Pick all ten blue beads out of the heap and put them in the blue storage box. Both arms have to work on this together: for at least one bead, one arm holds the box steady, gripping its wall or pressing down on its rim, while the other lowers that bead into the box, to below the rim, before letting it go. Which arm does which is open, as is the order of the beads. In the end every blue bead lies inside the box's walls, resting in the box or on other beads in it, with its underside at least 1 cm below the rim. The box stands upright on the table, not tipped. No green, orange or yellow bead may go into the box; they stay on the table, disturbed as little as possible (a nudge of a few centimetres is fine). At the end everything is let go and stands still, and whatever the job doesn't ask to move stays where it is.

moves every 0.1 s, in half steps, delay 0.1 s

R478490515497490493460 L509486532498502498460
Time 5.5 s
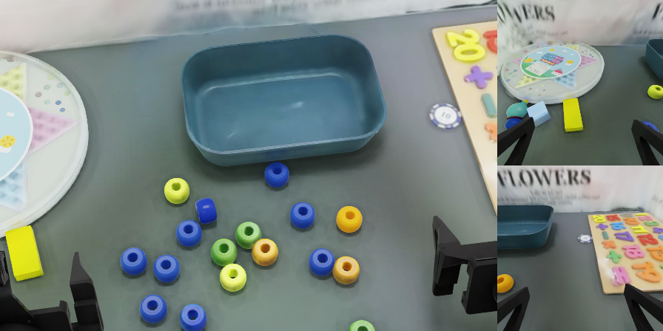C557 R562674343487534593599499514099e589672226 L446673328485534593599500516099e454672208

R459480528492480487460 L523472562497504495460
R432478536483466479460 L534458598497504493460
R426490531472458473479 L550468609489506490475
R421504526462450472495 L558486610480510487491
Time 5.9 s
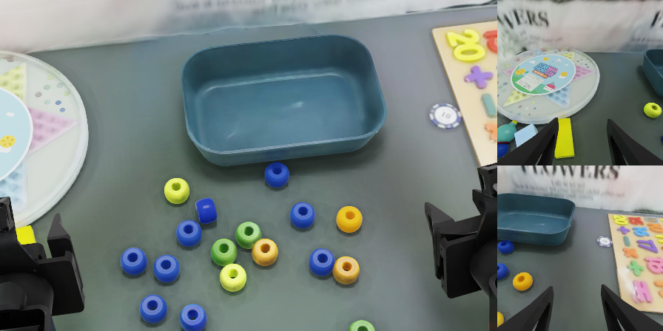C557 R551672347475547585595493532047e591671237 L449667340488538592599497515045e455672221

R427506529458448471500 L556490610476512486500
R423506531460450474500 L554488613468512487500
R409508527461450478500 L559490616460514486500
R410518523472462486500 L561490618458514484500
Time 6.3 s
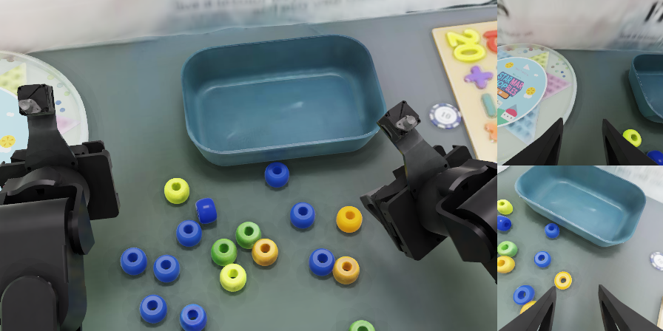C557 R533672350458574553573493568044e593666261 L458665360497557582599491509039e456666248

R419526524485474490500 L559494616454514485500e496402657
R429546499496488499500 L560506612458512485500e496390645
R442564483505500507500 L556512610461510490500
R471552477e494516475 L557526590479506491500
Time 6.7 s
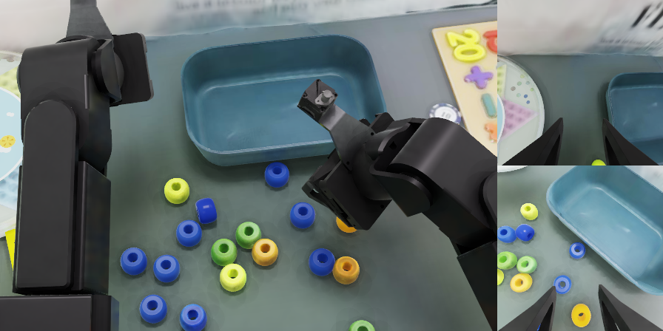C557 R519674354454577544562493578044e587661275 L468661383510576564598482505039e456649276

R487536480494500499500e500506490 L559534576495504491500
R496508497 L549564534505500493500
R501500504 L536594499509496495500
R501500504 L525578484
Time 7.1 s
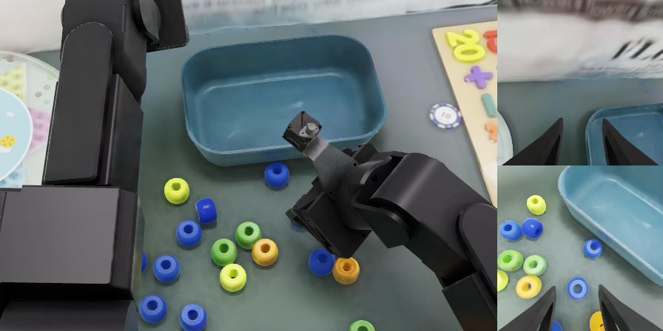C557 R516680351453577543562494578044e587663271 L476662399514571569597478503039e460636288

R501500504 L520560477490502498500
L511516492
L510500500
L510498502
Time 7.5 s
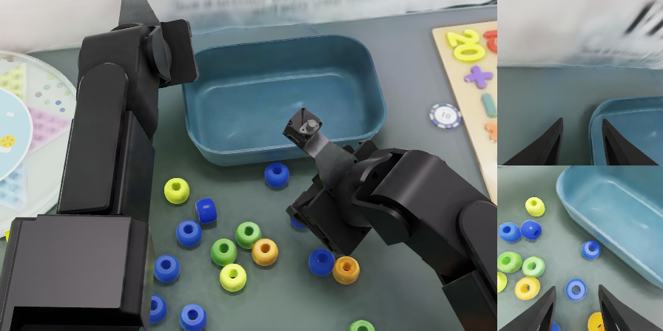C557 R516680352453577543563494578044e586663271 L477672396514573567597477505039e461640286

L510498500
L510498502
L506498501
hold
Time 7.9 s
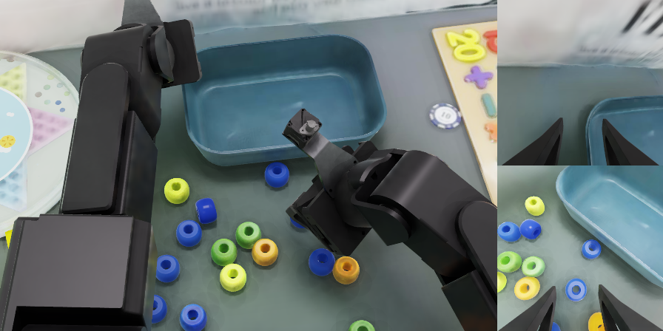C557 R516680351453577543562494578044e586663272 L479672396514573567597477504039e462640286

hold
hold
R498518502498500502500 L504516501502502498500
R498536502495500505500 L508536501
R498546500493498505500 L509550495498502498500
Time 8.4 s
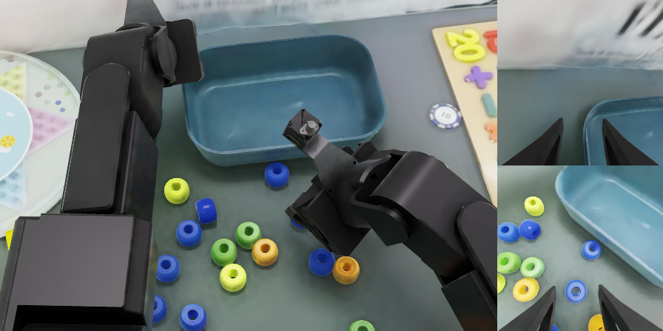C557 R516682352452577543563495578044e586663272 L479673396515571569597477503039e462639286

R500544498493498503500 L511550494498504498500
R500532498493500503500 L509532497
R499524496 L505522497
R499512496 L502508498
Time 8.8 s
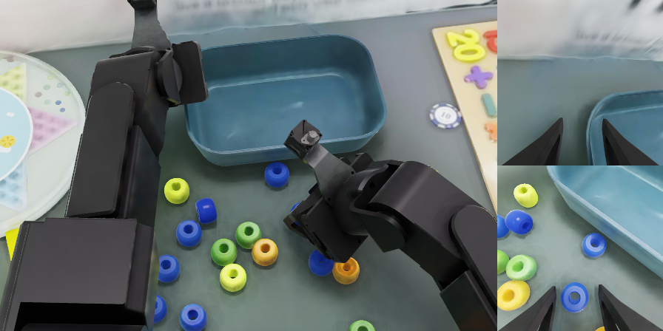C557 R516688353451577541563499578044e586663272 L480681396517571568597476501039e462639286

R501506496
R501504496
R501504496
R501504496
hold
R500502498500500500466 L502498500502500498460
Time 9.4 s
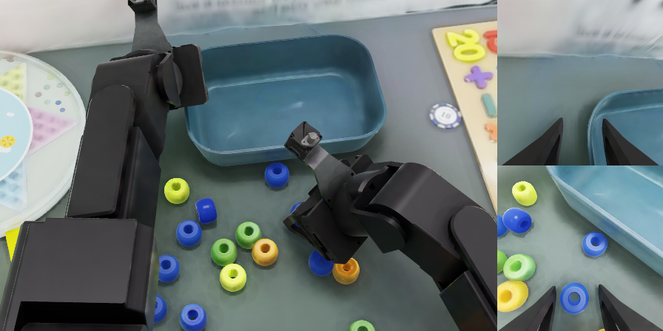C557 R516689353450577540563500578044e586663272 L480681396517571568597476501039e462639286

R500500500500500500466 L502498500502500498460
R500500500500500500479 L502502498500500500475
R500502500500500500485 L498506498500500500494
R504452513504502503485 L498504498500500500495
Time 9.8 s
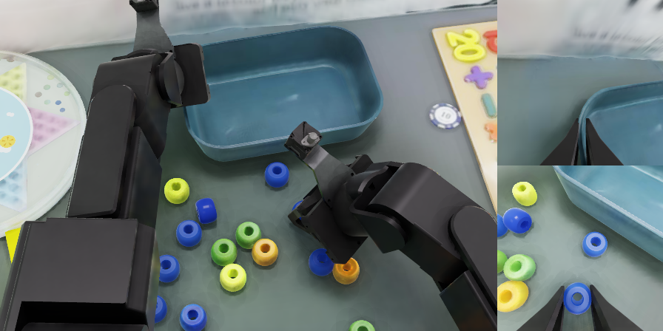C557 R516689353450577540563500578026e586663272 L481681396518571569597475500006e462639286

R510402526510504503485 L496506497498500500495
R510384554511514506490
R506382580511522506490
R500402593505528507490
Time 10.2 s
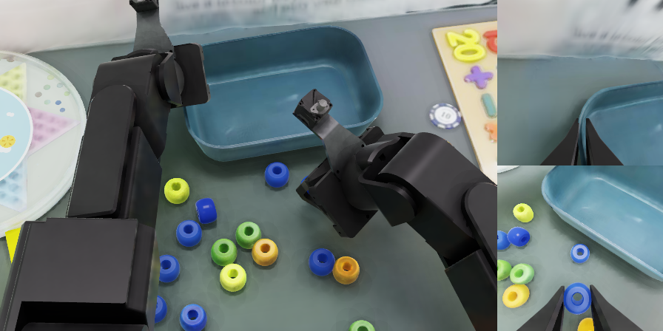C557 R519677358453577544567499574026e585661276 L481681396518570569597475500006e462639286

R488418595503530507490
R488434603499532504490 Le486494502
R492446608493534503490 Le485494504
R491466612490534500490 L492500501501502508495
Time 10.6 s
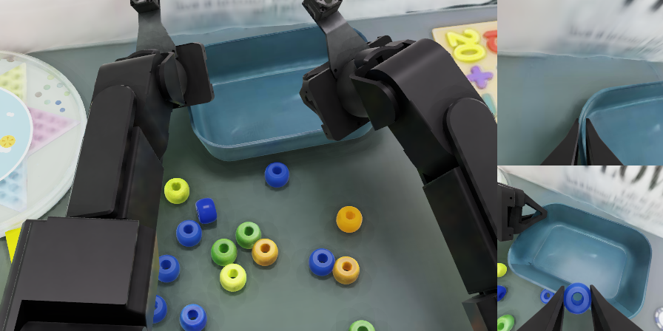C557 R519662378463575555582499557026e577652289 L483681396520570568596473500006e461639286

R487482615488532500490 L490500500
R485542589490528498490 L492500501
R485592560491524495490 L492500501
R489642508488516496490 L496500499
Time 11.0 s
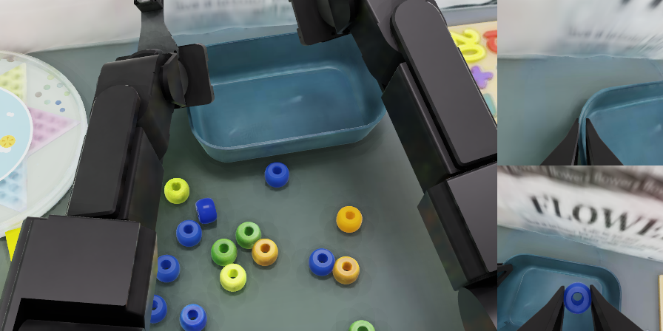C557 R518658401476575562593499537026e567639302 L482681396518570569597475500006e461639286

R493652479488508498490
R498606475498504502490 L506498501
R497570481504502503490 L504500501
R491536493510500503490e506514489 L506498501e491494503
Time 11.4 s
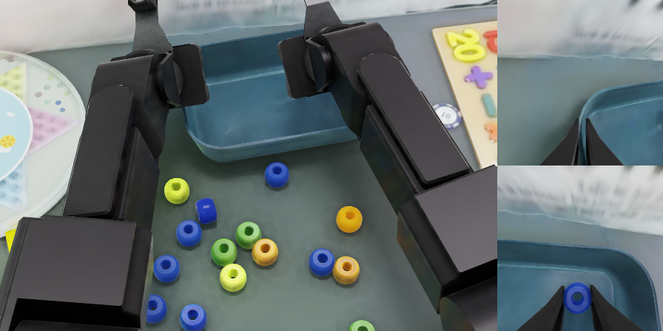C557 R518682400480576562595500531026e564640301 L481681396518570569597475500006e460639286

R491528495510500503490e505508493 L504498501e489492504
R497516495
R507516493
R507508497
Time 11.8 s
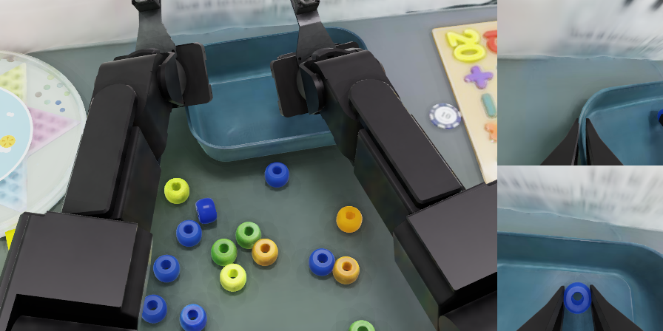C557 R516685399478572566595501532026e564642300 L482681396519570569597475500006e459638287

R506504501
R506504501
R506502501
R506500501
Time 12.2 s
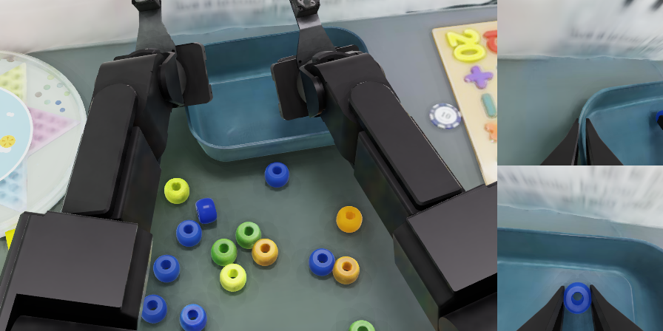C557 R516686399478572566595501531026e564642299 L482681396518570569597475500006e459638287

R504500501
R504500501
R504500501
R504500501
R504500501
R504500501
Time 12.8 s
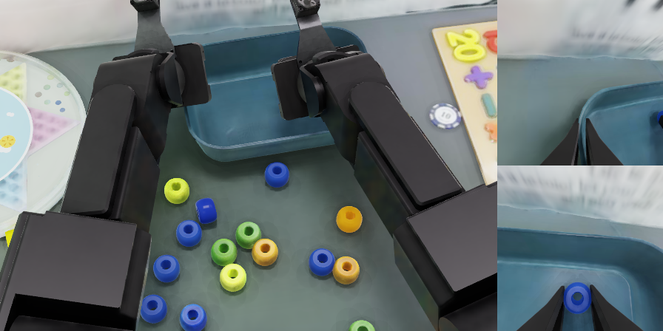C557 R516686399478572566595500531026e564642299 L482681396518570569597475500006e459638287

hold
hold
hold
hold
R500500500500500500519
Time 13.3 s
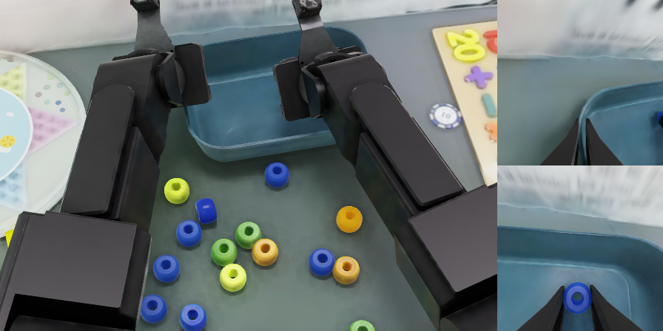C557 R517686399478572566595500531026e564642299 L482681396518570569597475500006e459638287

R500500500500500500519
R515466494502500498516
R532432489506498499500
R527408458514484500500
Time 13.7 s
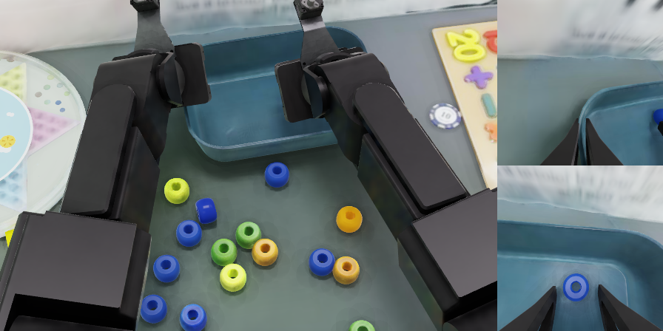C557 R519685397479574564595500531043e566644297 L482681396518570569597475500006e459638287

R511404425514470500500
R496422392514458500500
R496434382512454498500
R506448382507452495500
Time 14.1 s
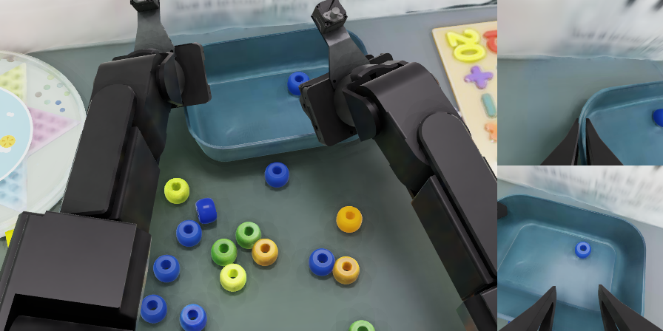C557 R522674379467573560586497552044e580654286 L482681396518570569597475500006e459638287

R506458382505452495500
R506476382503454492500
R503492375500454490500
R507516390498464490500
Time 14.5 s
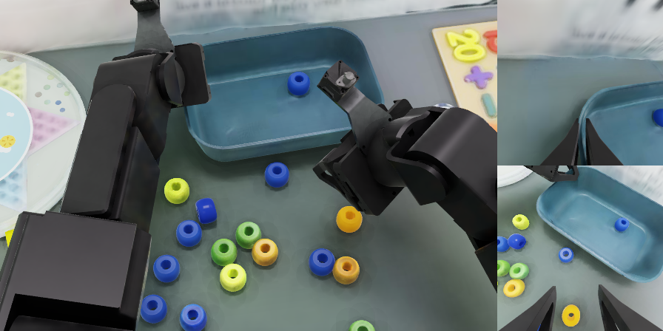C557 R523670355452576545563494578044e594658276 L482681396518570569597475500006e459638287

R508528406500472490500
R488546433497482495500e527504472
R470552461495492503500e503508482
R476532484
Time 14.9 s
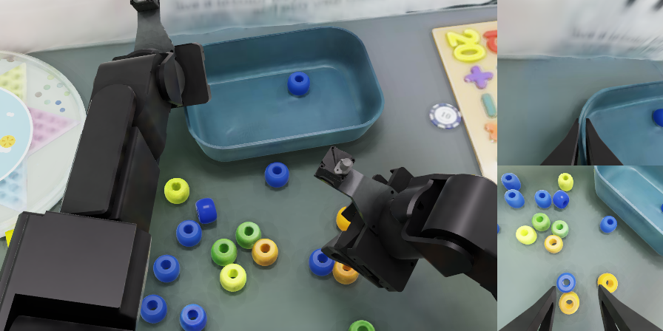C557 R523677338449579535548493587044e602659269 L482681396518570569597475500006e459638287

R492516497
R494504501
R492500501
R492498501
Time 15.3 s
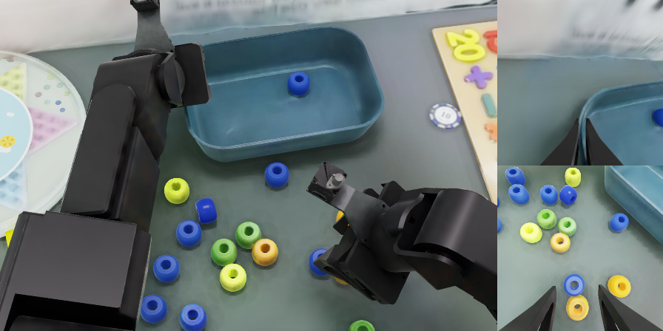C557 R522680337449579533548494588044e602660268 L482681396518570569597475500006e459638287

R492496501
R492496501
R496498501
hold
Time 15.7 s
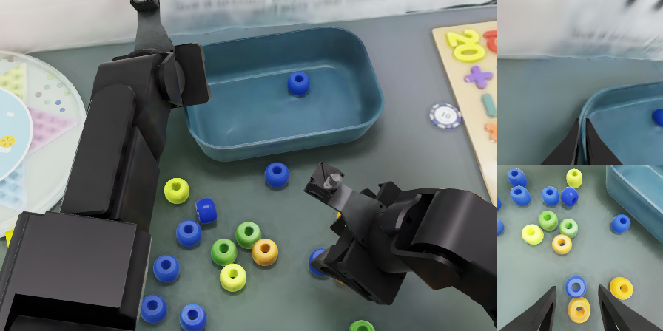C557 R521680337448579533548494588044e602660268 L482681396518570569597475500006e459638287

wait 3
R496518501497498504500
R494536501495498509500
R498546502493498509500
R500542500493498507500
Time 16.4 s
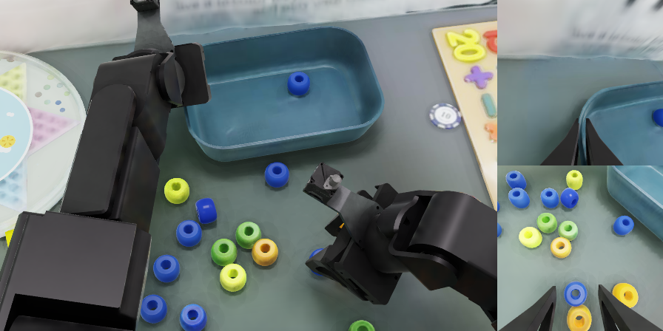C557 R520683338445577532547497588044e601660268 L482681396518570569597475500006e459638287

R503532496493498505500
R501522496493500505500
R501512496
R501508494
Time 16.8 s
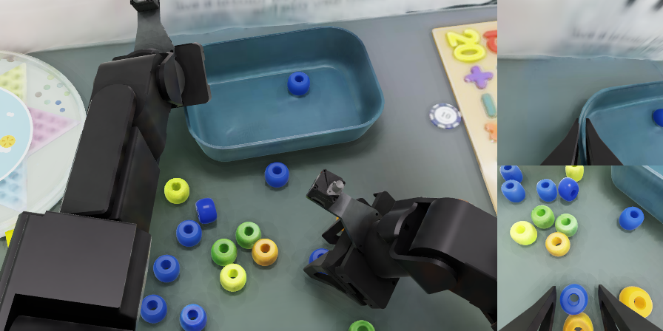C557 R520688338442576530547501588044e601660268 L482681396518570569597475500006e459638287

R499504494
R499502496
R499502496
R501502496
hold
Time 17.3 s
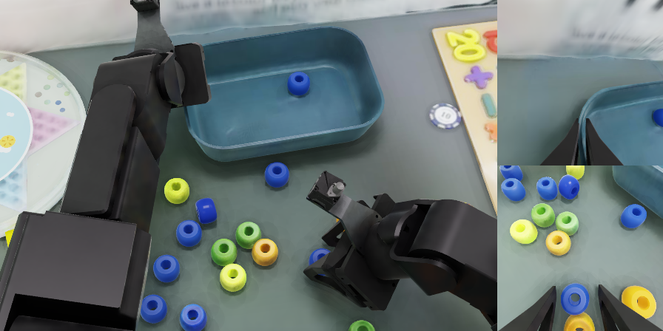C557 R520689338442576529547502588044e601660268 L482681396518570569597475500006e459638287

hold
hold
hold
R500500500502500498466
R500500500502500500467
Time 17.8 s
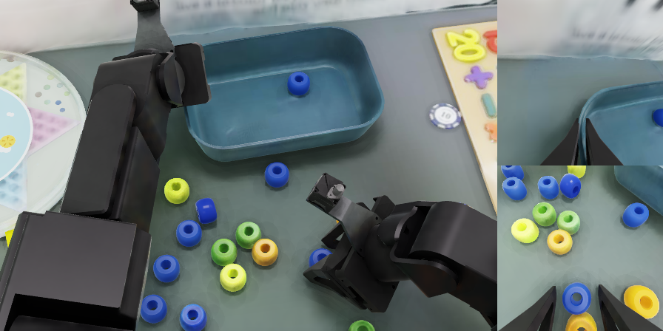C557 R520689338441576529546503589037e601660268 L482681396518570569597475500006e459638287

R500500500500500500480
R502500500500500498485
R516450517506502499485
R532400529510504500485
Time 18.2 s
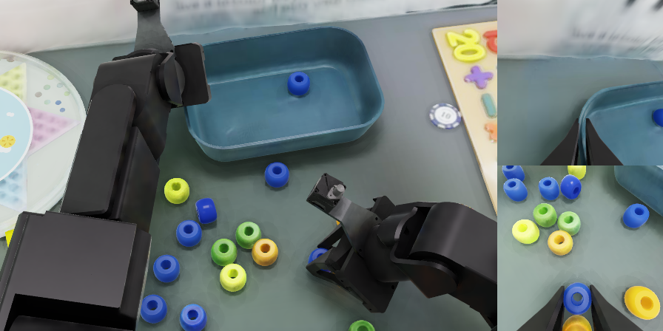C557 R520689337441576528546503589026e602660268 L482681396518570569597475500006e459638287

R515366549515510510490
R504354569518516517490
R499390589510522514490
R500422607503528509490
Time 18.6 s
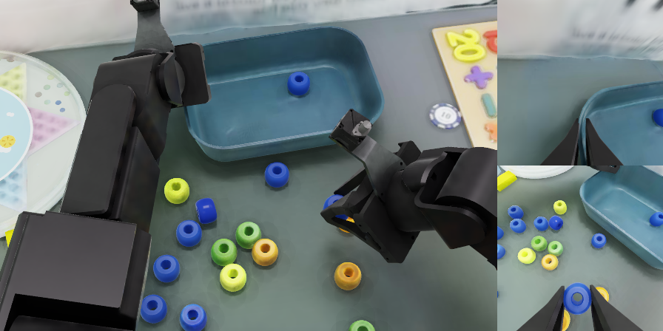C557 R523669346440571537554502584026e601657273 L482681396518570569597475500006e459638287

R490444618494530499490
R492462622488530488490
R491472626479526481490
R492482630470526473490
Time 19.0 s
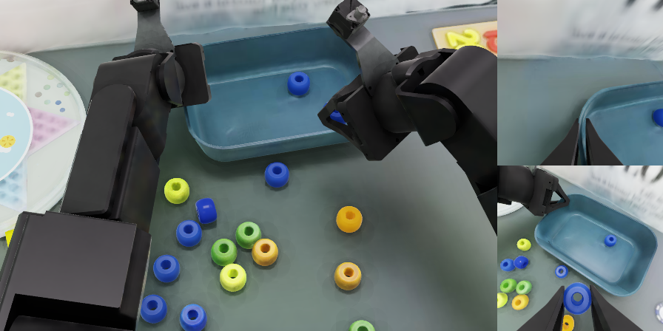C557 R522658368452575544570503571026e590650288 L482681396518570569597475500006e459638287

R496532617464524468490
R495576596460522468490
R503618549466520473490
R507634519473518478490
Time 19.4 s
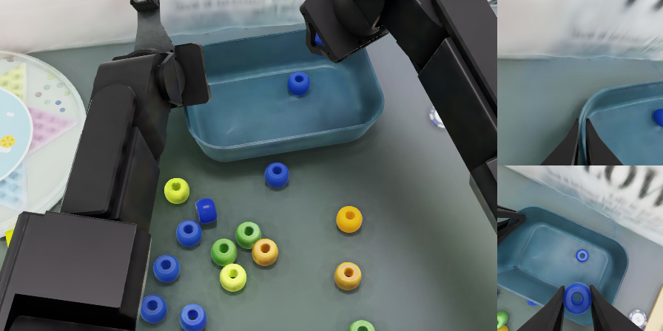C557 R521661390473590535581501559026e577632307 L482681396518570569597475500006e459638287

R525614498488512488490
R544588492501510496490
R516554490510504503490
R492536489510502503490
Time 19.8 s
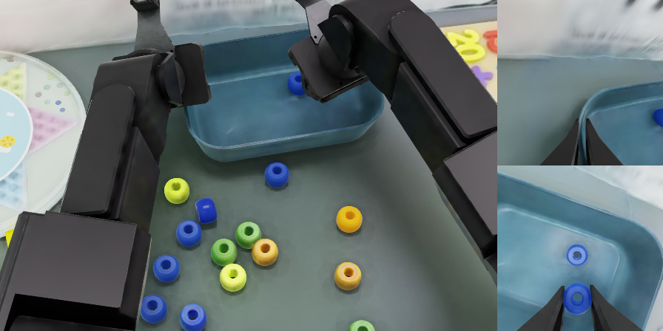C557 R522682390479593531585501553026e571630308 L482681396518570569597475500006e459638287

R490512498506500501490
R502506500500500498490
R501498504
R499496504
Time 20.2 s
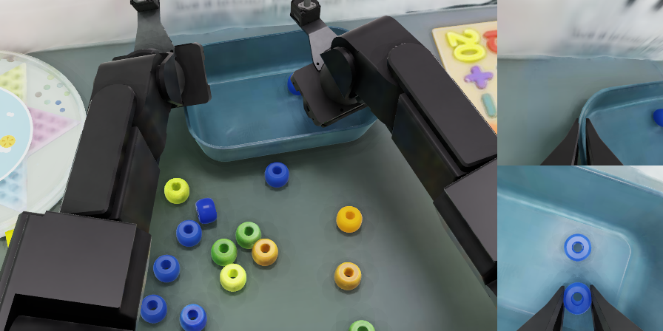C557 R522688388479592532586501552026e572634305 L482681396518570569597475500006e459638287

R499494504
R499494506
R499492506
R499492506
R497494504
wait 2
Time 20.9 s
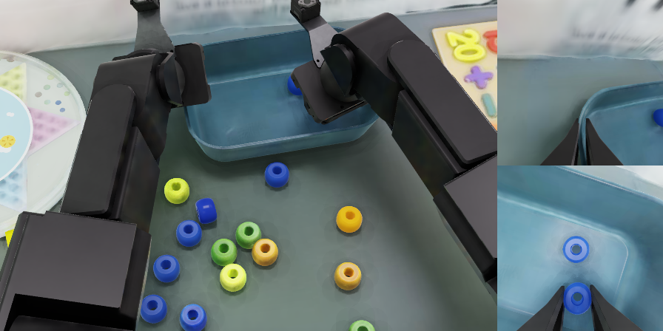C557 R522687389480592533586501552026e572634306 L482681396518570569597475500006e459638287

hold
R498500500500500500519
R498500500500500500519
R514464502506502503516
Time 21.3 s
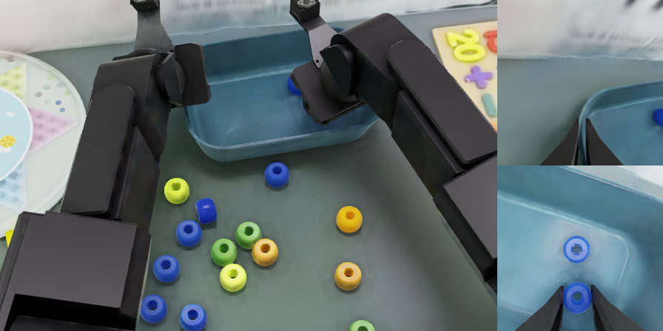C557 R522687389480592533586500552034e572634305 L482681396518570569597475500006e459638287

R528428502509506505500
R515400478528504514500
R514402449538504518500
R473436399536498518500
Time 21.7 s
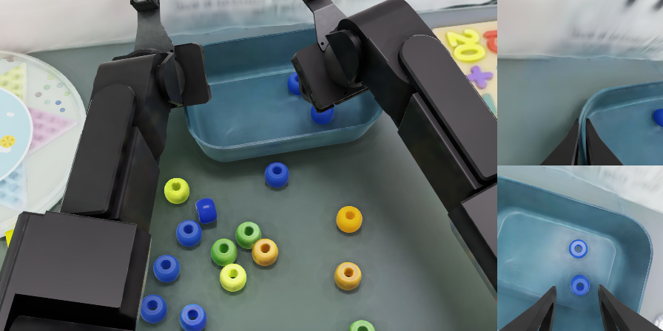C557 R522675386477588541587500550043e576640301 L482681396518570569597475500006e459638287

R434450373532494517500
R432484387522494513500
R437518409511494508500
R464548456500498502500
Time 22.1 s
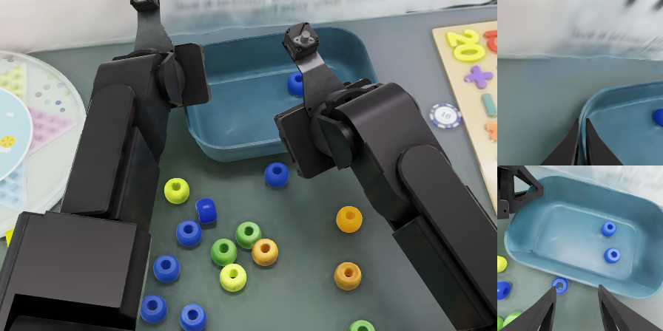C557 R514672366471579554587498550043e579656285 L482681396518570569597475500006e459638287

R485560490496500499500
R500542500
R505528497
R502504498
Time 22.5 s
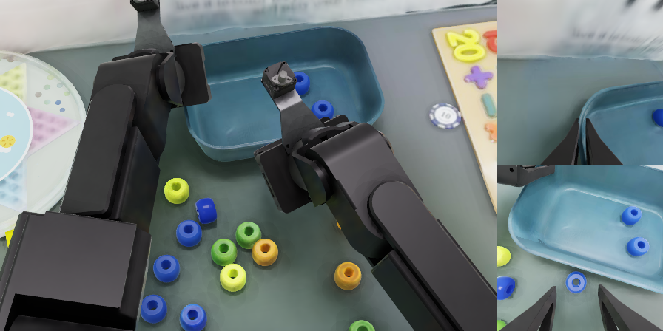C557 R511680363471579553586498550043e577658281 L482681396518570569597475500006e459638287

R500504498
R501504496
R501504496
hold
R495518503502498502500
R493536509501494504500
R495550505497494504500
R499548506
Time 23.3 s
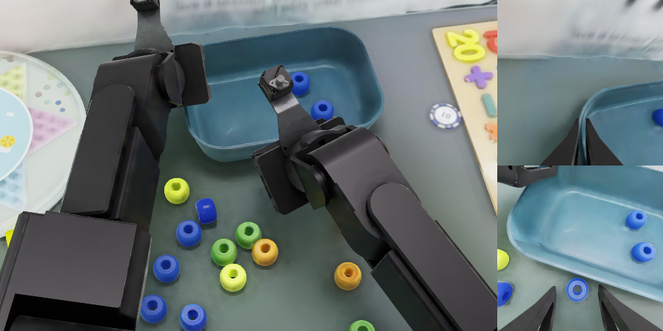C557 R509683365468577555585498552043e577658281 L482681396518570569597475500006e459638287

R499534504498498502500
R498524502
R498512500
R498506498
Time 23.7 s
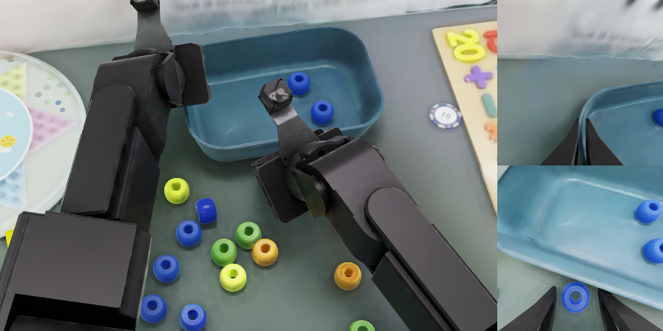C557 R509689366467577554585499553043e577658281 L482681396518570569597475500006e459638287

hold
hold
R498500498500500502467
R498500500500500502467
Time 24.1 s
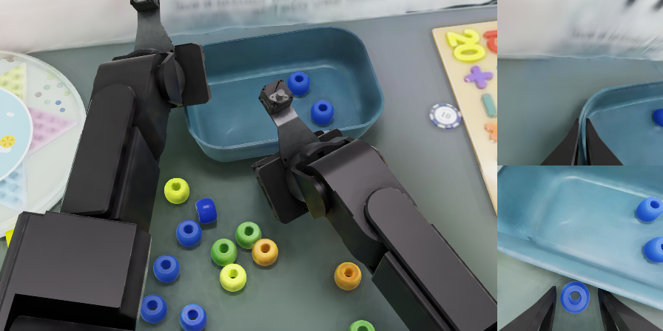C557 R509689366467578554585499553037e577658281 L482681396518570569597475500006e459638287

R498500500500500502480
R498500500500500502486
R522464499502502500486
R547428499504506499486
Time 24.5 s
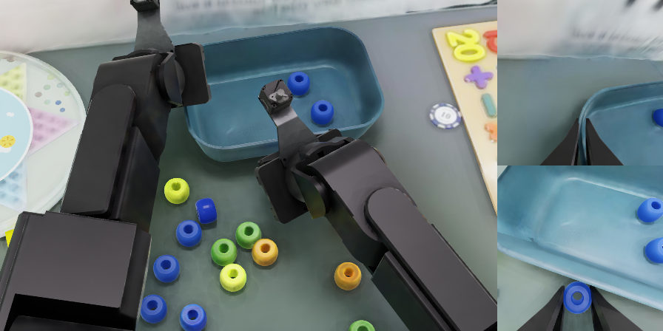C557 R509689365466578553585500553026e577658281 L482681396518570569597475500006e459638287

R547372511516508504490
R551340526521510505490
R526360555513512506490
R503378585505514505490
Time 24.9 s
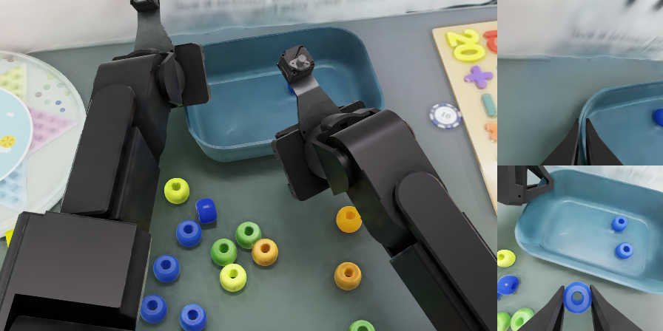C557 R513670365467576556586499551026e579656283 L482681396518570569597475500006e459638287

R503420614488518498490
R496462619475518492490
R501538599466518485490
R507596574463518480490
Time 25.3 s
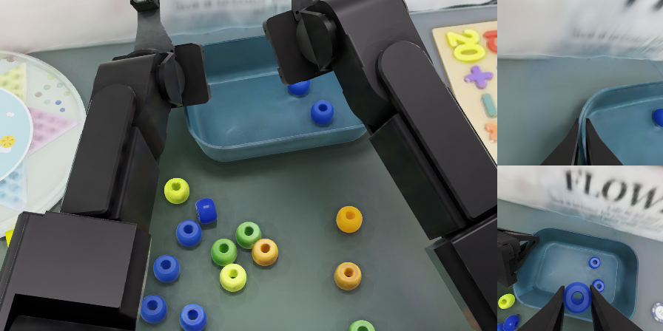C557 R512654386475580555591500542026e571642300 L482681396518570569597475500006e459638287

R509634532468514485490
R513638508477510490490
R533606499492508497490
R549578497504508501490
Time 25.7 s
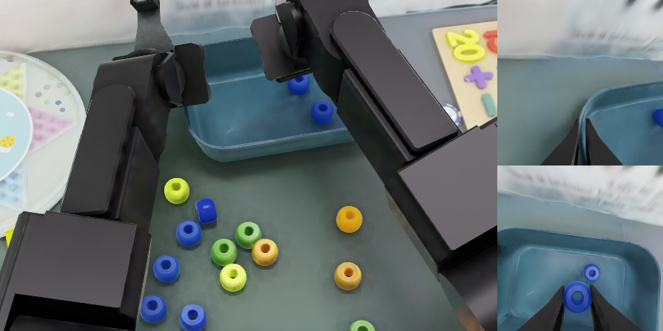C557 R512674394485589544594499535026e562632306 L482681396518570569597475500006e459638287

R524558491508504503490
R505558483504502503490
R503530492
R507510497
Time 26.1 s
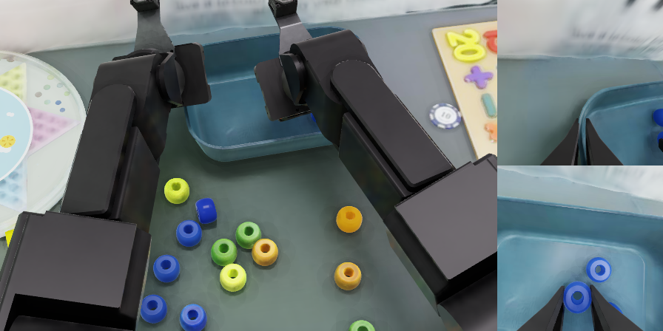C557 R513686391483587547594500534026e563637303 L482681396518570569597475500006e459638287

R506502501
R506498503
R506498503
R506498503
R506500503
R506498503
R504500503
R506500503
R504500503
R504500501
R504502501
R504500501
hold
R502500500500500500520
R500500500500500500519
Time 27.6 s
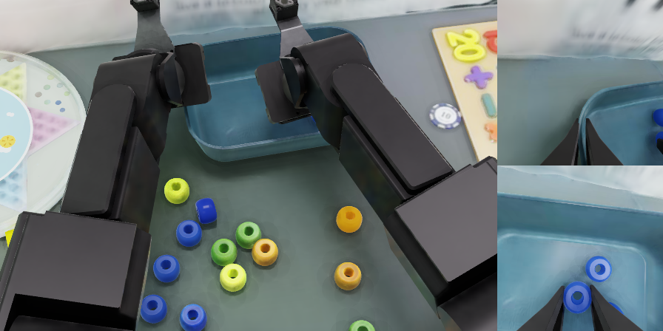C557 R513686391483587547594500534027e563638303 L482681396518570569597475500006e459638287

R512468498502502500515
R525438496506502499500
R515418468517492505500
R508418436521484507500
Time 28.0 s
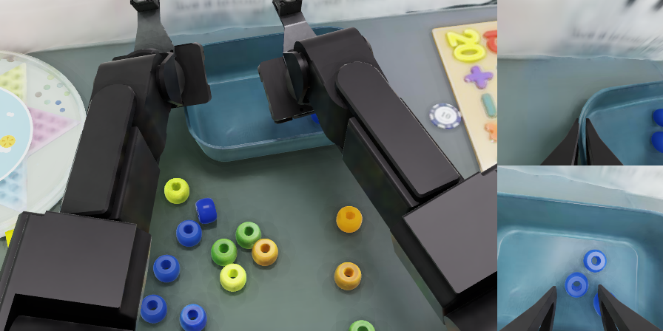C557 R515681389483587547594500534043e566641300 L482681396518570569597475500006e459638287

R493440402523476508500
R482450390523472508500
R481458384523468510500
R484464382521468509500
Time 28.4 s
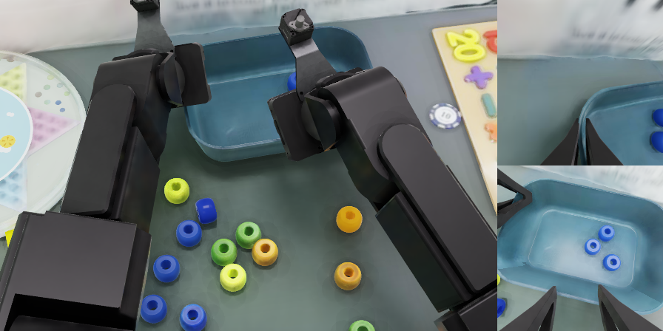C557 R514672370471580553588500547043e576654287 L482681396518570569597475500006e459638287

R488480379517468507500
R484486376515464506500e565528433
R485494374514466504500e562522437
R488500377512468502500
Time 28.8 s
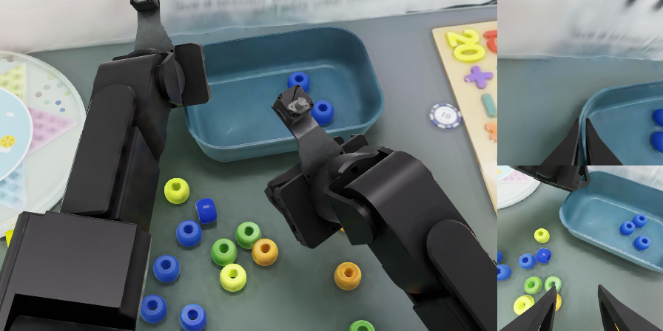C557 R511669347456573553576499565043e587662272 L482681396518570569597475500006e459638287

R483510374508468501500
R483516374506468501500
R487524387504474499500
R489530399503480496500
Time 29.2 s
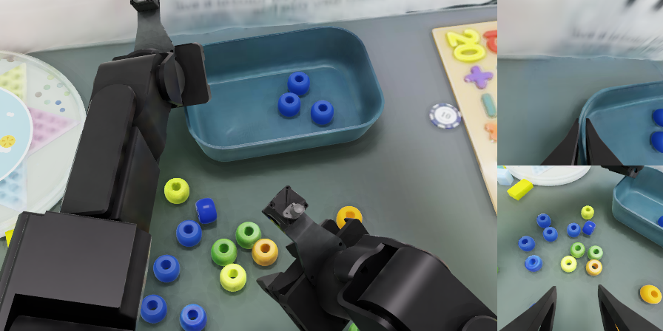C557 R508673325446570547562496578043e595665261 L482681396518570569597475500006e459638287

R481538428498486498500
R475544450496492499500
R486530476
R490520484494496499500
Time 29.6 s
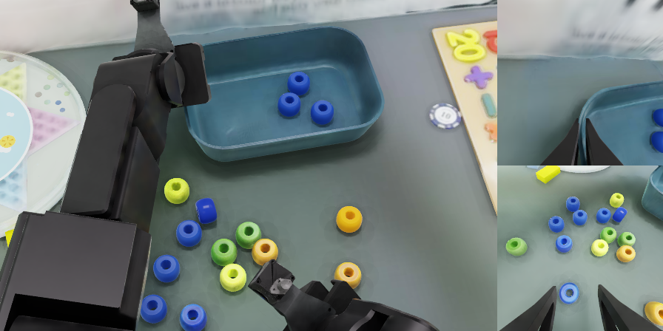C557 R505678313443570544556494583043e598667254 L482681396518570569597475500006e459638287

R491508491
R493506495
R493506495
R493506493
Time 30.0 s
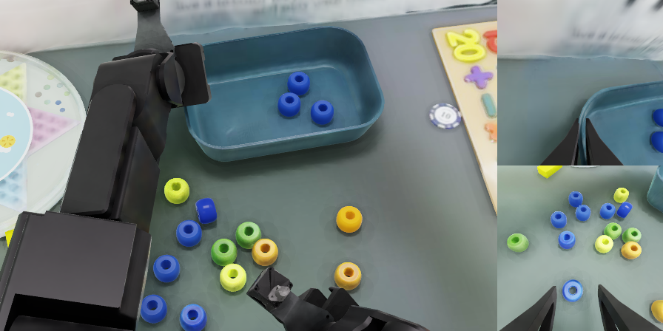C557 R505680312443570543556495583043e598667253 L482681396518570569597475500006e459638287

R493504493
R495502495
R496500497
hold
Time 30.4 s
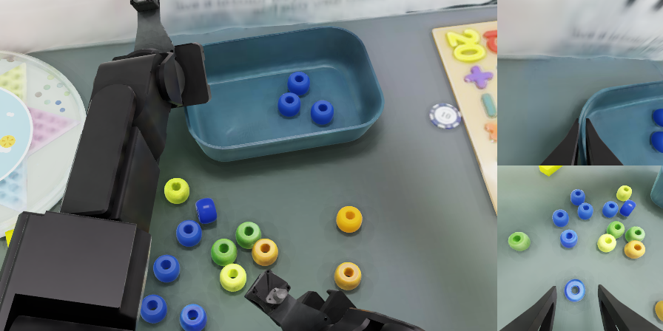C557 R505680312443571542555496583043e598667253 L482681396518570569597475500006e459638287

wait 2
R494518501497498504500
R491536503493498505500
R499548504492500501500
R499542504494500501500
R500530502
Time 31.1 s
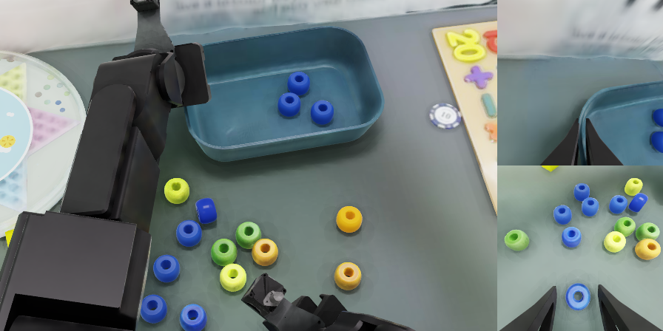C557 R503686312440570538554500584043e597667253 L482681396518570569597475500006e459638287

R502522500496500501500
R500510498
R504506501
R504504501
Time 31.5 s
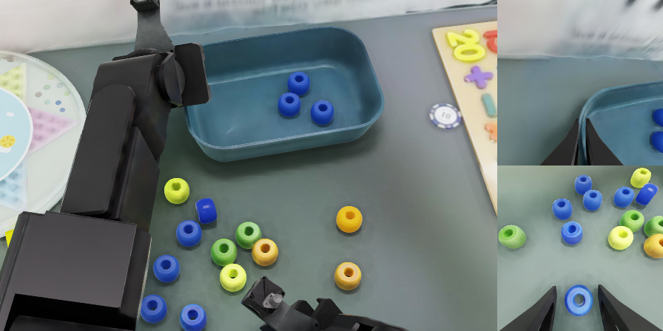C557 R502689312439570537553503584043e597667253 L482681396518570569597475500006e459638287

R504504501
R504502501
R504502501
R504502501
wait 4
R502502500500500498467
R502502500500500498467
R500500500500500500480
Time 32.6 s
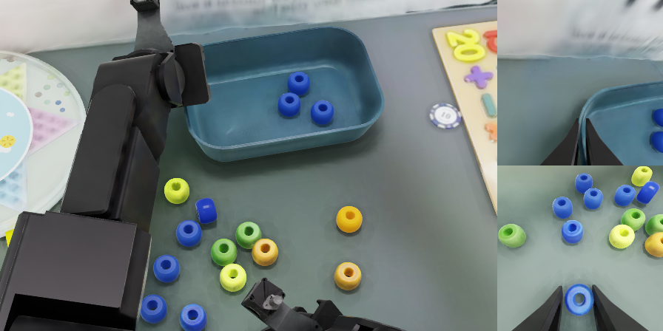C557 R503689312439570536553503584028e597667253 L482681396518570569597475500006e459638287

R502500500500500500486
R504452517506502503486
R507402535509504505486
R505390574509506505490
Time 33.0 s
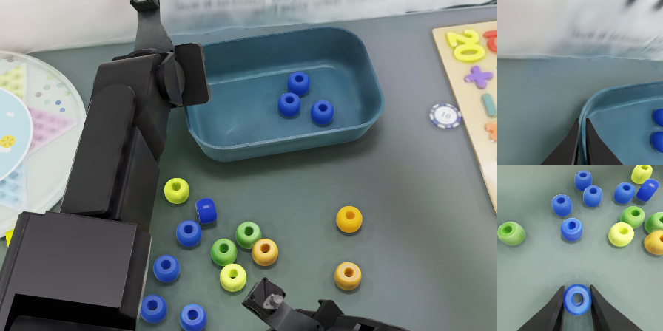C557 R503688312440572536554503584026e597667254 L482681396518570569597475500006e459638287

R504396610509510505490
R499420623506514503490
R496440623502516502490
R495450625498516500490
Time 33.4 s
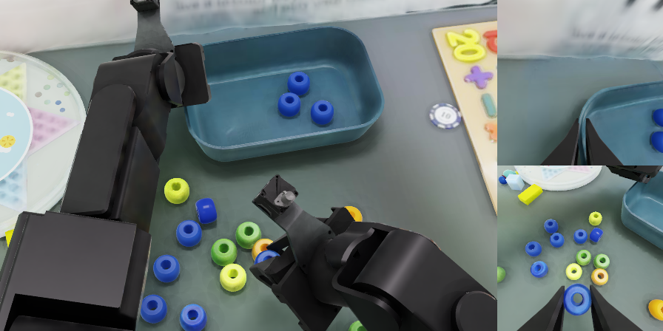C557 R505670331441569543559500581026e593663268 L482681396518570569597475500006e459638287

R499454629500518500490
R498456633500518502490
R497464629498518500490
R496468631496516499490
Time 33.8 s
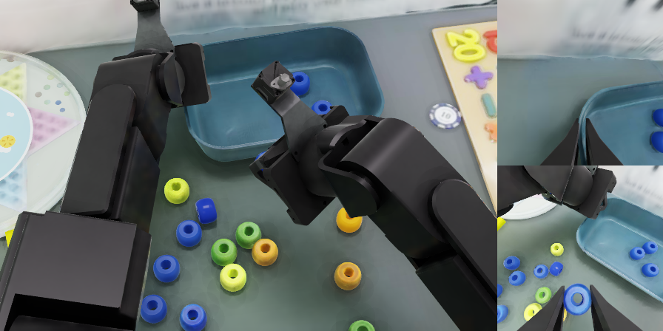C557 R505662356447570549568500573026e586655283 L482681396518570569597475500006e459638287

R494470631494514499490
R494486631491512495490
R489502628487508490490
R489538616485508492490
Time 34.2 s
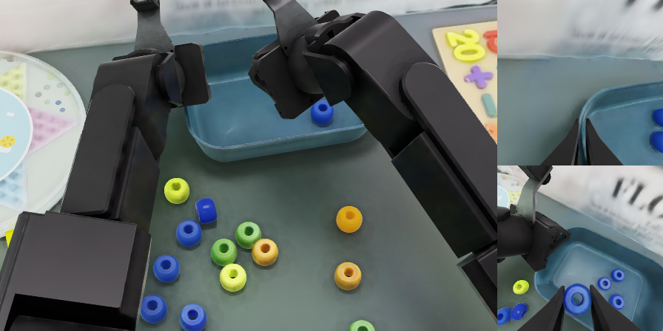C557 R504658381454572551574500567026e578642299 L482681396518570569597475500006e459638287

R496570605485508492490
R503606559489508492490
R508624528493510493490
R507622491494510497490
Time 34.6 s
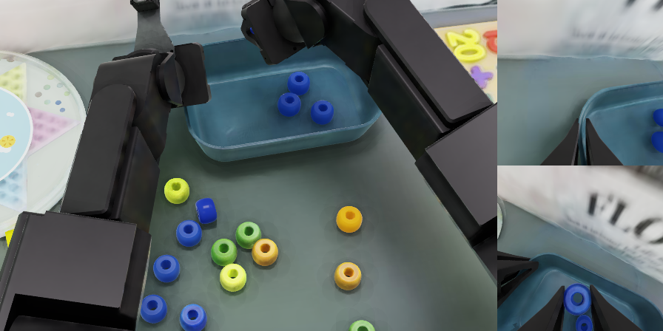C557 R503667400457574552577501563026e568627310 L482681396518570569597475500006e459638287

R504600476498508500490
R497562479506504503490
R492542485506504503490
R489514494
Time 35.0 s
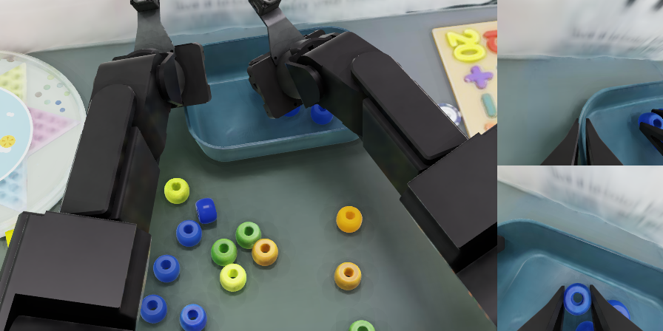C557 R505685397459573555581501559026e565630308 L482681396518570569597475500006e459638287

R486498498
R486492500
R488492500
R488492500
R488492500
R490494500
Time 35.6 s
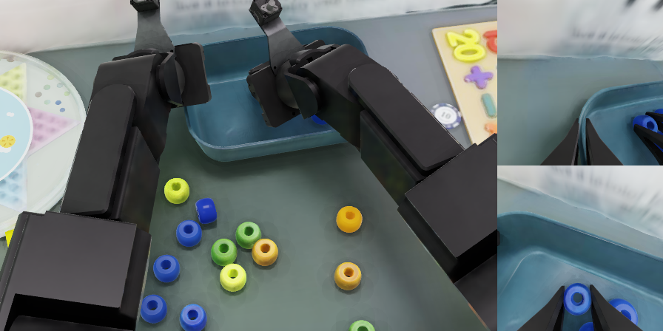C557 R504687397459573555581501558026e565632307 L482681396518570569597475500006e459638287

R496498501
hold
hold
hold
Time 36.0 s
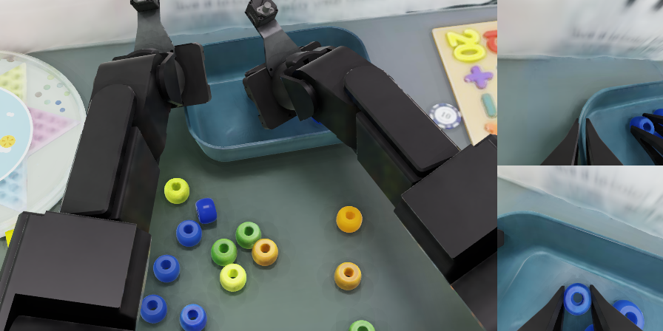C557 R504687396459573555581501558026e565632307 L482681396518570569597475500006e459638287

R500496502
hold
hold
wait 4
R500500500500500500520 L500500500500500500540
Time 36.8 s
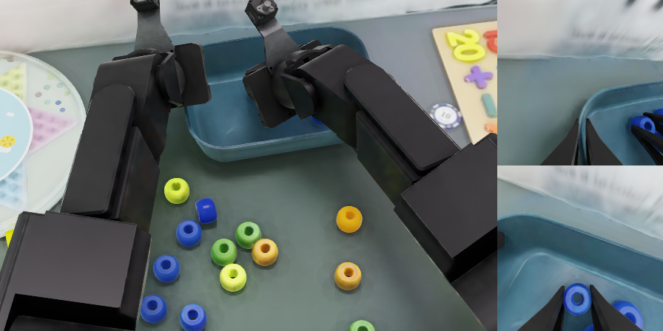C557 R504687397459572556581501558025e565632307 L482681396518570569597475500006e459638287

R500500500500500500520 L500500500500500500540
R509468491502500498516 L500500500500500500531
R521438483504500499500 L500500500500500500510
R504414448512492504500 L475468502502498502500
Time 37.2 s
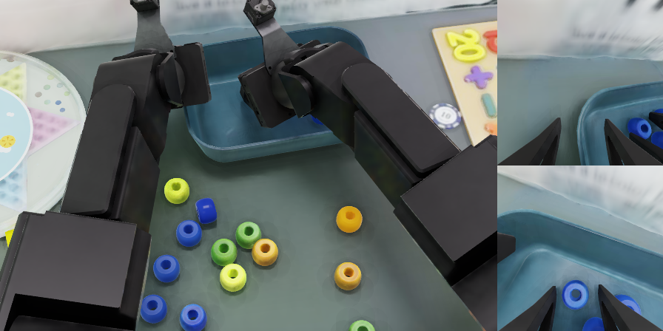C557 R503685395461575554581500559044e566634305 L481681396518570569597475500044e458638287

R506424418508488501500 L451434503503496505500
R489440387508482503500 L426384509498494514500
R478444379508478503500 L418364510487494522500
R480454378506478501500 L406398506476494525500
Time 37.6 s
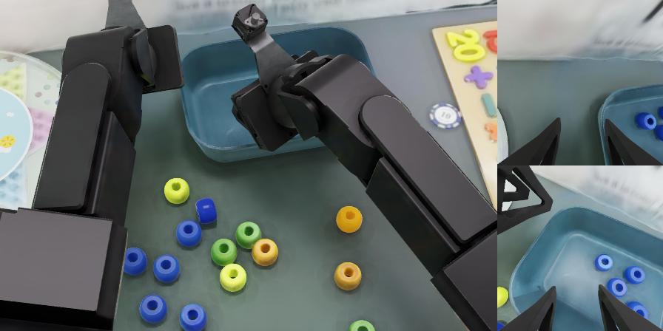C557 R501674377457574551575498566044e575646296 L471672393512578561598481506044e454636287

R482466376506476499500 L391432500469494528500
R481480372504476499500 L386492481478494525500
R483492370503476496500 L394538466489494519500
R483500370502478498500 L417544463503496509500
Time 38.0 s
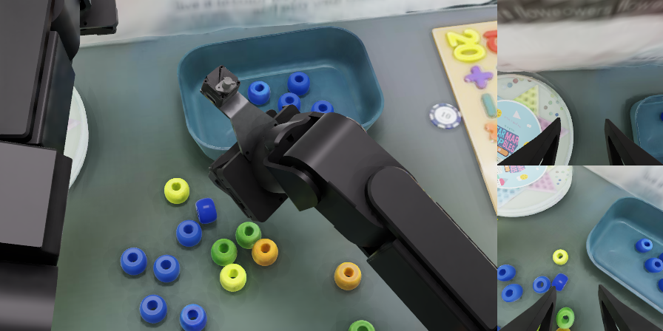C557 R495669352451575544564496577044e579655285 L452658394497587550599498511044e446625292

R485508370502480498500 L438530470514496500500
R476522377502482500500 L488512488512500498500
R465528385502482502500 L529510498502506498500
R477546426498490500500 L536506503500506500500
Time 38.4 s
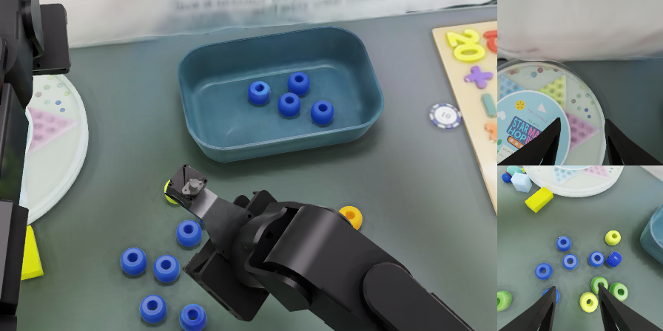C557 R489672328446575538552495585044e581662275 L441665389493585552599501513044e439631285

R488560458496498499500 L526504502
R498542486 L508500501
R502528488494500497500
R501508494
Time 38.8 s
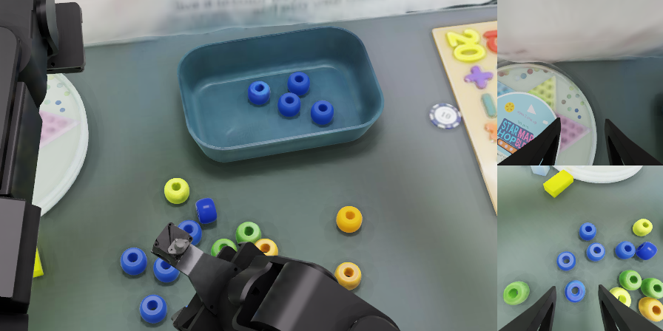C557 R487680321445576536550495586044e581664270 L445665389495585553599499511044e441631286

R501504496
R501504496
R501504496
R501504496 L500504498
R501504496 L500504498
R501504496 L502504498
L502504498
L500504498
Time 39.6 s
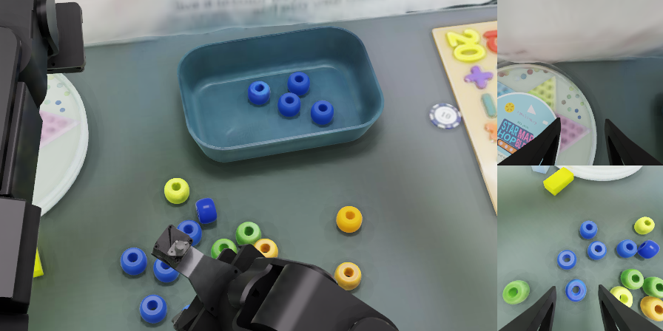C557 R487680321446576536550495586044e581665270 L445665389495585553599500511044e441631286

L500504498
hold
hold
hold
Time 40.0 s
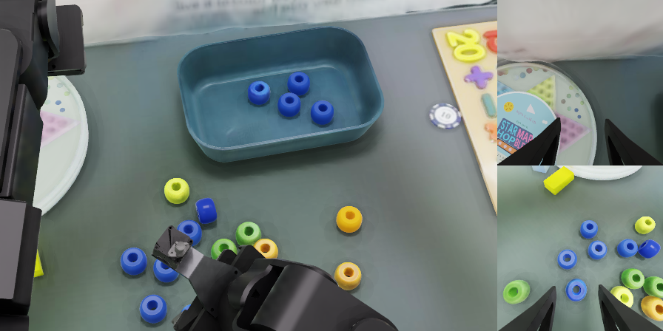C557 R487680320446576536550495586044e581665270 L445666389495585553599500511044e441631286

hold
R498518502498500502500
R496536501494498501500
R500548502492498499500
R499546504494500499500
R500532502
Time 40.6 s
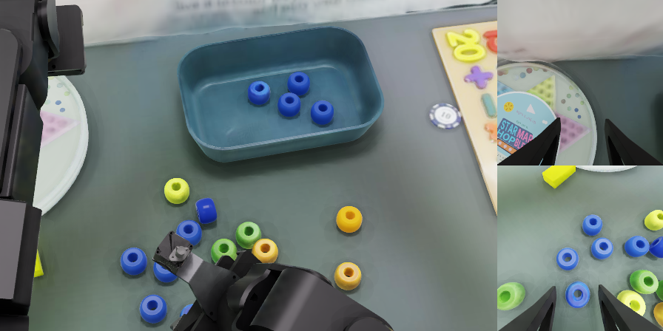C557 R486686321444576533549498587044e581665269 L445666389495585553599500511044e441631286

R500522498496498499500
R498508500
R502504502
R501502504
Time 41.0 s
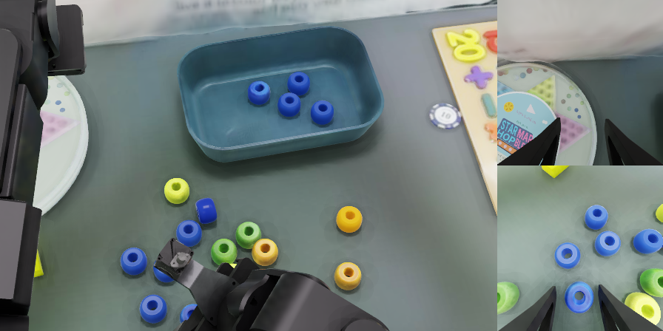C557 R486689321444577531549500587044e581665269 L445666389495585553599500511044e441631286

hold
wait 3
R502500502500502500466
R502500502500502500466
R500498502500500500479
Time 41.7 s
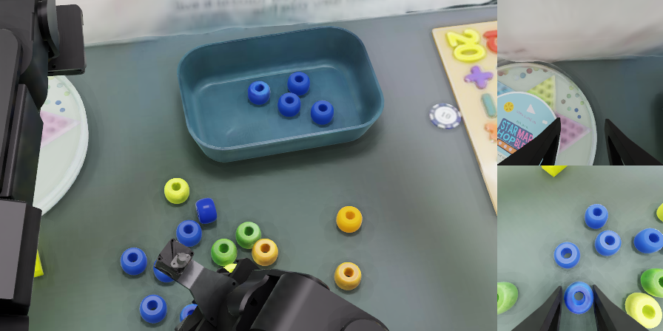C557 R486690321444577531549500587028e581665269 L445666389495585553599500511044e441631286

R500498502500500500486
R504450511504502503486
R507400521507502505486
R512362530512506514490
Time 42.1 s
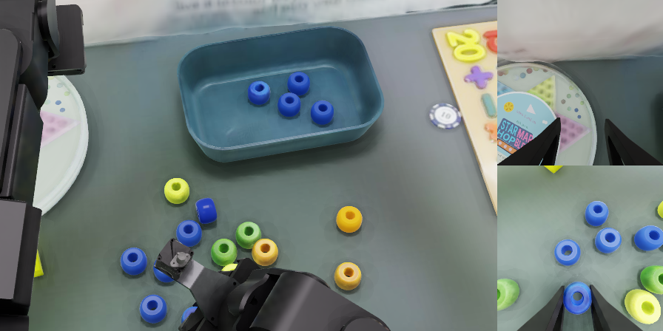C557 R487688320445578530549501587026e581665270 L445666389495585553599500511044e441631286

R520346539515512519490
R548378560514518514490
R568404587512524512490
R580436615509532505490
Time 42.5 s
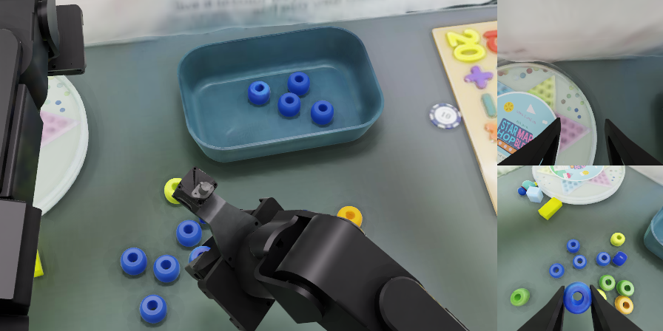C557 R491665329442571539556500583026e582662274 L445666389495585553599500511044e441631286

R582458624506534503490
R559468618501532504490
R549472617497534504490
R551476617496534499490
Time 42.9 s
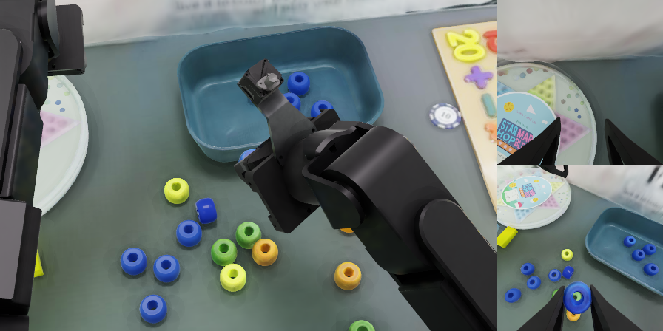C557 R503656351449568553572501569026e583657281 L445666389495585553599500511044e441631286

R553478619494534497490
R551488619489532494490
R553496619481532491490
R553512619474530488490
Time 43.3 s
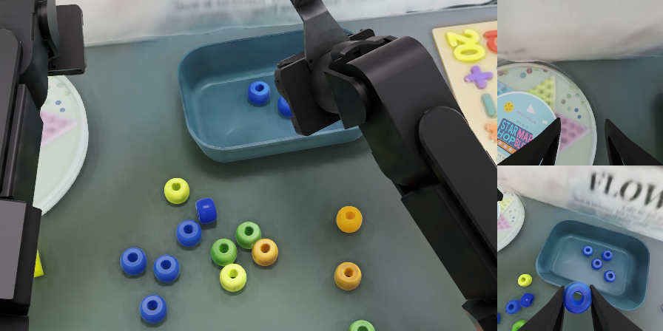C557 R513653373463572559586502551026e580649292 L445666389495585553599500511044e441631286

R551522619468528485490
R542562599464526482490
R534592582465524480490
R520616543474518486490
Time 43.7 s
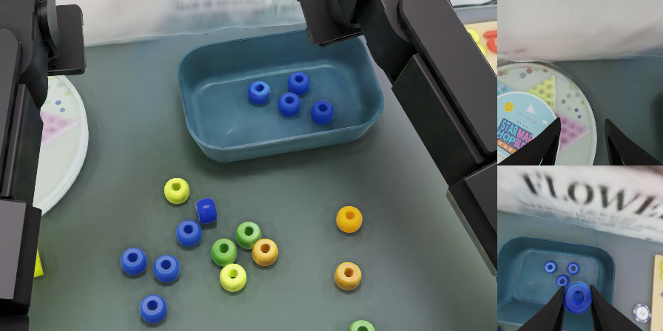C557 R522657396481585550594500535026e573633306 L445666389495585553599500511044e441631286

R514624514483514491490
R529610494492510497490
R542586488502506498490
R512556488510502503490
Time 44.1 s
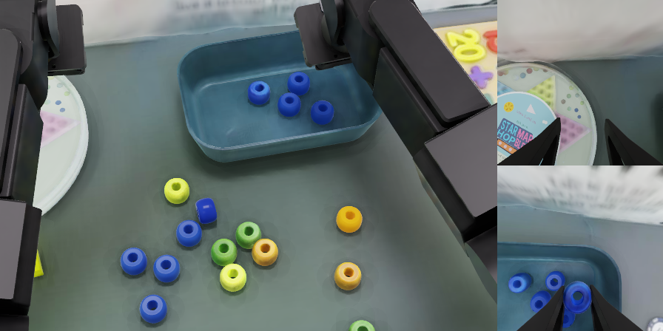C557 R525677400488588545596499527026e567628310 L445666389495585553599500511044e441631286

R486538488509498505490
R486512496505498505490
R500502498500502500490
hold
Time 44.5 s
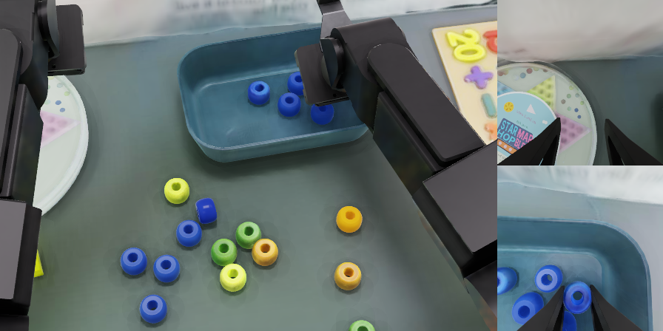C557 R525686397487587548596500526026e568633306 L445666389495585553599500511044e441631286

R496496501
R495494503
R494494501
R494494501
R494494501
R494494501
R494494501
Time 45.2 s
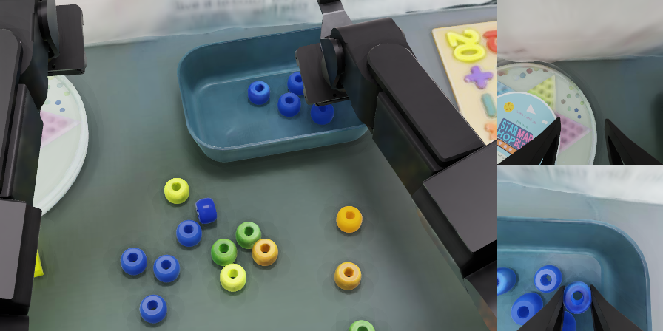C557 R525686397488587548597500526026e568633306 L445666389495585553599500511044e441631286

R498496502
hold
hold
hold
R500498502500500500520
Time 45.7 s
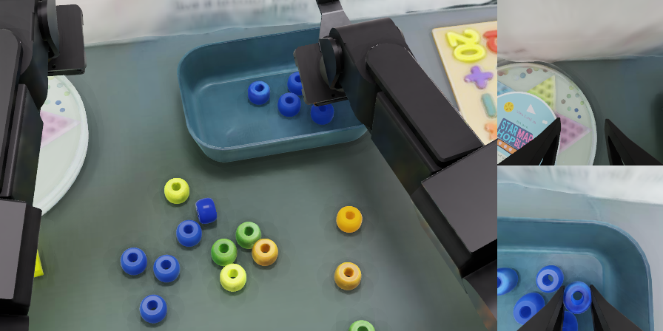C557 R525686397487587548597500526026e567633306 L445666389495585553599500511044e441631286

R500498500500500500520
R505466495504498501516
R512438488506498499500
R486428461514484502500
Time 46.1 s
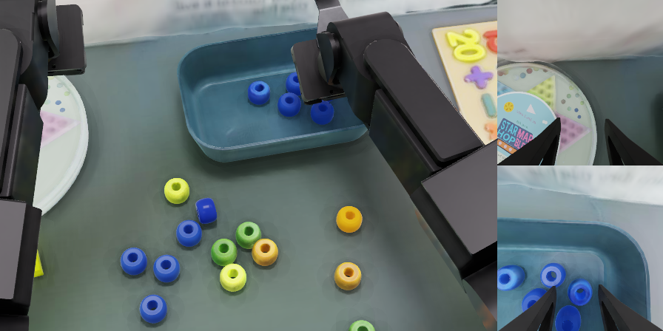C557 R523682396487587547596500527044e568635305 L445666389495585553599500511044e441631286

R476442434516472500500
R453466408516462500500
R437474397514456500500
R437478397512452500500
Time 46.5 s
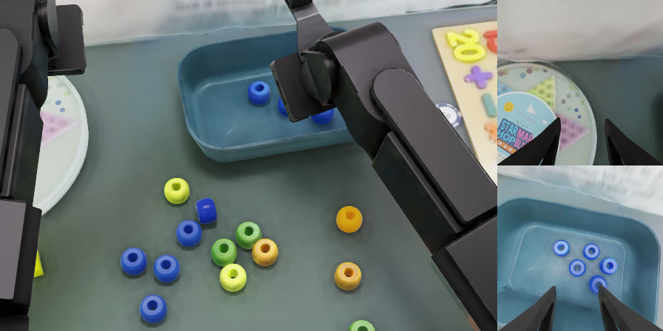C557 R514673382475583549589499546044e574645297 L445666389495585553599500511044e441631286

R441486398510450500500
R445502397507452497500
R443510394505452497500
R428514388502452498500
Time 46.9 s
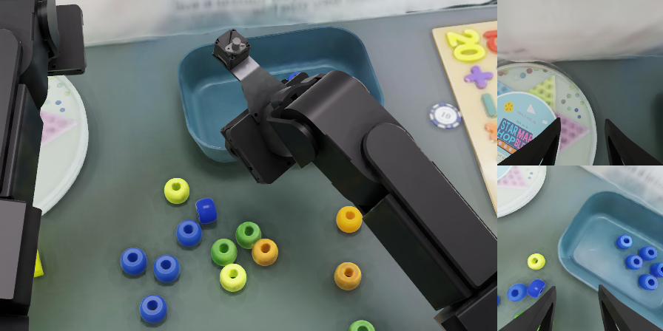C557 R498669362458580543568496573044e576650291 L445666389495585553599500511044e441631286

R418514384502454498500
R423526393501460496500
R426532400499466496500
R450548430497480495500
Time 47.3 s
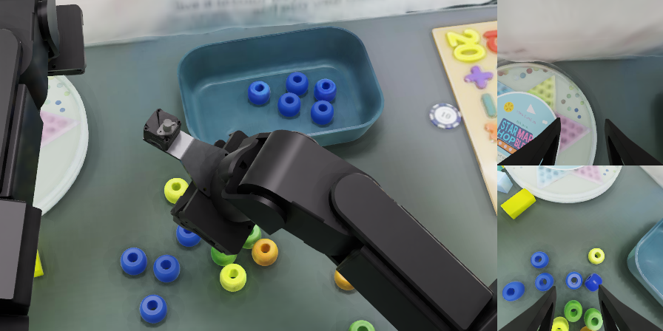C557 R484673343450581531544493589044e574653288 L445666389495585553599500511044e441631286

R472562455495490495500
R493550477495496495500
R502536486495500495500
R502518490
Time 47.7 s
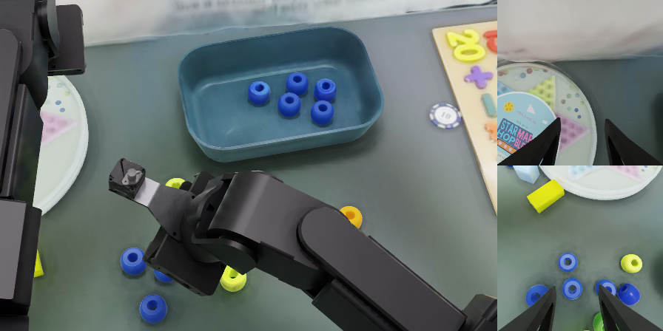C557 R479679336449582527538494592044e572655286 L445666389495585553599500511044e441631286

R500514490
R500514490
R500514490
R499512492
R499508494
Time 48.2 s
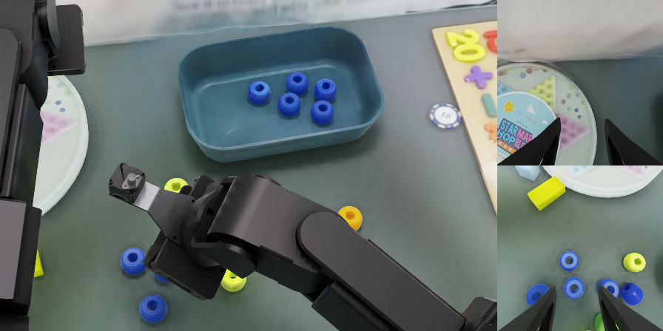C557 R479680335449582526538494592044e572655286 L445666389495585553599500511044e441631286

R500504498
R500502498
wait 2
R498518500496498501500
R498536502493498503500
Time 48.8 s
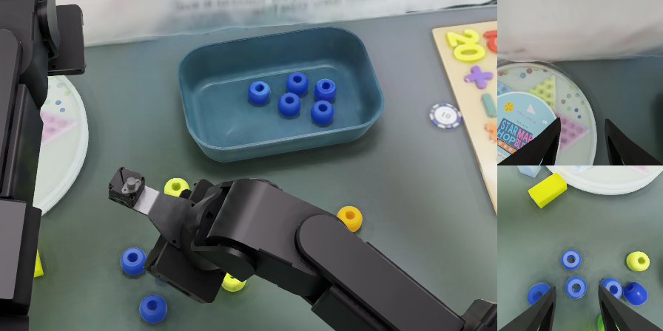C557 R479681335449582526538495592044e572655286 L445666389495585553599500511044e441631286

R500546502491498503500
R500542500491498503500
R502530500493500503500
R500520500
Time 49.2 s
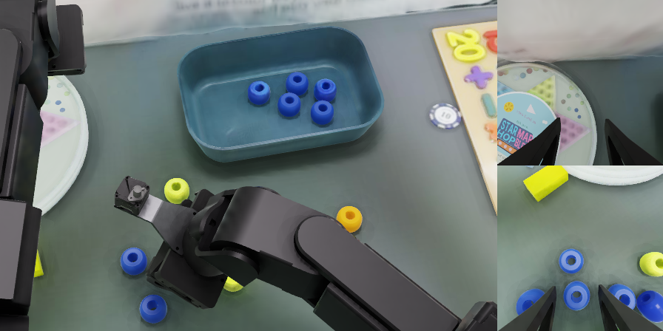C557 R478688335446582522537499593044e572655286 L445666389495585553599500511044e441631286

R500510500
hold
hold
hold
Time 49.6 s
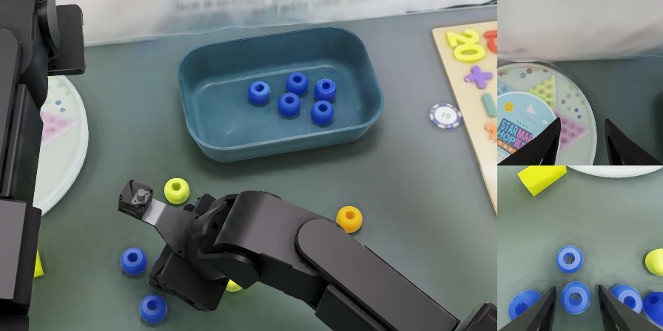C557 R478690335446582521537501593044e572656285 L445666389495585553599500511044e441631286

hold
R500498500500498500466
R500498500500498500466
R502498502500500500479
R502500502500500500485
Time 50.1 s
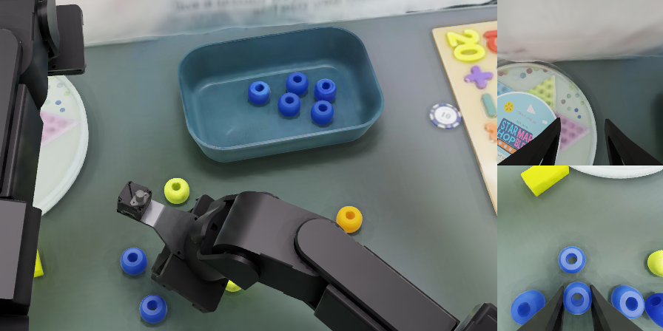C557 R478690335446582520536501593026e571656285 L445666389495585553599500511044e441631286

R517454521504504501485
R532410539508506501485
R542378559513512510490
R551368577514520512490
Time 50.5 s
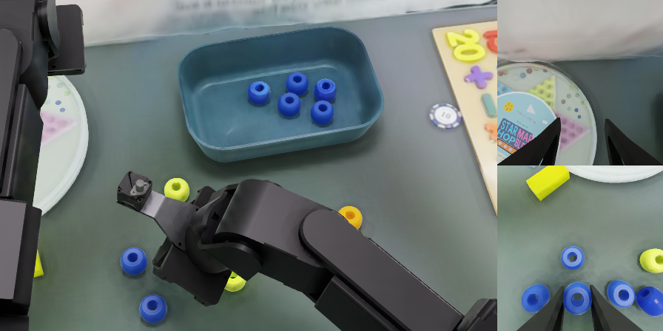C557 R479682336446582520537502593026e572655286 L445666389495585553599500511044e441631286

R568410595509528507490
R570442610503532505490
R563456617496534497490
R553462617489532490490
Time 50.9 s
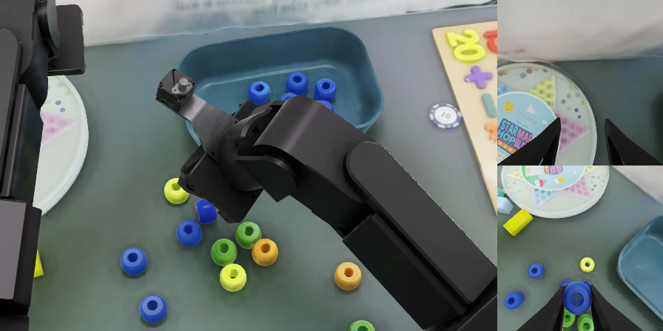C557 R488666353447578533553501585026e574649292 L445666389495585553599500511044e441631286

R551474617482530483490
R551482619477530478490
R546518610474526474490
R545552602472524471490e445380571
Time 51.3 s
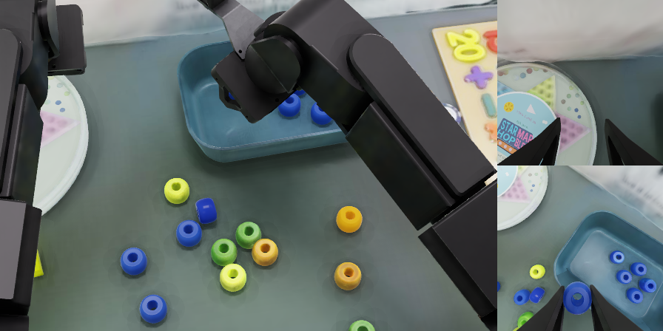C557 R498661376464588532569502572026e570636304 L445666389495585553599500511044e441631286

R537590562479520479490
R530610529488516484490
R540608502495512491490
R554590492499510496490
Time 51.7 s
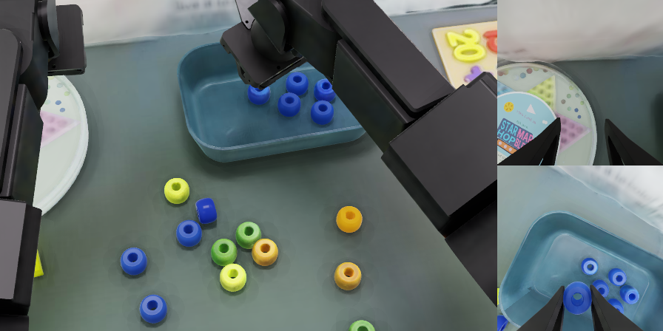C557 R503674388476593528578501563026e562622312 L445666389495585553599500511044e441631286

R518556491508504503490
R489530490511500506490
R487510494506500503490
R502504500
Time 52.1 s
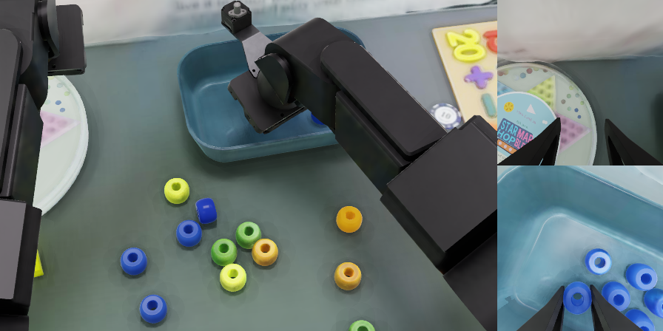C557 R504687385476592530579501561026e562628309 L445666389495585553599500511044e441631286

R504500503
R502498502
R502498502
R502496502
R502498502
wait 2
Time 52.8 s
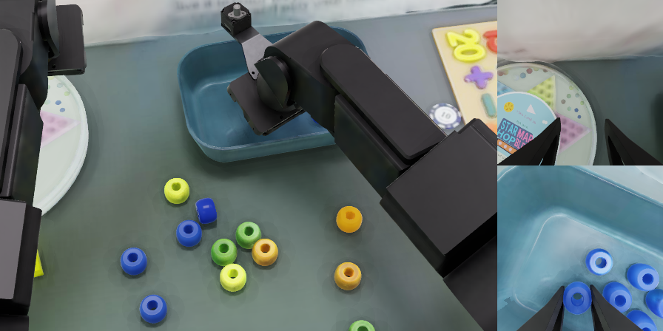C557 R504687385476592531580501561026e562629308 L445666389495585553599500511044e441631286

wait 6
R502500500500500500519
R502500500500500500519
R510470500502500500516
R518438499504502501500
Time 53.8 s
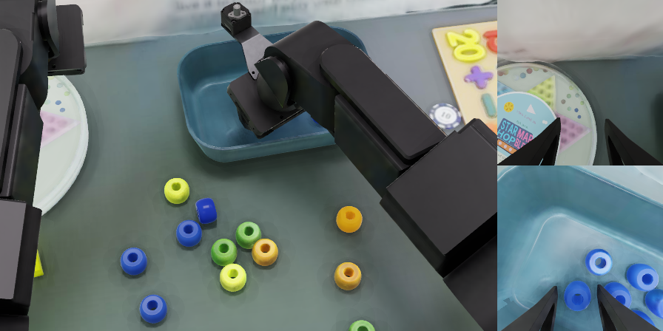C557 R504687385476592531579500561042e563630308 L445666389495585553599500511044e441631286

R500416474515494508500
R482412447520488515500
R455434410521480519500
R447446399521476519500
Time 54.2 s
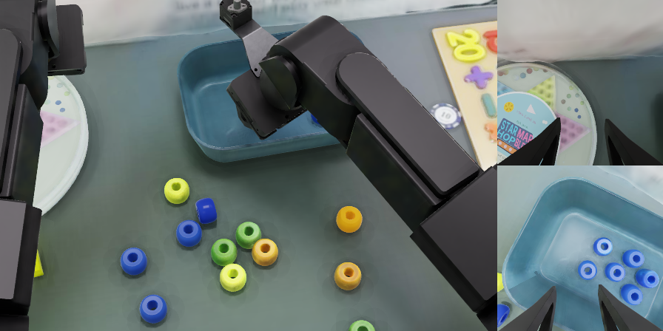C557 R502675376471589535576499565043e571638303 L445666389495585553599500511044e441631286

R453460396522474517500
R459472395520474515500
R460488391515476510500
R456494388513474508500
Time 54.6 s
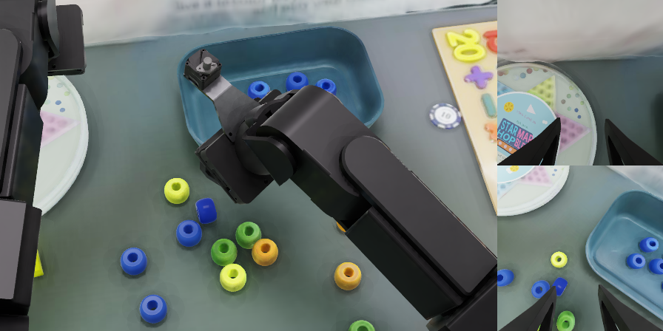C557 R493670355456581539565499576043e575650291 L445666389495585553599500511044e441631286

R443496384511474510500
R433500381509474509500
R439514394505478507500
R443520406503482505500
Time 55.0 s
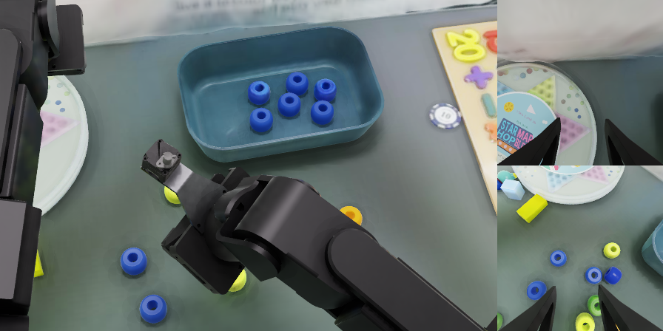C557 R483673334447577536552496585043e576658282 L445666389495585553599500511044e441631286

R461534437500490500500
R473546462
R486530484
R495518493
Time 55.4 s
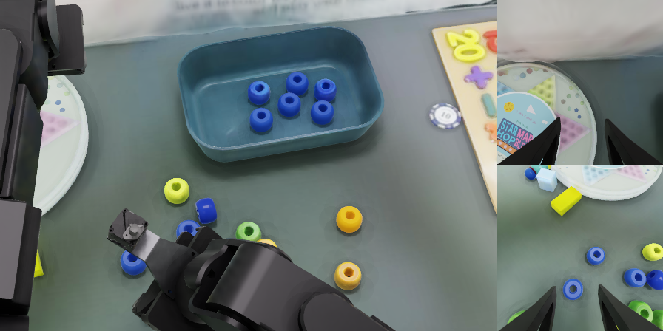C557 R477679324444575534547495588043e574661277 L445666389495585553599500511044e441631286

R494502497
R494500499
R494500499
R494500499
R494500499
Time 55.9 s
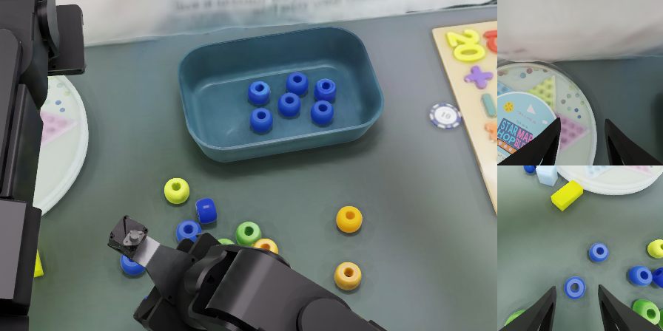C557 R477681323444576534547495588043e574662276 L445666389495585553599500511044e441631286

R494498499
hold
hold
hold
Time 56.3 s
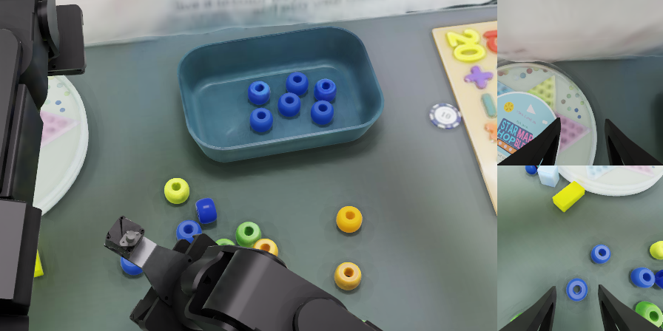C557 R476681323444576533547496588044e574662276 L445666389495585553599500511044e441631286

hold
R498518502496498499500
R497534504496498501500
R499544504494498501500
R500540502494498501500
R502530502
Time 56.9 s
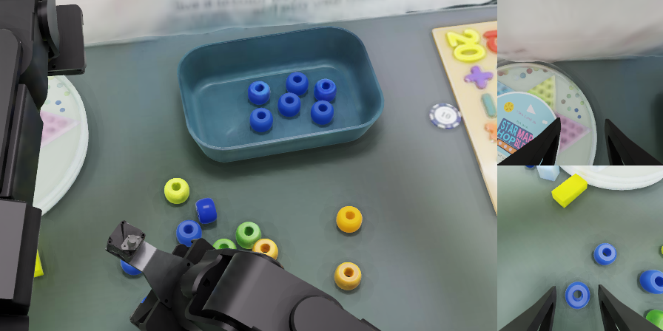C557 R475686324442576531545498589044e574662276 L445666389495585553599500511044e441631286

R504520503
R502510500
R502506498
hold
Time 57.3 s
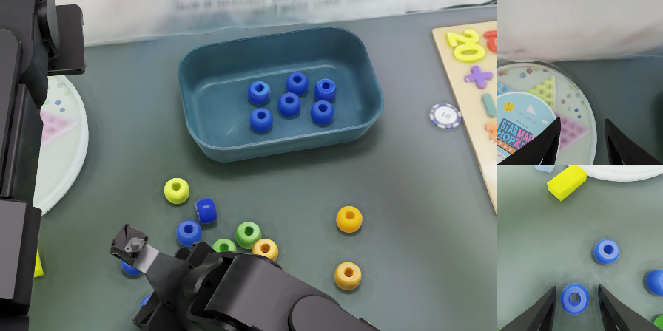C557 R475689324443576530546499589044e574662276 L445666389495585553599500511044e441631286

hold
R500502498498498500467
R500502498498498500467
R502502500500500500480
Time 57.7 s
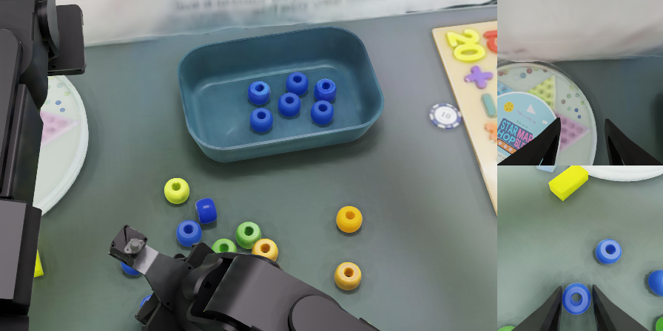C557 R475689324442576529545500589029e574662276 L445666389495585553599500511044e441631286

R502504500500500500485
R519458523504504501485
R534416546508506499485
R539402579510512503490
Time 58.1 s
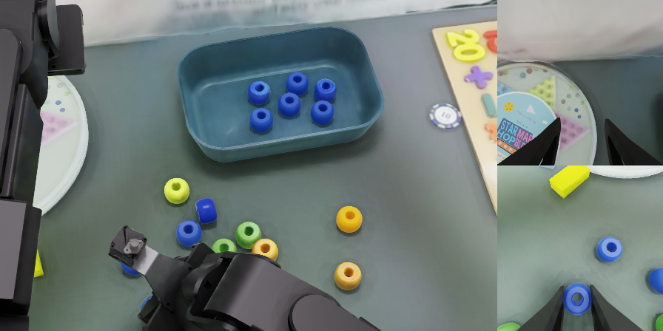C557 R476687324444578528545500589026e574661278 L445666389495585553599500511044e441631286

R544408612509518505490
R535430619503518505490
R521442614503518505490
R524456623501522504490
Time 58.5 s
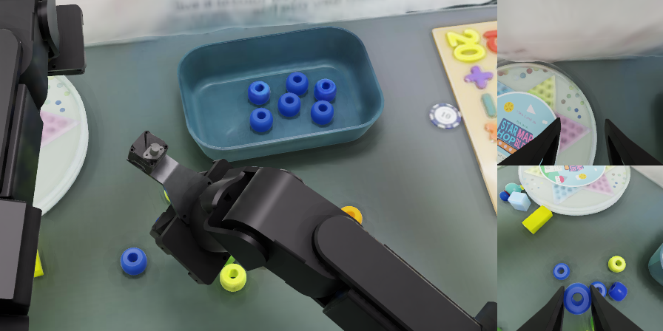C557 R480671342444574536553498585026e574655286 L445666389495585553599500511044e441631286

R526464621499522504490
R525468625496520501490
R525472627494518501490
R527480630490516498490
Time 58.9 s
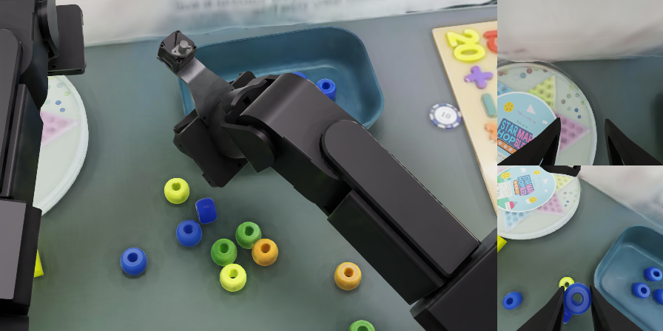C557 R485665365448574543563499577026e571644297 L445666389495585553599500511044e441631286

R527490628487514494490
R524522621487514492490
R524548611489512492490
R522586566493512495490
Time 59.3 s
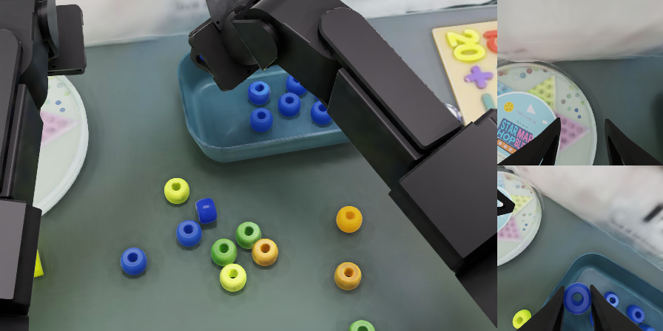C557 R489662390452576544569501573026e564627309 L445666389495585553599500511044e441631286

R523608536496516497490
R536612503498514498490
R548594491500512498490
R510554485507506505490
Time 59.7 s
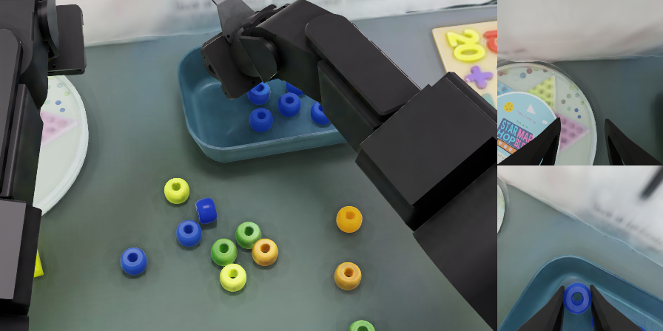C557 R492679396456576548575501567026e555619312 L445666389495585553599500511044e441631286

R484526487511504508490
R483504495509500505490
R498504498502500500490
hold
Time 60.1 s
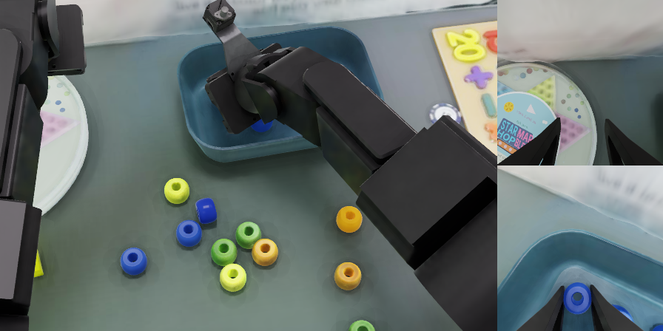C557 R492687394456573552577501564026e556625309 L445666389495585553599500511044e441631286

hold
R498496502
R498496502
R498496502
R498496502
hold
R498498500500500500519
R498498500500500500519
R512462504502502502515
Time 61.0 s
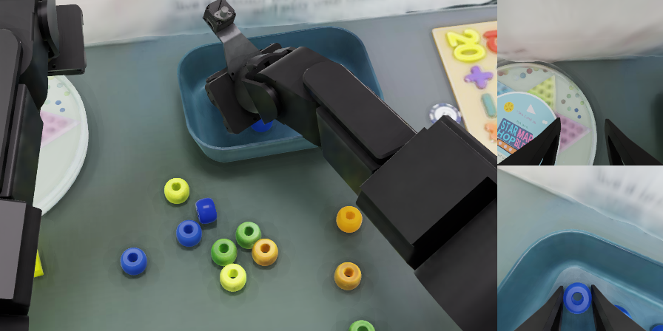C557 R492687394456573552577501564035e557626309 L445666389495585553599500511044e441631286

R523426508
R506404477508490503500
R498406447509484497500
R464432405508472499500
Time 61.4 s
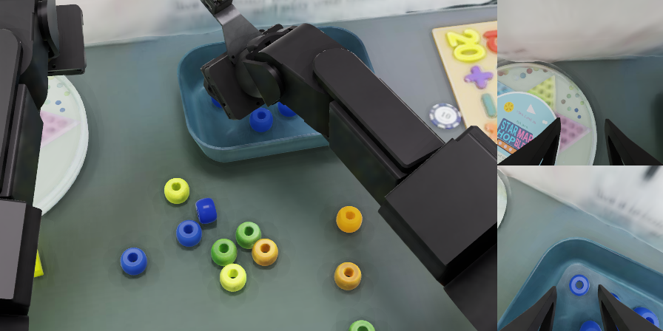C557 R493676390457575550575499566043e563631307 L445666389495585553599500511044e441631286

R450454387504468499500
R457480384503466494500
R465496385503466494500
R454510378501466496500
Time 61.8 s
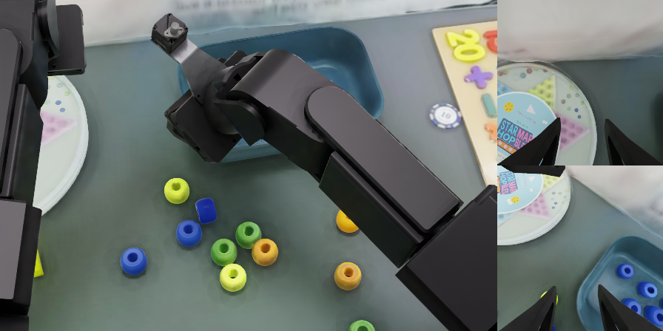C557 R483669368449576541558495581043e568641300 L445666389495585553599500511044e441631286

R439516369500466498500
R445526380500470498500
R453530394500476498500
R467540424499484496500
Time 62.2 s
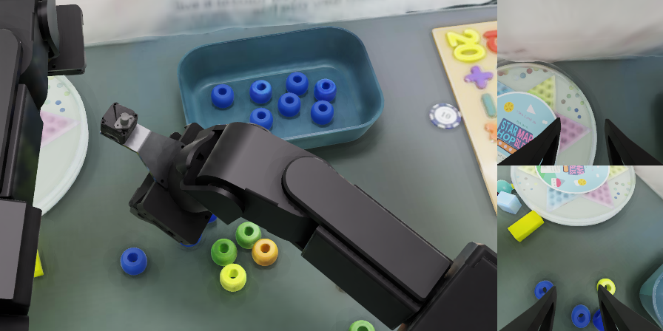C557 R474674346444578530541494591043e569648294 L445666389495585553599500511044e441631286

R478548446497490495500
R492532474
R498516488
R501508496
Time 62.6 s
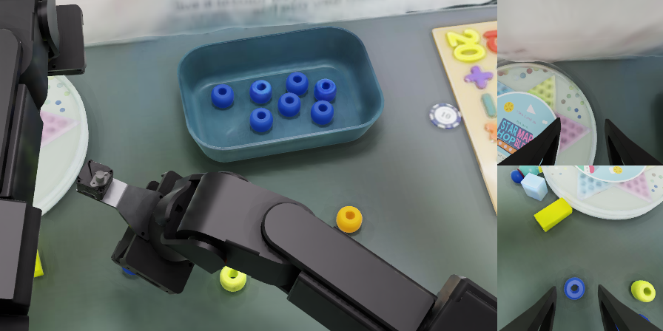C557 R470680337444579526535493593043e567651291 L445666389495585553599500511044e441631286

R500506498
R498506498
R498504498
hold
hold
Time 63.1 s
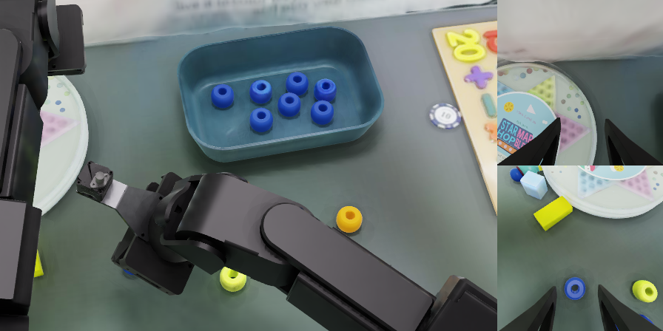C557 R470680337445579526535494593043e567651291 L445666389495585553599500511044e441631286

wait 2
R498520500495498503500
R496538499493496505500
R502548500491498505500
R502544500493498505500
R502532500495500503500
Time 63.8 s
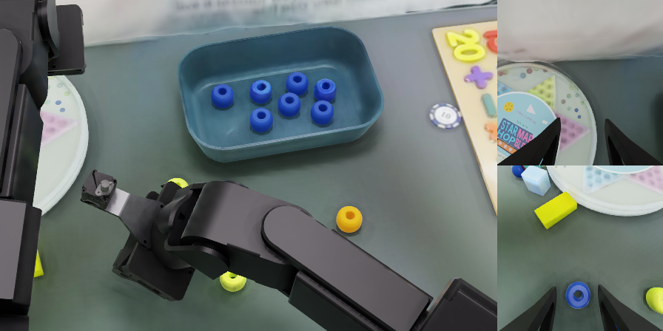C557 R469686337440577522532498595043e567651291 L445666389495585553599500511044e441631286

R504522503495500503500
R502510502
R504504503
R504500503
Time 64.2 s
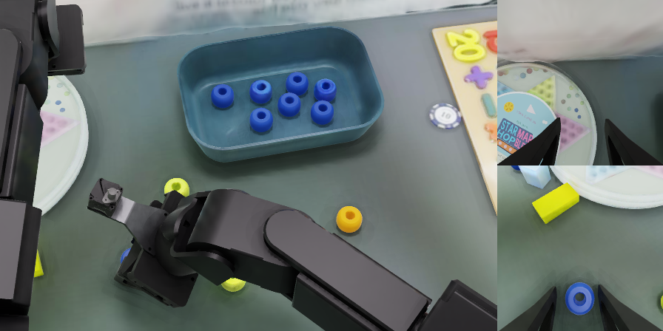C557 R469690337439577520532501595043e567651290 L445666389495585553599500511044e441631286

R502498502
R502498502
R502498502
R504498503
R502498502
R503498505
R504498503
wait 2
R502500502500500498467
R502500502500500498467
R500500502500500500480
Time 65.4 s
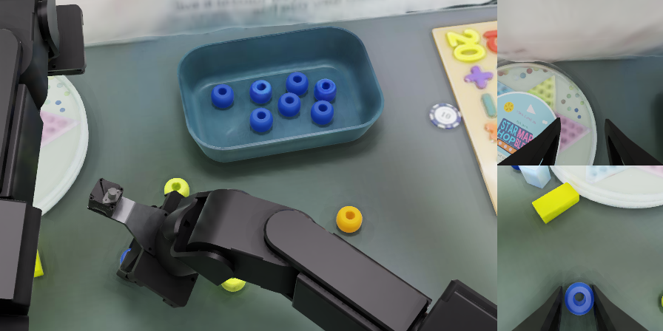C557 R469690336439576520532501595028e567651290 L445666389495585553599500511044e441631286

R500500502500500500486
R513456518504502501486
R529414535508504503486
R533382550510510503490
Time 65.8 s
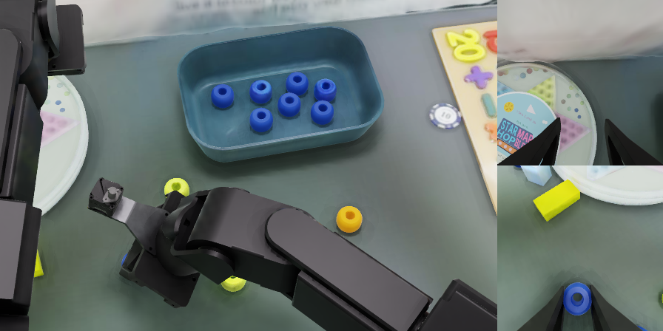C557 R470687336439577518531502595025e568651291 L445666389495585553599500511044e441631286

R539374561508516501490
R540398571502520498490
R550424586499524496490
R544436598497526495490
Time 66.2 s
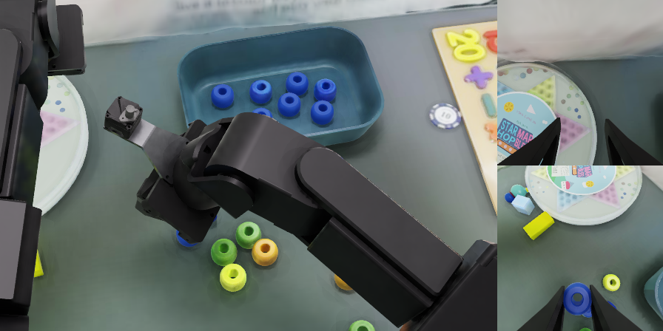C557 R476668347443578526542500591025e570646296 L445666389495585553599500511044e441631286

R534442598495528495490
R537458601489528490490
R541466603487528490490e486426552
R539488603488526486490e480418552
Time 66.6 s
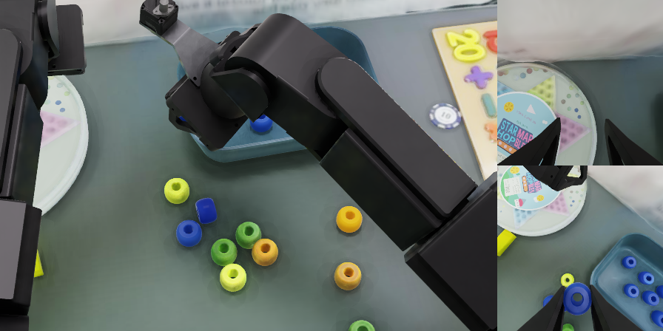C557 R485657366452582532558502581025e569636304 L445666389495585553599500511044e441631286

R543514604489522480490
R533570576487520482490
R520604552488520486490
R510632512490514488490
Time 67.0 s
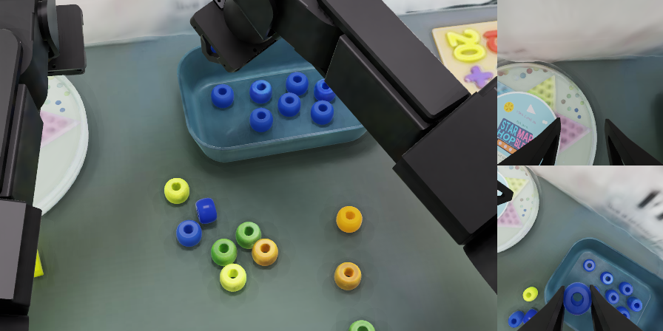C557 R493659386464587535571501571025e565623312 L445666389495585553599500511044e441631286

R508638485491510493490
R505602481496506497490
R501574482500504500490
R495540491506502501490
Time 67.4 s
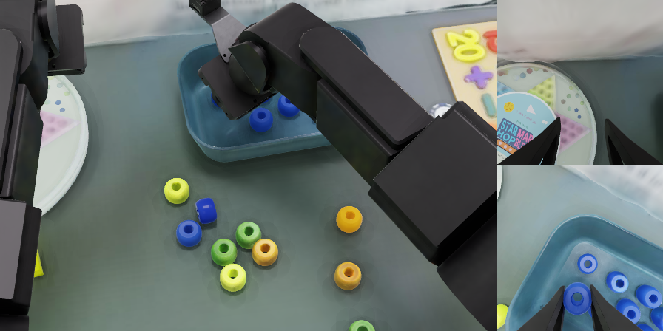C557 R495680386468588535575502566025e560625310 L445666389495585553599500511044e441631286

R491530493506500501490
R491516495
R493514491
R495510491
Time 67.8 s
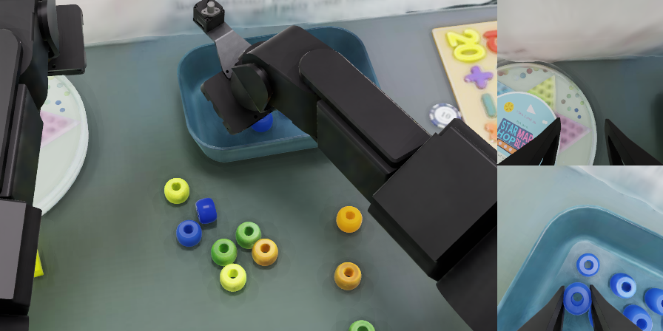C557 R495684386467586538576501565025e561628309 L445666389495585553599500511044e441631286

R495508493
R493508493
R493506495
R495504495
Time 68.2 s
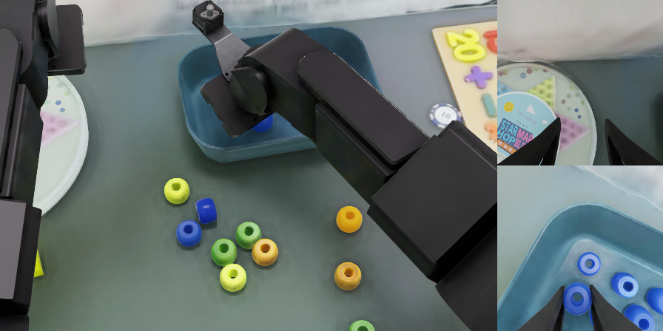C557 R494684385467586538576500565025e560628309 L445666389495585553599500511044e441631286

R498502498
hold
hold
hold
R500500500500500500515
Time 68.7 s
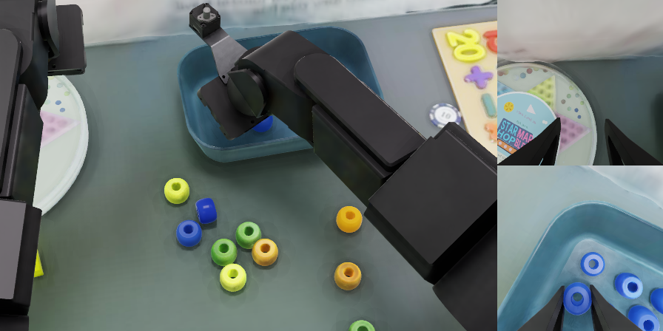C557 R494685385467587538576500565025e560628309 L445666389495585553599500511044e441631286

R500500500500500500515
R512470500502498500512
R522440499504494499500
R517422484508474503500
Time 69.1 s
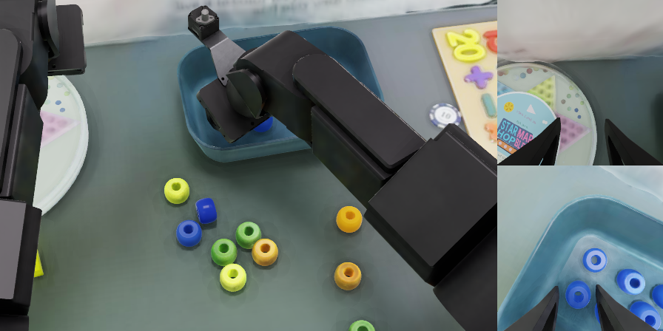C557 R494684383468588536575500566038e561628308 L445666389495585553599500511044e441631286

R520424473508460503500
R516446460508454501500
R508466449506450501500
R507468453506450499500
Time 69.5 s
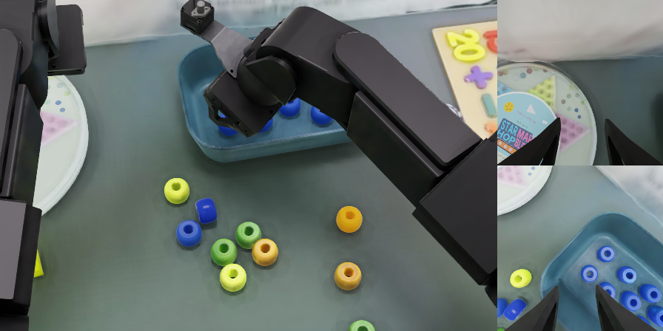C557 R494672375458587527552498585038e571629308 L445666389495585553599500511044e441631286

R511462465508454499500
R512476461508454499500
R512488459509454497500
R502524444500456498500
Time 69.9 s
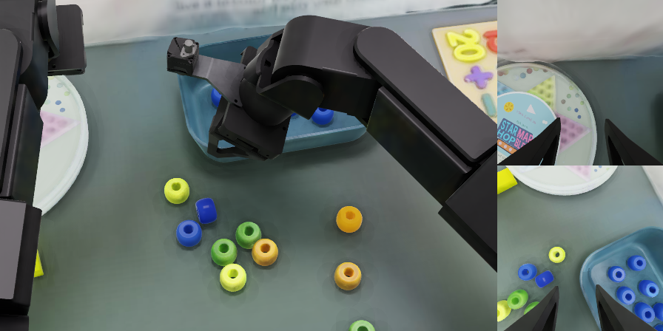C557 R493670363451587512517496598038e576628309 L445666389495585553599500511044e441631286

R492550434496460499500
R497556455496476497500
R505556479497490495500
R502532488
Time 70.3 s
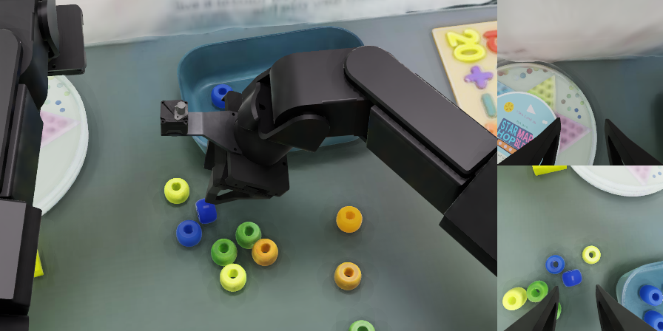C557 R491678353450587501493496600038e576628309 L445666389495585553599500511044e441631286

R497510495
hold
hold
hold
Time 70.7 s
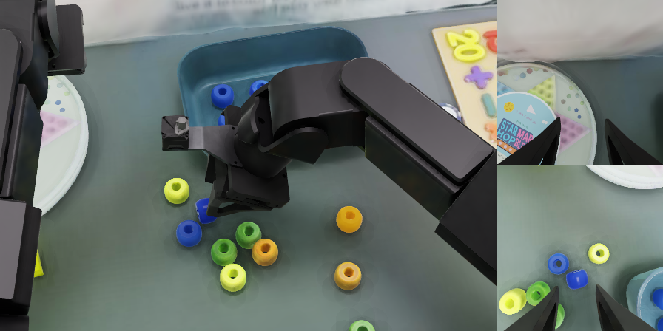C557 R491681352451587499492497600038e575629309 L445666389495585553599500511044e441631286

hold
R498514502496498514500
R494534499490496527500
R508546503489502519500
R511548506493506509500
R502530500495502507500
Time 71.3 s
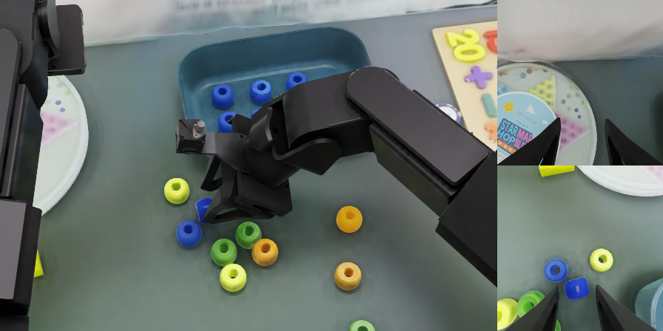C557 R490685352438578495491499600038e574629309 L445666389495585553599500511044e441631286

R499520496
R492510497499502504500
R486502498499502508500
R490502497
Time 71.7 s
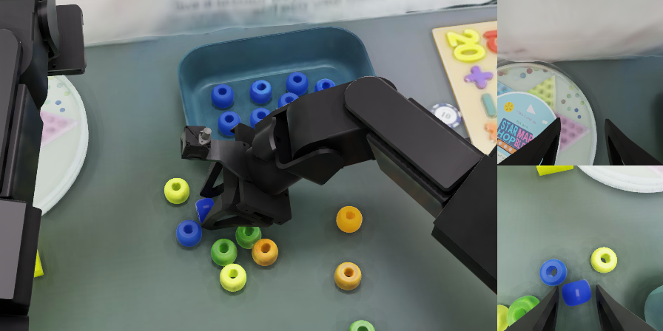C557 R489688352435575494492501600038e573629309 L445666389495585553599500511044e441631286

R496504497
hold
hold
hold
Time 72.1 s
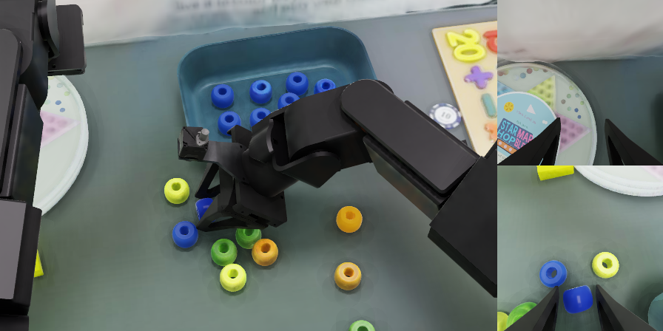C557 R488689351434574493492501600038e573629309 L445666389495585553599500511044e441631286

R502502500500502500472
R502502500500502500472
R500500498500500502484
R502502498500500502484
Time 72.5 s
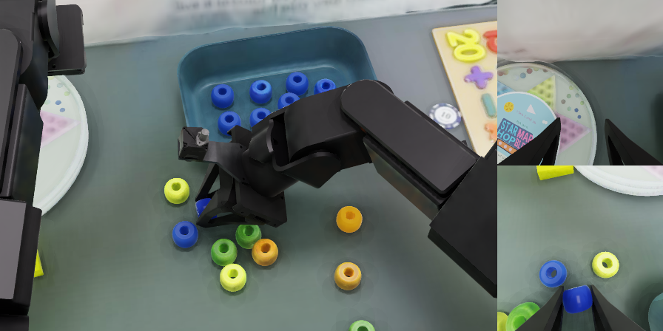C557 R488689351434574494492501600027e573629308 L445666389495585553599500511044e441631286

R517466509502502500484
R530428519
R538402532503520509490
R544396545500540510490
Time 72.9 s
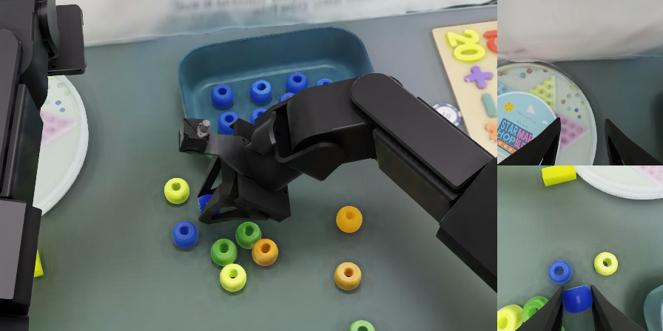C557 R490682352434575494496504600027e576631307 L445666389495585553599500511044e441631286

R545414539499546508490
R539436536497546504490
R523442536494544501490
R513444536494544497490
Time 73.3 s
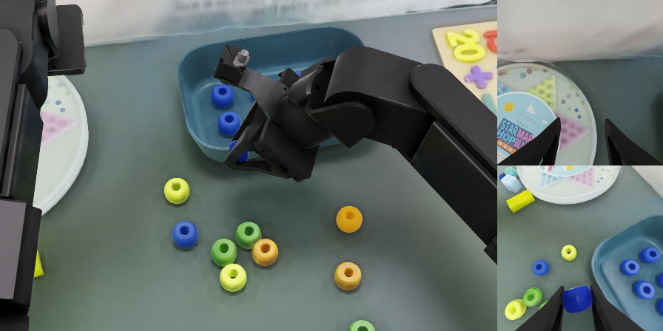C557 R498670361436576514530508595027e585636303 L445666389495585553599500511044e441631286

R513440547495544493490
R515436551498542490490
R515456551494542483490
R517472549489540478490
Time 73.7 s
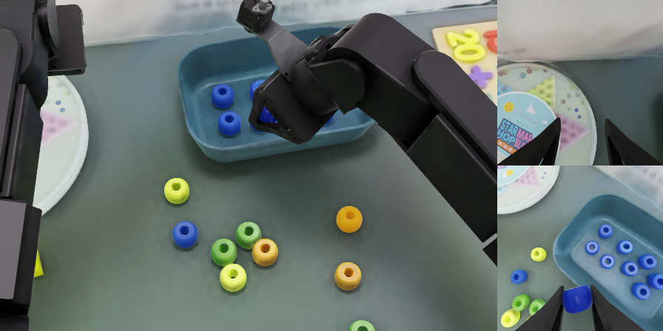C557 R505665370453584528562509578027e584637303 L445666389495585553599500511044e441631286

R521490548485542478490
R527504551483542477490
R526528542479542477490
R519546537478542474490
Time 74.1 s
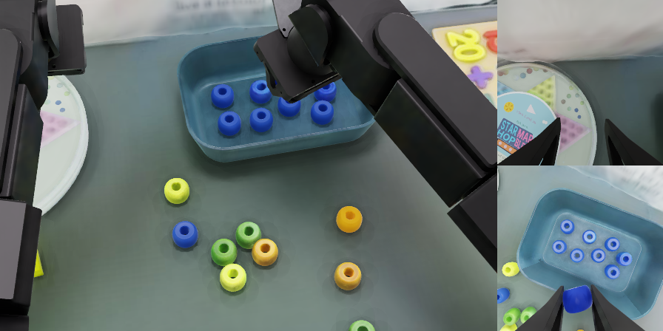C557 R511664379476593530584504554027e576631307 L445666389495585553599500511044e441631286

R505566521483528481490
R502576510488518488490
R524572504497512493490
R540564500502508498490
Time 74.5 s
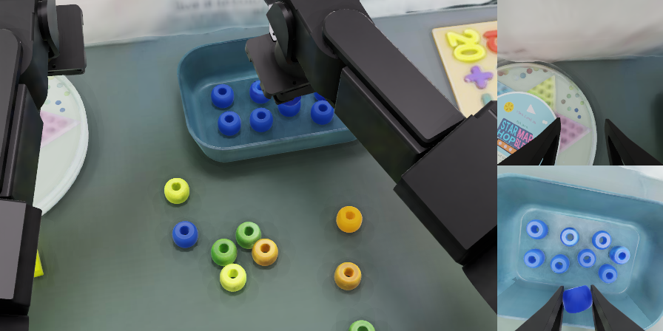C557 R513676383491597524593500537027e566627310 L445666389495585553599500511044e441631286

R516556490504504503490
R498550488503502505490
R494518497e502500500
Re503490507
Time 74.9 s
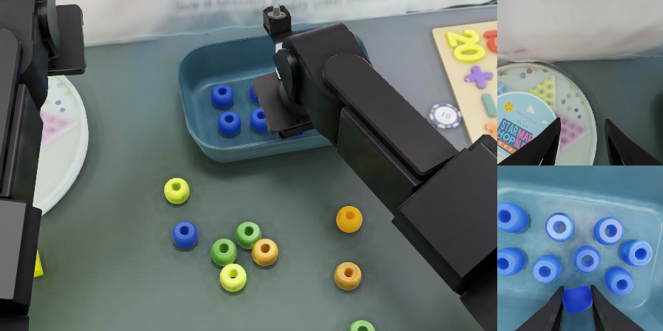C557 R514687381489596525594501535027e566632307 L445666389495585553599500511044e441631286

R505492507
R510492512
R512492512
R509494507
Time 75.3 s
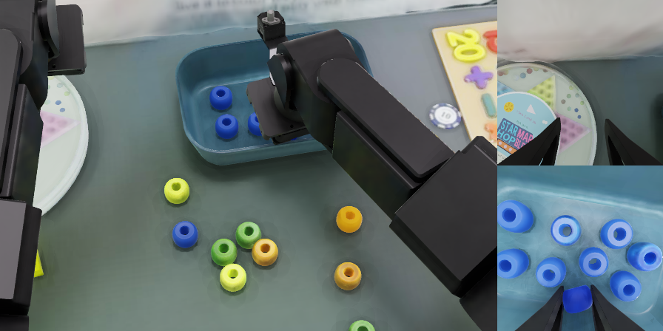C557 R512688380489596525593502536027e566631307 L445666389495585553599500511044e441631286

R509494507
R507494507
R503496505
hold
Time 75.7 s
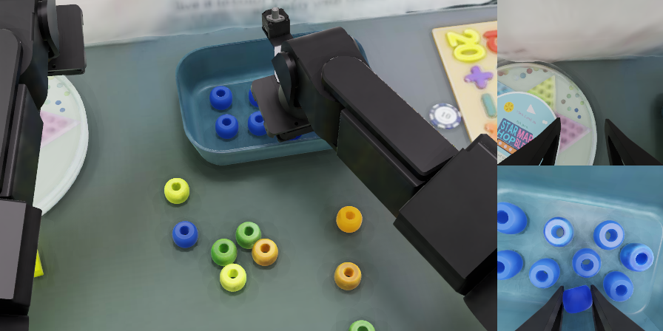C557 R514688381490596526594501535027e566631307 L445666389495585553599500511044e441631286

hold
hold
R500502500500500500518
R500502500500500500518
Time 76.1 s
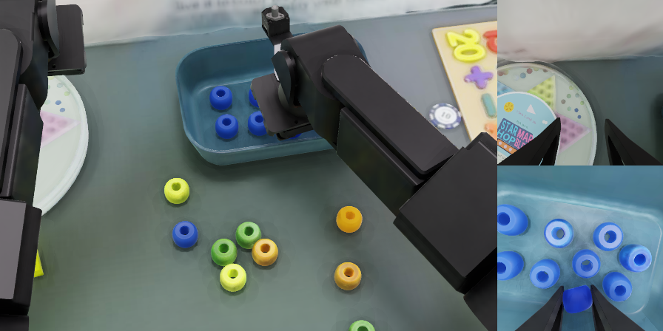C557 R514687381490596526594500535028e567631308 L445666389495585553599500511044e441631286

R506466499502500500515
R514430498508500501500
R485410478527484510500
R450412446540470516500
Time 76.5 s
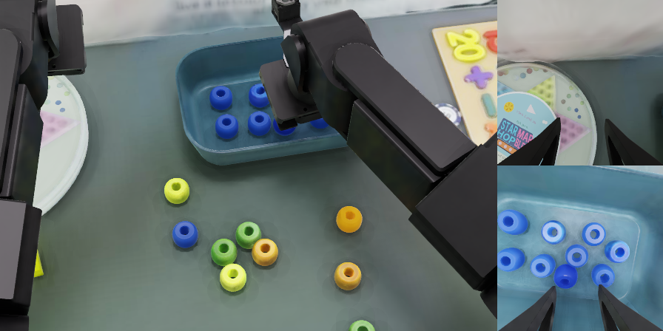C557 R516679382489595530594500535044e571632307 L445666389495585553599500511044e441631286

R416450402535458520500
R405468391532452519500
R409484393526452514500
R415500394519452509500
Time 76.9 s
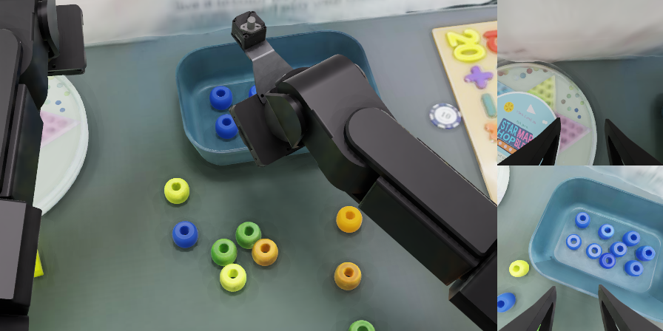C557 R503670366469584544581499558044e579642299 L445666389495585553599500511044e441631286

R416530400508460501500
R415546408499468496500
R431552437497480495500
R440546454498486500500
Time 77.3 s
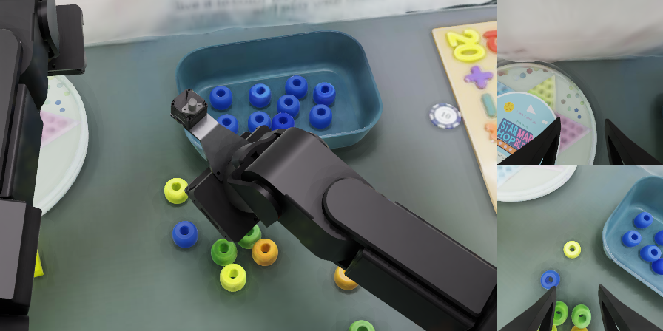C557 R490676349459582540565495576044e579646295 L445666389495585553599500511044e441631286

R471536477496494497500
R490524488
R487506494
R485500492
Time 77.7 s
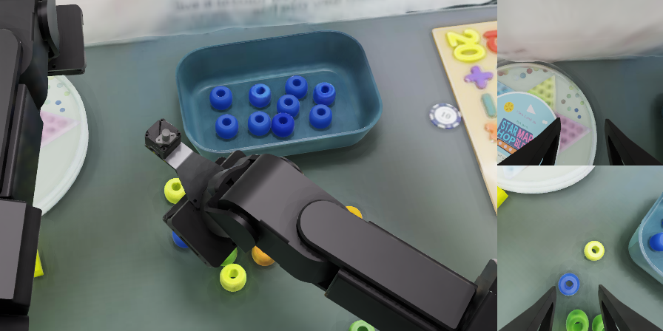C557 R486680346458583538562495578044e576648294 L445666389495585553599500511044e441631286

R485500492
R485500492
R491502495
R498504498
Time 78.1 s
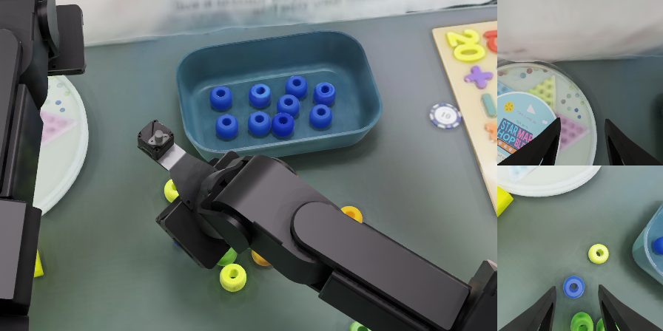C557 R484680346457582538561496579044e575648294 L445666389495585553599500511044e441631286

R502504498
hold
hold
hold
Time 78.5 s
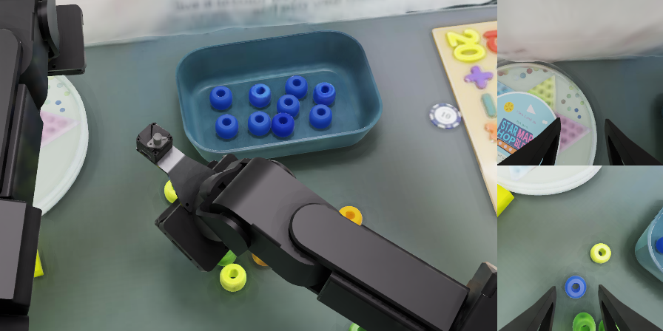C557 R484681345457582537561496579044e575648294 L445666389495585553599500511044e441631286

hold
R498516502498498502500
R496534501495494503500
R498546502493494505500
R502544502493496505500
R502530500
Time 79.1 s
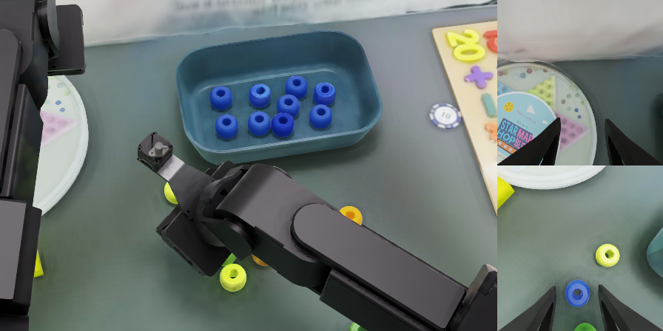C557 R483686345454582534557499582044e575648293 L445666389495585553599500511044e441631286

R504520503
R500508502
R498504500
hold
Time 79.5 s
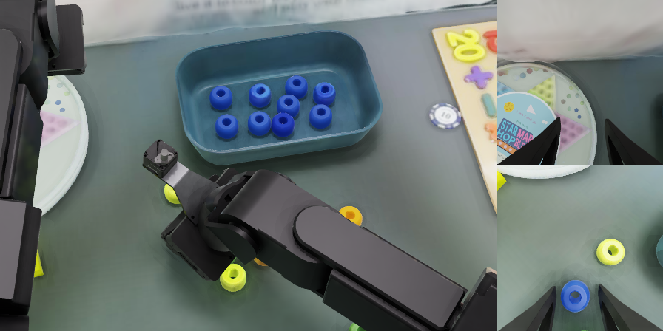C557 R483689346454582533557500582044e575649293 L445666389495585553599500511044e441631286

hold
hold
R496500499
hold
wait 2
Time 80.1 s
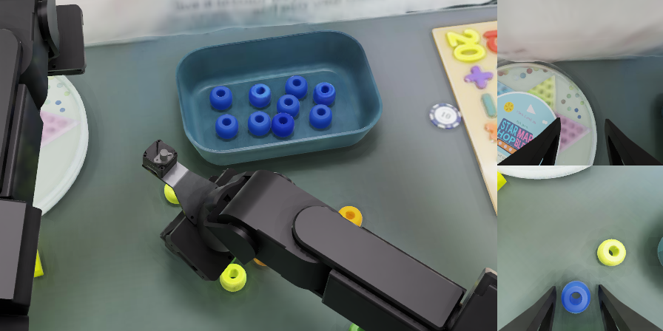C557 R483690346453582533557500582044e575649293 L445666389495585553599500511044e441631286

hold
R500498500500500502466
R500500500500500502466
R502500500500500500479
R502502498500500500485
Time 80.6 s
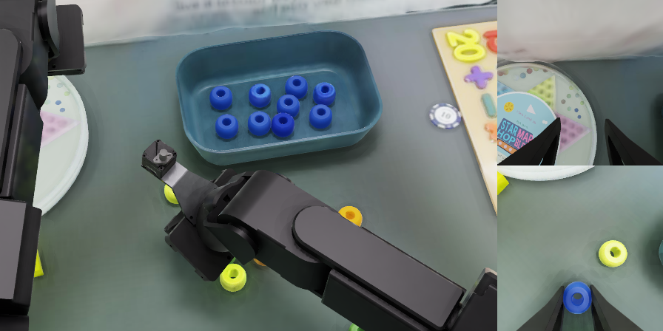C557 R483689346452582532557501582026e575649293 L445666389495585553599500511044e441631286

R516456517504502501485
R531410533508504499485
R539378548512510504490
R551368564513516506490
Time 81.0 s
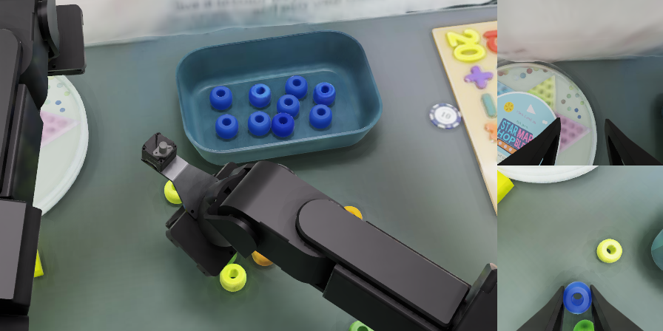C557 R484683346454583532558501581026e576648294 L445666389495585553599500511044e441631286

R565400579508522503490
R575428590504526501490
R585440606504532499490
R590446611504536501490
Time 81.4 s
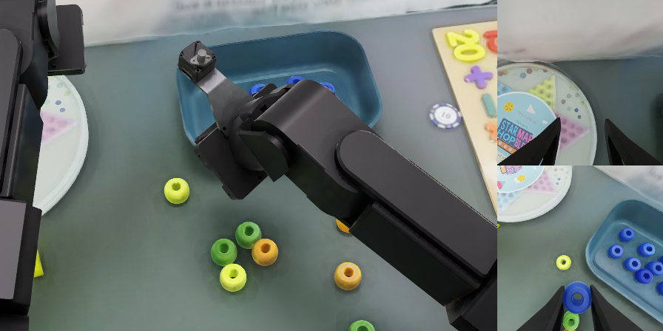C557 R494665360457580541569500572026e579642299 L445666389495585553599500511044e441631286

R575454604502534500490
R560456600500532502490
R563462605498534500490
R569468608496534499490
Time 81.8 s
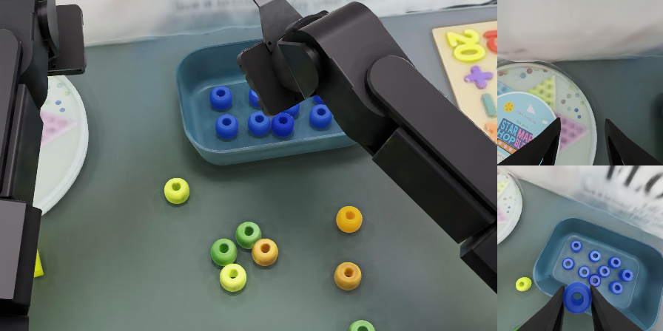C557 R506657379467580550583500555026e580634305 L445666389495585553599500511044e441631286

R567488605494532497490
R567504605492532497490
R556548585490528497490
R545584565490526497490
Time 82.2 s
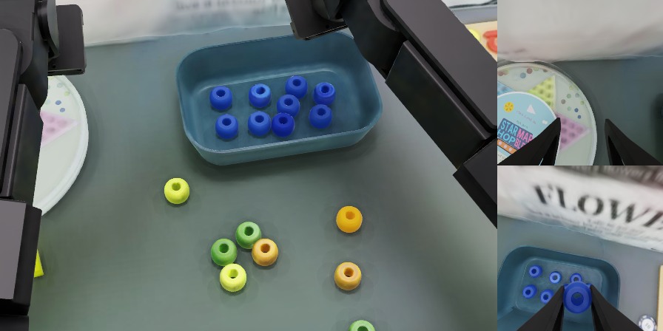C557 R518655399479581554593500537026e576625311 L445666389495585553599500511044e441631286

R529618525490518498490
R519636493492512499490
R514604486498506500490
R510572485500502498490
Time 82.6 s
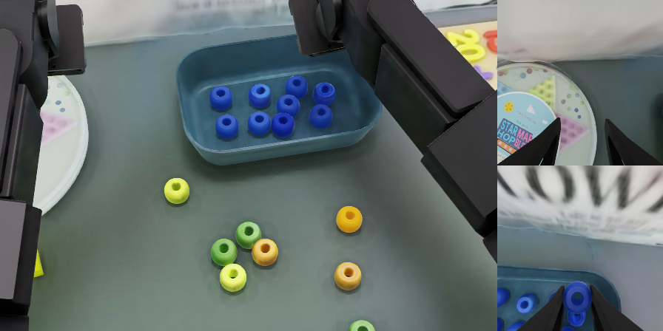C557 R522675405484582555596500527026e569622312 L445666389495585553599500511044e441631286

R503534496506502501490
R498520502510500503490
R496510501
R501510496
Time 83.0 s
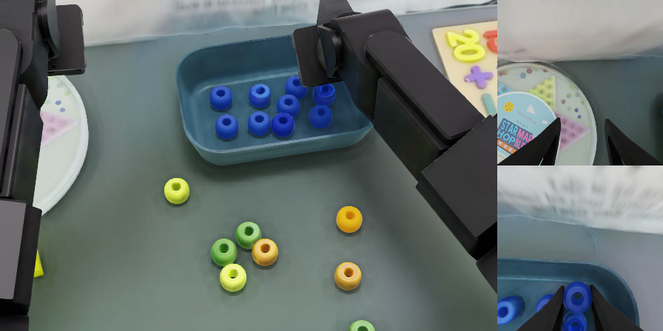C557 R523683404484580558596500527026e568626310 L445666389495585553599500511044e441631286

hold
R500496502
R500496502
R500496502
R500496502
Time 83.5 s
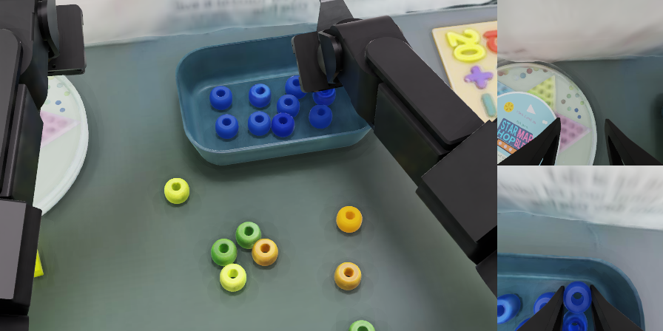C557 R523684403484580558596500527026e569627310 L445666389495585553599500511044e441631286

hold
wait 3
R500498500500500500520
R500500500500500500520
R517472493502500500516
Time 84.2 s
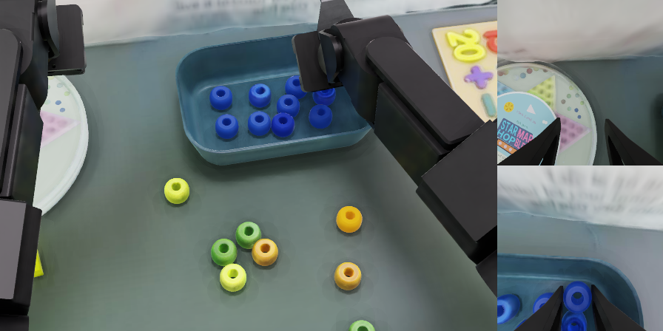C557 R523684403484580558596500526035e570628309 L445666389495585553599500511044e441631286

R535444481506498499500
R545420458514490502500
R558416438514486500500
R545418428516486504500
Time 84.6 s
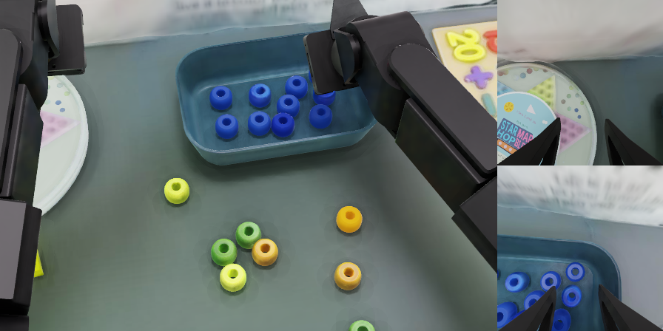C557 R527676396482580557595500530044e580634305 L445666389495585553599500511044e441631286

R531418428515486506500
R519438438512488504500
R518464446508490499500
R499494465500494498500
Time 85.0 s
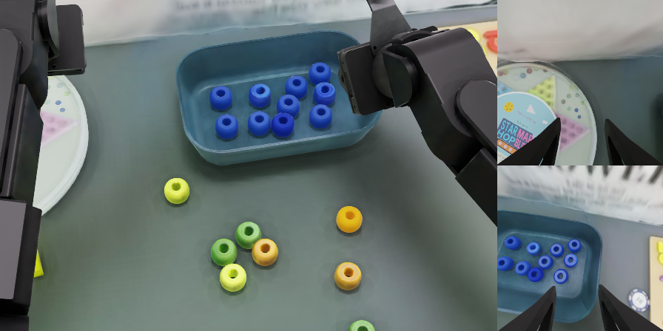C557 R532665382475576560593500538044e595640297 L445666389495585553599500511044e441631286

R490508484498498500500
R494506497
R496504497
R496502497
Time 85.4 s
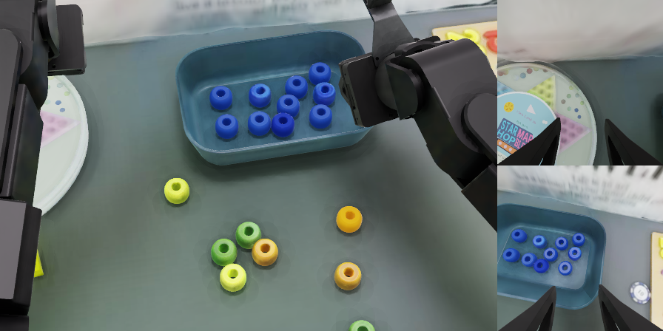C557 R532664380474576560592500539044e597641295 L445666389495585553599500511044e441631286

R496502497
R496502497
R496502497
R496502497
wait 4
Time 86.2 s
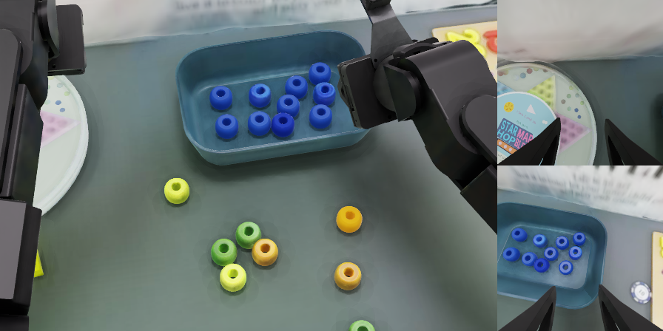C557 R532665379475576560592500539044e597641295 L445666389495585553599500511044e441631286

hold
hold
hold
hold
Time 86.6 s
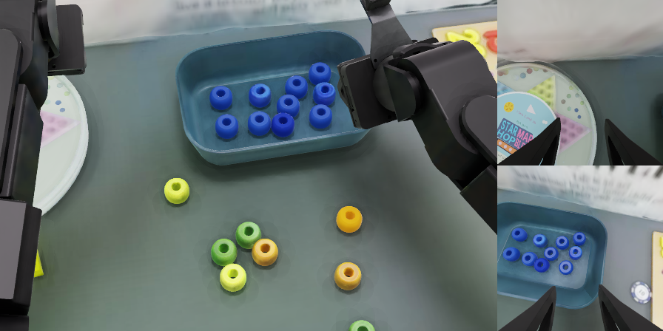C557 R532665379475576560592500539044e597641295 L445666389495585553599500511044e441631286

hold
hold
hold
hold
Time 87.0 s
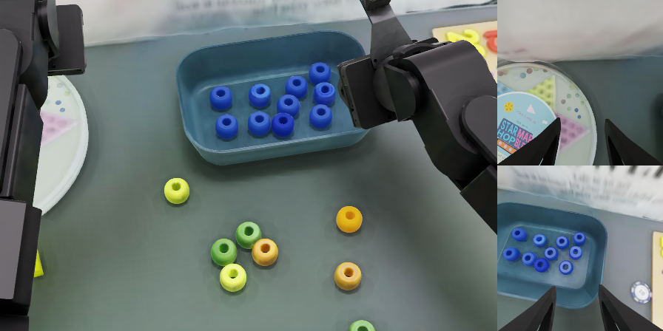C557 R532665379475576560592500539044e597641295 L445666389495585553599500511044e441631286

hold
hold
hold
hold
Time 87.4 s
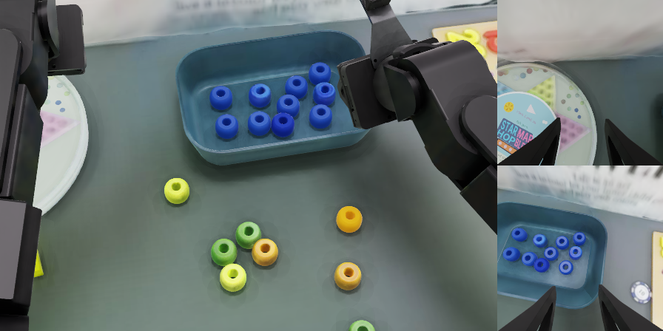C557 R532665379475576560592500539044e597641295 L445666389495585553599500511044e441631286

done
